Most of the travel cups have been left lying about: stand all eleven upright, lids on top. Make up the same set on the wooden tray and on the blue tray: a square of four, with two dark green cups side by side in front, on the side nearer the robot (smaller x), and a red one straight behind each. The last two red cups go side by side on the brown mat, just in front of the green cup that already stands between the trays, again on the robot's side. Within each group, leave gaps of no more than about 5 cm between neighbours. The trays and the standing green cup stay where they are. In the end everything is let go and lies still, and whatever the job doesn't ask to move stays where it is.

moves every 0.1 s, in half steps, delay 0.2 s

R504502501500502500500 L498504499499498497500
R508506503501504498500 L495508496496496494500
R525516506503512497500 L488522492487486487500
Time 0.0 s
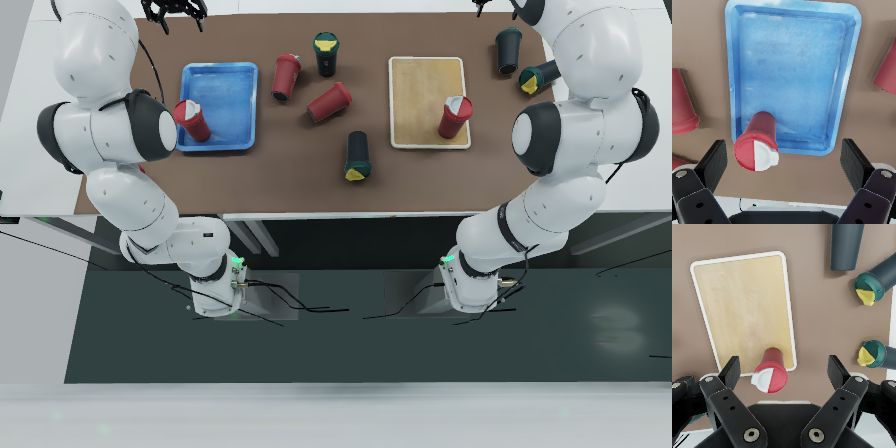C572 R605696453502600500599498487088e605640334 L398705451499600490599502510088e401645339

R541528510504520493500 L482536485477478480500
R577550516508536488500 L469556479464466469500
R605570521512548483500 L459572478454456461500
R631590525517560482500 L452584479444450460500
R645600526519564481500 L447592482438448460500
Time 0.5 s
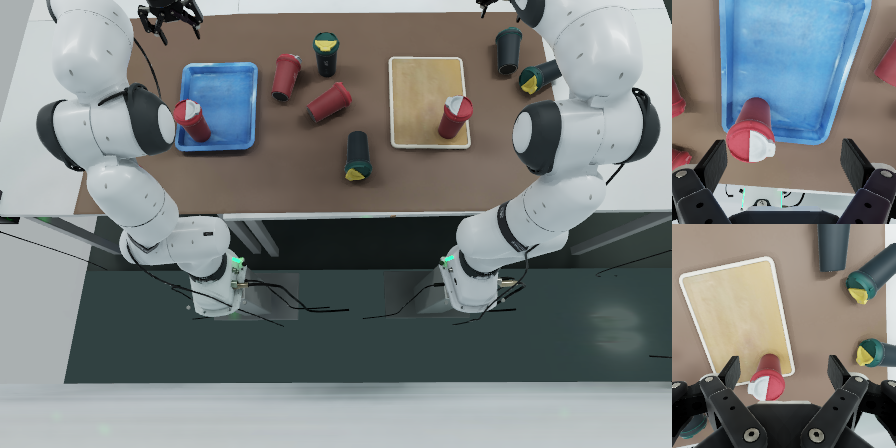C572 R611700455505600502597496476088e606640335 L394711447511597479598494520088e398647343

R652606526523566482500 L447598482433450462500
R652606524523564482500 L446598484429454465500
R650604526524560485500 L443602483430460470500
R650602526523558487500 L441604482431464472500
R651602528523552487500 L444606477440470477500
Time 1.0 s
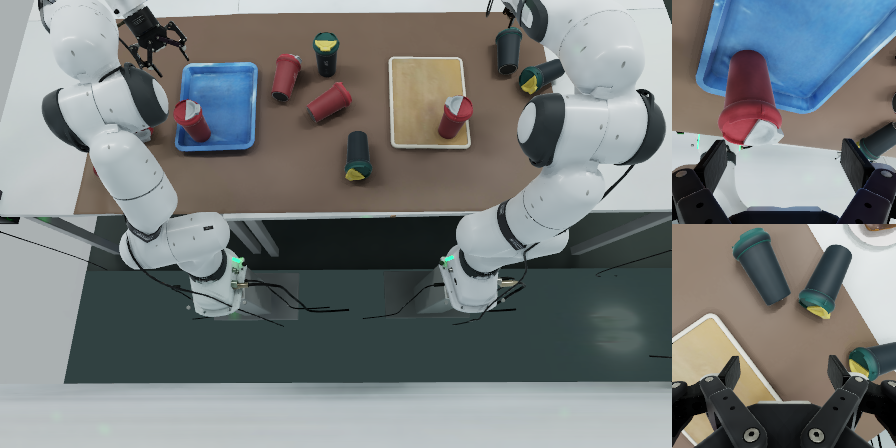C572 R638719461518598509579491440088e608641337 L383730439543576451583487554088e387660361

R652602531523548489500 L450606472447476482500
R650606532520542490500 L476582471463484490500
R645610533518536491500 L499556472477490494500
R615600529513526492500 L517522480488494498500
R585586525510518495500 L524496485494496500500
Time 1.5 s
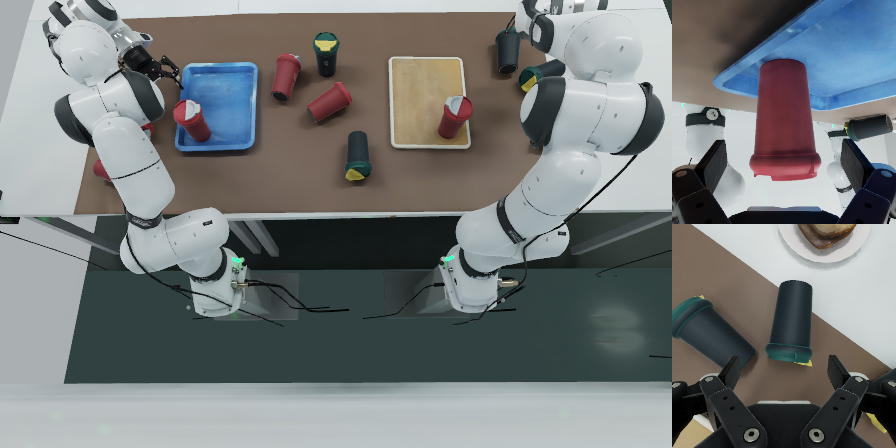C572 R666739466528595515556496417088e613645346 L373753431561549438572498569088e375680375

R548556521508510496500 L522486491
R523530518505506498500 L520484492
R512506515505504498500 L517484493
R508494513505504498500 L515486494
R509490511505504498500 L515486494
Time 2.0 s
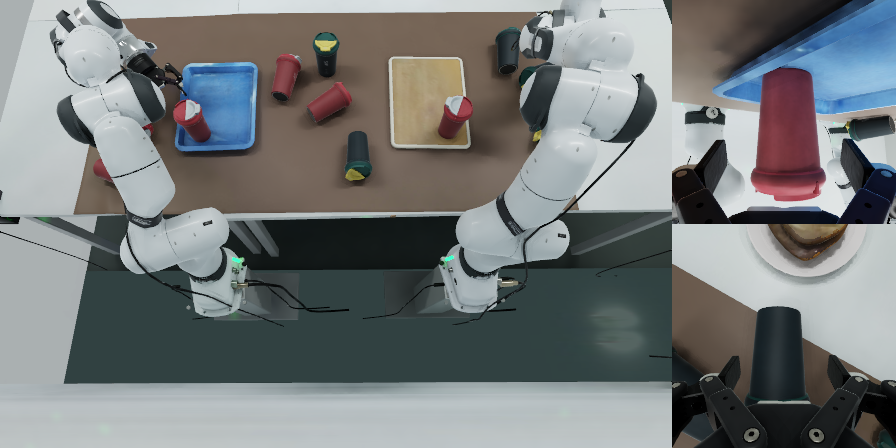C572 R678754468531594516549498413088e616650355 L374756430562546436572499569088e374682376

R507490511505504498500 L515488494
R508490509 L512488496
R508492509 L510492497
R506492506 L504496499
R507494504
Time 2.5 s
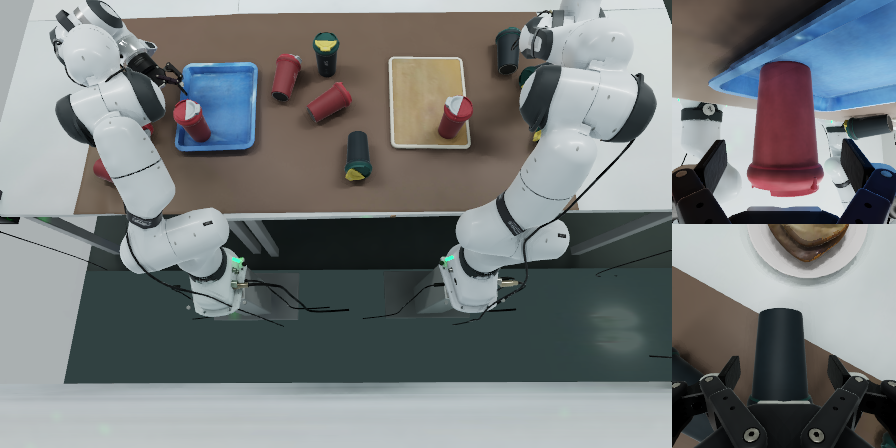C572 R678754469531594517548499412088e616650356 L375754429562546437571500570088e375681376

R506498502
R504500501 L499504502
L499504502
L499504504
L499502504
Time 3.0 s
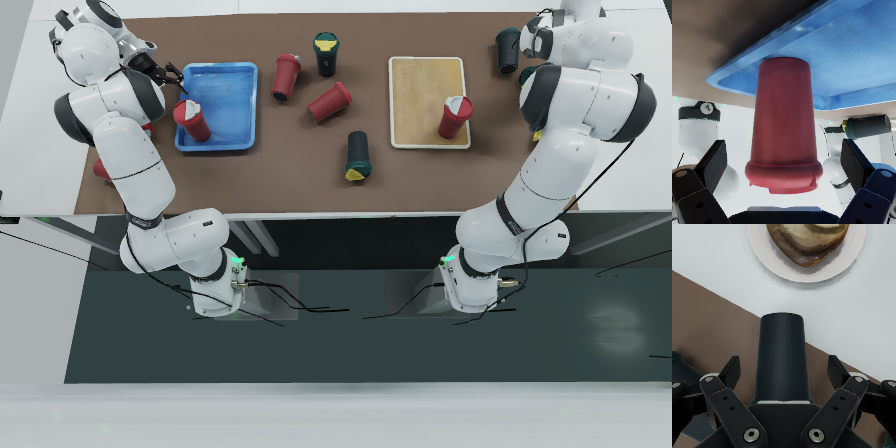C572 R679753469532593517548500412088e616650356 L376754429563546437571500571088e375679375

L499502504
L497502503
L497502503
L497502503
L497502503
L497502503
L497502503
L497502503
L497502503
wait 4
L501496498
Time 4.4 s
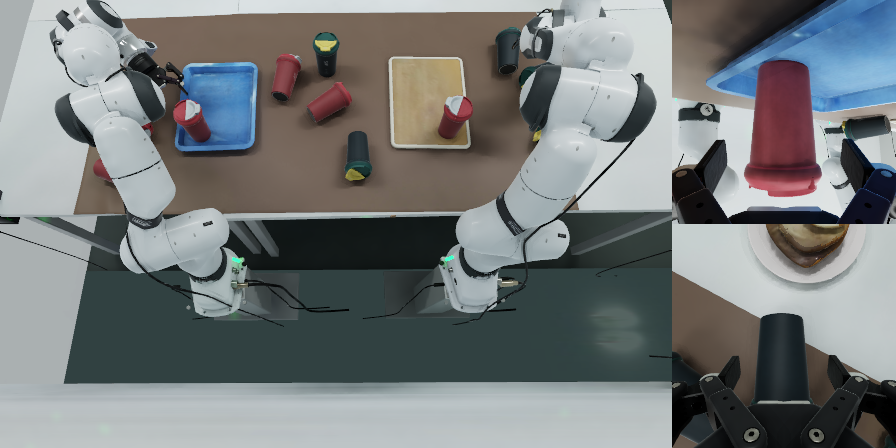C572 R679753469532593517548500412088e616650356 L375754429562547437571500571088e375680375

L501496496
L501496496
R500504500 L504500493
R500508500 L508502490
R500524500 L518510479
R502538501 L530520468
R502566501 L550536447
R502588501 L571546429
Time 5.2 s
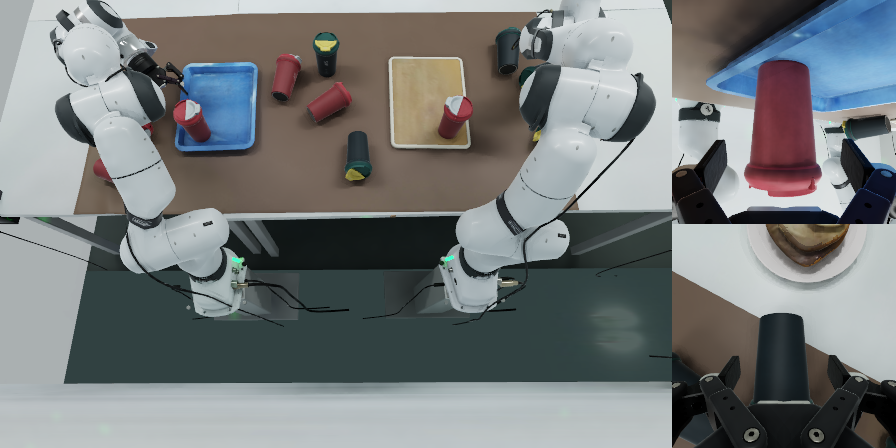C572 R680755469532593517548500412088e616651357 L376755429563546437571501571088e376679375

R501588498 L575542422
R499580496 L571532421
R498554493 L555516432506502502500
R496532492 L540506446506502502500
R494510492 L524500462508502503500
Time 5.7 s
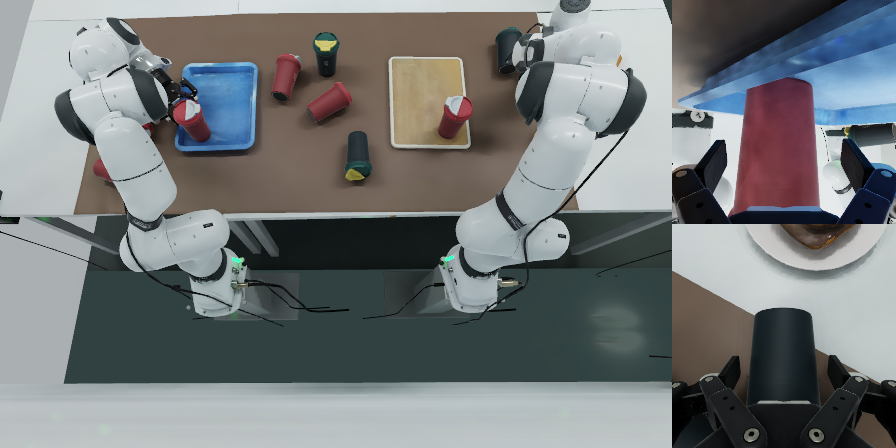C572 R681769471533593517548499412088e618656363 L385764421563544436571502571088e379674373

R494500492 L514498471508502501500
R494496492 L510498476506502500500
R495496490 L509500480506502502500
R495496490 L508500482506502502500
R495496490 L508500482506502502500
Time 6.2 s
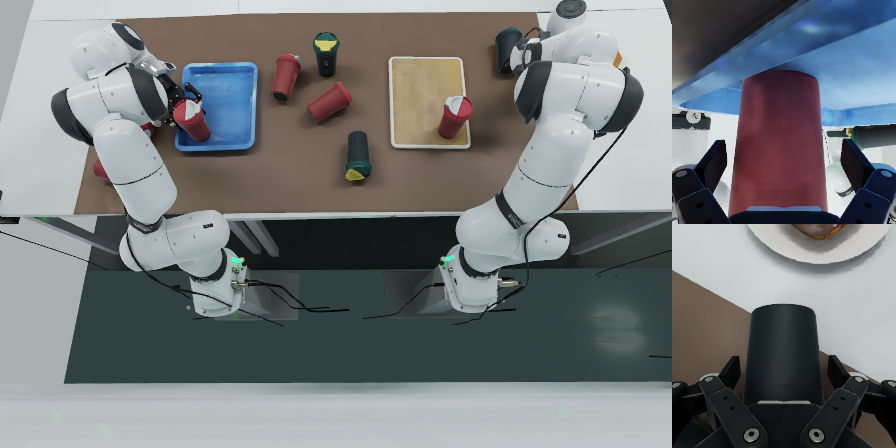C572 R681772471533593517548499412088e618657365 L388764418563545436571502571088e381670370

R495496490 L509498480
R495496490 L509498480
R495496490499500502460 L506502483500502500460
R494494492499500502460 L502504488498502499460
R496494494499500502460 L498506493497502501460
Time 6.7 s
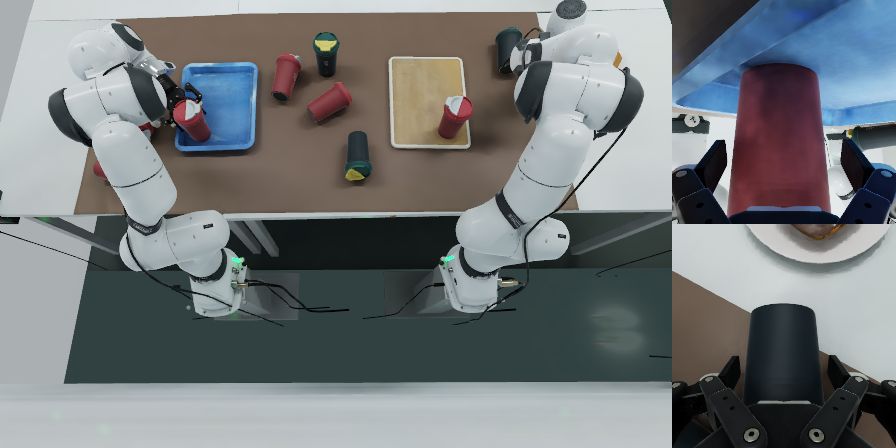C572 R681772471533593517548499412087e618657365 L389763417563547438571500571087e382668369

R496496494499500502460 L494508498497502501460
R498496499499500502460 L496508499497502501460
R497496501499500502460 L496508499497502501460
R499496504 L496508499
R499496504 L496508501
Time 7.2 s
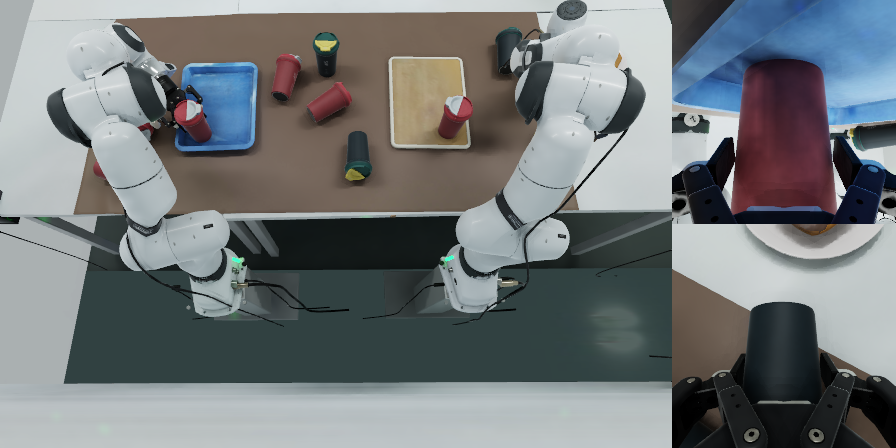C572 R680772469532593517547499412074e618656364 L389763416563547438571499571078e383666368

R499496502 L496508501
R499498502 L496508501
R501494503 L496502501
R501490503 L496496501
R499470504499496497490 L496476501
R499452504499494497490 L496454501499500502490
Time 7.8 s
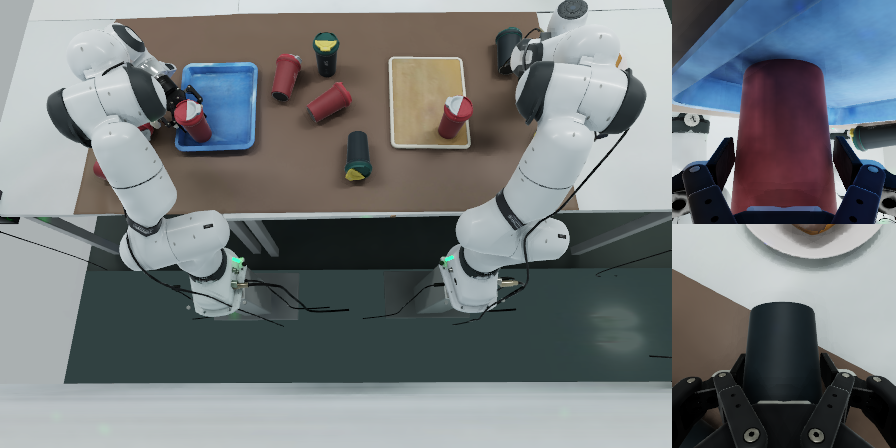C572 R680771469532593517547500412074e618656363 L389763416563547438571499571078e383666367

R480420497491474489490 L495422515502484507490
R461396491486452478490 L498390531505468510490
R432384483476428466490 L498382561506442513490
R408386471470414458490 L501386585511422512490
R389398460462406455490 L499414614509410505490
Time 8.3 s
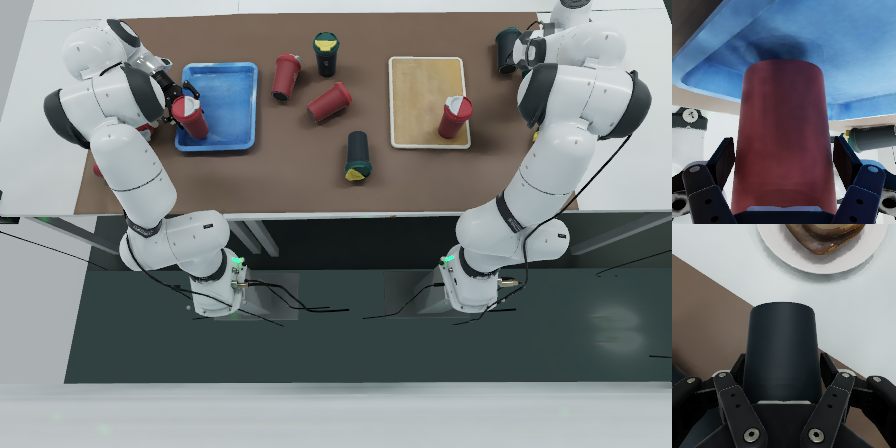C572 R677760470534592518558494419074e616652358 L388757418564551442567502574078e383663365

R383408454459404452490 L500440631505404498490
R378418450455404451490 L500474642501408485490
R378424450454406450490 L500498648497414478490
R372430448449410451490 L500528625495432477490
R369434449449412451490 L496550604495448477490
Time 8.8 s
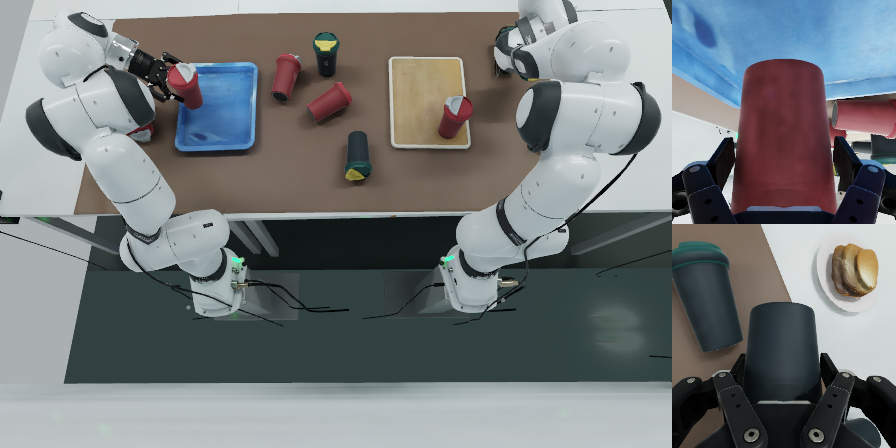C572 R657741465549585521585459468074e609643342 L387747439581557484521499598078e383657357

R366438452447416450490 L496556575496466482490
R364442454448418448490 L495554558497478484490
R361448455446422448490 L496534543498486487490
R359452456443424449490 L496514537501490490490
R358460458441426448490 L496496537503492491490
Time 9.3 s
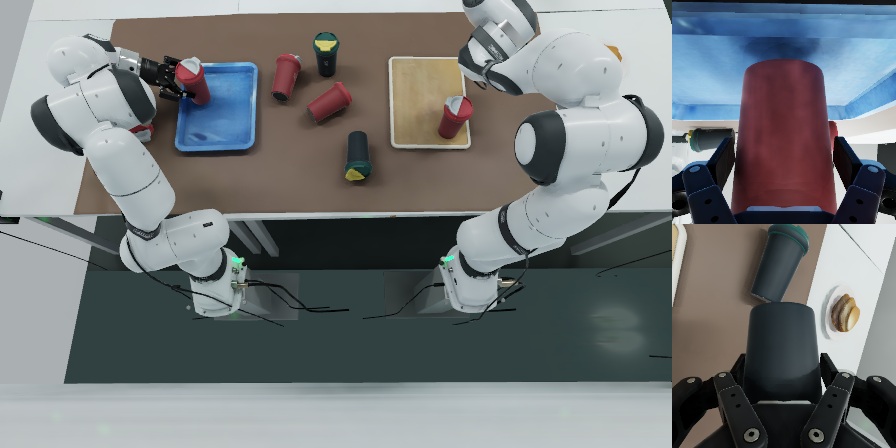C572 R629728456561576523570435530074e604639329 L388760451586551503496501600078e381661361

R359464462441428448490 L494488536505492491490
R358474464440432448490 L494486536505494491490
R356480470438434447490 L494486536505494491490
R354496476436436446490 L493486533505494491490
R351512485434438446490 L493486533505494491490
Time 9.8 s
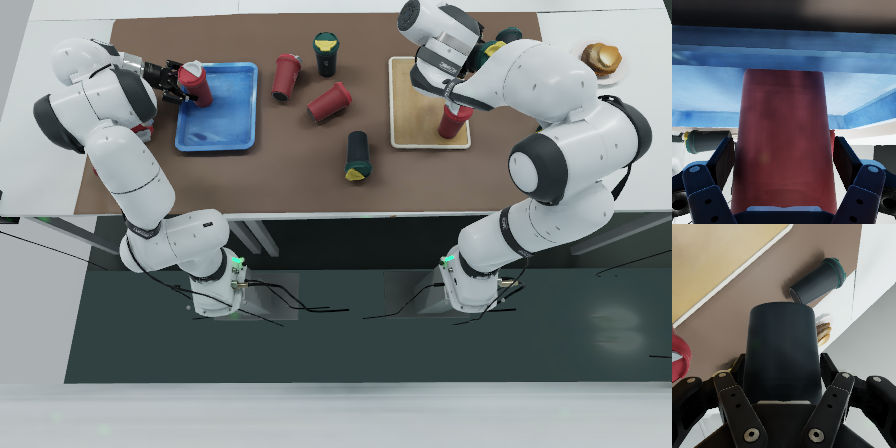C572 R600722444571566525526442577074e599638325 L388763451586550504494502600078e380663363

R364548496436444446490 L495486534505494491490
R374578504439450450490 L494488530504496493490
R403616511447458457490 L495490521504498495490
R425642515454466461490 L496490511
R456644517468476470490 L499490502
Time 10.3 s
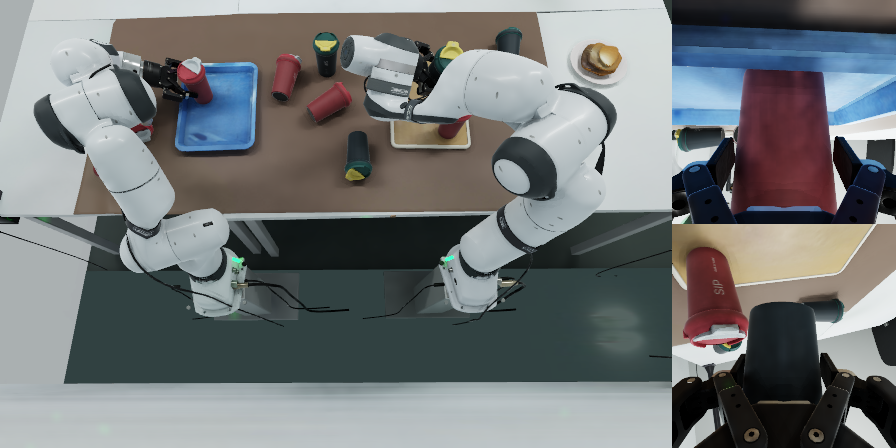C572 R575727434579555528481477596074e591641331 L387762455587548507492501600078e379664364

R477632518478484478490 L501492496
R489604520486488485490 L502494494
R492582523495492490490 L503498497
R492556525500492494490 L501498496
R492540525505494498490
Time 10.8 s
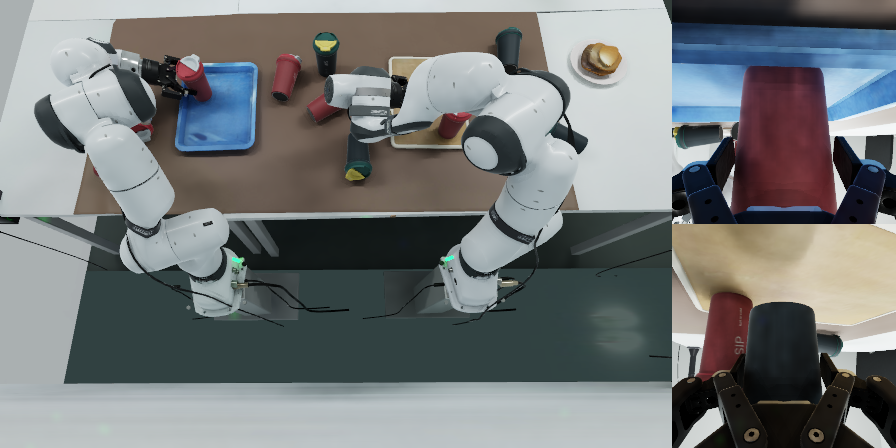C572 R569752432583549527469501595074e582648345 L387761456588547507492500600078e378665365

R492530525505494498490
R492526525507496498490
R494522523507496498490
R494520523507496498490
R494518525507496498490
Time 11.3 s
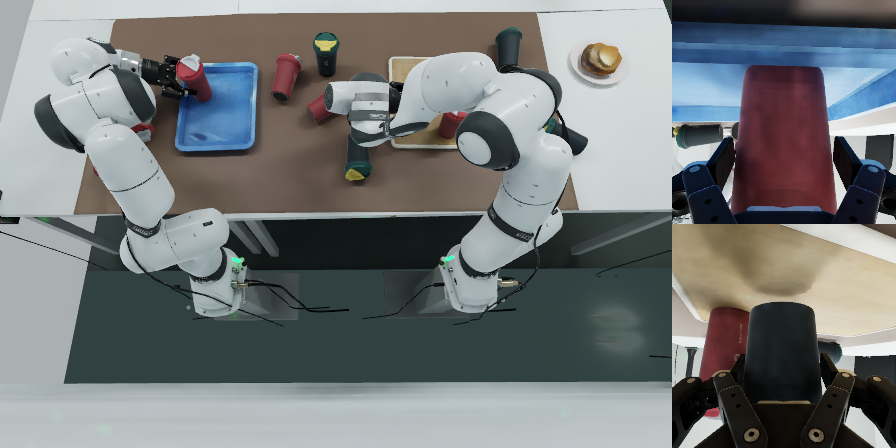C572 R569757432583548527468503595074e580650348 L387761456588547507492500600078e378665365

R494516525507496498490
R494516525505494498490
R493514521
R493510515
R493504508
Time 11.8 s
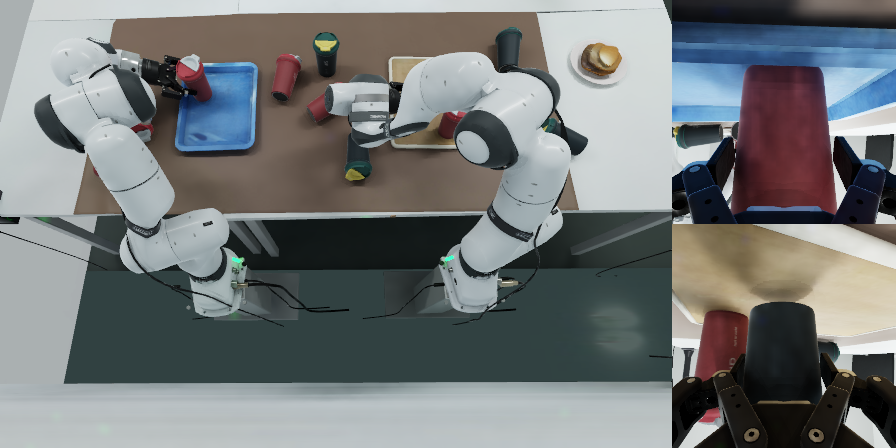C572 R569758433583548529466501594074e580651349 L387761456588547507492500600078e378665365

R495498502
R498496499
R501494498
R503494497
R505494498
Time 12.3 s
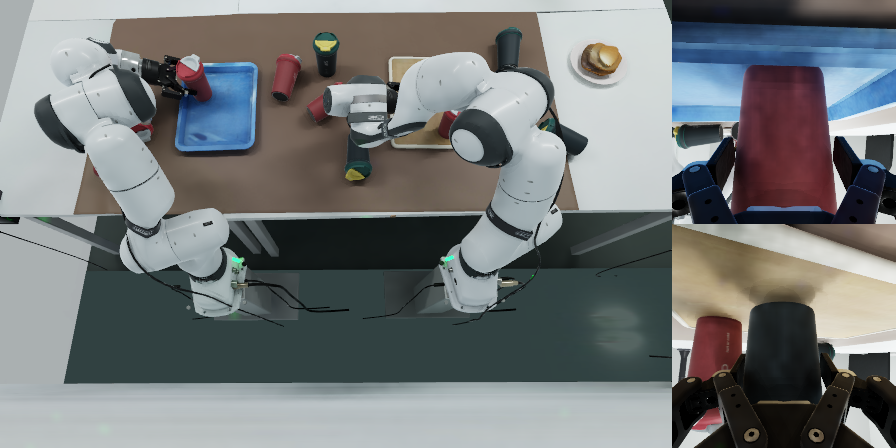C572 R568760435583547530465500594074e578652351 L387761456588547507492500600078e378665365

R505496498
R503496497
R503496497
R503496497
R503496497
R503496497
R503496497
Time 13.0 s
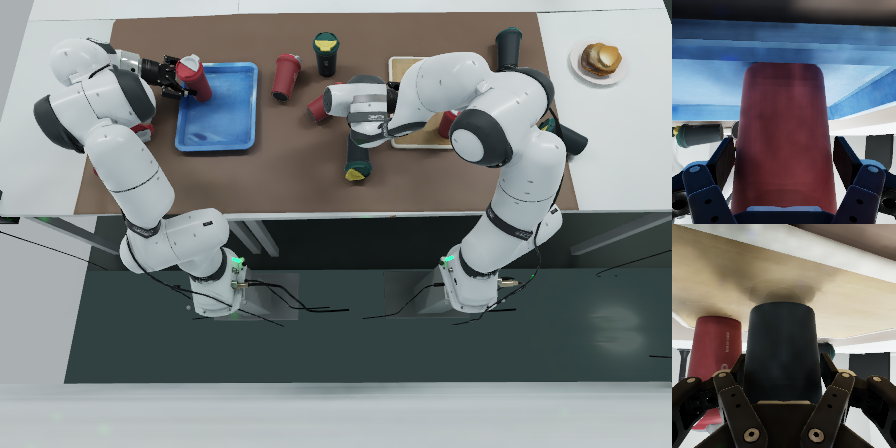C572 R568760435583547530466500594074e578652351 L387761456588547507492500600078e378665364

R501496496
R501498496
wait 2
R501500496
R501500496
R501504496 L500506500
R501506496 L500508500
R501508498 L499510502499500502514
R498510499 L499510502499500502510
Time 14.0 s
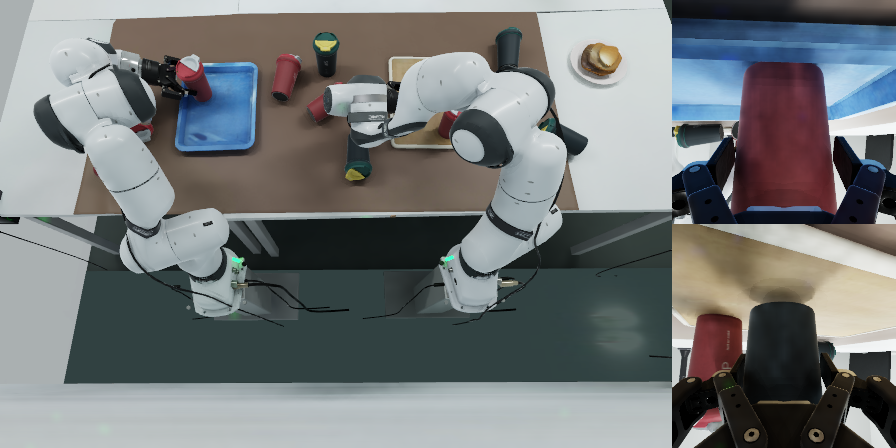C572 R568759435583547530466500594074e578652350 L387761455588547507492500600078e378665364

R497510501501500503514 L499510502499500502510
R497512501501500503514 L499512502500500500506
R497512501501500503514 L497512501
R497514501501500503510 L497510501
R497514501 L493508502
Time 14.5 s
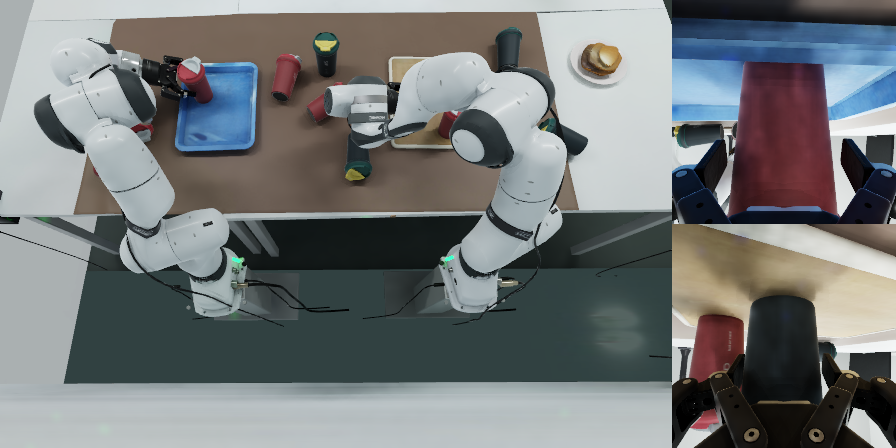C572 R569760434583546530466501594083e578652350 L387761455588547507492500600088e379665364

R497514501 L489504502
R492510499 L472494503
R487506500 L457482502
R468494493 L424458493500500506500
R451480488 L396436484501502511500
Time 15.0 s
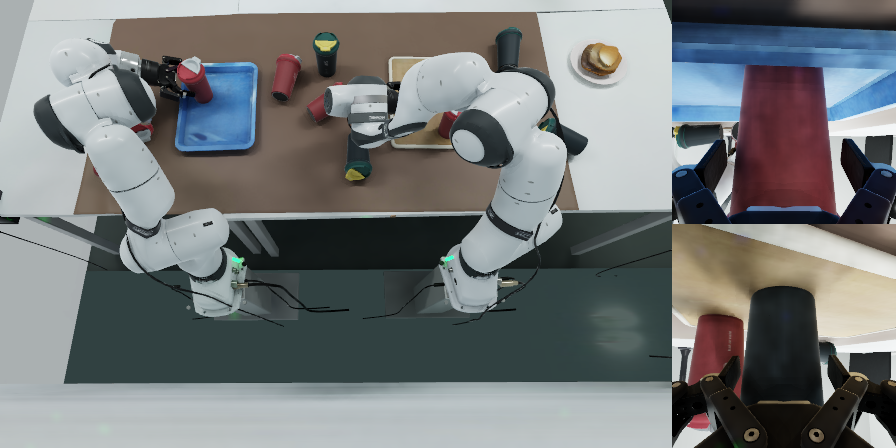C572 R569760434583546530466501594087e578652350 L386761455588547508491500600088e378664364

R415450477497502509500 L385436454503508528500
R384424469490502518500 L386442432505510546500
R370414473476502540500 L404452408507514561500
R370412485463498559500 L422462395510518571500
R383430502456496574500 L441466383510520575500
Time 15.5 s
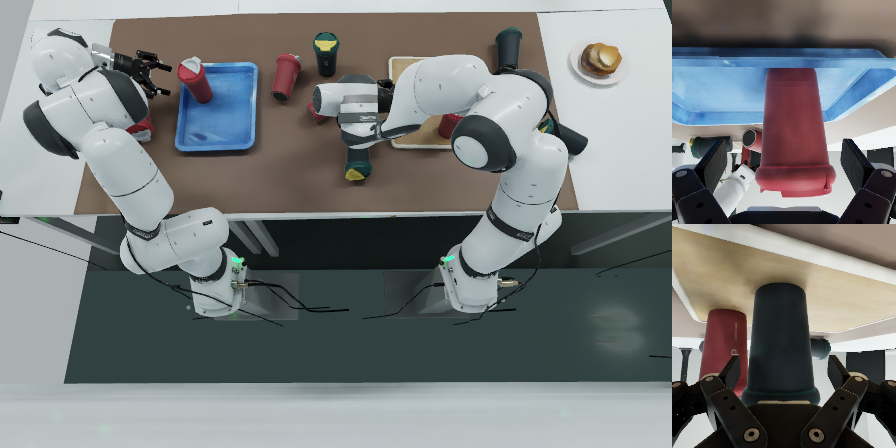C572 R558752431581550531465499593087e578650347 L367752450580559507493497600088e378660358

R392450518453494583500 L451468376510522575500
R393480529454492586500 L453462370508524575500
R387504533454490586500 L452456368507524572500
R374524535456490584500 L446452366505524572500
R363534538458490585500 L445448365503522571500
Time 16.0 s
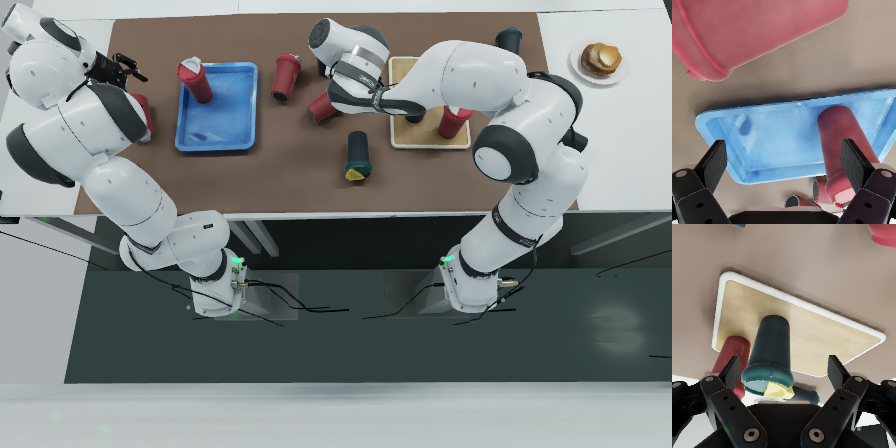C572 R537739429548586515460507591087e585645340 L353745430544590502509493599088e388645336

R349538541461490584500 L442450366501522572500
R340542547463488585500 L442452366499522571500
R328542551464490581500 L441470370497522571500
R322542558467490578500 L438488373498522569500
R351546553476494559500 L441526383495520564500
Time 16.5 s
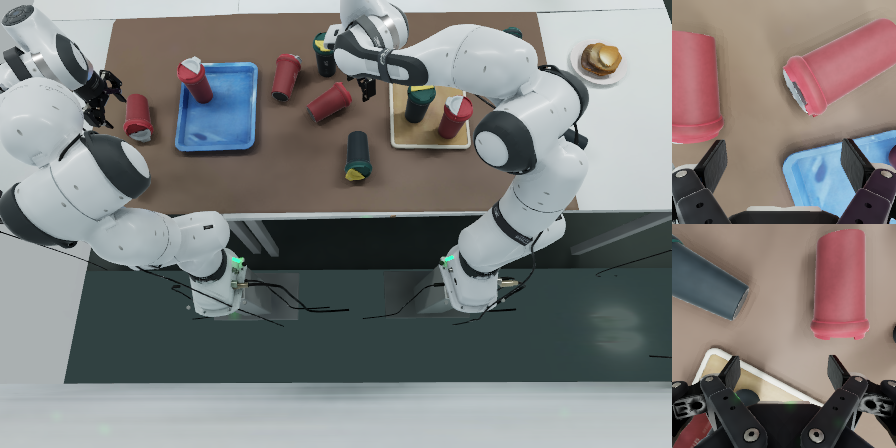C572 R514743432499600493450505587087e587647346 L341736406501600498527502596088e397640307

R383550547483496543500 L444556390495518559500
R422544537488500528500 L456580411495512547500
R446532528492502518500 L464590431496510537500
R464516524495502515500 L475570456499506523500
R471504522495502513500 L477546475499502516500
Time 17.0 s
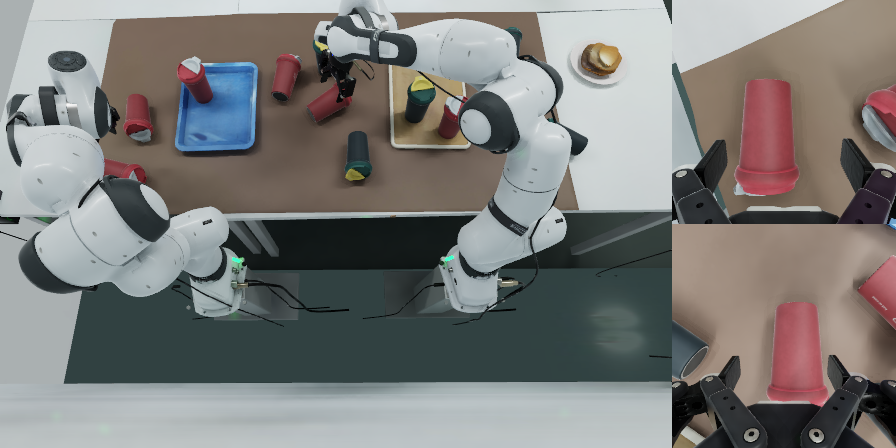C572 R495751437473594481446502584087e585655359 L331745386466594497535516592088e407642290

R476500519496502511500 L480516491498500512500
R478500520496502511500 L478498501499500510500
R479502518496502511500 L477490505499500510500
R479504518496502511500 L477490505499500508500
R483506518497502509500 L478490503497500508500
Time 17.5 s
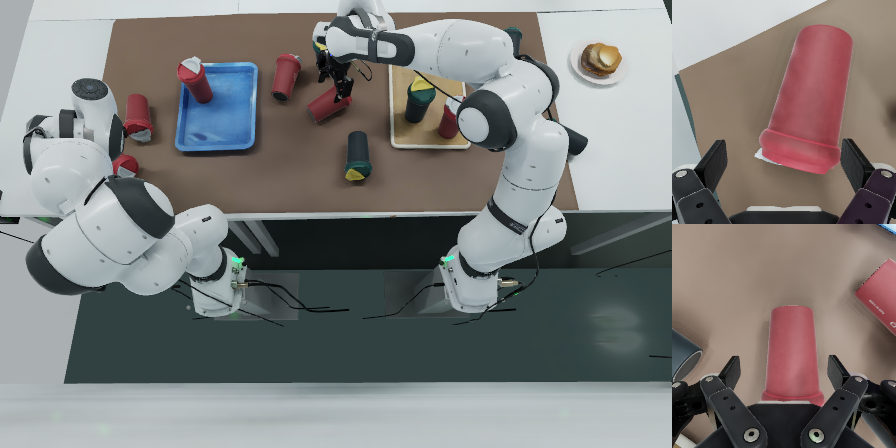C572 R493752437472594480446501584087e584656360 L330754381461592497536518592088e409642290

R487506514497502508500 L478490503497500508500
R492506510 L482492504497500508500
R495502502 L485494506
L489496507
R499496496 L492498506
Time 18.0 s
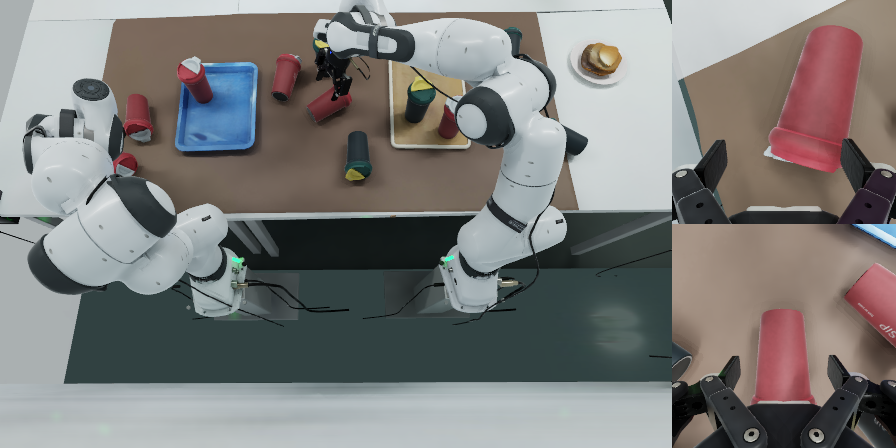C572 R491753440467592479447500585087e584658363 L329753381459591497535519592088e409642291

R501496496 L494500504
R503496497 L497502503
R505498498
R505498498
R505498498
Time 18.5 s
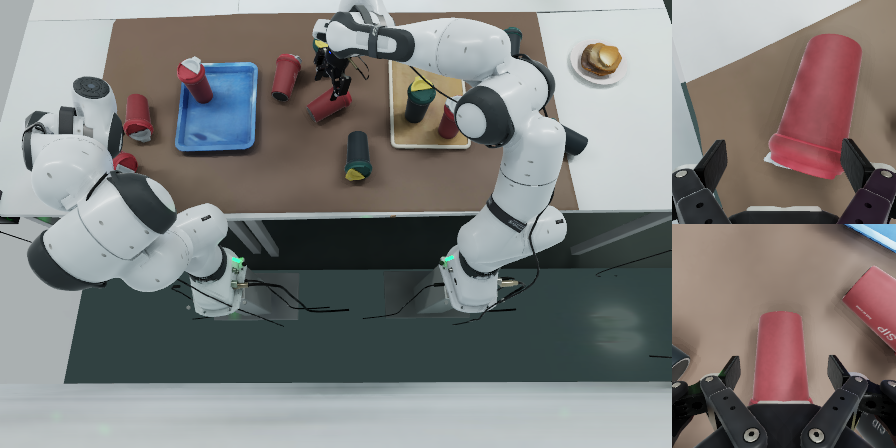C572 R490753440467592479446500584087e584659363 L328753382458591497535520591088e409642292

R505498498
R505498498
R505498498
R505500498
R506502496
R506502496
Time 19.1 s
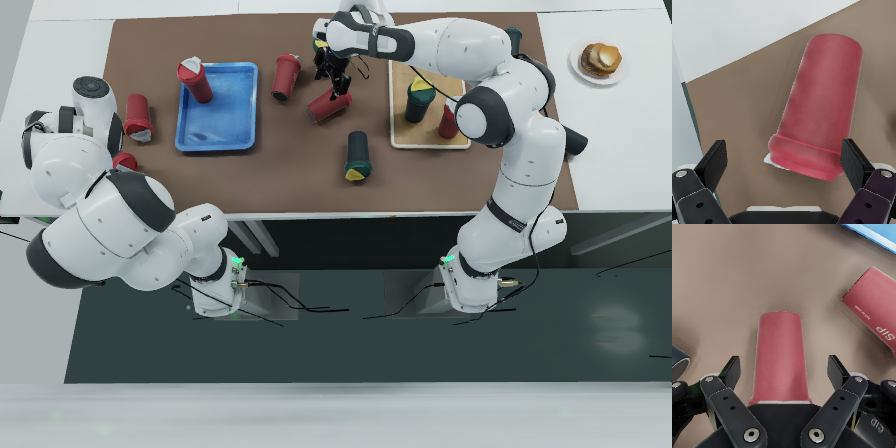C572 R490752440467592479446500584087e584658363 L327753382458591496535520591088e409642293

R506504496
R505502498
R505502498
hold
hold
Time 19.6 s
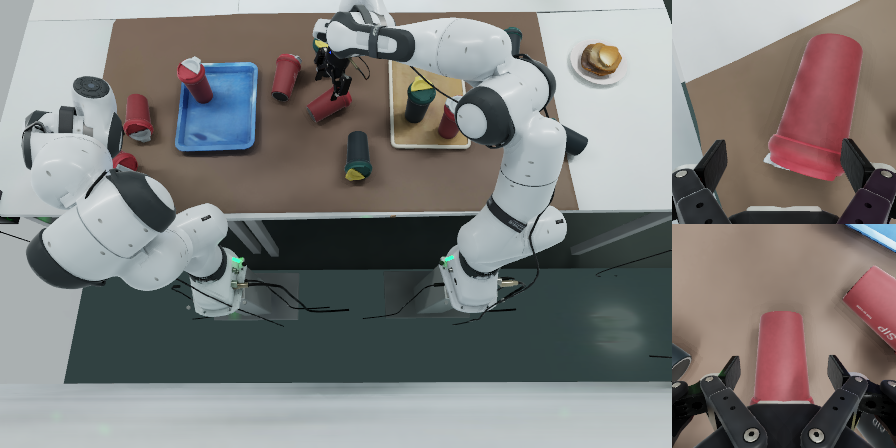C572 R491753439467592479446500584087e584658363 L327753382458591496535520591088e409642293

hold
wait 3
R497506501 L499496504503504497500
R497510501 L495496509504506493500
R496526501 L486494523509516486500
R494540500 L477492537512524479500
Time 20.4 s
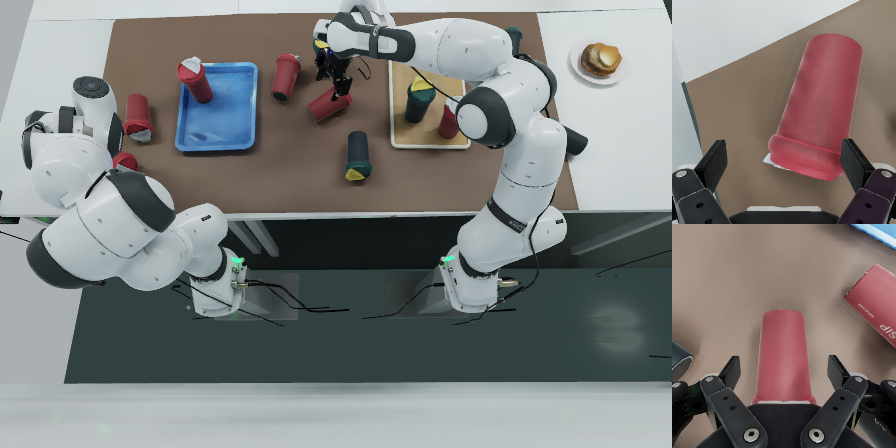C572 R491753439467592479447500584087e584658363 L327753382458591497535520591088e408642292

R492568499 L467498554519536470500
R489590501 L458506568522542465500
R487594502 L461556559515534474500
R485588506 L466602543508522484500
R487564508 L476620532501510492500
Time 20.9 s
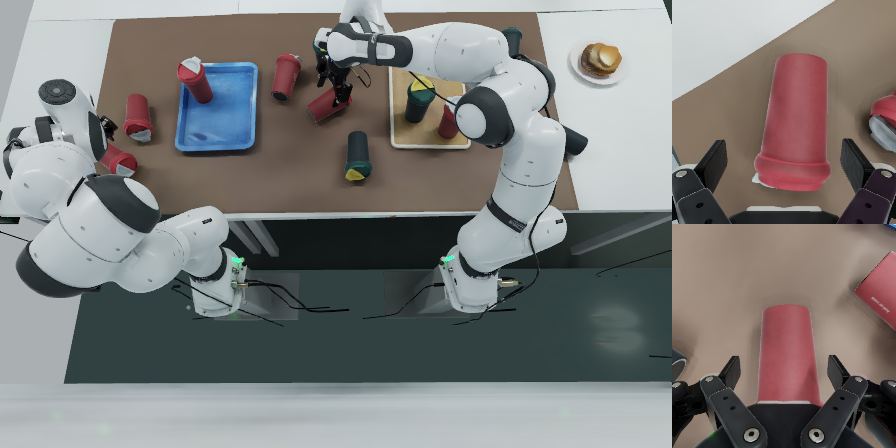C572 R492761438468592480448500585087e584659363 L323751388471595513553505585088e403642292

R488542511 L485622525498504495500
R490522509502494501500 L489594515497502497500
R490512509503494499500 L490566509
R490508509504494499500 L490536505
R490508509503494499500 L490516503
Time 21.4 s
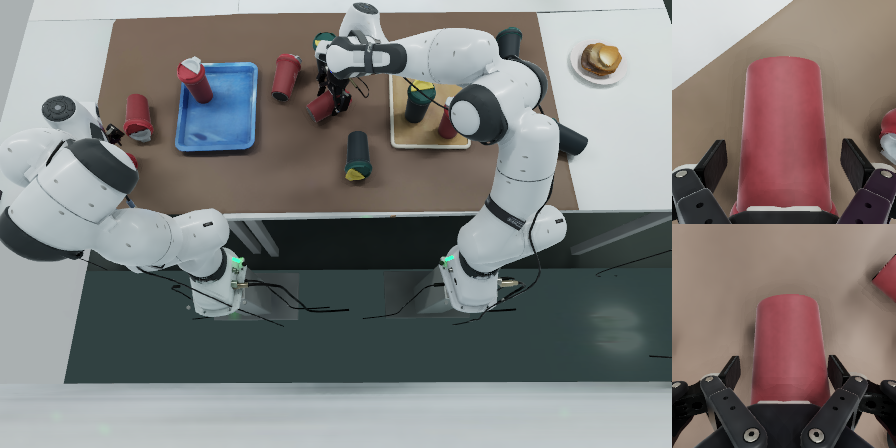C572 R491770437467592479448501586087e583662366 L320767393476596517559501581088e394640305

R492508512 L490508503
R494508513 L490506503
R494508513 L490506503
R492506512 L490506503
R492506510 L491506501
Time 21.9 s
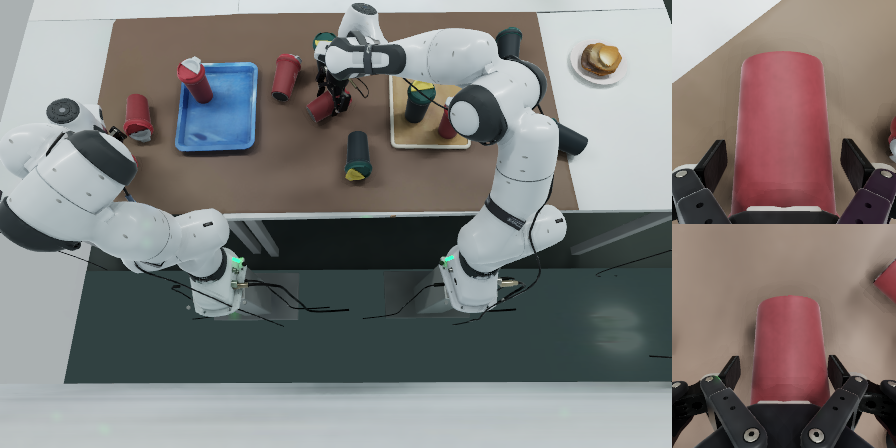C572 R491770437468592479447501585087e582662367 L320770393476596516559501581088e392640309

R494504506 L493508502
R497502501499500502460 L495508502498502499460
R501498498500500500460 L497506503498502499460
R501496496500500500460 L497502503498500499460
R501496496500500500460 L497502501498500499460
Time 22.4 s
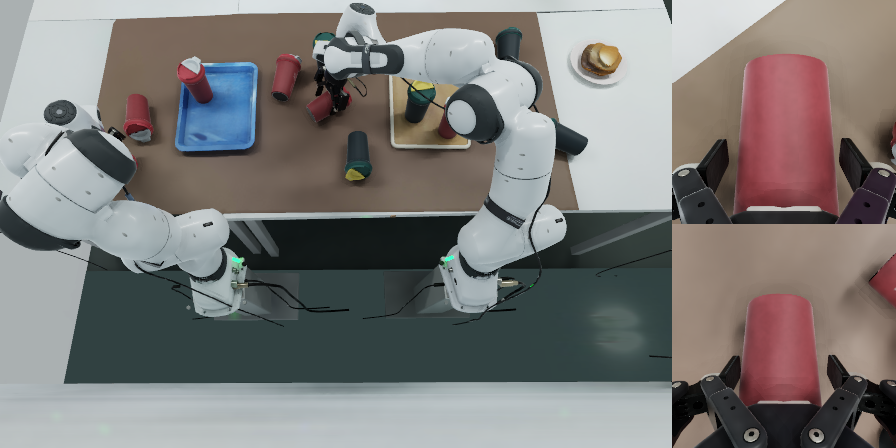C572 R490772439468592479446500584081e582664368 L320770393477596517558500581079e392640310

R501496496500500500460 L500502500498500499460
R501496496500500500460 L500500500498500499460
R501496496
R501496496
R501496496
R501496496
R501490496 L501496498
R503484497 L501490498
R503464497498502499490 L501468498
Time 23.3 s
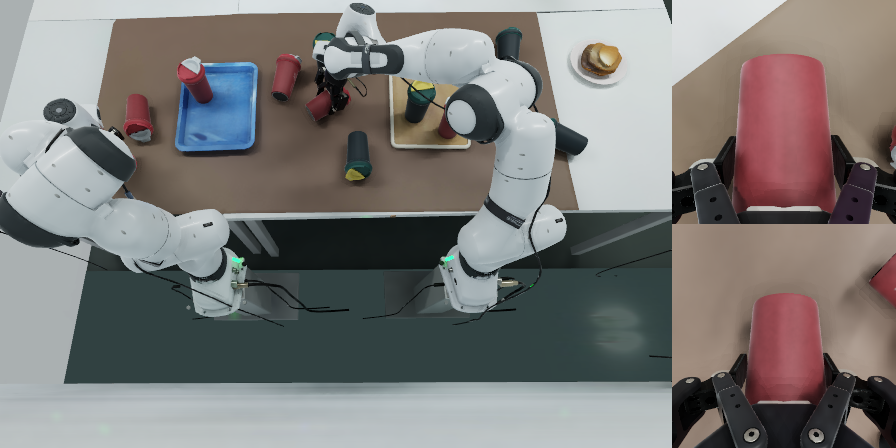C572 R490772439468592479446500584075e582664368 L319771393477596517559500581072e392640311

R503444497498504499490 L501446498
R508410501485530499490 L503398499501504503490
R513382505473556499490 L506352502504510506490
R525372508457582496490 L512308502504522512490
R533374513447596495490 L517282499505534516490
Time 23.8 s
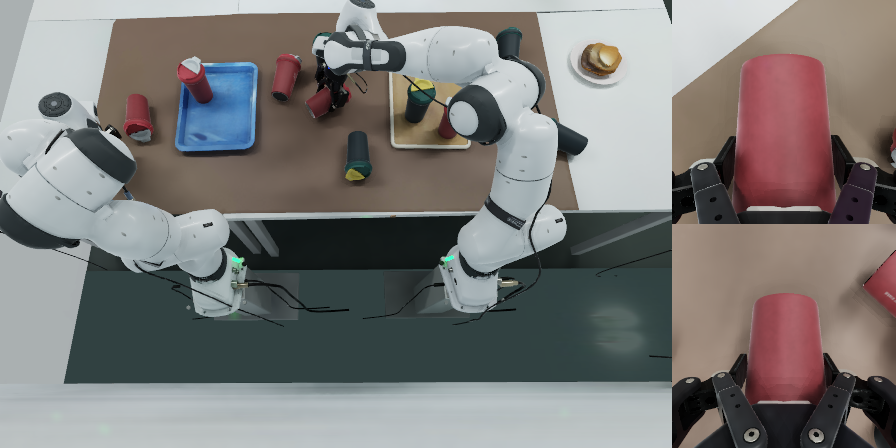C572 R490765439468592478450503587075e583662366 L318767393477596513559503581072e393640308

R543390517439604492490 L525280496499556529490
R546406520436606491490 L527290494493572540490
R554422522430606489490 L537322502485586550490
R561432525427606486490 L545350511481592557490
R570442530423604484490 L562382528473596561490
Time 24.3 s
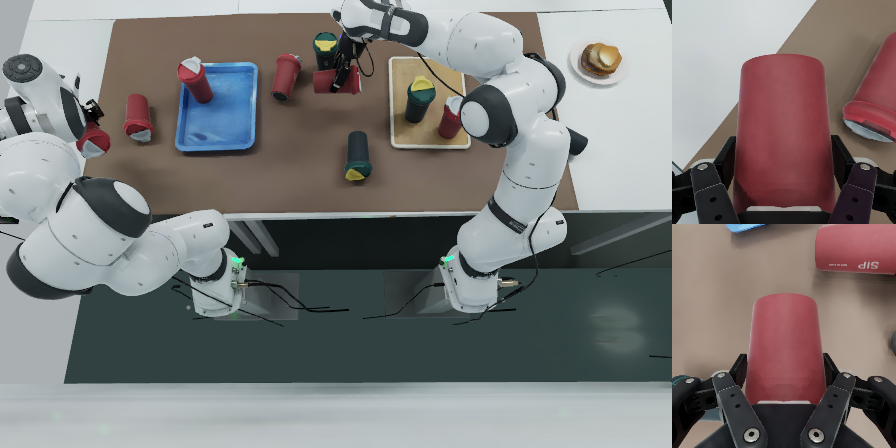C572 R497745441458586471506535594075e587657362 L320733397471594518580513559072e400643288

R579450535421600484490 L576402538469598566490
R588458538420596481490 L596420552464594568490
R593466542418594481490 L610432561462590567490
R596476545417592478490 L623446567460584567490
R597486550415588477490 L628452571460578567490
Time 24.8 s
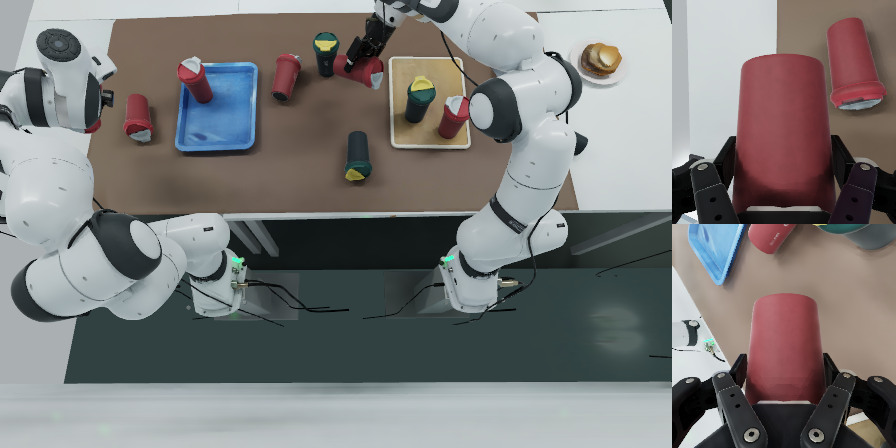C572 R514736446448576462560565547075e593657364 L333715407453585525587549497072e403646278

R600500555411584476490 L630462578459572564490
R600508559411580476490 L627470586459568564490
R601520562409578475490 L623476597457562564490
R603528565407574475490 L622478607455558563490
R600546561410568474490 L619484615455554563490
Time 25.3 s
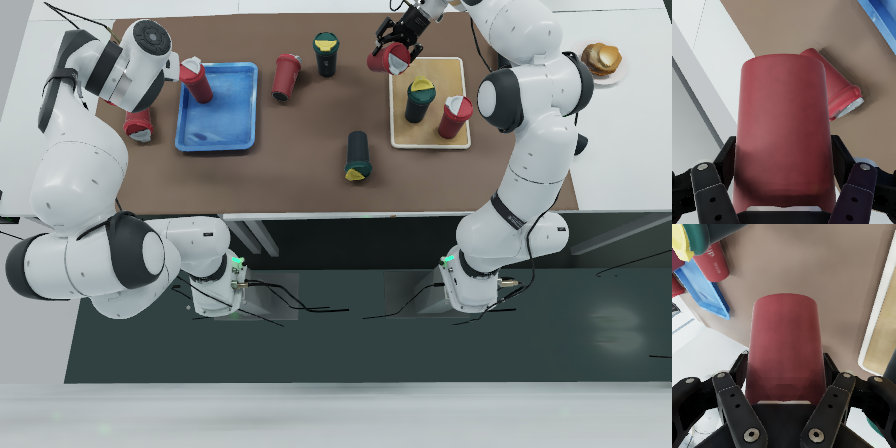C572 R536735452439565455579556475075e600661370 L361711421439573532550566444072e403644283

R596560558410564474490 L622488620455550563490
R575576547425552479490 L619498621453548562490
R556586534438542483490 L618506620453546562490
R530580519457528490490 L611522616453544562490
R512566508470518494490 L604536611454542560490
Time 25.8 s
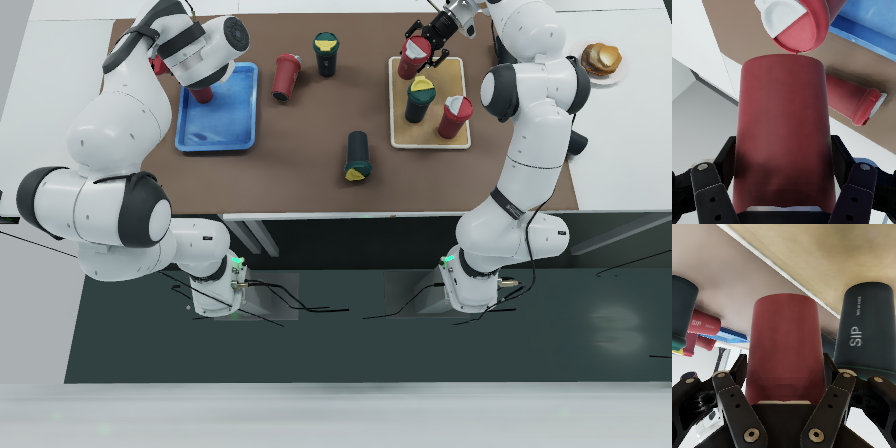C572 R557747459431553450565515426075e608674380 L388713439428560535502552415072e406640304

R499542504482512498490 L587564599455536557490
R494522504489510501490 L572586588458532555490
R493508508494510500490 L544614570466526545490
R495504509496510501490 L526632555474522540490
R495502509496508501490 L505626540484516528490
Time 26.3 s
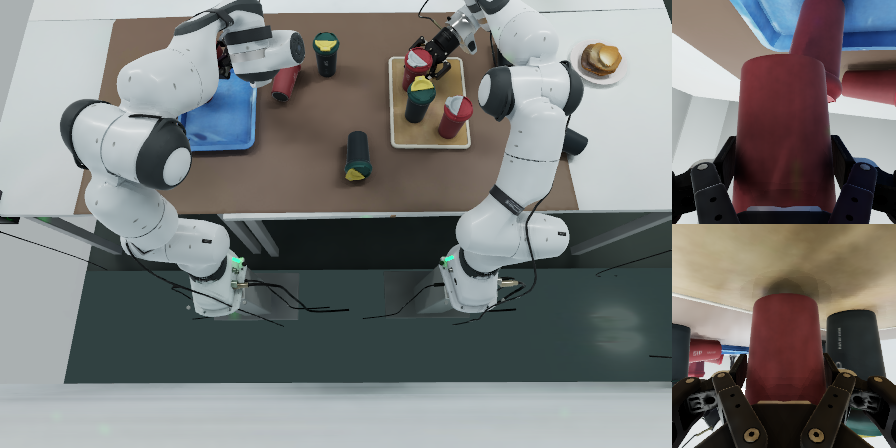C572 R561759458430548448560501420075e610681385 L408729454420547537467516407072e411644333

R493502508496508501490 L494608530493510521490
R493502508496508501490 L489574526502506513490
R493502508496508501490 L488546523509504510490
R493502508496508501490 L490514524512504508490
R493502508496508501490 L490494522513504506490
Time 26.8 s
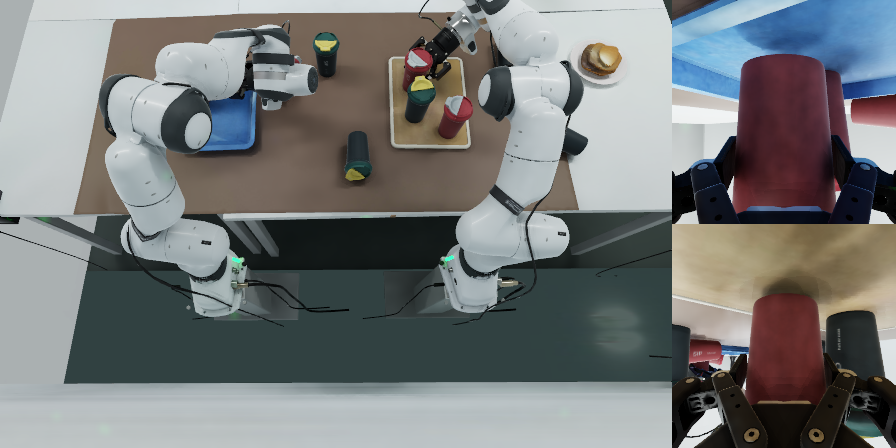C572 R561759458430548448560501420075e610681385 L410758457417542536459496409072e415653354

R493502508496508501490 L492484523515504507490
R494502506497506501490 L493488521513504505490
R496502505 L494488519513504505490
L494488519511504504490
L494488519512504502490
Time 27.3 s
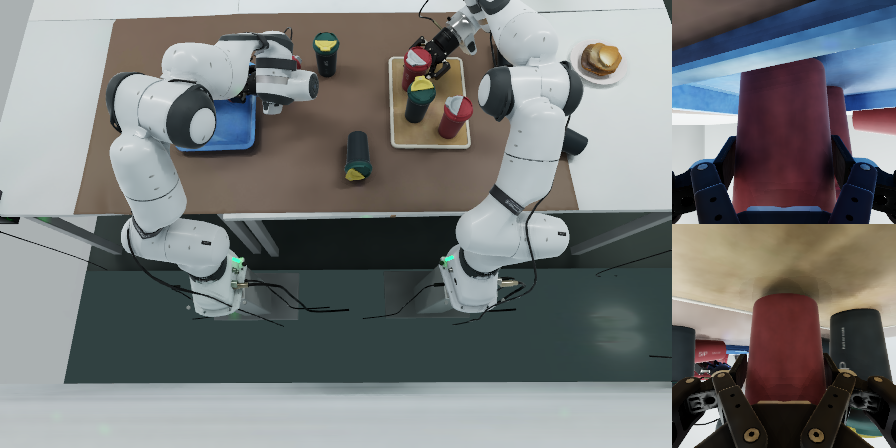C572 R560759459428547449558500418075e610682385 L410762457416540536459496409072e416656358

L492488518512504502490
L492488518512504502490
L494488519512504502490
L494488517510504501490
L496488511506502500490
L498488506
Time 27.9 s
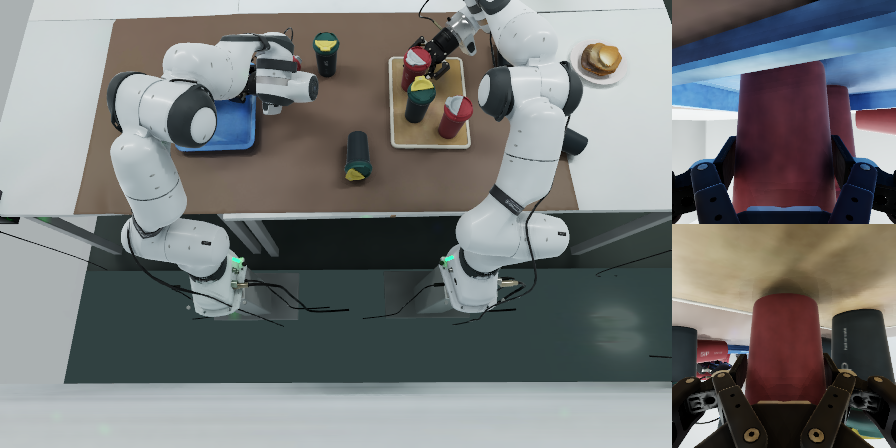C572 R560759459428547449557500418075e610682385 L410762458416538538458498409072e416656358

L499490504
L497490501
L498492499
L499494497
L497494497
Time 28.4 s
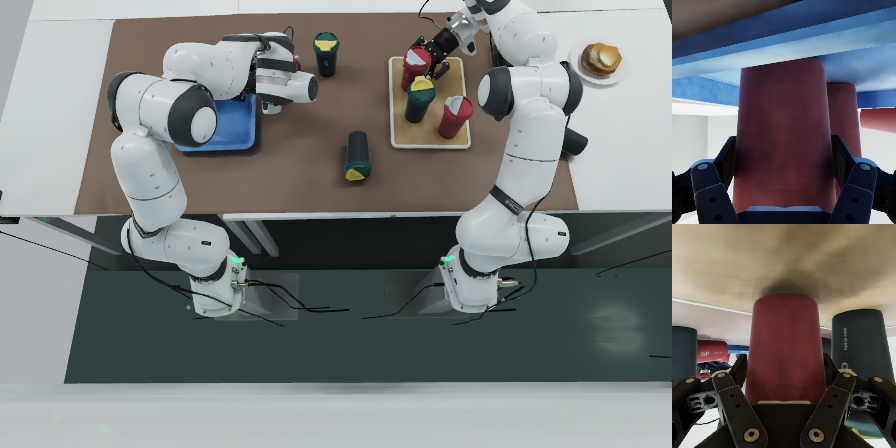C572 R560759459428547449557500418075e610682385 L409761460416537539458500409072e416656358

L497494497
L497494497
L499496496
L500498494
L500500494
L500502494
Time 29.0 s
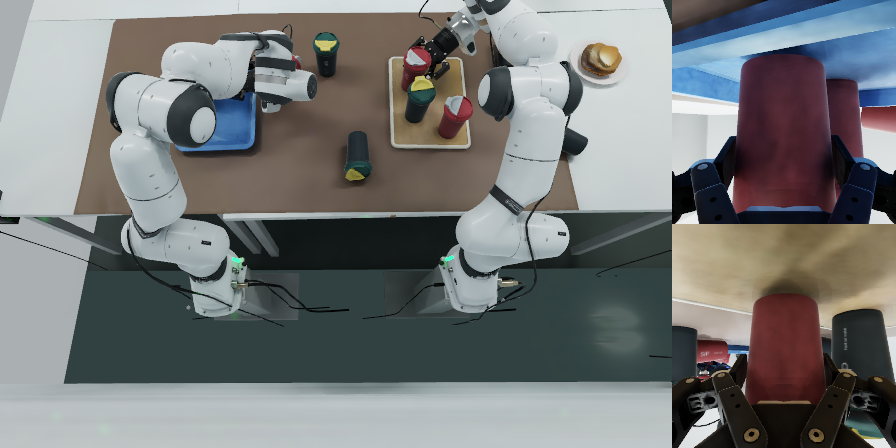C572 R560759459428547449557500418075e610682385 L409760460416538539458501409072e415656358

L500502494
L500502494
L499500496
hold
hold
hold
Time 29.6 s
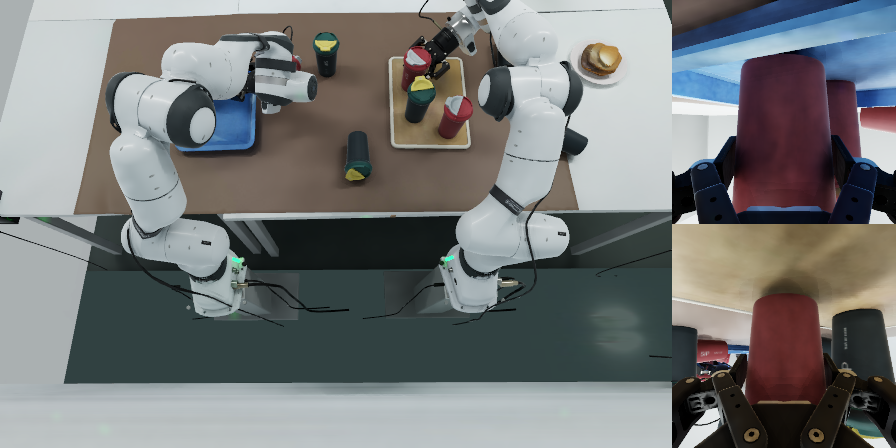C572 R560759459428547449557500418075e610682385 L409760459416538539457500409072e415656358

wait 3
R501504498 L502504501
R501508498 L502508501
R501510498 L500510500500500500517
R501512498 L500510500500500500517
R500512500500500500514 L500510500500500500517
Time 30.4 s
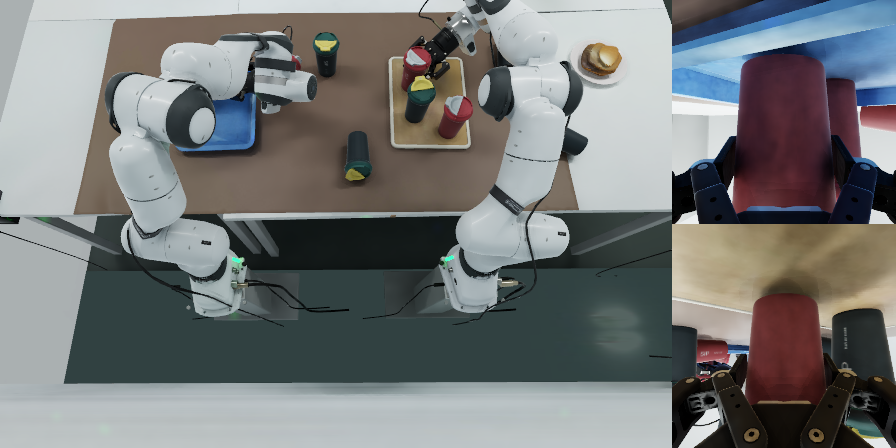C572 R560759459428547449557500418075e610682385 L409760459416538539457500410072e415656357

R500512500500500500513 L502510501500500500510
R500512500500500500513 L502510501
R501512503500500500509 L501508503
R501512503 L504506499
R501510503 L508504496
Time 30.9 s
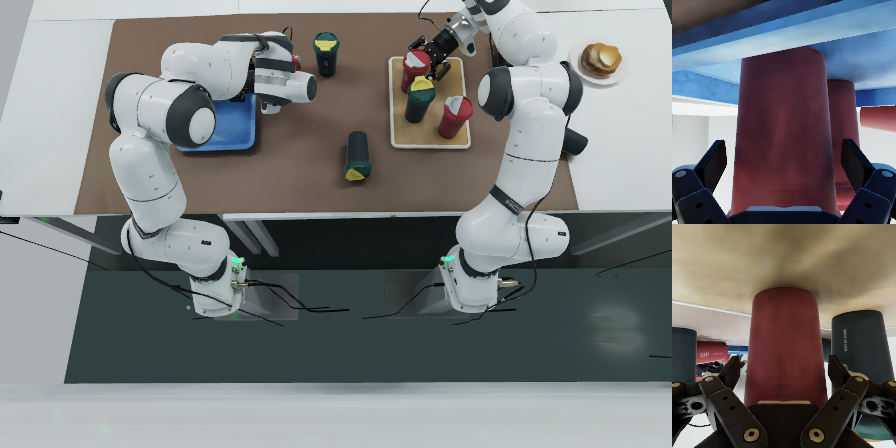C572 R560760459428547449557499418088e610682385 L409760459416538539457500410088e415656357

R502508505 L522492486
R506506506 L533482477
R518494517 L563456462504496495500
R529484527 L589434450506490489500
R555460542 L597432457516476465500
R579442554 L596438471525464445500
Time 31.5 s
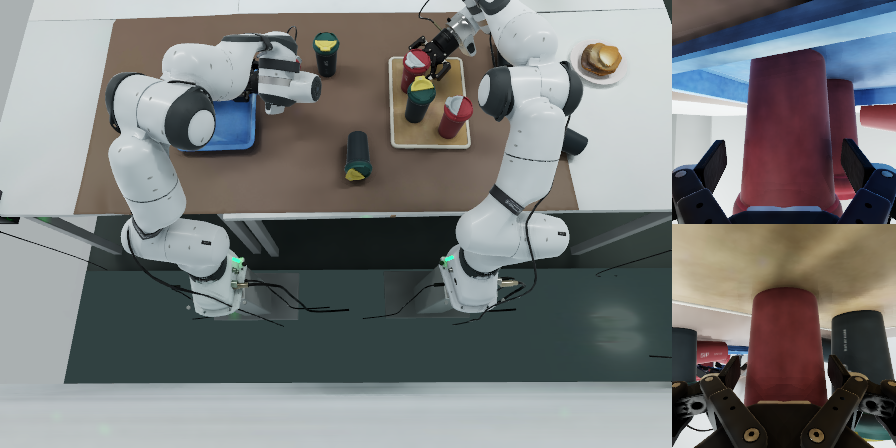C572 R560760460428547449557500418087e611682385 L414758457417539540457501410088e416655356

R595444543 L577456497530446430500
R603456527 L563478515531436420500
R609482484 L552498528530426419500
R609498446 L548510533527420420500
R613510410 L550514534521414427500
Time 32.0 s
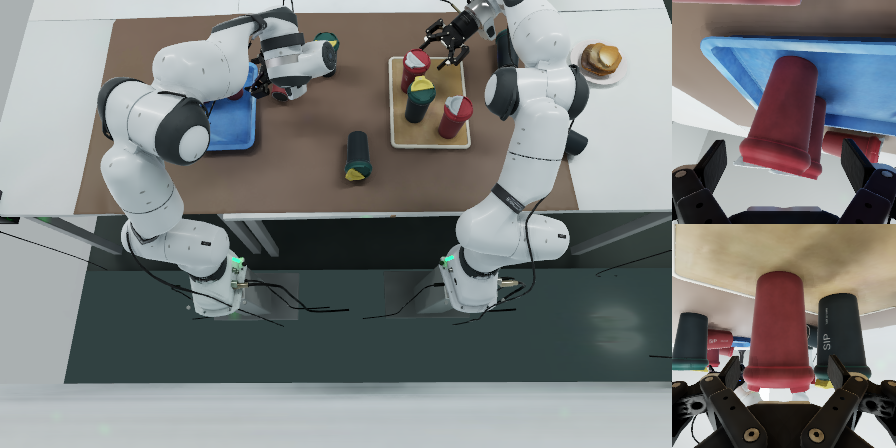C572 R573748465427547451556501417087e616684386 L430747452427562528485526405088e416650348

R615510381501494498500 L555516536516410429500
R619504357501494498500 L565518539509404436500
R620498345 L570522543504402440500
R602502349 L572524543495398447500
R584508358 L574524544487398451500
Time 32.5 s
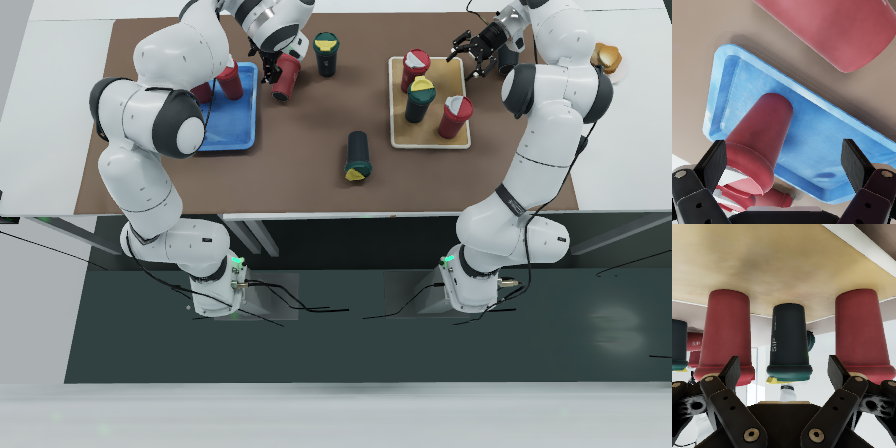C572 R594749451427546450556499417087e621675380 L438745455453588506548531418088e413651351

R543520386 L579524546480402459500
R514528410 L583526549476406464500
R494530437503494499500 L574540544477426473500
R488528456503494497500 L564554536481446481500
R494522473503492497500 L547556524485466489500
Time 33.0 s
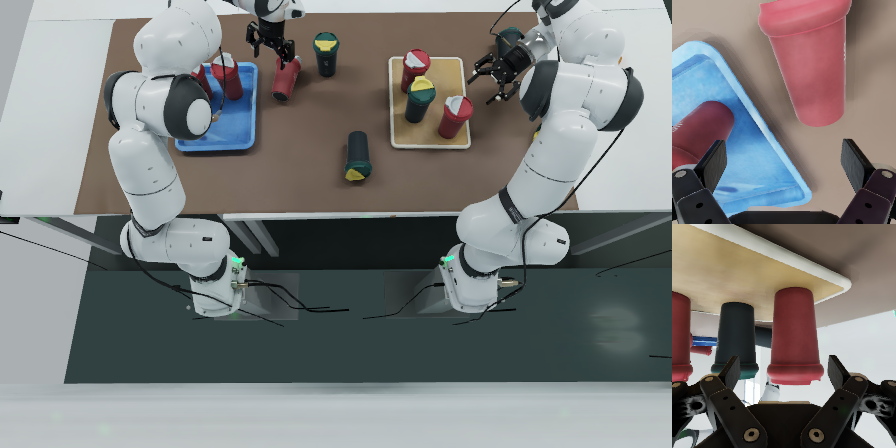C572 R606749431425545451555499416087e623662369 L448745460483597482591509460088e412660363

R500516481503492497500 L536552512487480494500
R506512487503492497500 L528534505491488497500
R510512491506494496500 L523520501492490497500
R510512491506494496500 L521512501494492498500
R510510491506494496500 L516510501494492498500
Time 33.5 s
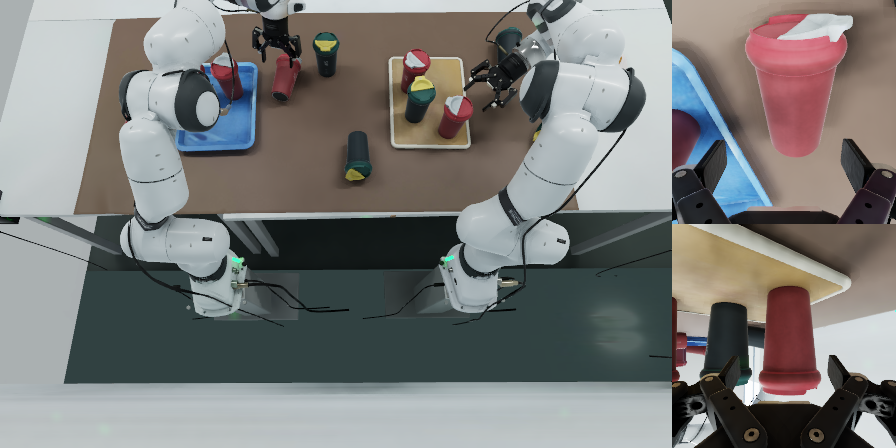C572 R604750428425544451555499416087e622660367 L453752464492596475597502475088e413668371

R507506492503494497500 L516512501494494498500
R504504495 L515512499494494498500
L515514501494494498500
L509514503
L507510504
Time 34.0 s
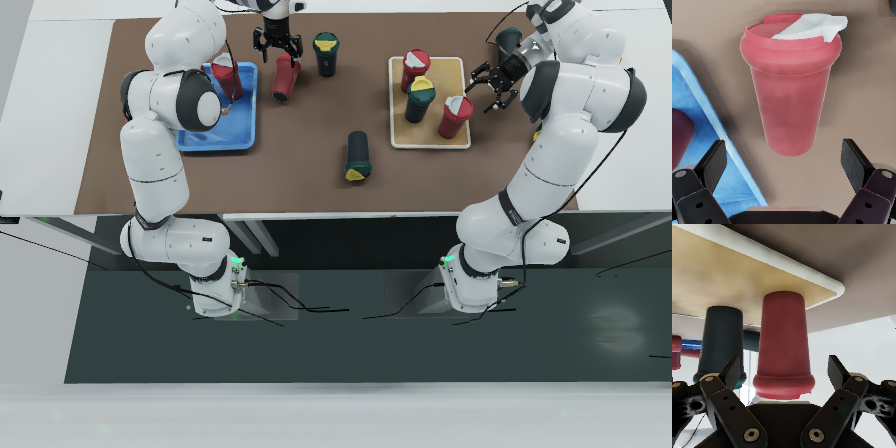C572 R605752427427547450557500418087e622659366 L454752463493596474597501477088e413669372

L502504505
hold
L497494501
L496494499
L497496497
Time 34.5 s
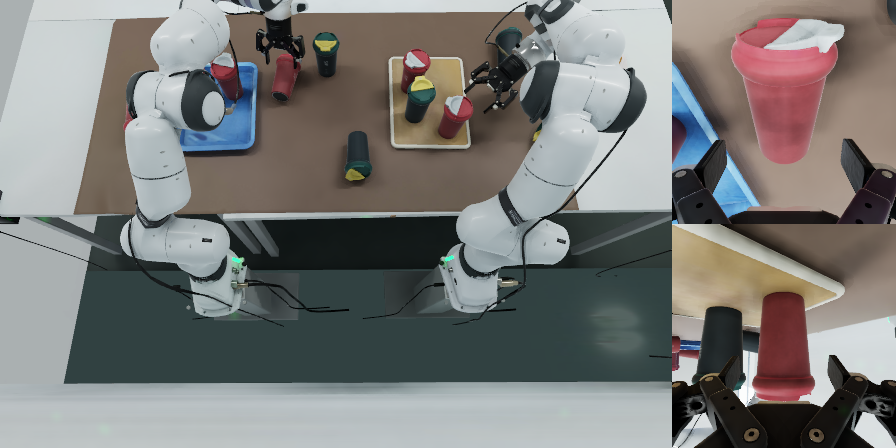C572 R605752426428547449557500418087e622659366 L456754464494596472598500479088e414671374

L498498495
L498498495
L498498495
L498498495
L498498495
L498498495
L498498495
L498500495
L498500495
L498500495
L497500497
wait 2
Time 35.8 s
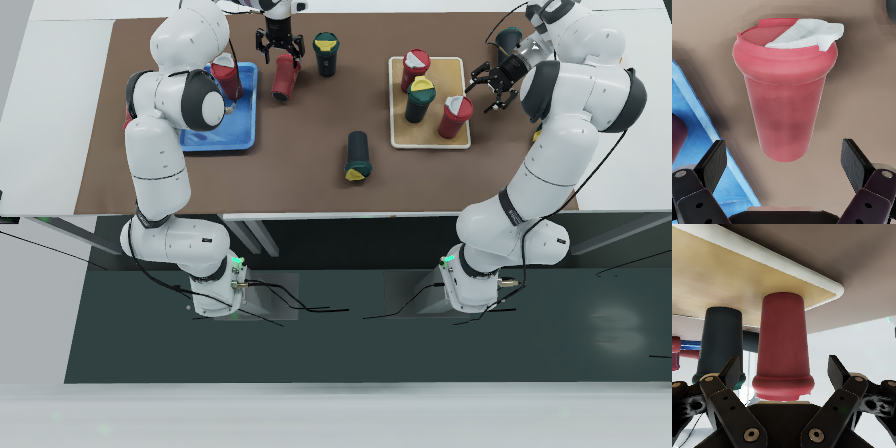C572 R605752426428547450557500418087e622659366 L455753464494596472598500479088e414671374

hold
hold
hold
hold
hold
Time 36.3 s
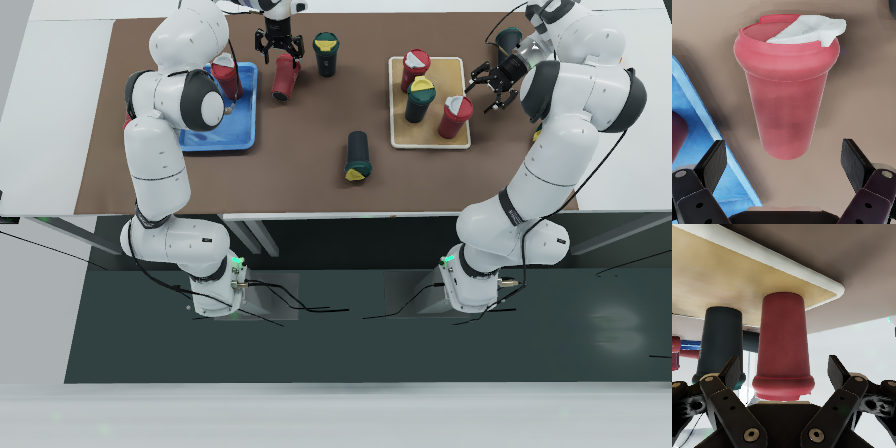C572 R605752426428547449557500418087e622659366 L455753464494596472598500479088e414671373

L503500503
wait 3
R496502499 L502506501
R492504497 L501510498
R480512489 L501524498
R469520479 L499538496
R445536462 L498564495
R425548447 L496586494
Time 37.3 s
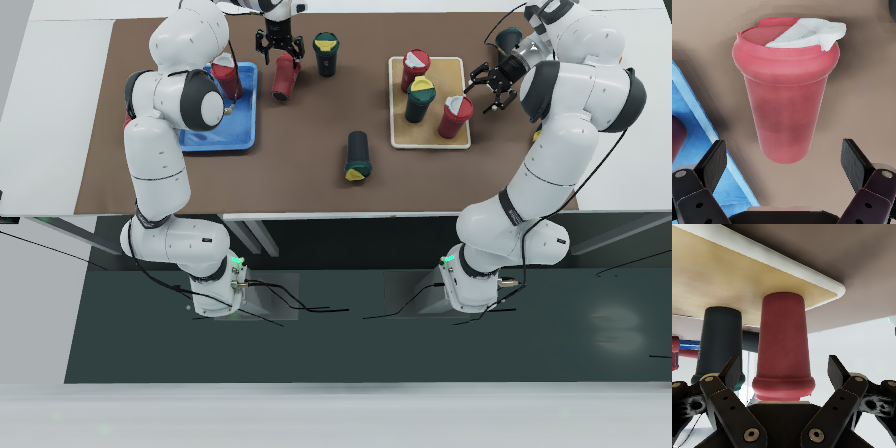C572 R604753426428546449558500418087e621659366 L455755464494596472598500479088e414671373

R419544445 L496586494
R423532446 L498580495
R443514462 L498558499
R462500474504506499500 L501540503
R479492487506506500500 L500522506
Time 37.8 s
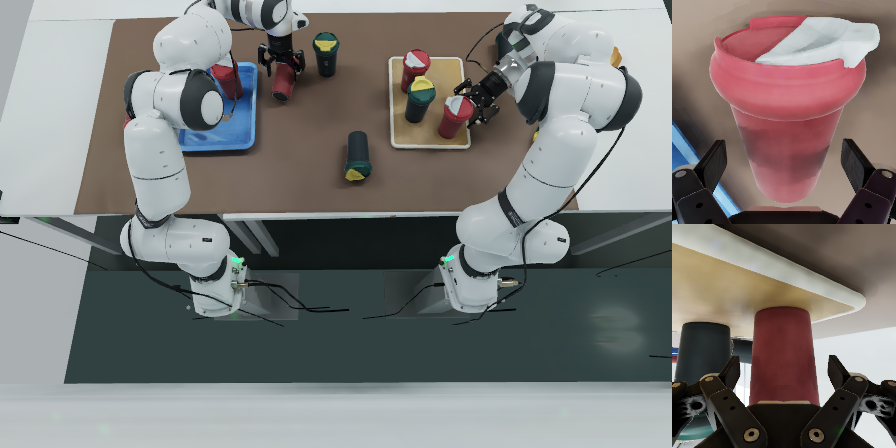C572 R593762418429546446559498419087e619658365 L455768462494596472598500479088e413671374

R487490495506506502500 L501512509
R488490498506506502500 L501508509
R489492501506506502500 L501508509
R489492501504506501500 L501508509
R489492501504506499500 L501508509
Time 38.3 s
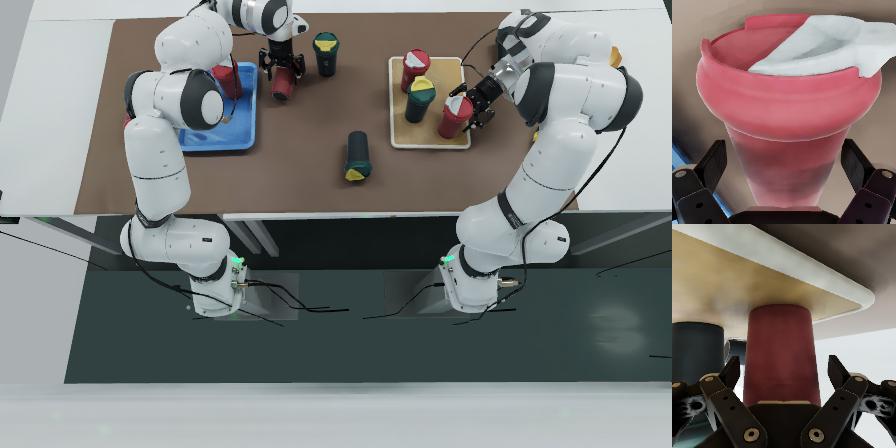C572 R591763416429546447559498419087e617656364 L455770461495596472598499479088e413672374

R492492499 L501508509
R495492496 L501508509
R497494497503502499460 L501506509501502503460
R501498498500500500460 L501502509501502503460
R500502500500500500460 L499498508501502503460
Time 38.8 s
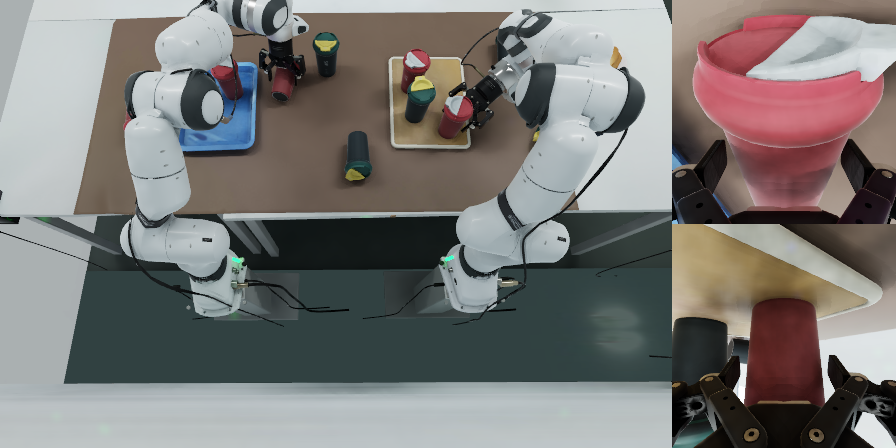C572 R589762416428547449557499418087e617655362 L455771462495596472598499479087e413672375

R502504501499498502460 L500498506501502503460
R502504501499498502460 L501498504501502503460
R502504501499498502460 L502498501499500502460
R502504501
R502504501 L501498496
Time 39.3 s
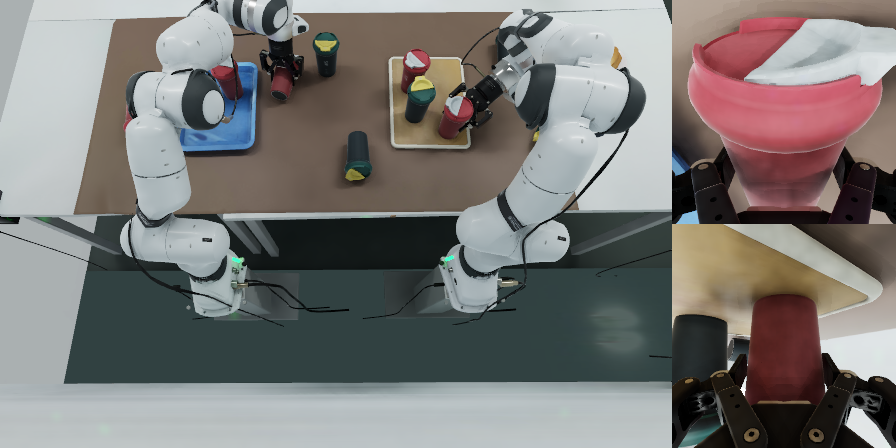C572 R589761416428547450557500418076e616654361 L455772463494596473598500479071e413673375

R502504501 L501498496
R501504503 L501498496
R501500503 L501492496
R501494503 L499486496
R504472501 L501464498502500501490
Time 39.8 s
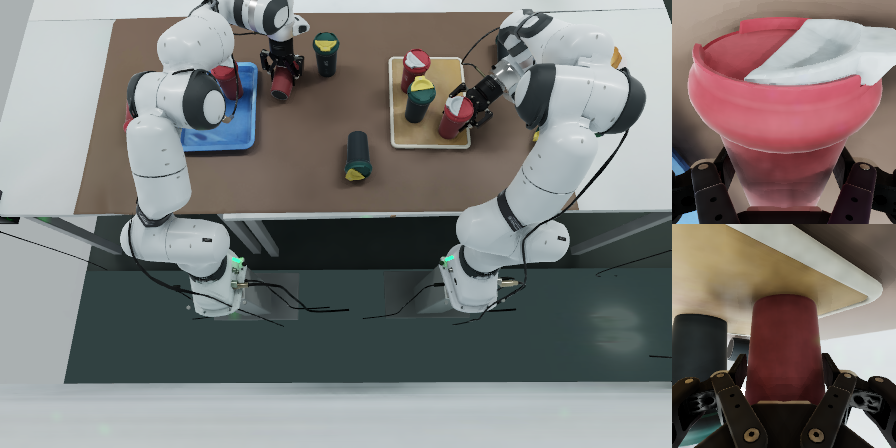C572 R589761416427547450557500418076e616654361 L455772463494596472598500478071e413673375

R506452500 L501442498
R513424513498504499490 L505414498523496501490
R518400527499510497490 L508390494539492503490
R517394575499518496490 L511386487559490505490
R509396615499528496490 L507392468570488507490
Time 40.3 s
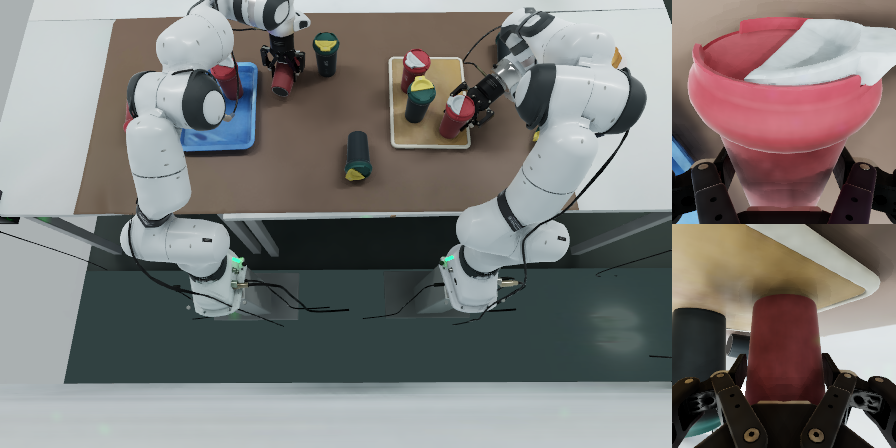C572 R590758416427546449557501418076e616654361 L457766465495597476598500479071e414671373

R505420652498530495490 L504412451578486506490
R505446673496530499490 L502430439581484504490
R506478680494526500490 L501450435580484502490
R507504684490522503490 L499464434578486499490
R504532656490518503490 L499476441571488497490
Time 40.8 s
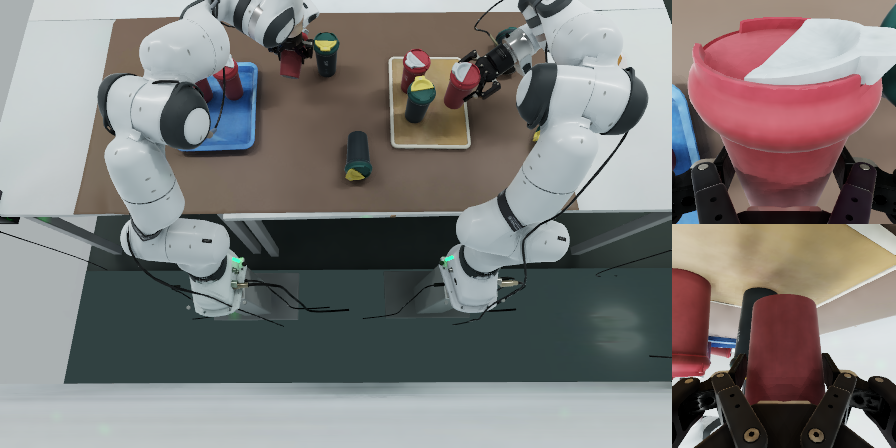C572 R591745437421549463544503410076e617655362 L465749468493598521599509489071e413653354

R497548626490514503490 L502482446561490493490
R488550585490508503490 L504486451554492491490
R481542557492506504490 L506484458548494489490
R481522538495506502490 L507486460546494488490
R483504530496506501490 L510488459544494490490
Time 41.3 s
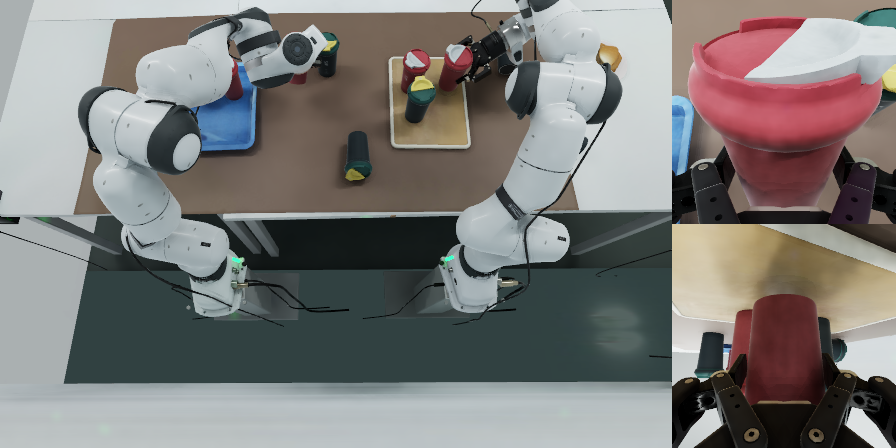C572 R591756458418548468537501407076e620670377 L469747463490579561599512500071e414646340

R488490523498506499490 L514494458548494489490
R490484522499506497490 L515500456552494490490
R491484520498506499490 L518524460552494490490
R491484520498506499490 L525550464549496491490
R491484520498506499490 L518570477534498495490
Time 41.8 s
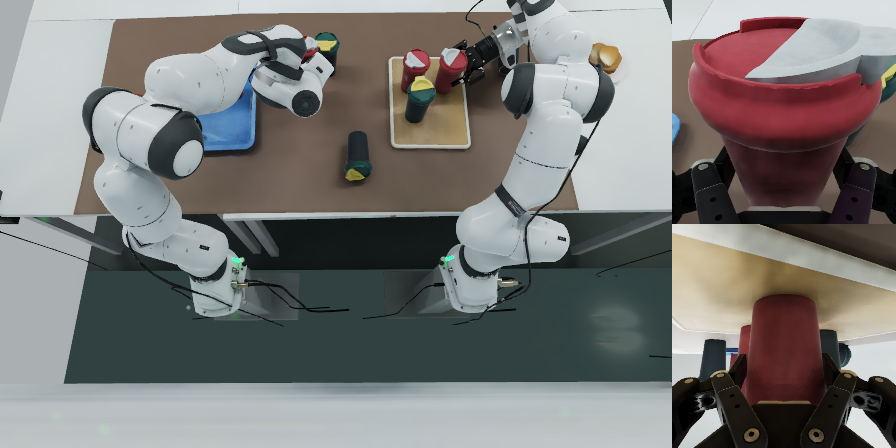C572 R589761460417546468536500407076e620675380 L475747461492555583600505506071e416646339

R491484520498506499490 L512584489518498496490
R491484520498506499490 L498572499505498498490
R494484517 L489552507
R498484512 L489528509
R502486505 L488514504
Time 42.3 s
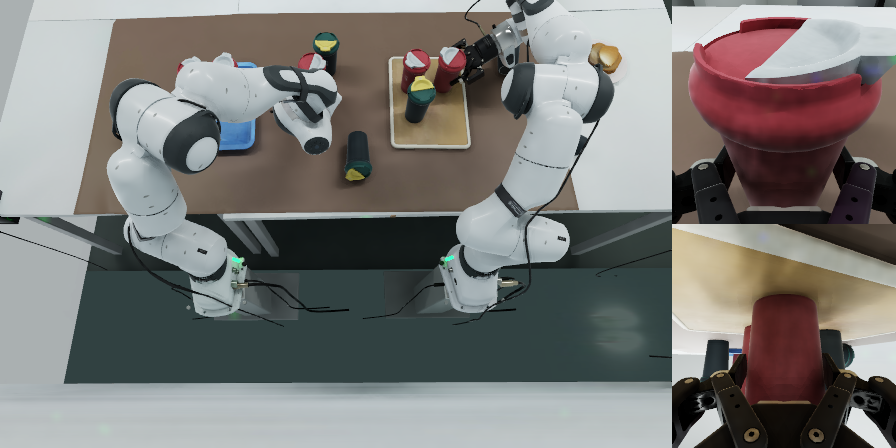C572 R588761462417547469535500406076e620675380 L481758458493538592600500508071e422650345

R506490502 L485508499
R505494498 L482506496
R503498497 L481506494
R499498496 L481506494
R498498495 L481506494
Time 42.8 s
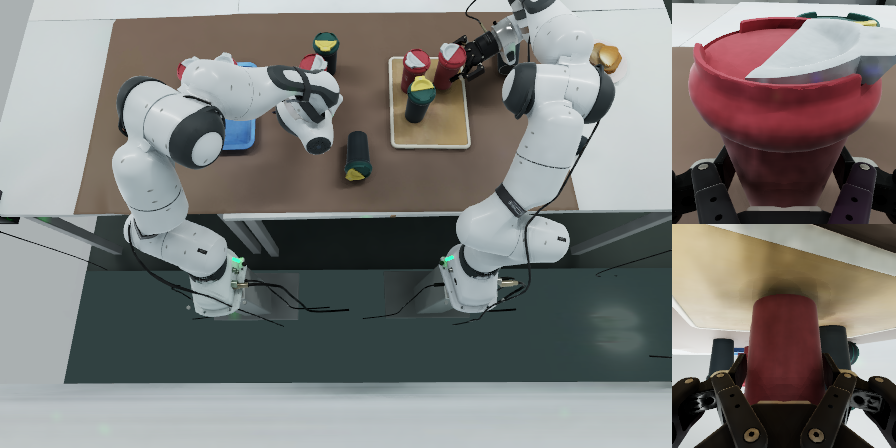C572 R588759463417547470533500406076e621675380 L482760460493537592600499508071e423652348

R496498494 L482506492
R498500495 L484506490
L489504490
L492500491
L496496494
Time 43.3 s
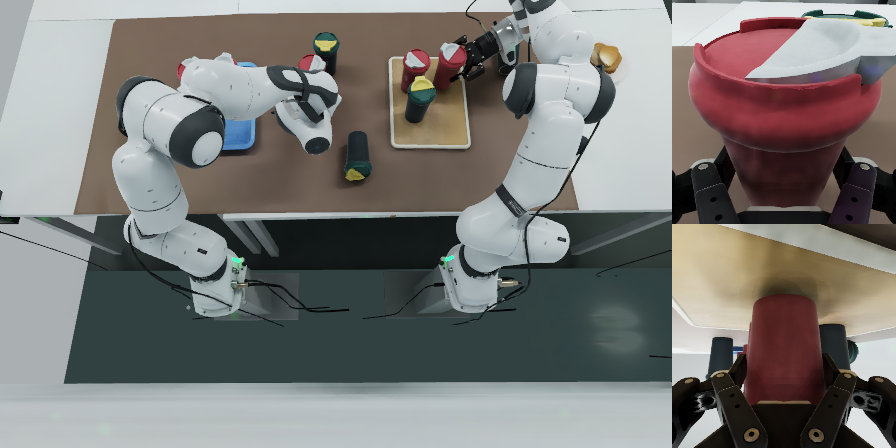C572 R588759463417546470534500406076e621675380 L480761460492538592600500508071e423652348

L498494495
L499492497
L499492497
L499492497
L499492497
L499494497
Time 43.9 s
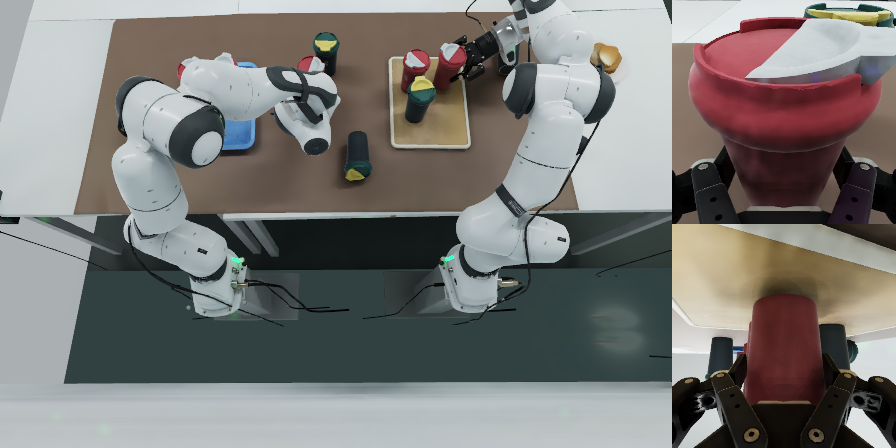C572 R588759463417546470534500406076e621675380 L479762459492538592600500508071e423652348

hold
hold
hold
hold
hold
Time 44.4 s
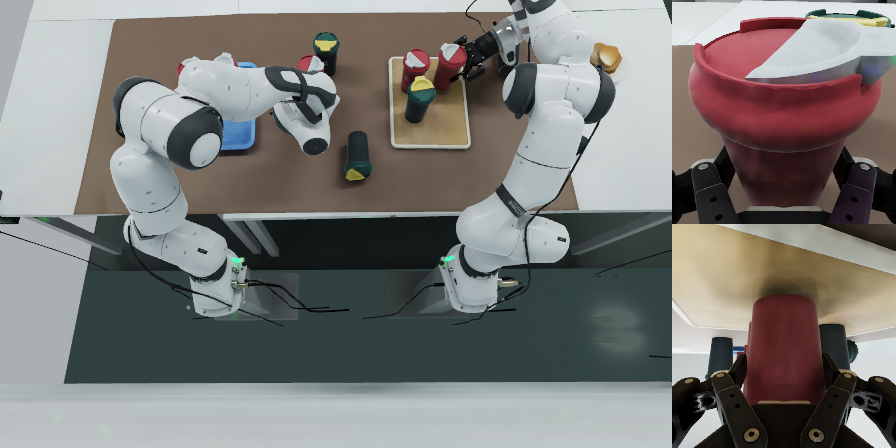C572 R588759463417546470534500406076e621675380 L479761459493538592600500508071e422651347

R500504500 L500506500
R500506500 L500508500
R500508500501500498514 L500512500
R500508500501500498512 L501512503
R500508500501500498512 L501512503502500501517
R500508500501500498508 L502512505502500501517
R500508500 L502514505502500501517
R500508500 L502514505500498500511
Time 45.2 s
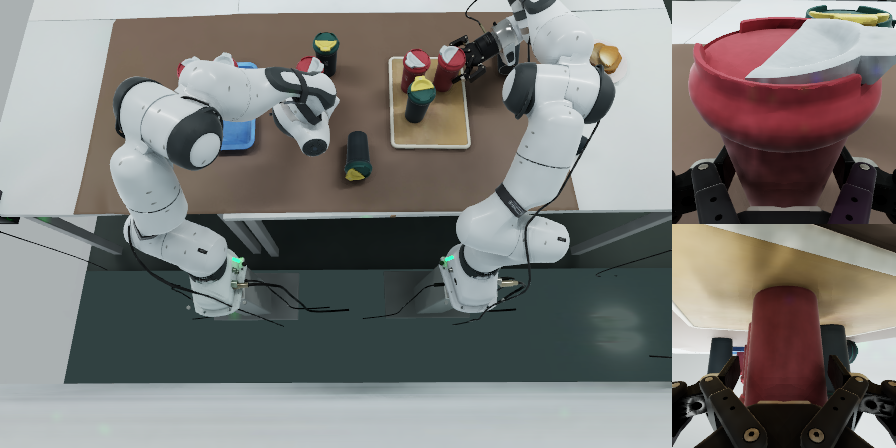C572 R588759463417546470534499406088e621675380 L479761459493538592600500508074e422651347

R506504502 L501514504
R511500506 L501514504
R529488514 L500512500
R545474524 L499508496
R580448538508496496500 L496498480
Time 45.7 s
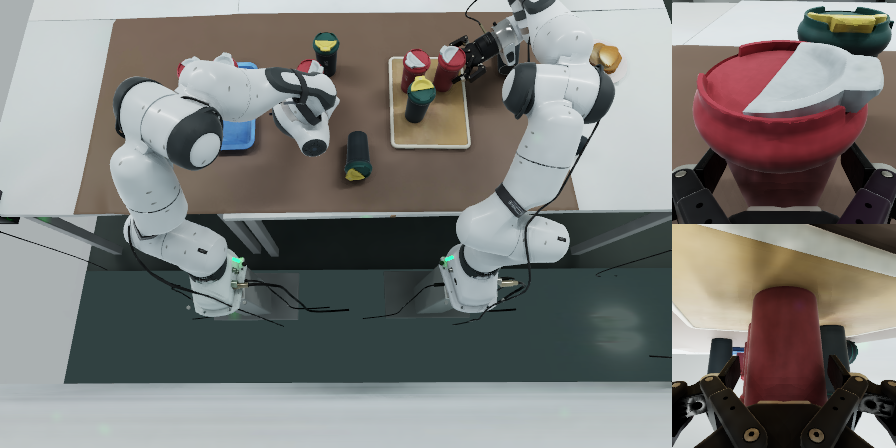C572 R588760463417546470534499406087e621675380 L479761459493538592600500507088e422651347

R612430549515492493500 L496486463
R633438556537476479500 L502460427
R641456558557462464500 L507438393496498501500
R628480558569446454500 L524430369483498501500
R611494559573436447500 L539432359470500502500
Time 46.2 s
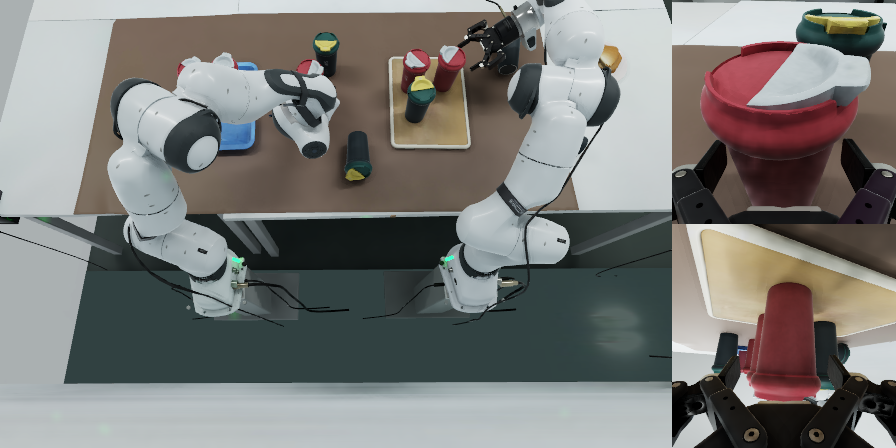C572 R603750469421554472538508408087e624677380 L480759455494538592600499507088e421649343

R605504563572428444500 L551448367457502502500
R605504565569424441500 L559464383451504500500
R613498566561418438500 L561482396448504499500
R622492565553416438500 L563498403448504499500
R631492568541418440500 L569504403448504499500
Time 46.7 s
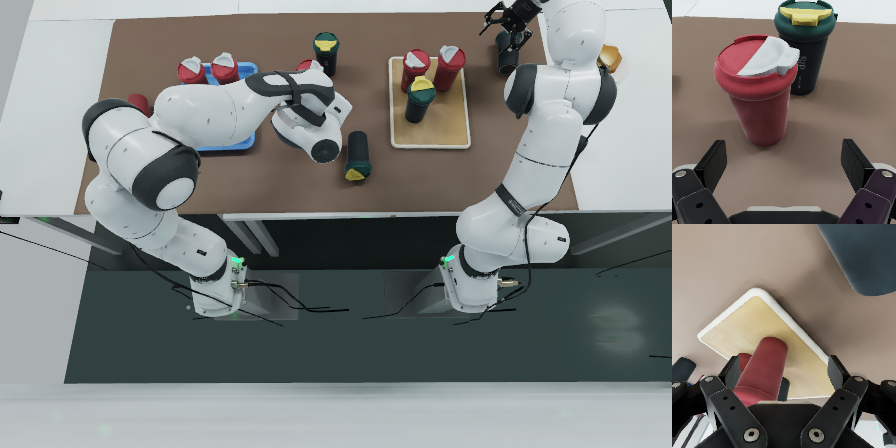C572 R624748479454586479575525438087e622677380 L489749432494557582600500507088e417642326

R639494570534422444500 L575504403448506499500
R615512558521442456500 L588498397448508499500
R591530548513460468500 L598494392448508497500
R561538533506476481500 L599496388454506499500
R540538524505484487500 L601502382458506498500
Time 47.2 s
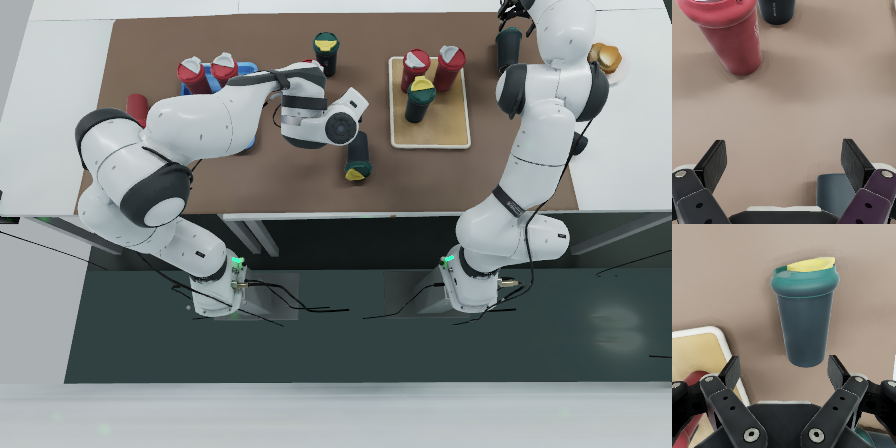C572 R644748489492599490598506482087e618676381 L500748414496581559600500505088e416641319

R528522518503490491500 L583520406466506499500
R521508513503492492500 L565538433475504500500
R520498509503492492500 L544546464480504502500
R518496508503492492500 L531548483484502503500
R518496508501494492500 L529538491485500501500
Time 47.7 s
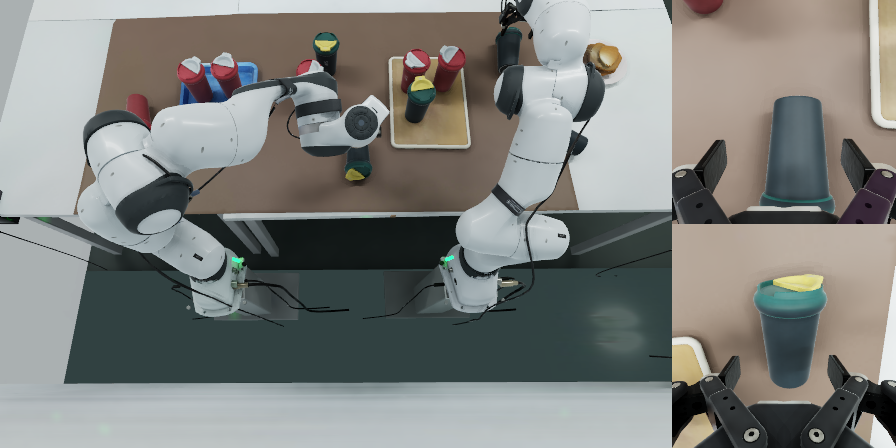C572 R648754492496600491599503488087e619679383 L513748397500590544600499503088e417641318

R517496506501494492500 L528528493487500500500
R515496507500494494500 L528518493490500499500
R508498507 L525514494492500499500
R504500506 L523512493492500499500
R503504503 L523512493492500499500
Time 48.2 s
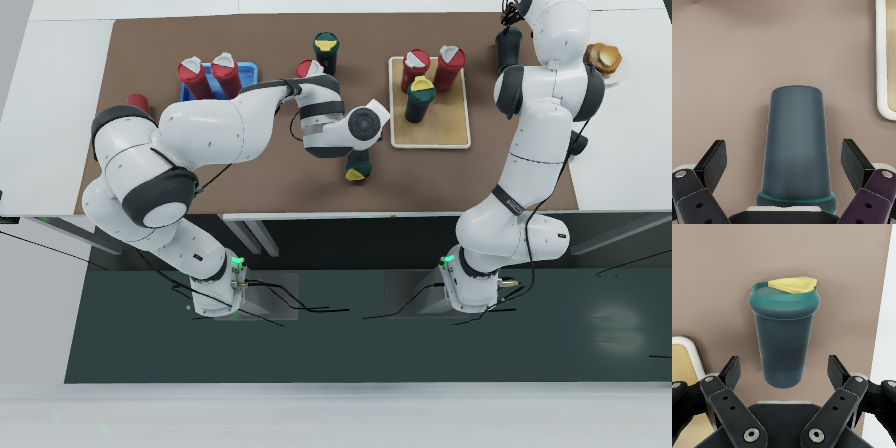C572 R650753492499600492600500490087e618679383 L513752396499591542600501502088e419642321

R501504503 L522512493492500499500
L517512493494500500500
L510508495
R499498496 L503502497
R500496494
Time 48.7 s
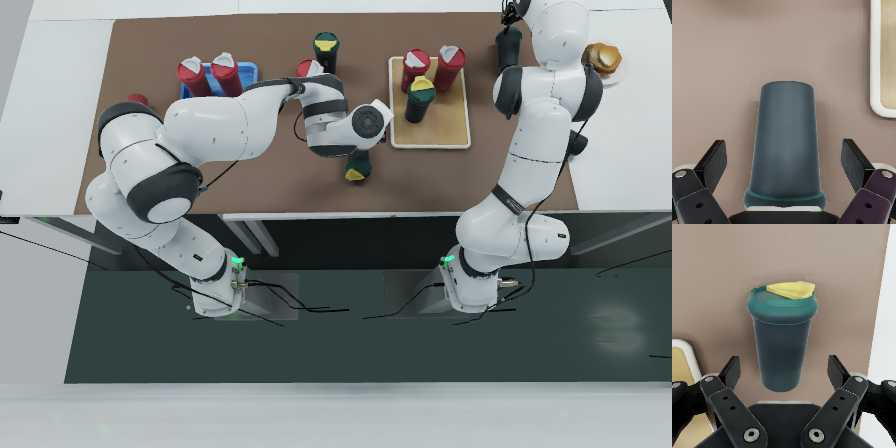C572 R650753494500600492600499492087e619681384 L516753396499592539600499503088e420642323

R500496494 L496494501
R499498496 L494494500
R499498496 L494496500
L494496500
L494496500
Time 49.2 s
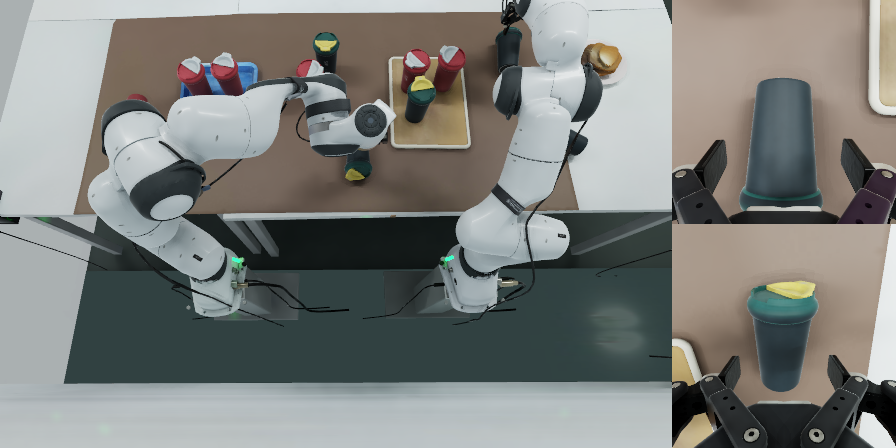C572 R650753493500600492600499492087e619681384 L517754396499593538600500502088e421643324

L494496500
L494496500
L494496500
L494496500
L494496500
L494498500
L494500498
L494502498
L497502497
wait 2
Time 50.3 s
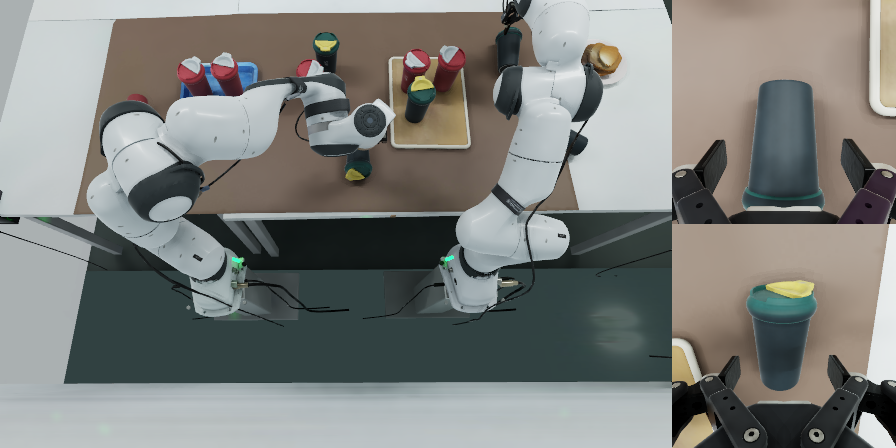C572 R650753493500600492600499491087e619681384 L517753396499592538600500502088e421643323

hold
hold
hold
hold
hold
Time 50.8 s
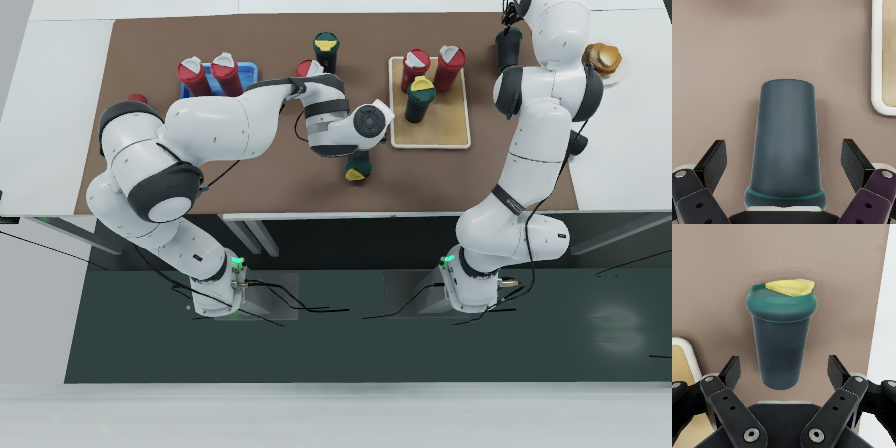C572 R650753493500600491600499491087e619680383 L516753395499592539600500502088e421643323

hold
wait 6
R501504503502502501500 L500506500
R501510503 L499510502
R500524500502504501500 L499526502
R499538497500506500500 L499540504
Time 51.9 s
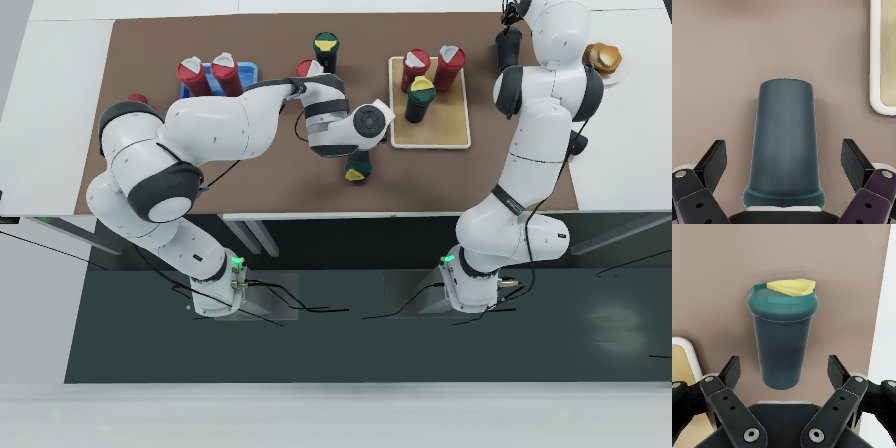C572 R650753493500600492600499491087e619680383 L517753395499592538600500502088e421643323

R498562495499506502500 L499568508
R496582492499506502500 L502592513
R496582494 L507598515
R495576496 L512596515
R496554499 L514574513
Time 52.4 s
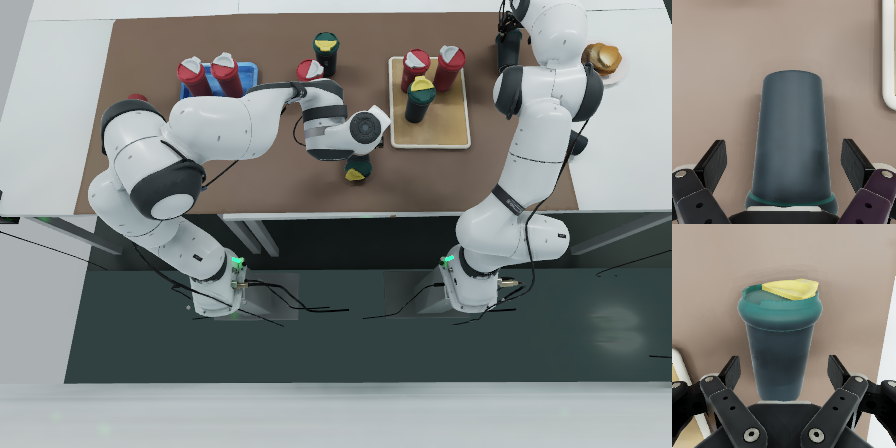C572 R651762492500600492600500491087e619680383 L515760395499592539600500502088e421643325

R497536503 L514552513
R498520506 L514530513
R497510508 L514516513
R497506509 L516510514
R497506509 L516508514
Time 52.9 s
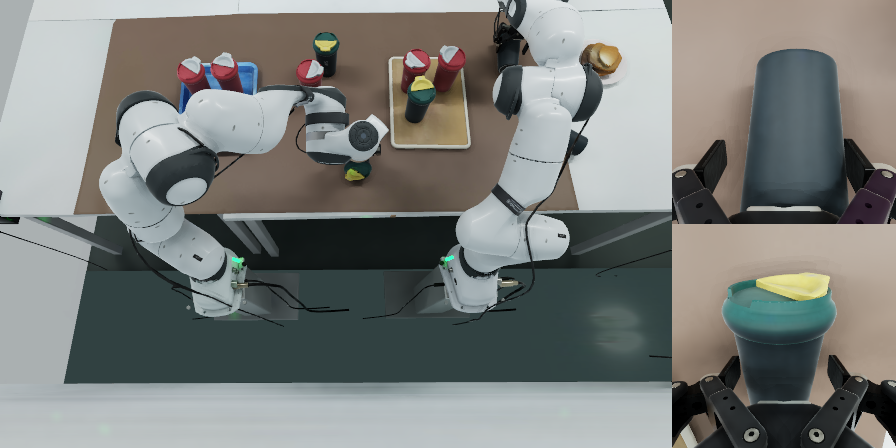C572 R650771491499600491600500490087e618680383 L514770395499593537600500502088e425646331

R499506510 L516508514
R499506508 L514508515
R499506508 L514510513
R499506508 L513510511
R500504506502502501460 L511510506497500501460
R502502505501502498460 L505506504497500501460
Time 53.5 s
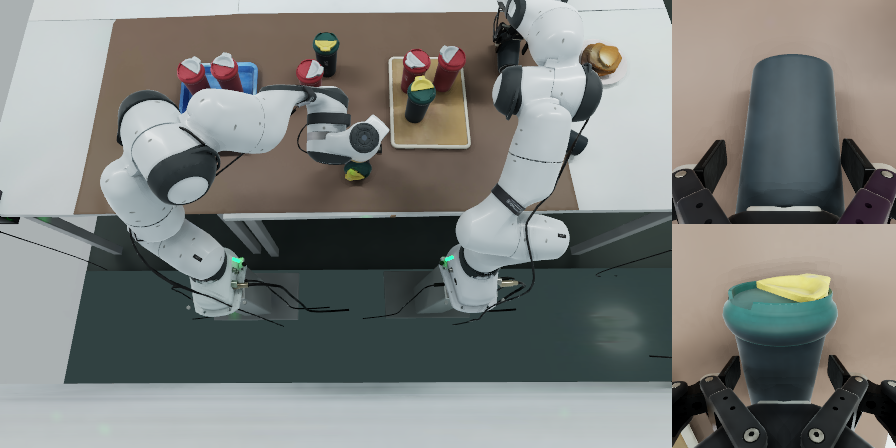C572 R650771491499600492599500489087e618680384 L515770396499592539600500502088e426646332

R503500503501500498460 L501500503499500502460
R503498503501500498460 L496498499499500502460
R503498503501500498460 L494498498499500502460
R503498503500500500460 L494498498499500502460
R503498503 L494498498
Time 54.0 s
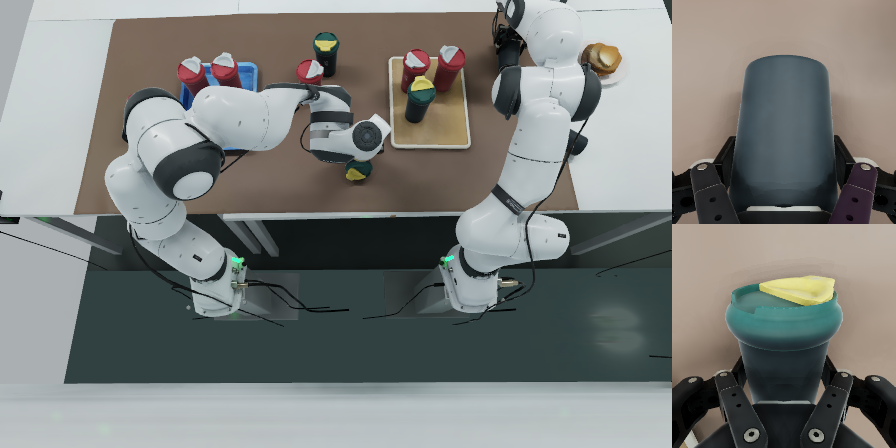C572 R650772491499600492599500488072e618681384 L517772397500593538600499503072e427647334

R504498501 L494498498
L494498498
L495498496
R500492500 L497492497
R500488500 L497488497
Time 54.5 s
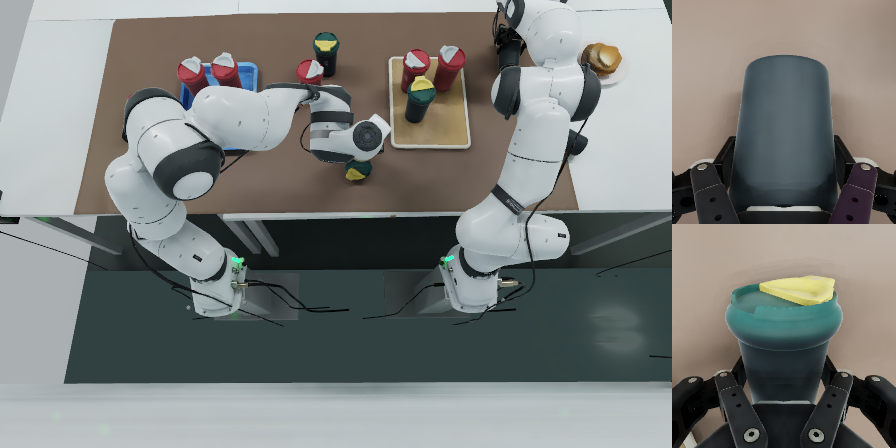C572 R650772492499600492599500488072e618681384 L517772397499593538600500503072e427647334

R499466497 L494468498499502502490
R498446495499496502490 L494448498
R493422472499482516490 L477420500497514514490
R487404451500466530490 L458396507497524527490
R482398422505446548490 L425388515494540542490
R477398401508434562490 L402388520490550554490
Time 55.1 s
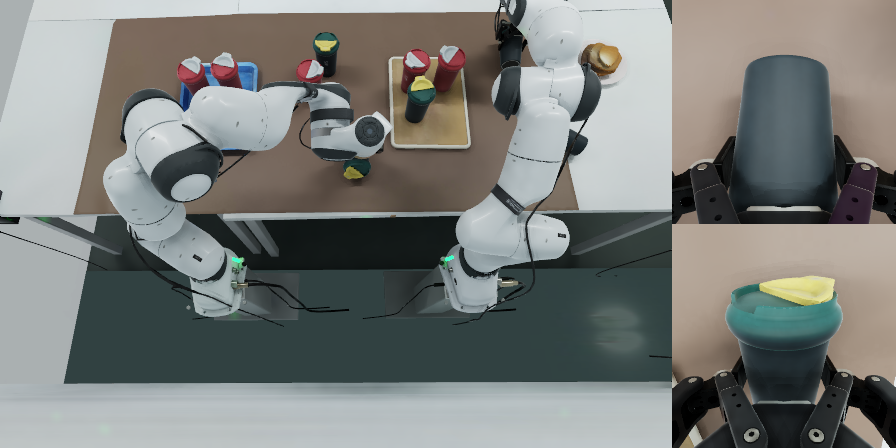C572 R650767492498600492600502491072e619680383 L515768397495593536600506499072e426646332

R465412380517426569490 L382406523484556558490
R453426370520424572490 L371422526479558561490
R437442362529426571490 L359438528474556559490
R424450358533428570490 L351448529470554557490
R414460357538430568490 L344458531467550554490
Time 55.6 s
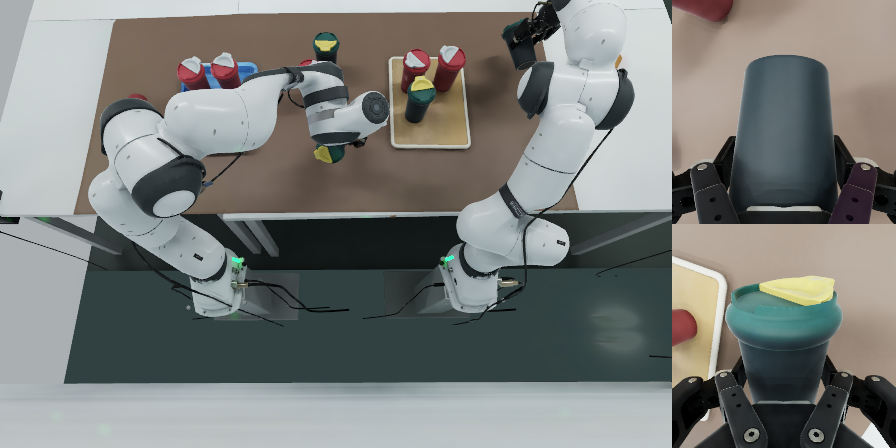C572 R648752478464593493588536531072e628670374 L496753401471590533584540465072e421643325

R407464350543434567490 L337462533466548552490
R401468350547440567490 L328468532466546550490
R395472350551444566490 L320472534467546548490
R387476354556450565490 L313476534467544548490
R380478356560454565490 L311476535467544546490
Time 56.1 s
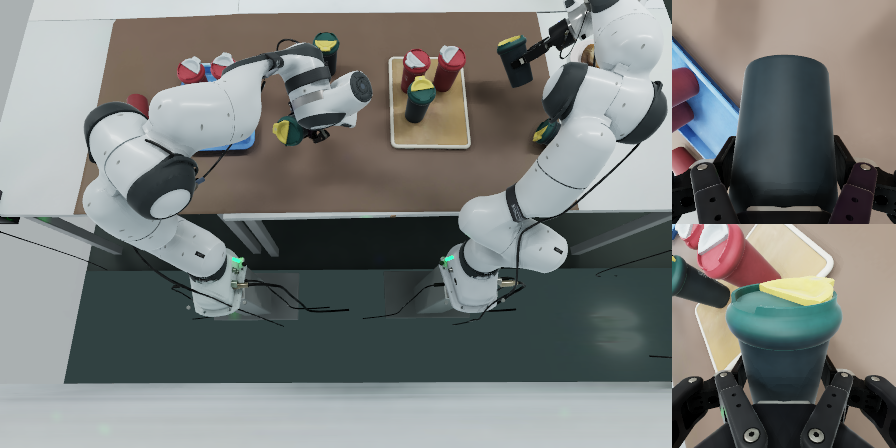C572 R638747458431572492546552572072e633661363 L467748407448582523550552430072e417642323

R368480366563460564490 L309478534466542545490
R358482376563466564490 L309480532464540545490
R343490402562474559490 L309480532462536542490
R331496426559478556490 L310482530462534542490
R340510454548484544490 L312484531461532542490
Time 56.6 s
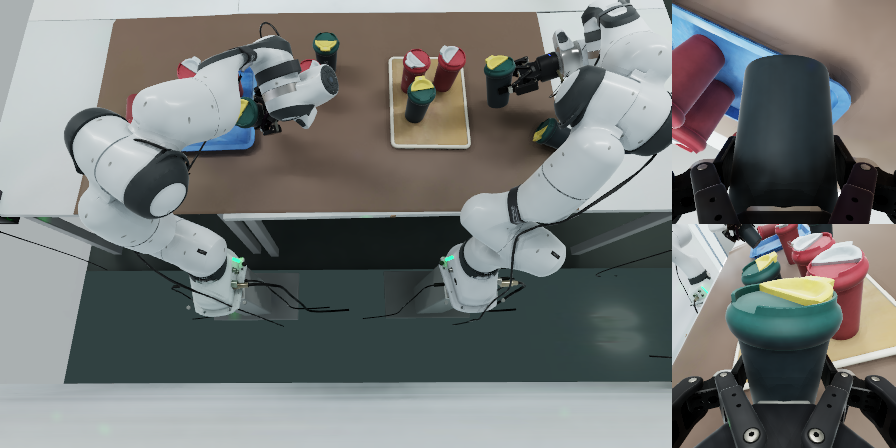C572 R619746439409541492505530595072e634656355 L433746415430569519515540409072e413641322

R355520472537488534490 L312486531459532541490
R389530490525492521490 L325502531460528537490
R416540499516496514490 L337518533464526532490
R442534497510498508490 L379546533473520524490
R458526494506498506490 L414572536480516516490
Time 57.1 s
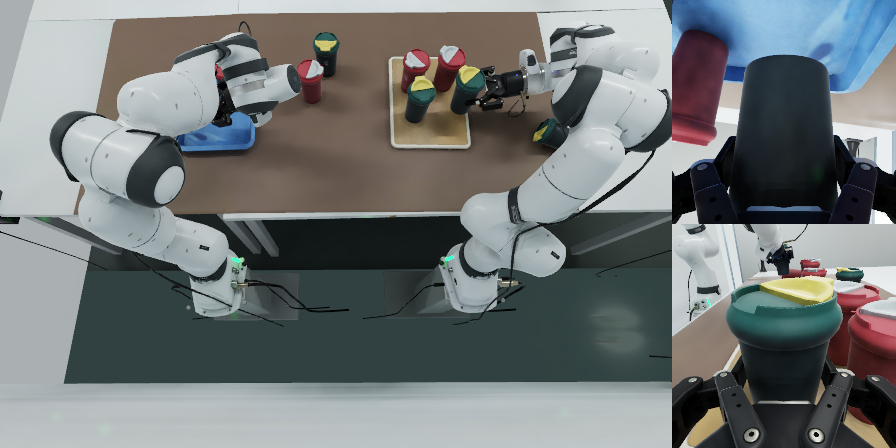C572 R596750436402520492493504600072e633656357 L398745422417553514491513401072e410641324

R470514490503498503490 L453582533486512510490
R476506490 L476582532492510506490
R479498488 L492562529497508501490
R479496488 L499542529
R477494488503496503490 L499524527505504498490
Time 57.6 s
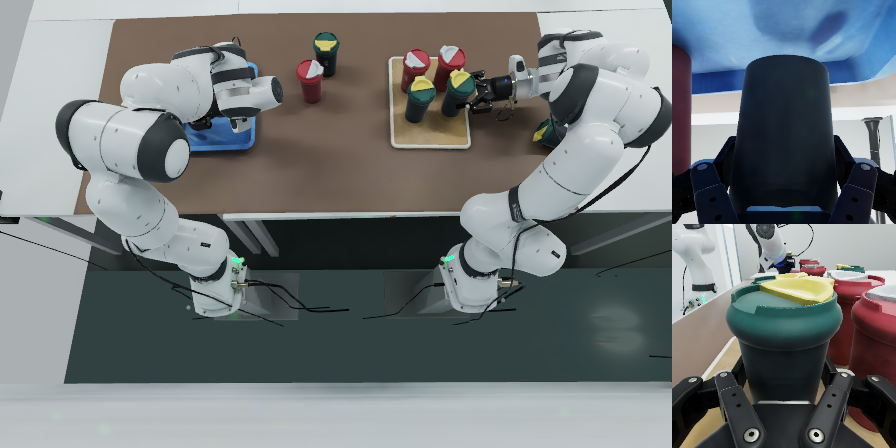C572 R592755437402518493493502600072e634659360 L383756425412546513484498401072e409643333

R477494488503496503490 L500516525505504498490
R477494488503496503490 L499510523507502498490
R479494488 L498508518507502498490
R481494487 L496506518507502498490
R487496487 L497504516505502498490
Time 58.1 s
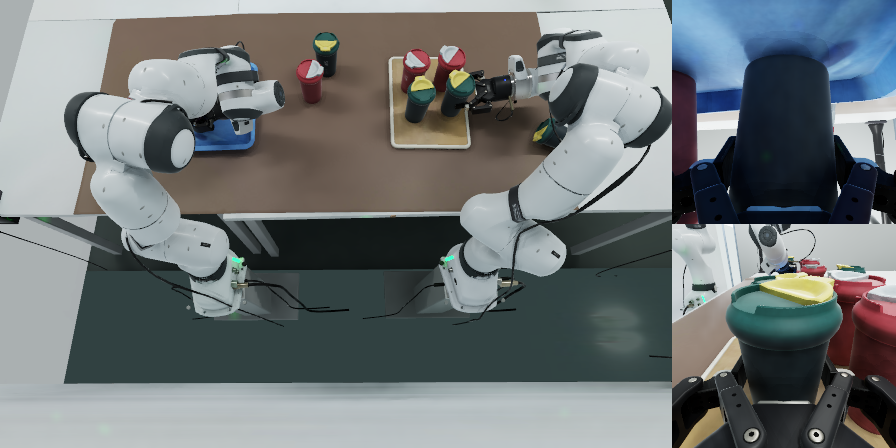C572 R591755437402518493493501600072e634659360 L384761426412546513483497401072e410645338

R495498490 L497504516505502498490
R499498491 L497504516505504498490
R502498494 L497504514505502498490
R504496495 L499504508
R503496497 L501504504
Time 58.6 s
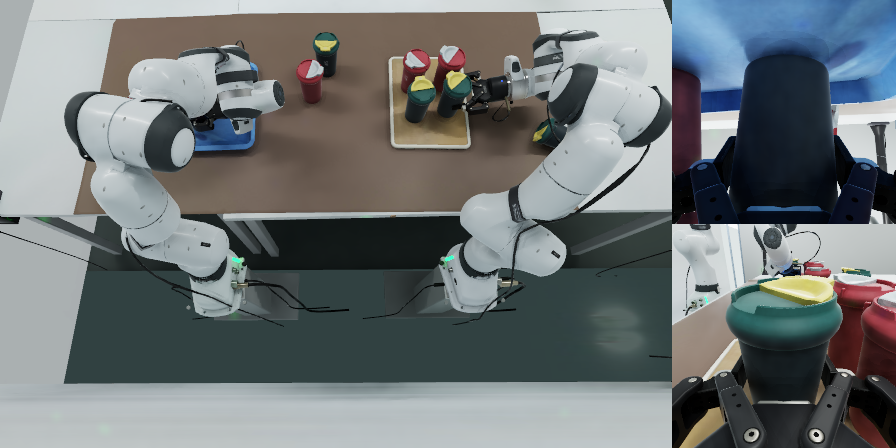C572 R589755436402517491491500600072e634659360 L383761428413546515483498402072e410645339

R503494499
R501494498
R499494497
R499496497
hold
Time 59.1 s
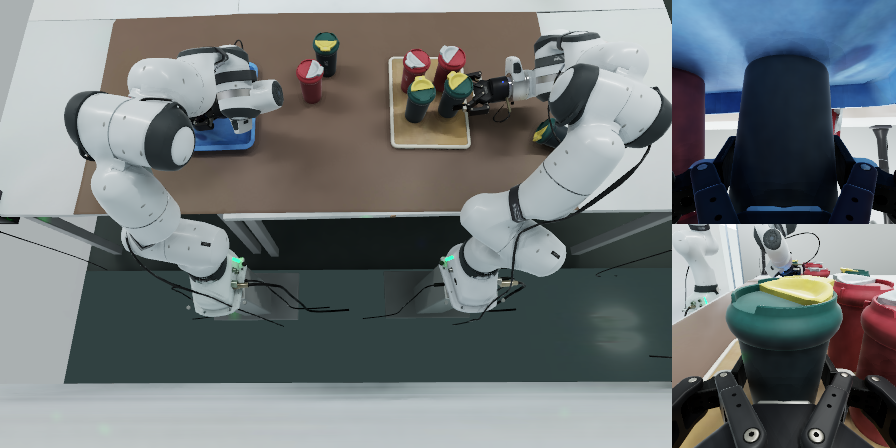C572 R589755436402517492492500600072e634659360 L383762428413547515483500402072e410645339

hold
hold
hold
hold
hold
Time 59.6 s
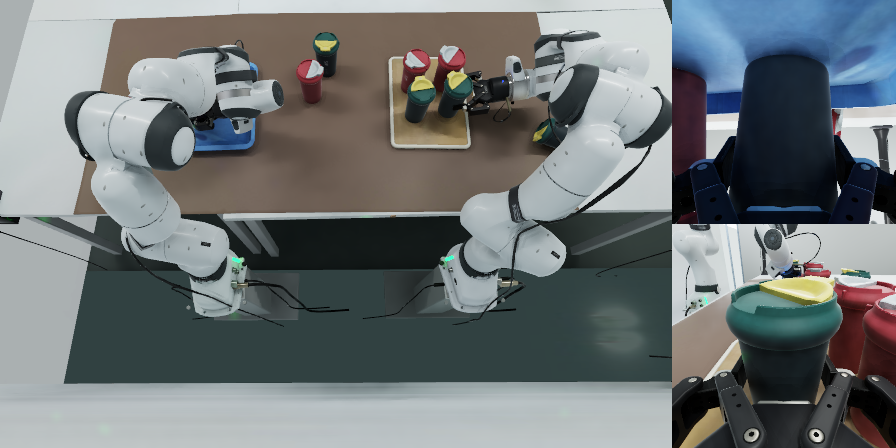C572 R589755435402517492492500600072e634658360 L383762429413547515482500402072e410645339

R501504503 L498500499500500500517
R501508503 L499500497500500500517
R501510503 L499502497500500500517
R501514503 L499504497500500500510
R501514503500500500515 L499504497
R501516503500500500515 L497504497
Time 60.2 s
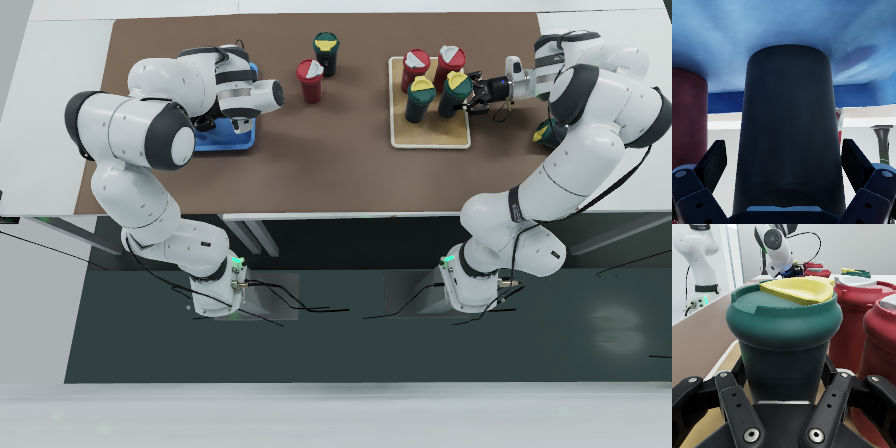C572 R589755435402517492492500600072e634658360 L383762429413547516482500402088e410645339

R501516503500500500515 L502500494
R501516503502500501511 L506498494
R501514503 L523484489
R501514503 L537472485
R505512504 L560436478503498497500
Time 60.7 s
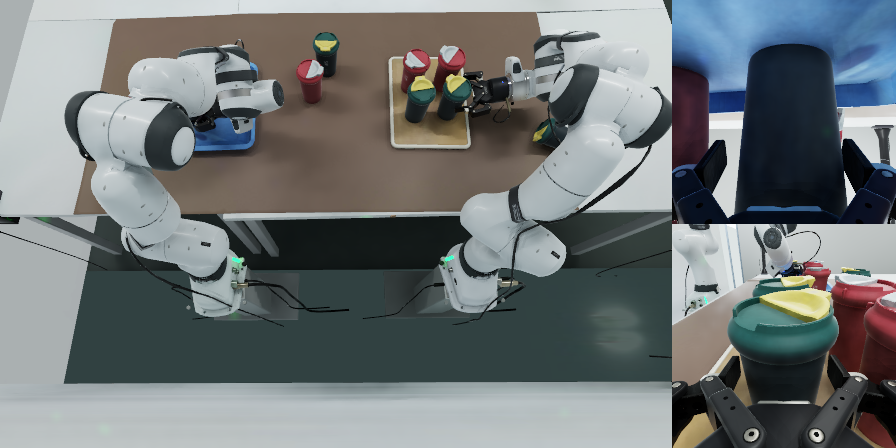C572 R589755435402517492492500600087e634658360 L384761429413547516482500402088e410645339

R509508503 L580402470504494493500
R526498505 L581362468518488483500
R542486506 L574336470531484472500
R580462506498498493500 L542338470548474457500
R613442504496498486500 L512350470559466446500
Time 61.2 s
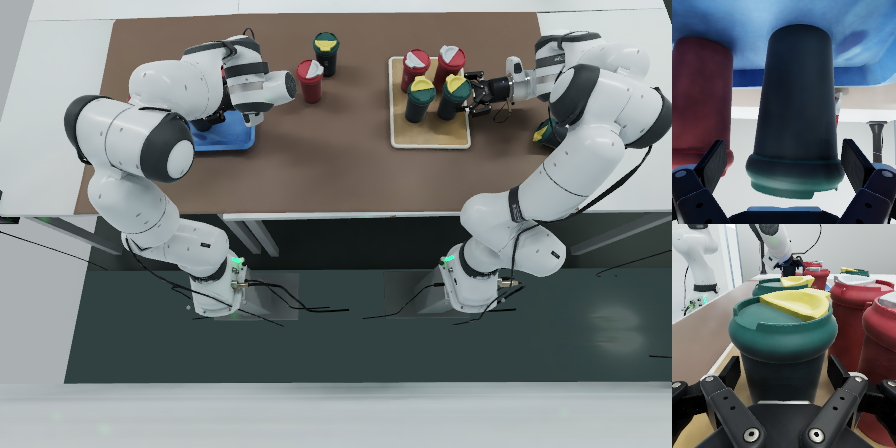C572 R590755435402517493493500600087e634658359 L395748429414547517485508402088e410643332

R637444489489496463500 L478380471568458437500
R643450477480496440500 L457410477570454431500
R633468463476498422500 L428442482569446426500
R620478458473502411500 L409464482568442424500
R610494455474506402500 L391484484564438423500
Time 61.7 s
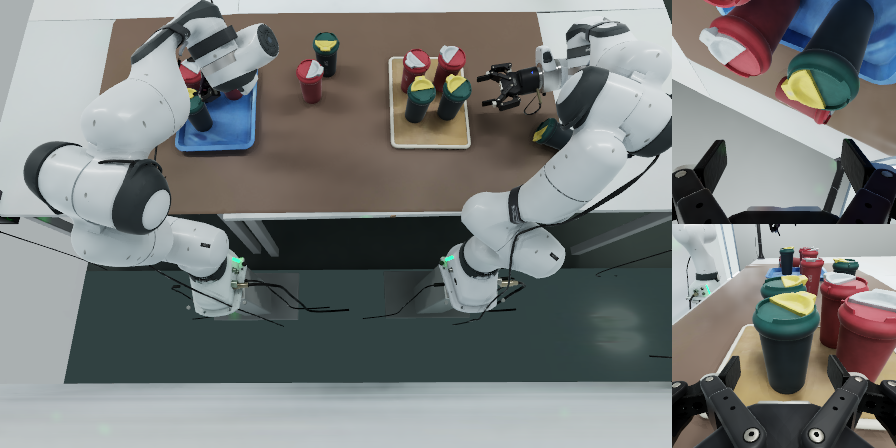C572 R610747435405531493494504600087e634654353 L395721429427564522516547413088e404640308

R607502454475510401500 L382496487562438424500
R605508447478512404500 L375510487555436424500
R608510444480514404500 L374522491553436425500
R613510441484516406500 L377538494547434425500
R617508441487518407500 L378550499544434426500
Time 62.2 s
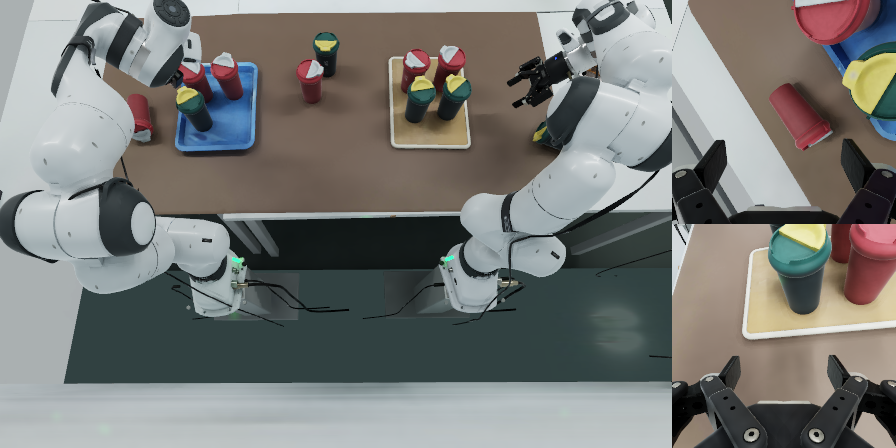C572 R632745428437577489505518598087e622644340 L370715431450582527568556453088e399641295

R622504440490520410500 L387574504537436428500
R626500439494520411500 L392596512532436431500
R633498438497518415500 L409628518526442437500
R638496437499518417500 L425650521519448445500
R637502439502516425500 L452650522514462458500
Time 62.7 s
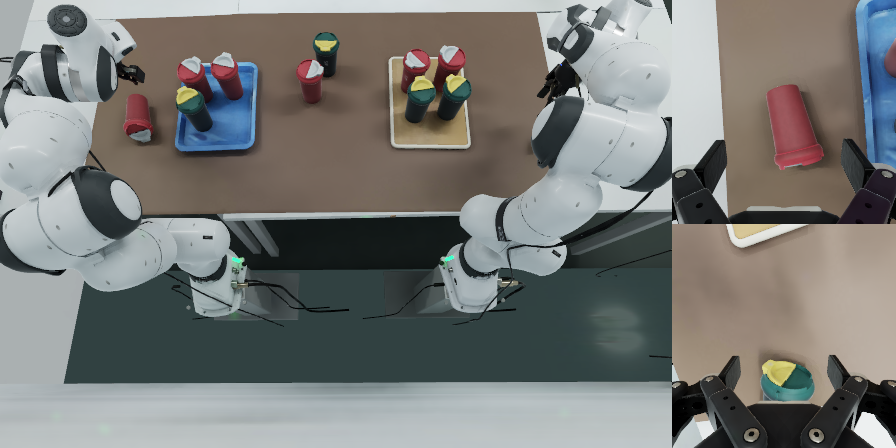C572 R655747417487598486527517595087e611639328 L344725429476591533597525500088e394641297

R641508438504514432500 L473642523510474472500
R614518452504510451500 L491604520506486483500
R584526465503506467500 L501572515505494491500
R549522485503502480500 L504536512504498495500
R530516498503500486500 L506512508506500496500
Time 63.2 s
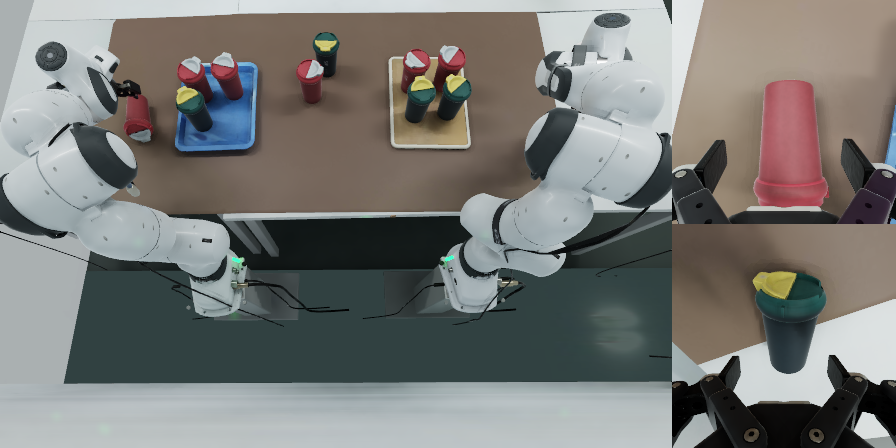C572 R678750406527595485540504592087e607638321 L334750431489593535597503523088e390640314

R521506507503500491500 L505500504506500496500
R520500511503500492500 L503496503506500496500
R520496511501500492500 L503496503506500496500
R520496511501500492500 L505496504506500496500
R520496511501500492500 L505498504505502498500
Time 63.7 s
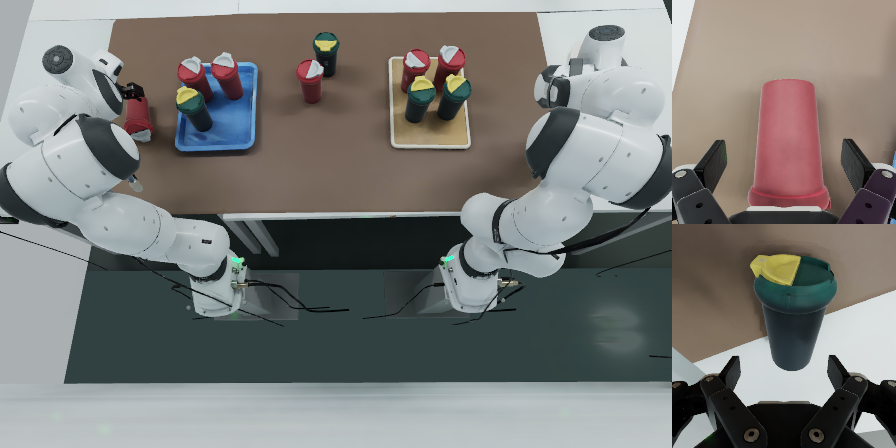C572 R681754404530594485540502591087e607638321 L335753432489593535597502524088e390641318

R520496511501500492500 L506498502
R516498510 L506498500
R511500510 L505500498
R508500509 L503500497
R503500510 L504500495
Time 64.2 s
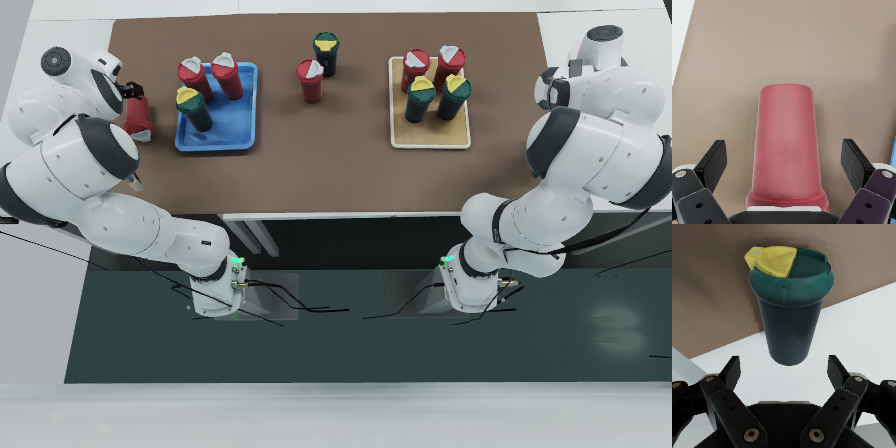C572 R683753404533593485540500591087e608638321 L335753433490593536597501523088e390641318

R501498509 L504500495
R500498506 L504500495
L503498497
L503498497
L503496499
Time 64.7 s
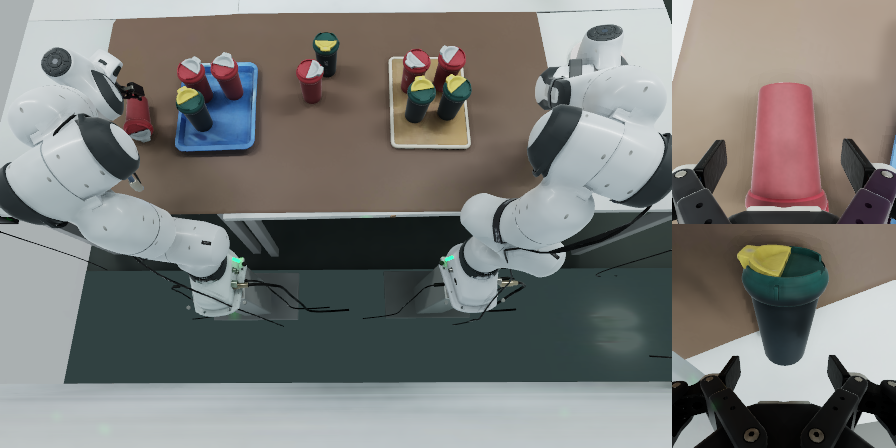C572 R683753405534593486540499592087e608638322 L335753433491593537597501523088e390641318

R499498496
hold
hold
hold
hold
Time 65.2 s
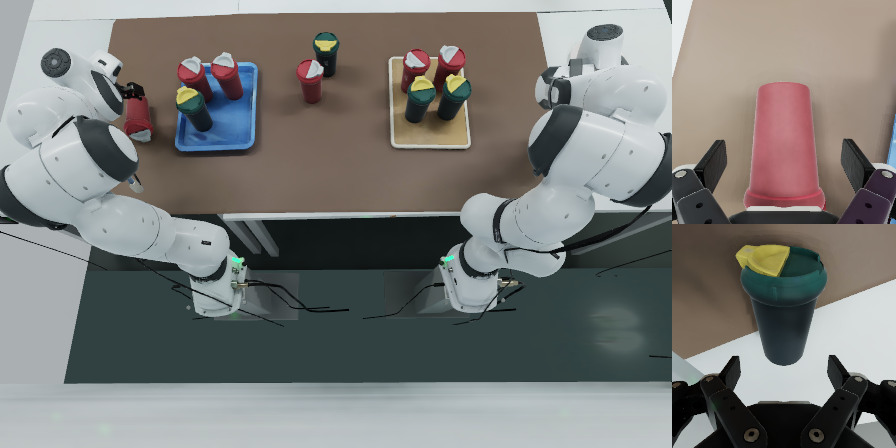C572 R683753405534593486540499591087e609638322 L335752433491592537597500523088e390641317

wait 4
R500502500
R500506500
R500522500
R500538500
R501570498
R502596501
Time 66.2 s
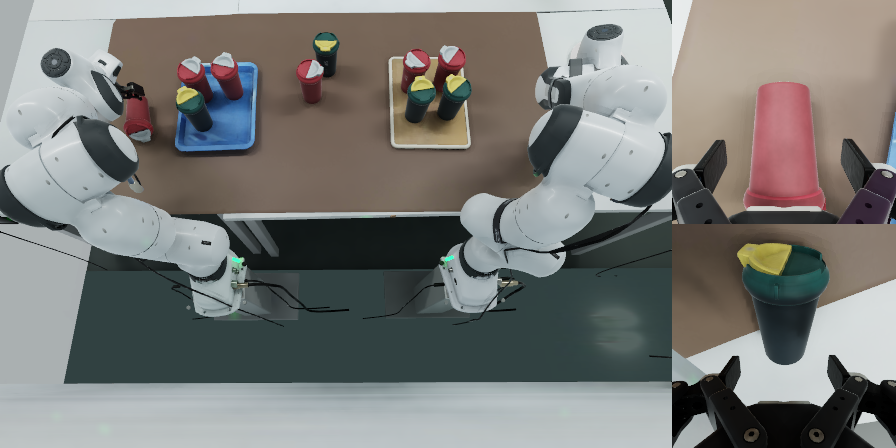C572 R684754405534593485540500591087e609638323 L335752433491592537597500523088e390641317

R500602500
R500594500
R500568500
R500546500
R498526499
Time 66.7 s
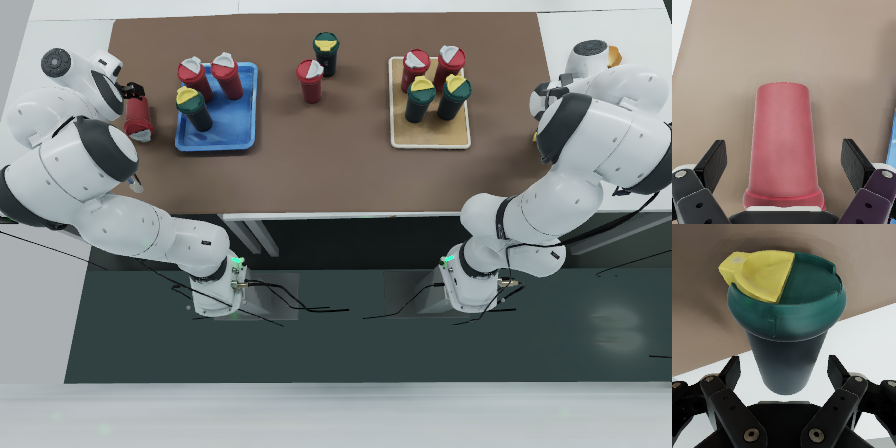C572 R684767405534592484541501591087e614639329 L336752433491592537597500523088e390641317

R498514499
R498508499
R498508499
R498508499
R499508497
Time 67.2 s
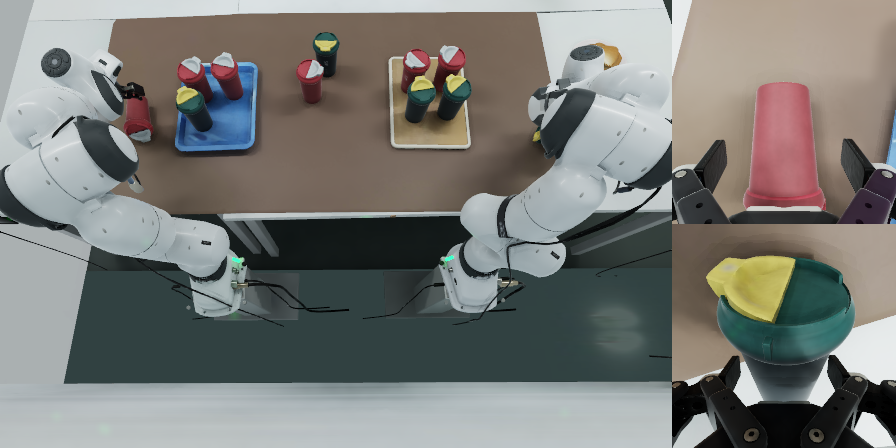C572 R684770405534593483541501591087e616640331 L336752433491592537597500523088e390641317

R499506496
R499504496
R501500496502500501460
R501498498500500500460
R500498500500500500460
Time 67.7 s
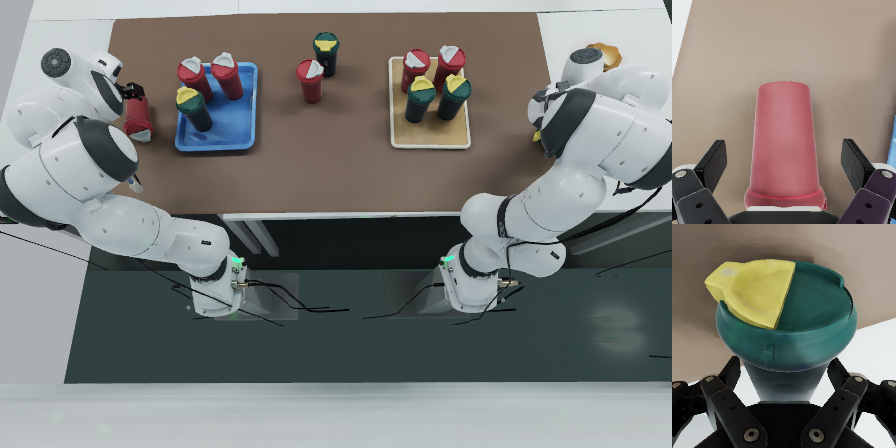C572 R684772405534593485540500591087e616640331 L335752432491592537597500523088e390641317

R498496499500500500460
R498496499500500500460
R498496499500500500460
hold
hold
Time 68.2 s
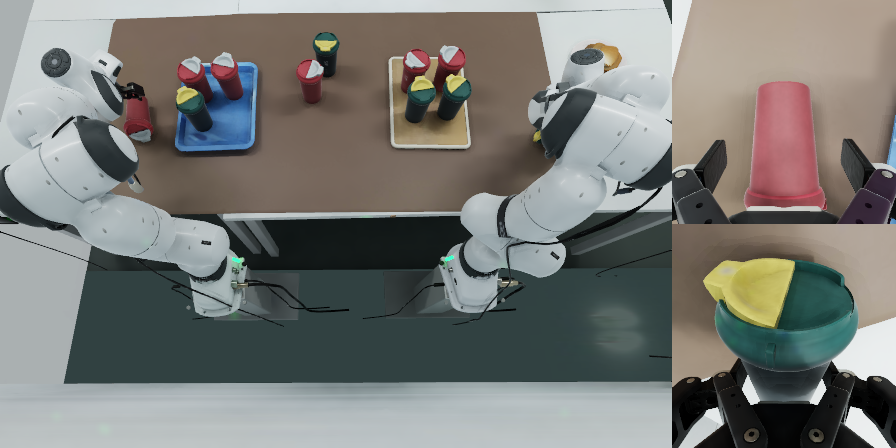C572 R684772405533593486541500591074e616640331 L335752432491592537597500523088e390641317

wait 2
R498492499
R498486499
R494466500
R490446499499500502490
R455424489501498511490
R419408483502496520490
R374404474503492528490
R338408466503490535490
R314418462506488538490
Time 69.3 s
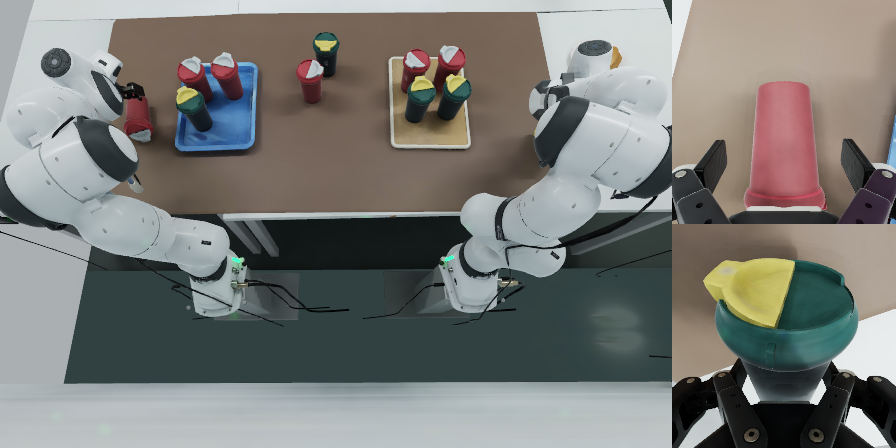C572 R679763404529595486542501591074e611639325 L335752432491592537597500523088e390641317

R304428463508488539490
R300438468510488539490
R298446472510486539490
R298454478510486539490
R296460484512488540490
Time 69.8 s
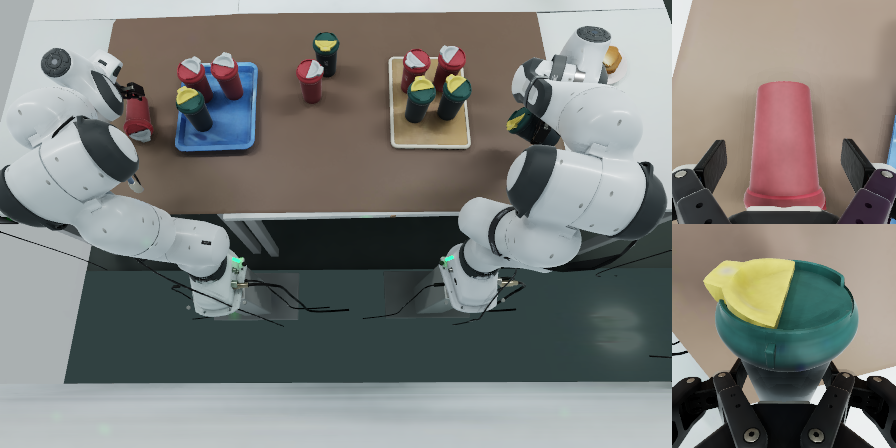C572 R646750399508599489538507592074e598638305 L335752432491592537597500523088e390641317

R295464487512488540490
R294466491510490539490
R293470495511490537490
R289472498509494535490
R289474500508494532490
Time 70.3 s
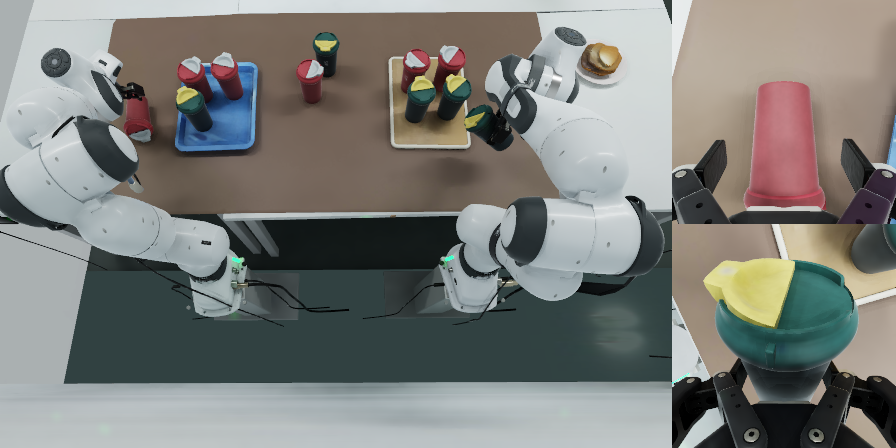C572 R610745396487599494530510595074e595641289 L335753432491593537597500523088e390641317

R287476504508496532490
R288478508510496533490
R289480513510496533490
R291482513509496530490
R289486517506498532490
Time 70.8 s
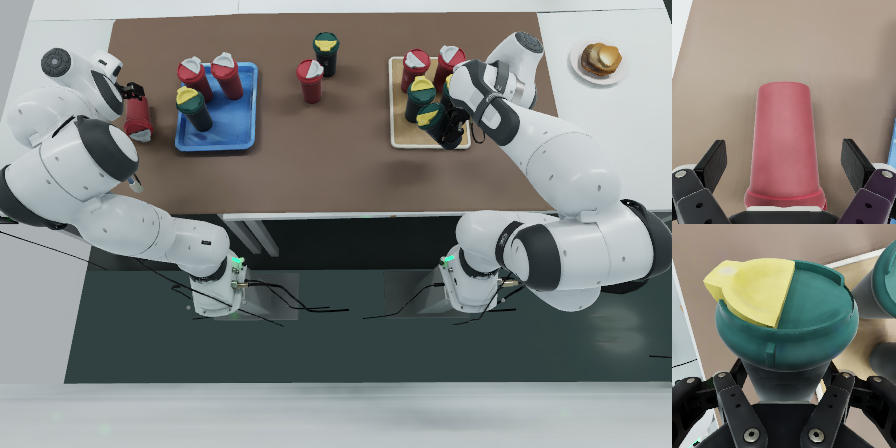C572 R573742396469595497525510596074e599643284 L335753433491593537597501523088e390641317

R285490522504498531490
R282490527504496533490
R277490534502496532490
R272488537502496532490
R271490538500496532490
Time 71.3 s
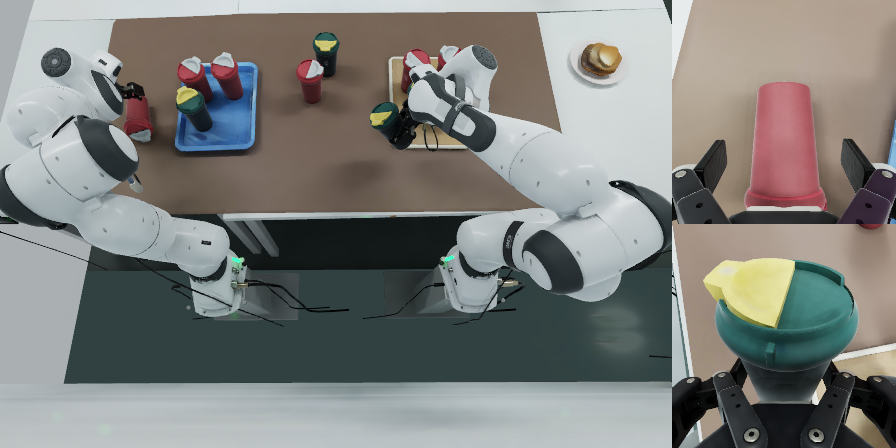C572 R538742397455589504521506598074e602641289 L335753433491593537597501523088e390641317

R271490540500496532490
R272492543500496532490
R274494544500496532490
R275496546502494532490
R276498549502494532490
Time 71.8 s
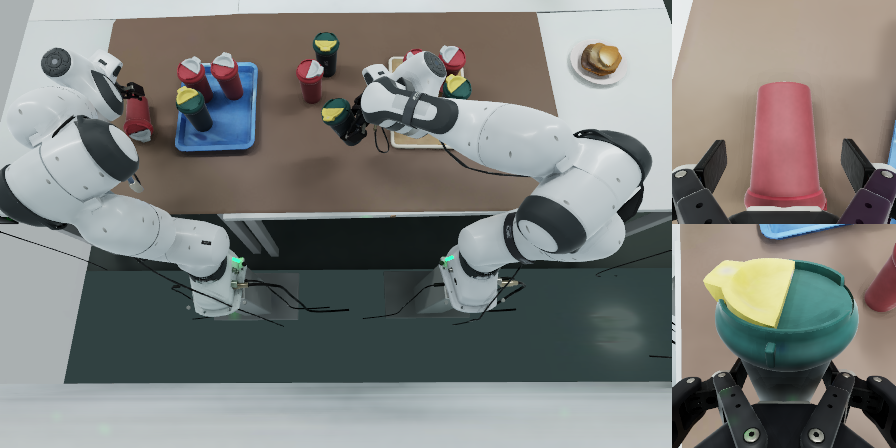C572 R502741400443582506518505598074e597638309 L335753433491593537597501523088e390641317

R278498551504494533490
R279500554504496533490
R282500557504496533490
R283502561504496533490
R285504568504498533490
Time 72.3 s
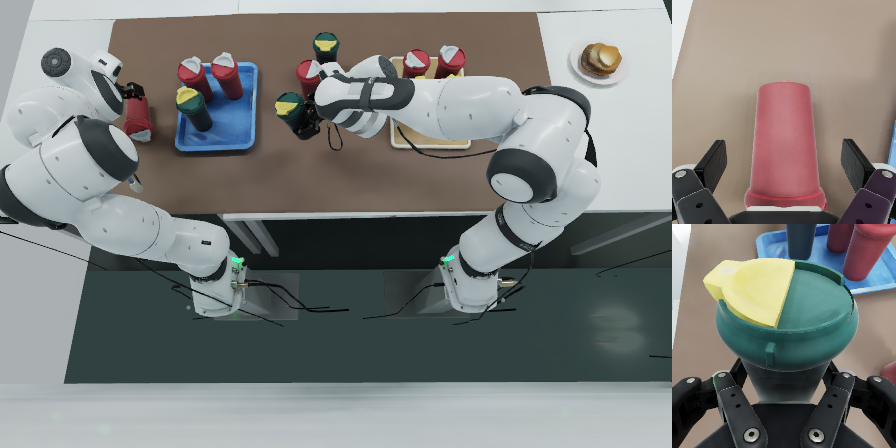C572 R467741405431572507514504599074e585643332 L335753433491593537597501523088e390641317

R287506573505498534490
R295514582505500534490
R302522591508500532490
R331540594507500530490
R355556597506500525490
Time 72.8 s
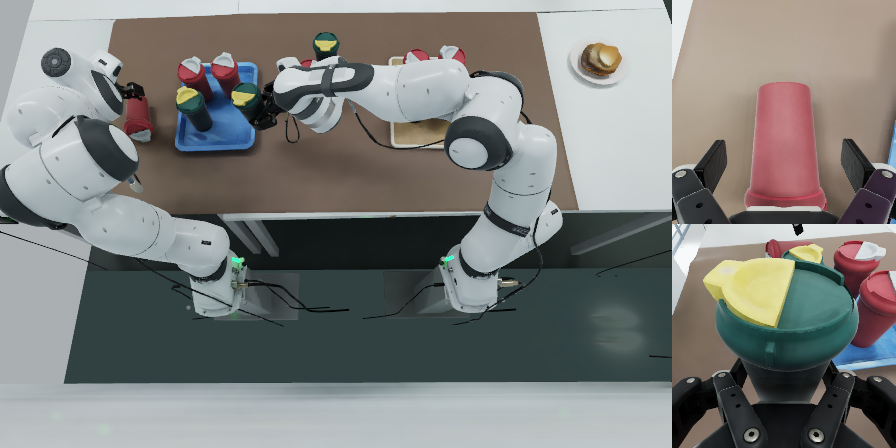C572 R434740414420559508511502599074e570657352 L335753433491593537597501523088e390641317

R393568584506500519490
R421572570506502515490
R443560548505502510490
R456546531504500508490
R464532517504500506490
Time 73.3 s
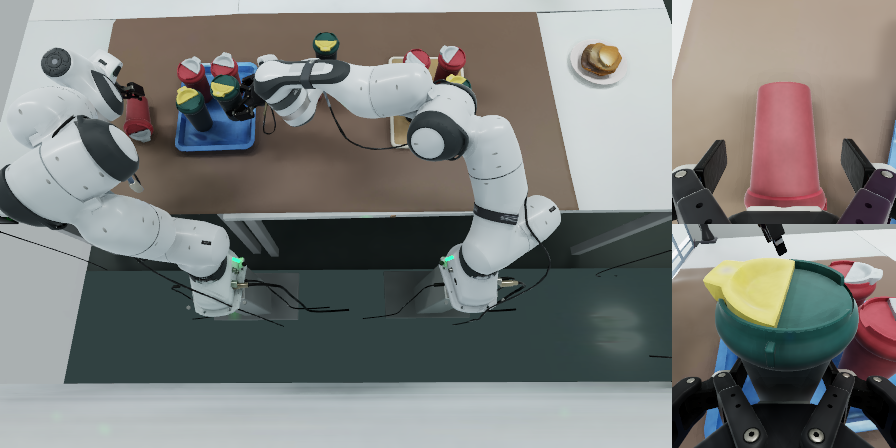C572 R416749427414550509511501599074e558677364 L335753433491593537597501523088e390641317

R469524511502500505490
R473518504
R476516502
R477516500
R477518500
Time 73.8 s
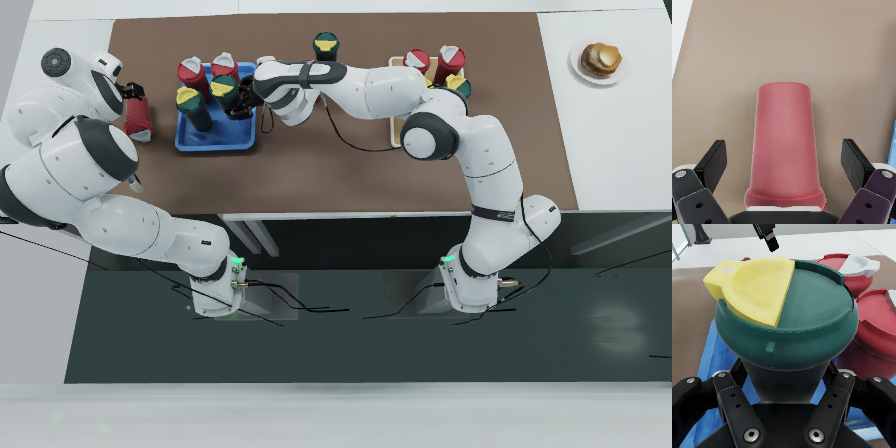C572 R414752430413548509512501599074e556683366 L335753433491593537597501523088e390641317

R478518501
R480518502
R486512504
R492504506
R496496505
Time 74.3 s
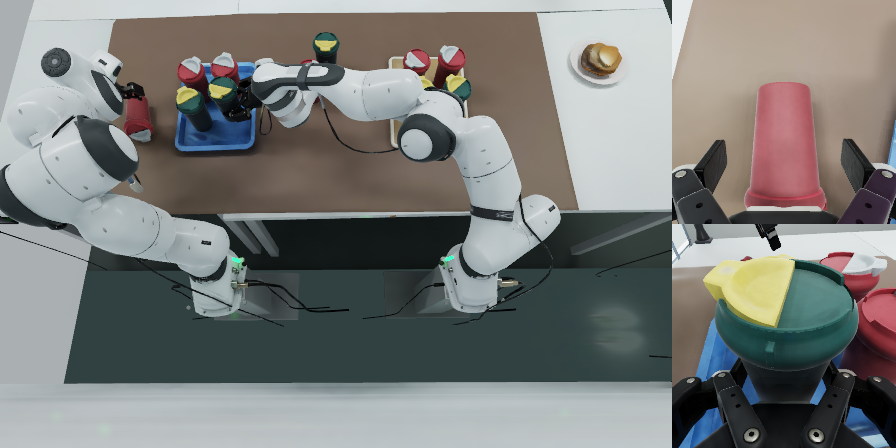C572 R412755430413548509511501599074e555685366 L335753433491593537597501523088e390641317

R499492502
R503492499
R504496495
R504500495
R504500495
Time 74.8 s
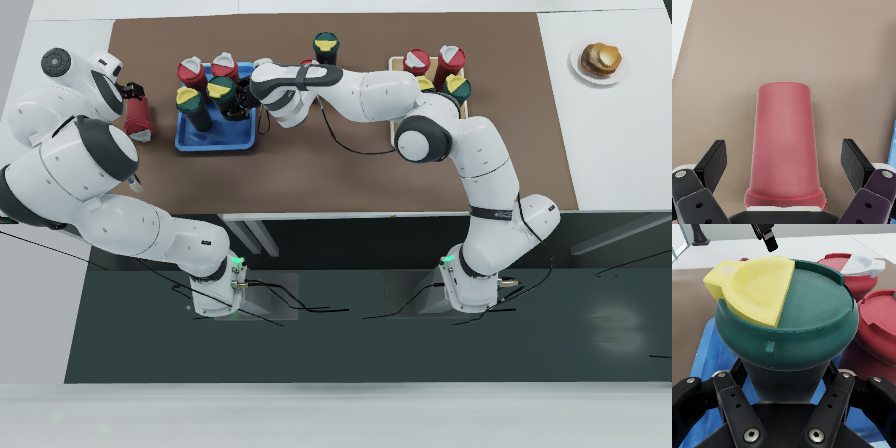C572 R411755431412547510512500599074e554687367 L335753433491593537597501523088e390641317

R506500496
R506500496
R506500496
R506500496
R506500496
R506500496
R506500496
R505500498
R504500499
R504502501
R504502501
R503502503
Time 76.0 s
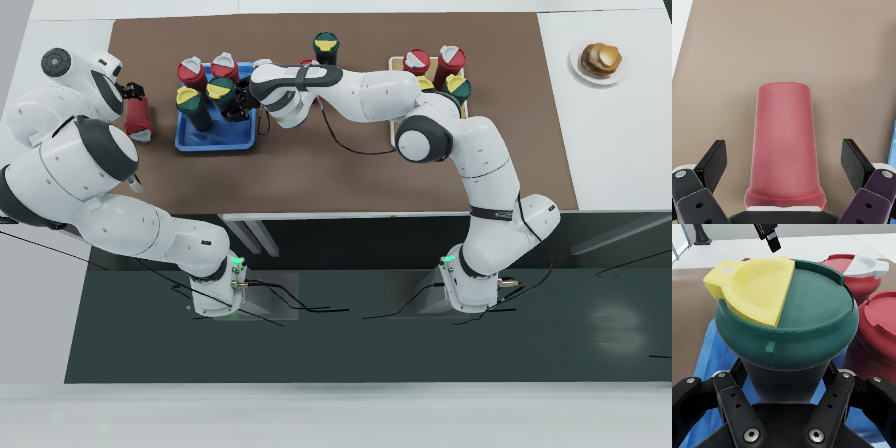C572 R411754430412547510511500599074e554686366 L335753433491593537597501523088e390641317

hold
hold
hold
hold
hold
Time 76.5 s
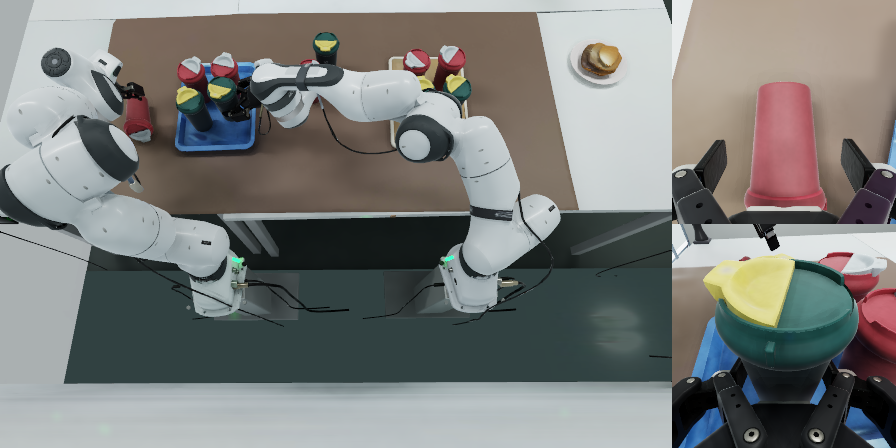C572 R411755431412547510511500599074e554686367 L335753433491593537597501523088e390641317

R498510499 L500506500
R500520500 L498512499
R500530500 L497530501
R499536502 L497546501
R497536503 L498572506
R494536504 L497592509
R492530506 L496592507
R492524506 L492584506
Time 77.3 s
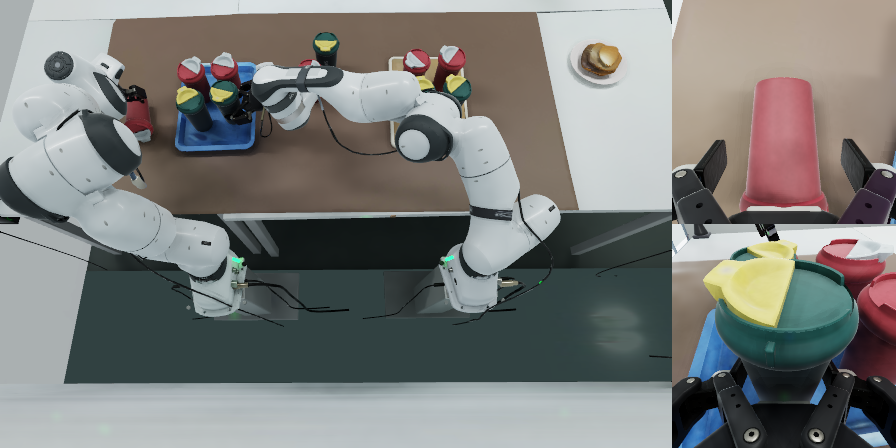C572 R412759430413548509511501599074e554687367 L336758433492593536597499524088e390641322

R491514508 L489560502500502506500
R490508509 L488536504
R489504509 L489514507
R489504509 L489502507
R489504509 L490498505
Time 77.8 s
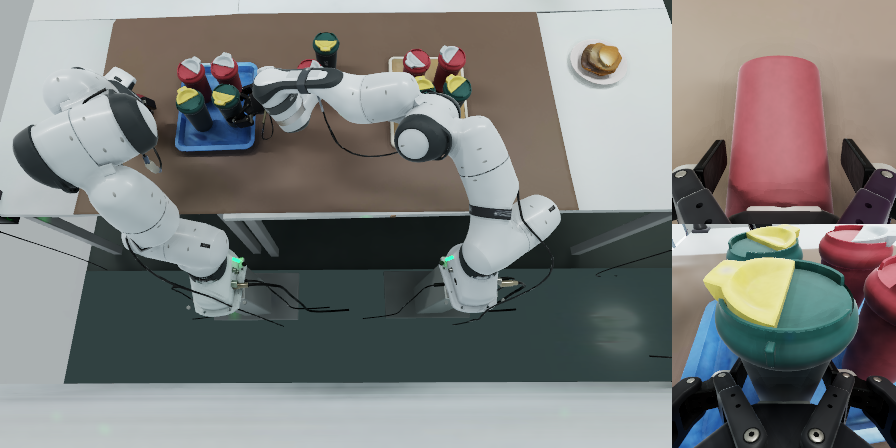C572 R413762430413549509511501599074e554688368 L336771433493593535597499523088e393643334

R489504509 L490498503
R489504509 L490500503
R490502509 L490500503
R492500510 L493500502
R494500506 L496502501
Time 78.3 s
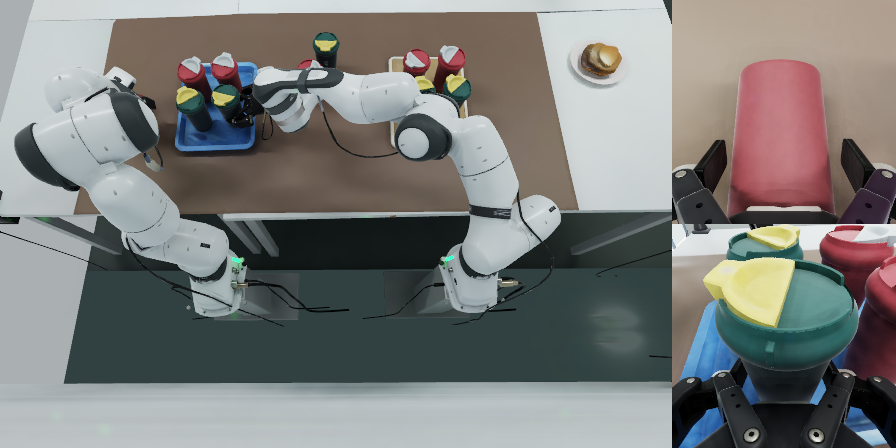C572 R412762430413548509511500599074e554689368 L336771433492593536597499523088e394644335

R495500502502500501514 L497504501501500503460
R497500497502500501514 L500504500500500500460
R499502496500500500514 L502502501500500500460
R499502496501500498510 L502502501500500500460
R504508495 L502502501500500500460
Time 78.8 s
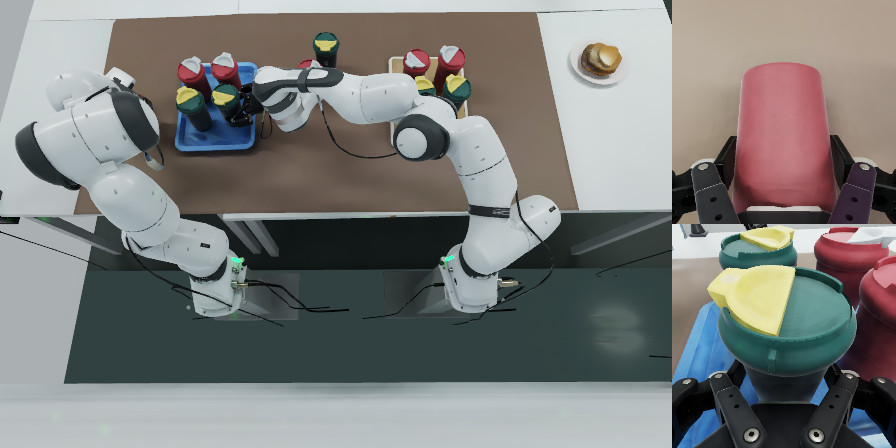C572 R411762431412546510512500599083e553691369 L335771434491592537597500523071e394644335

R506512496 L502502501500500500460
R510510491 L502496501
R514508490 L502492501
R530494485 L502474501
R548482478 L503458499
R584458470496498494500 L501422498500500500490
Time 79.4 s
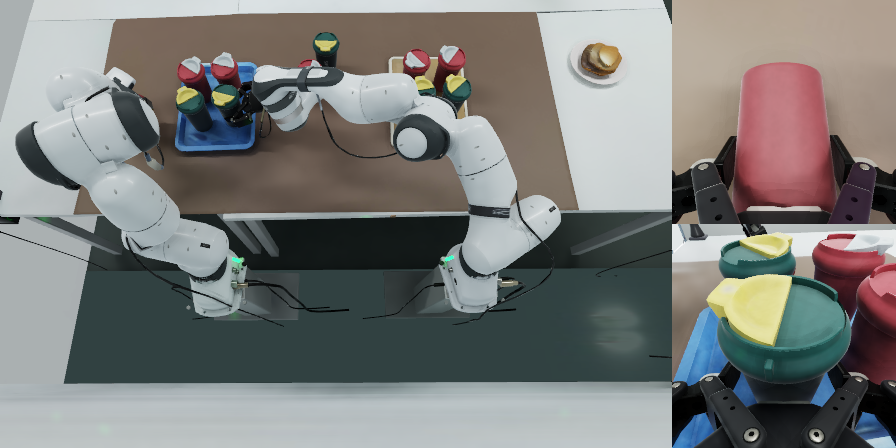C572 R411761432412546511512500599088e554691369 L335771434491592537597500522071e394644335

R619438462492498491500 L504390499503502499490
R650432452483504482500 L511342498506512500490
R671438440476508473500 L516310491508520501490
R683454423465514465500 L518288483511538512490
R690470413457520458500 L520282479512552521490
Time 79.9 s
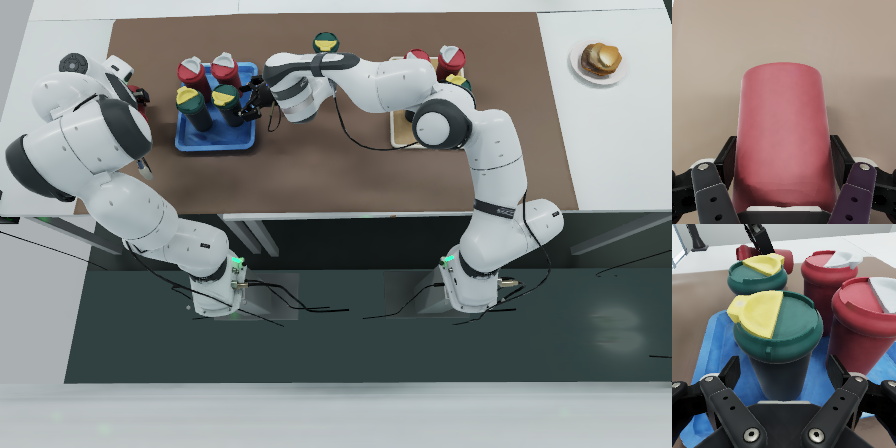C572 R422752431412546512515504599088e563680369 L335760436488593535598506518071e392642327

R701480418455526453500 L537302479513568536490
R709484425454532450500 L549328479512580546490
R717482434455536451500 L580364483509588556490
R721480440457540452500 L604390485507592559490
R728476451459544452500 L635416487506588563490
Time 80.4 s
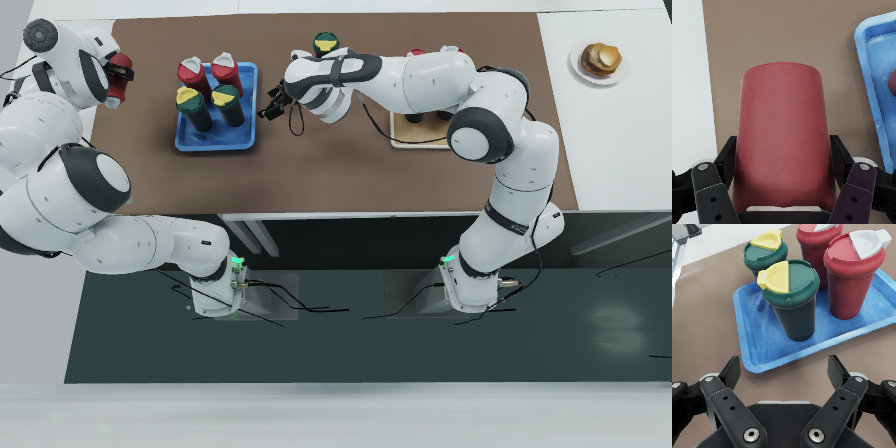C572 R447743420424564507528523593088e576655352 L340726439486588546595524481071e389641303

R734474457461546453500 L654430489506584563490
R739472467463548454500 L669442494507578559490
R742472472467550455500 L675450496508572558490
R743470481471552456500 L675456496507564555490
R743470488472552457500 L672460497507558555490
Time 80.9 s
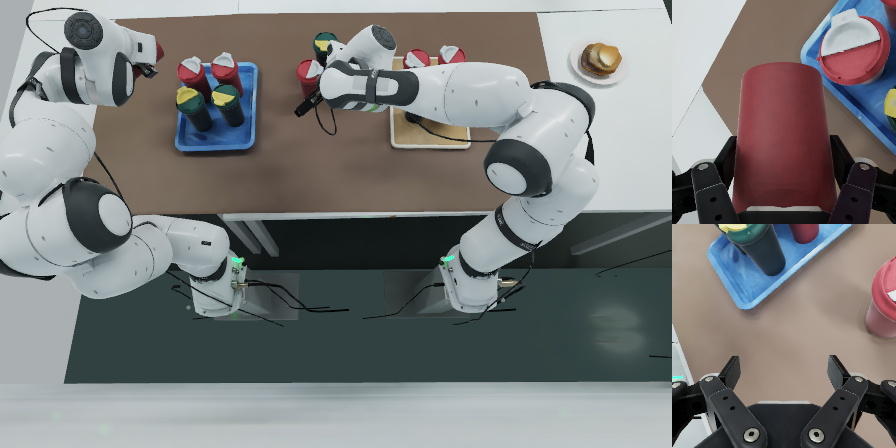C572 R480737414444583505554533577088e589641331 L367714442482581556557555438071e391642292

R742470491476552460500 L670464499505554553490
R740470495477552461500 L666464502505550553490
R738470501481550462500 L663468507506546551490
R735470504483550463500 L661474512505542553490
R733468510484550465500 L658478520505538553490
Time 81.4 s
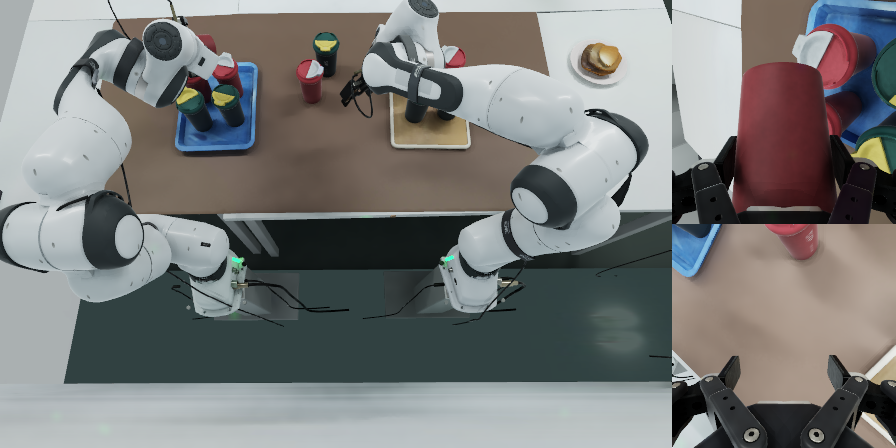C572 R517729416465594503578527556088e598638315 L404711445481574564510566426071e395642291

R730468513486548466500 L660478531505534553490
R726466520489546469500 L662478538504532550490
R721462527489544469500 L664480545506530551490
R716458535491542471500 L663482549506530551490
R713458539492540474500 L662484551506530551490
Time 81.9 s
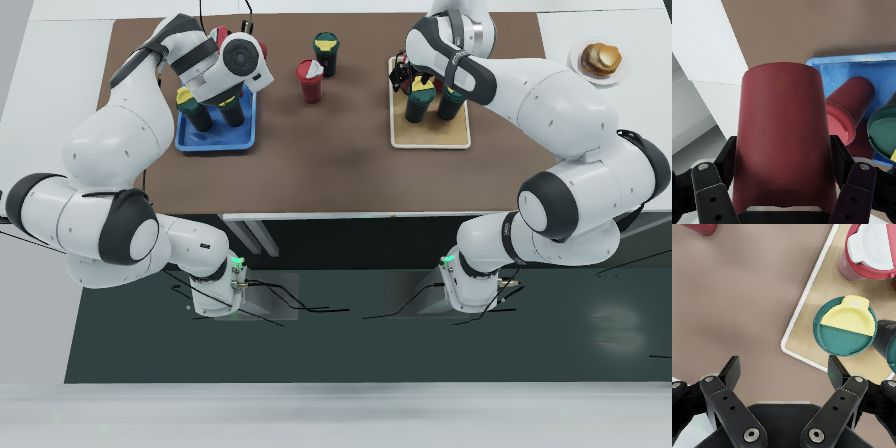C572 R554723422483599502592515536088e602637308 L439712446479569570468562429071e402640299

R691462540493536477500 L662486553506528551490
R671470537492532480500 L661488555508530551490
R628482527493526485500 L660494557507530553490
R595492518492522487500 L658500558507530555490
R566498504493516489500 L650516557506530557490
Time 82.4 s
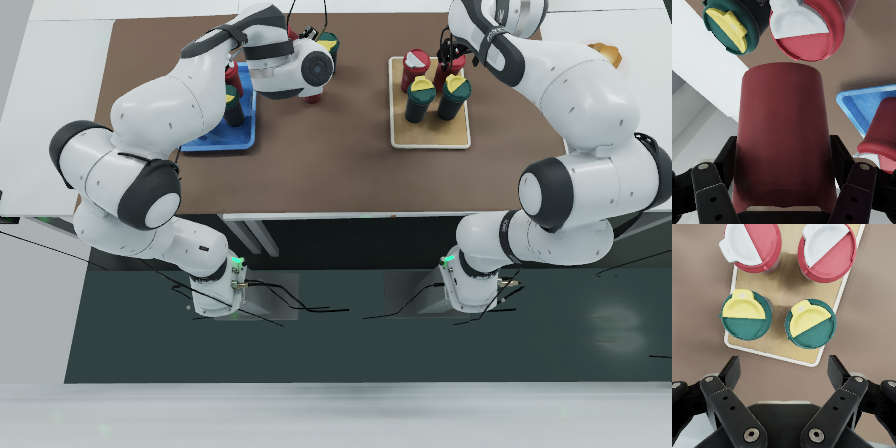C572 R586715431495600503598504521088e603637310 L473716449476563574436547439071e412641318

R549500493493514489500 L644528560508530558490
R541500486492514491500 L622554558507528555490
R539500484494514492500 L603572558507526553490
R539500484494514492500 L564598555508520545490
R539500484494514492500 L534614554510516539490
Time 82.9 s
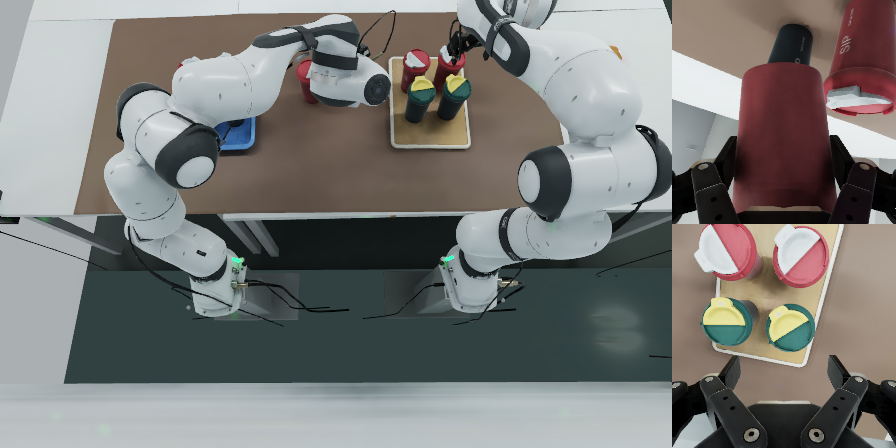C572 R591715434497600502598503518088e603637313 L502729453473557578412519456071e425649340

R532500486496512494500 L506604551511510529490
R522498491497508497500 L488586549514506520490
R511498493 L480550546517502512490
R503498497 L481522544519500506490
L486490540518500502490
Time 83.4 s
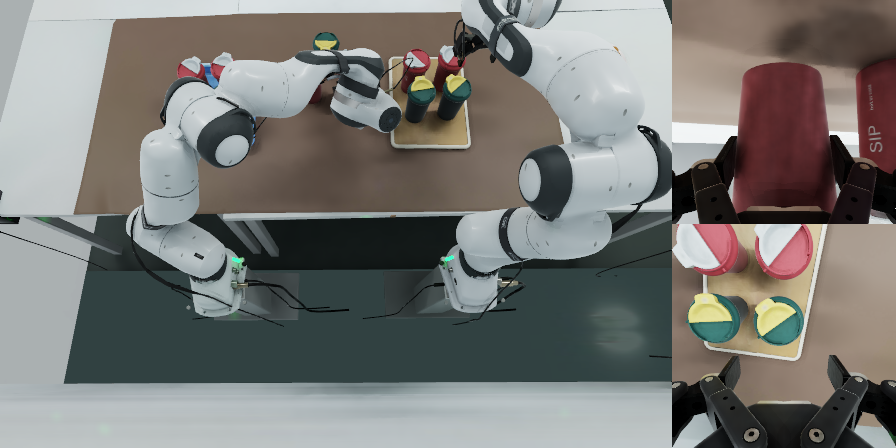C572 R596715433500600500599500513088e604637313 L509759456471554579406498466071e436662355

L490474535519500500490
L490480530517498499490
L488486530515498499490
L488486528515498499490
L488486528515498499490
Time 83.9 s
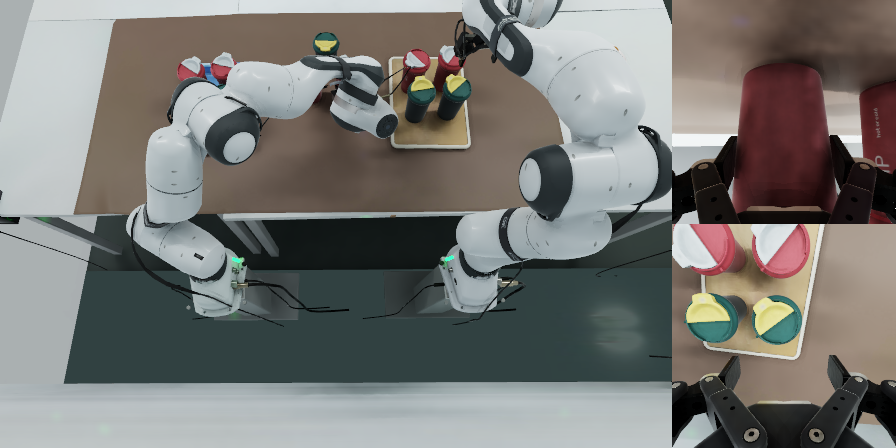C572 R596715432500600500599500512088e604637313 L508764458470552580406497467071e438665358

L488486528513498498490
L488486528513498500490
L489486526513500500490
L489486526513500500490
L490486522511498499490
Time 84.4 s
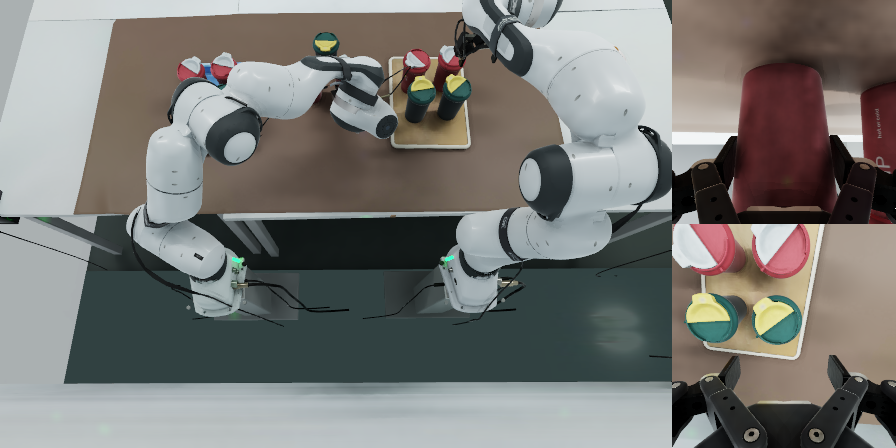C572 R596715432500600500599500512088e604637313 L508764458470551581406498467071e438665358

L492486518509498499490
L492486518509498499490
L493486515509498499490
L495486513506498500490
L497486509506500500490
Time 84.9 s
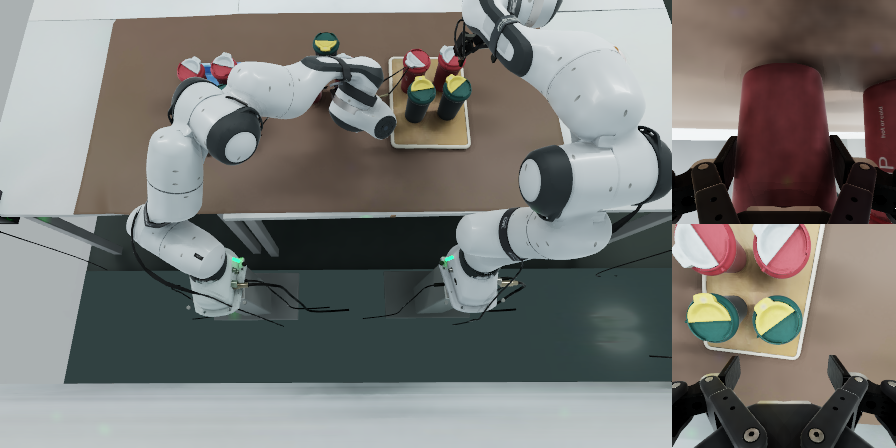C572 R596715432500600500599500512088e604637313 L507764460470549582406499467071e438666358

L500486506
L501486504
L502486501
L502488501
L502488501
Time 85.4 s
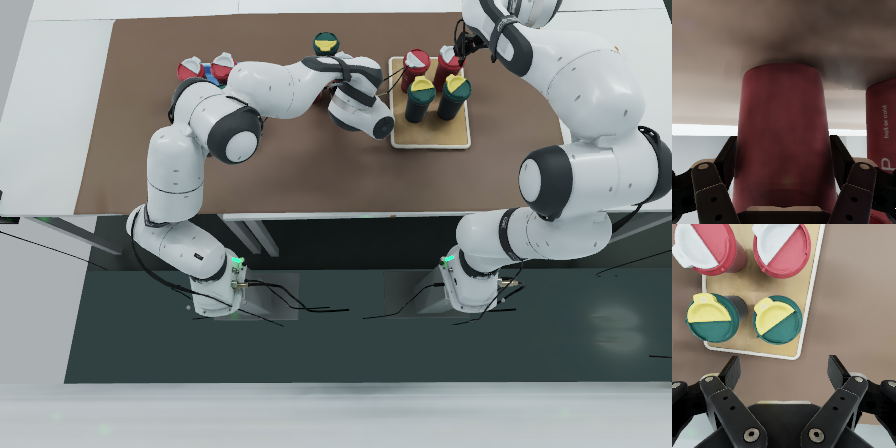C572 R596715432500600500599500512088e604637313 L506764461470548583406500466071e438666358

L500490500
L500492500
L498494499
L498494499
L497496497
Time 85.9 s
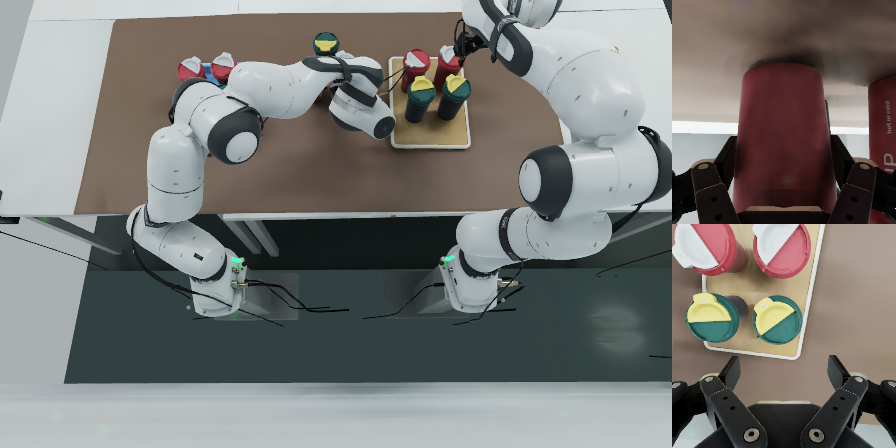C572 R596715432500600500599500512088e604637313 L506763461470547583406500466071e439666358

L497496497
L497496497
L497496497
L497498497
L497502497
L497506497500500500517
L497508497500500500517
L497508497500500500517
L497510497498500499511
L498514495
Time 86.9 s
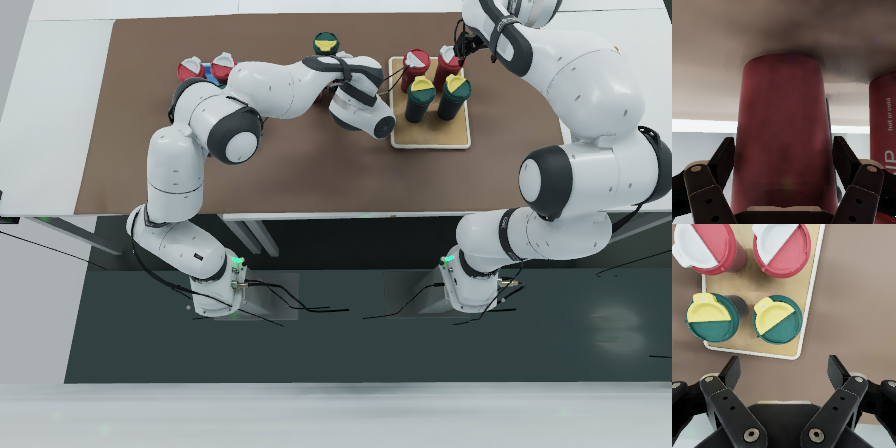C572 R596715432500600500599500512088e604637313 L506762462470546583406500466082e439666358

L498514495
L497512490
L497508484
L498494468
L500480449
L514446416
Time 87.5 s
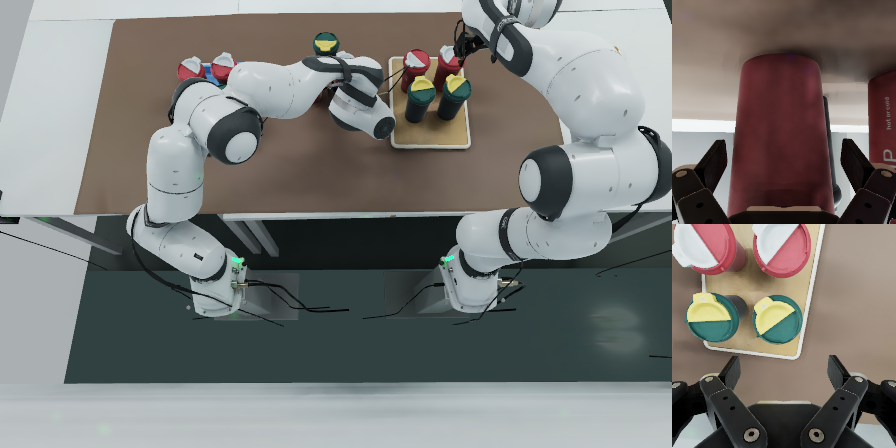C572 R596715432500600500599500512088e604637313 L506762461470546583406500467088e438665357

L523418388
L528388393
L525370409
L512366441
L500372462495498502500
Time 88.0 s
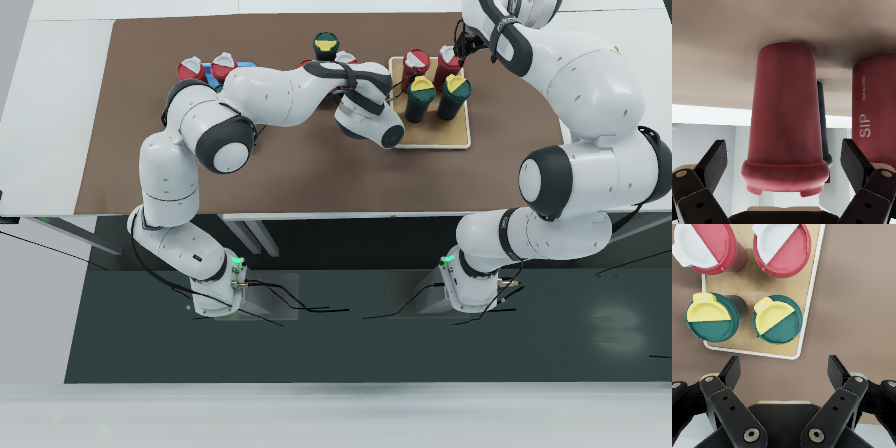C572 R596715432500600500599500513088e604637313 L512751448471546584406502467088e437659350

L493406478492498504500
L491440484492498504500
L493478489490498503500
L495502490491498501500
L496514492491498501500
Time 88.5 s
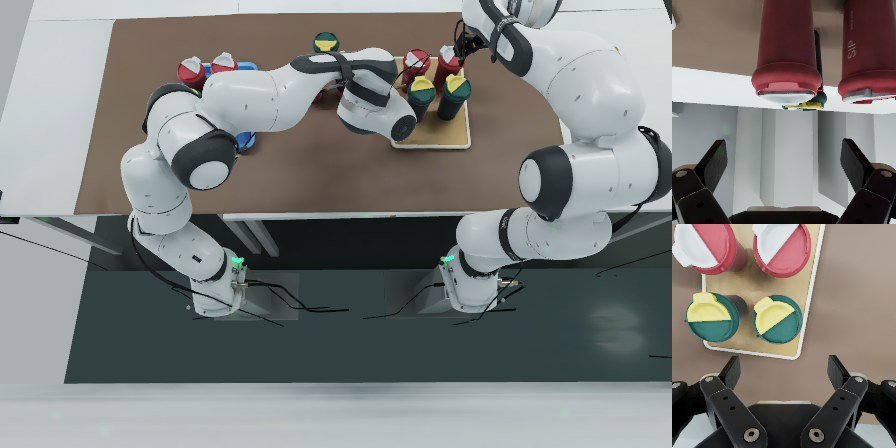C572 R596715432500600500599500513088e604637313 L514728443471544585406502467088e433652340

L496516492491498501500
L496516492491498501500
L496514492491498501500
L498512495491498501500
L499508497494498500500
L500504500
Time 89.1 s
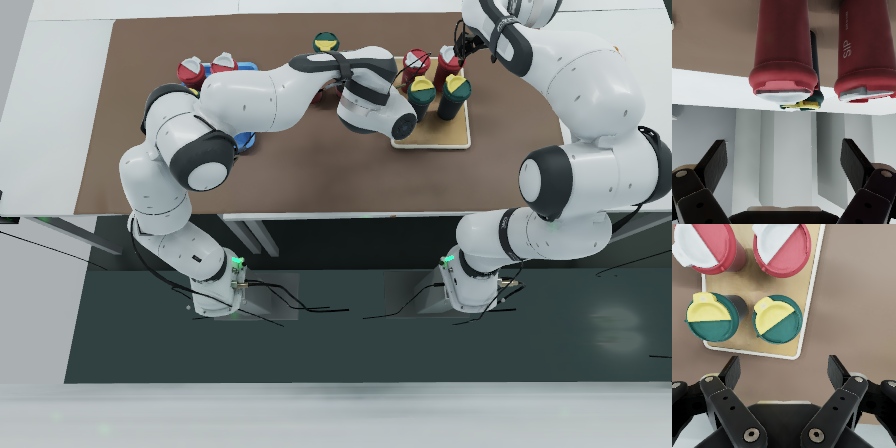C572 R596715432500600500599500513088e604637313 L513728442470545584406501467088e432651340

hold
L504500501
L506500502
L506500502
L505500504
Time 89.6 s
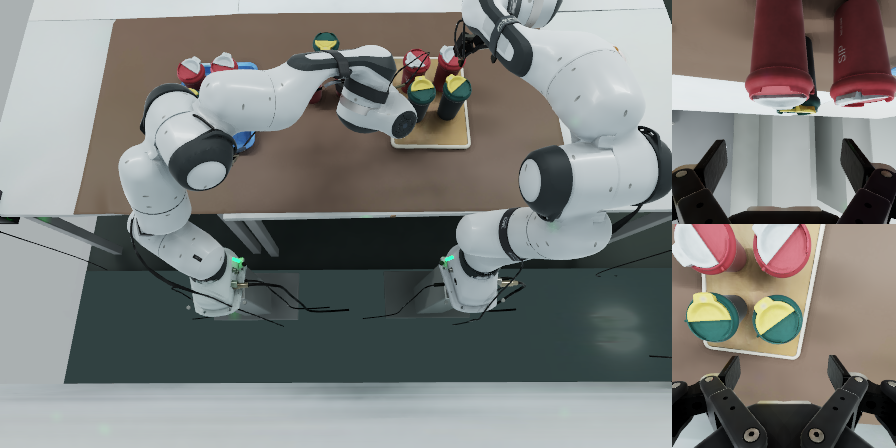C572 R596715432500600500599500513088e604637313 L513729442470547583406500466088e432651340

L503500503
L503500503
L503502503
L504502501
L504502501
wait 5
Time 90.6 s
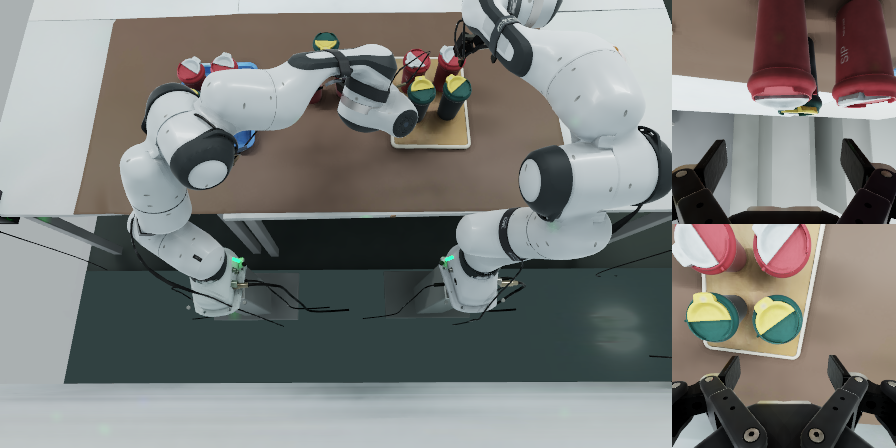C572 R596715432500600500599500513088e604637313 L513729442470547583406500466088e432652341

hold
hold
hold
hold
hold
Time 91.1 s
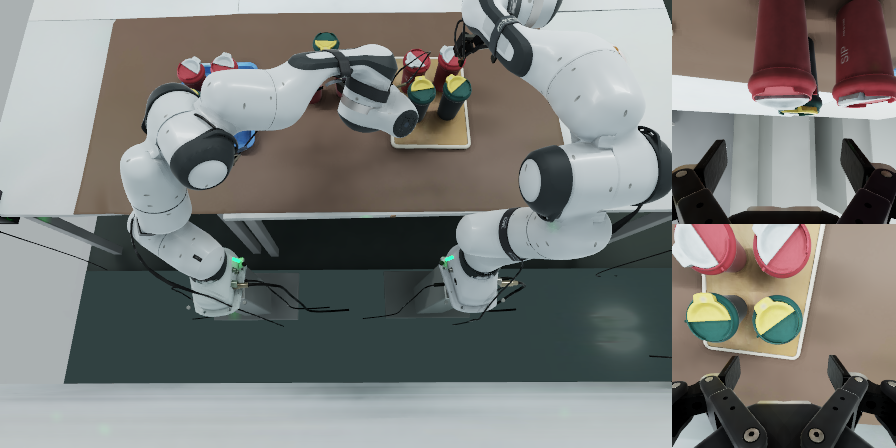C572 R596715432500600500599500513088e604637313 L513729442470547583406500466088e432652341

hold
hold
hold
hold
hold
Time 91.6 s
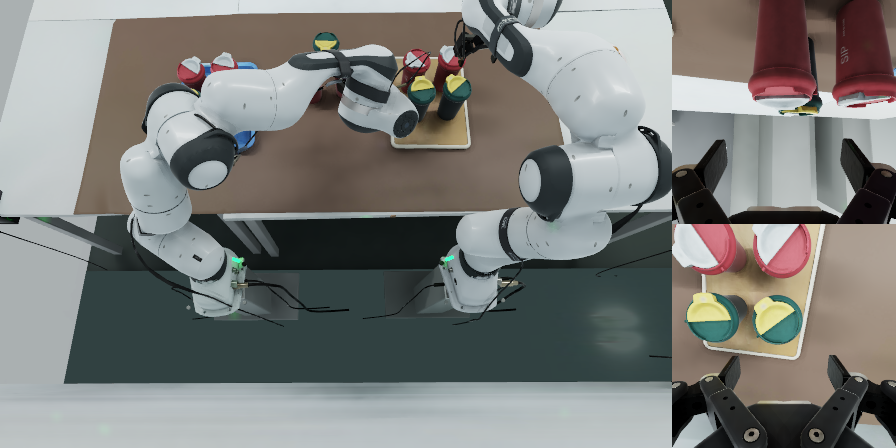C572 R596715432500600500599500513088e604637313 L513729442470547583406500466088e432652341

done
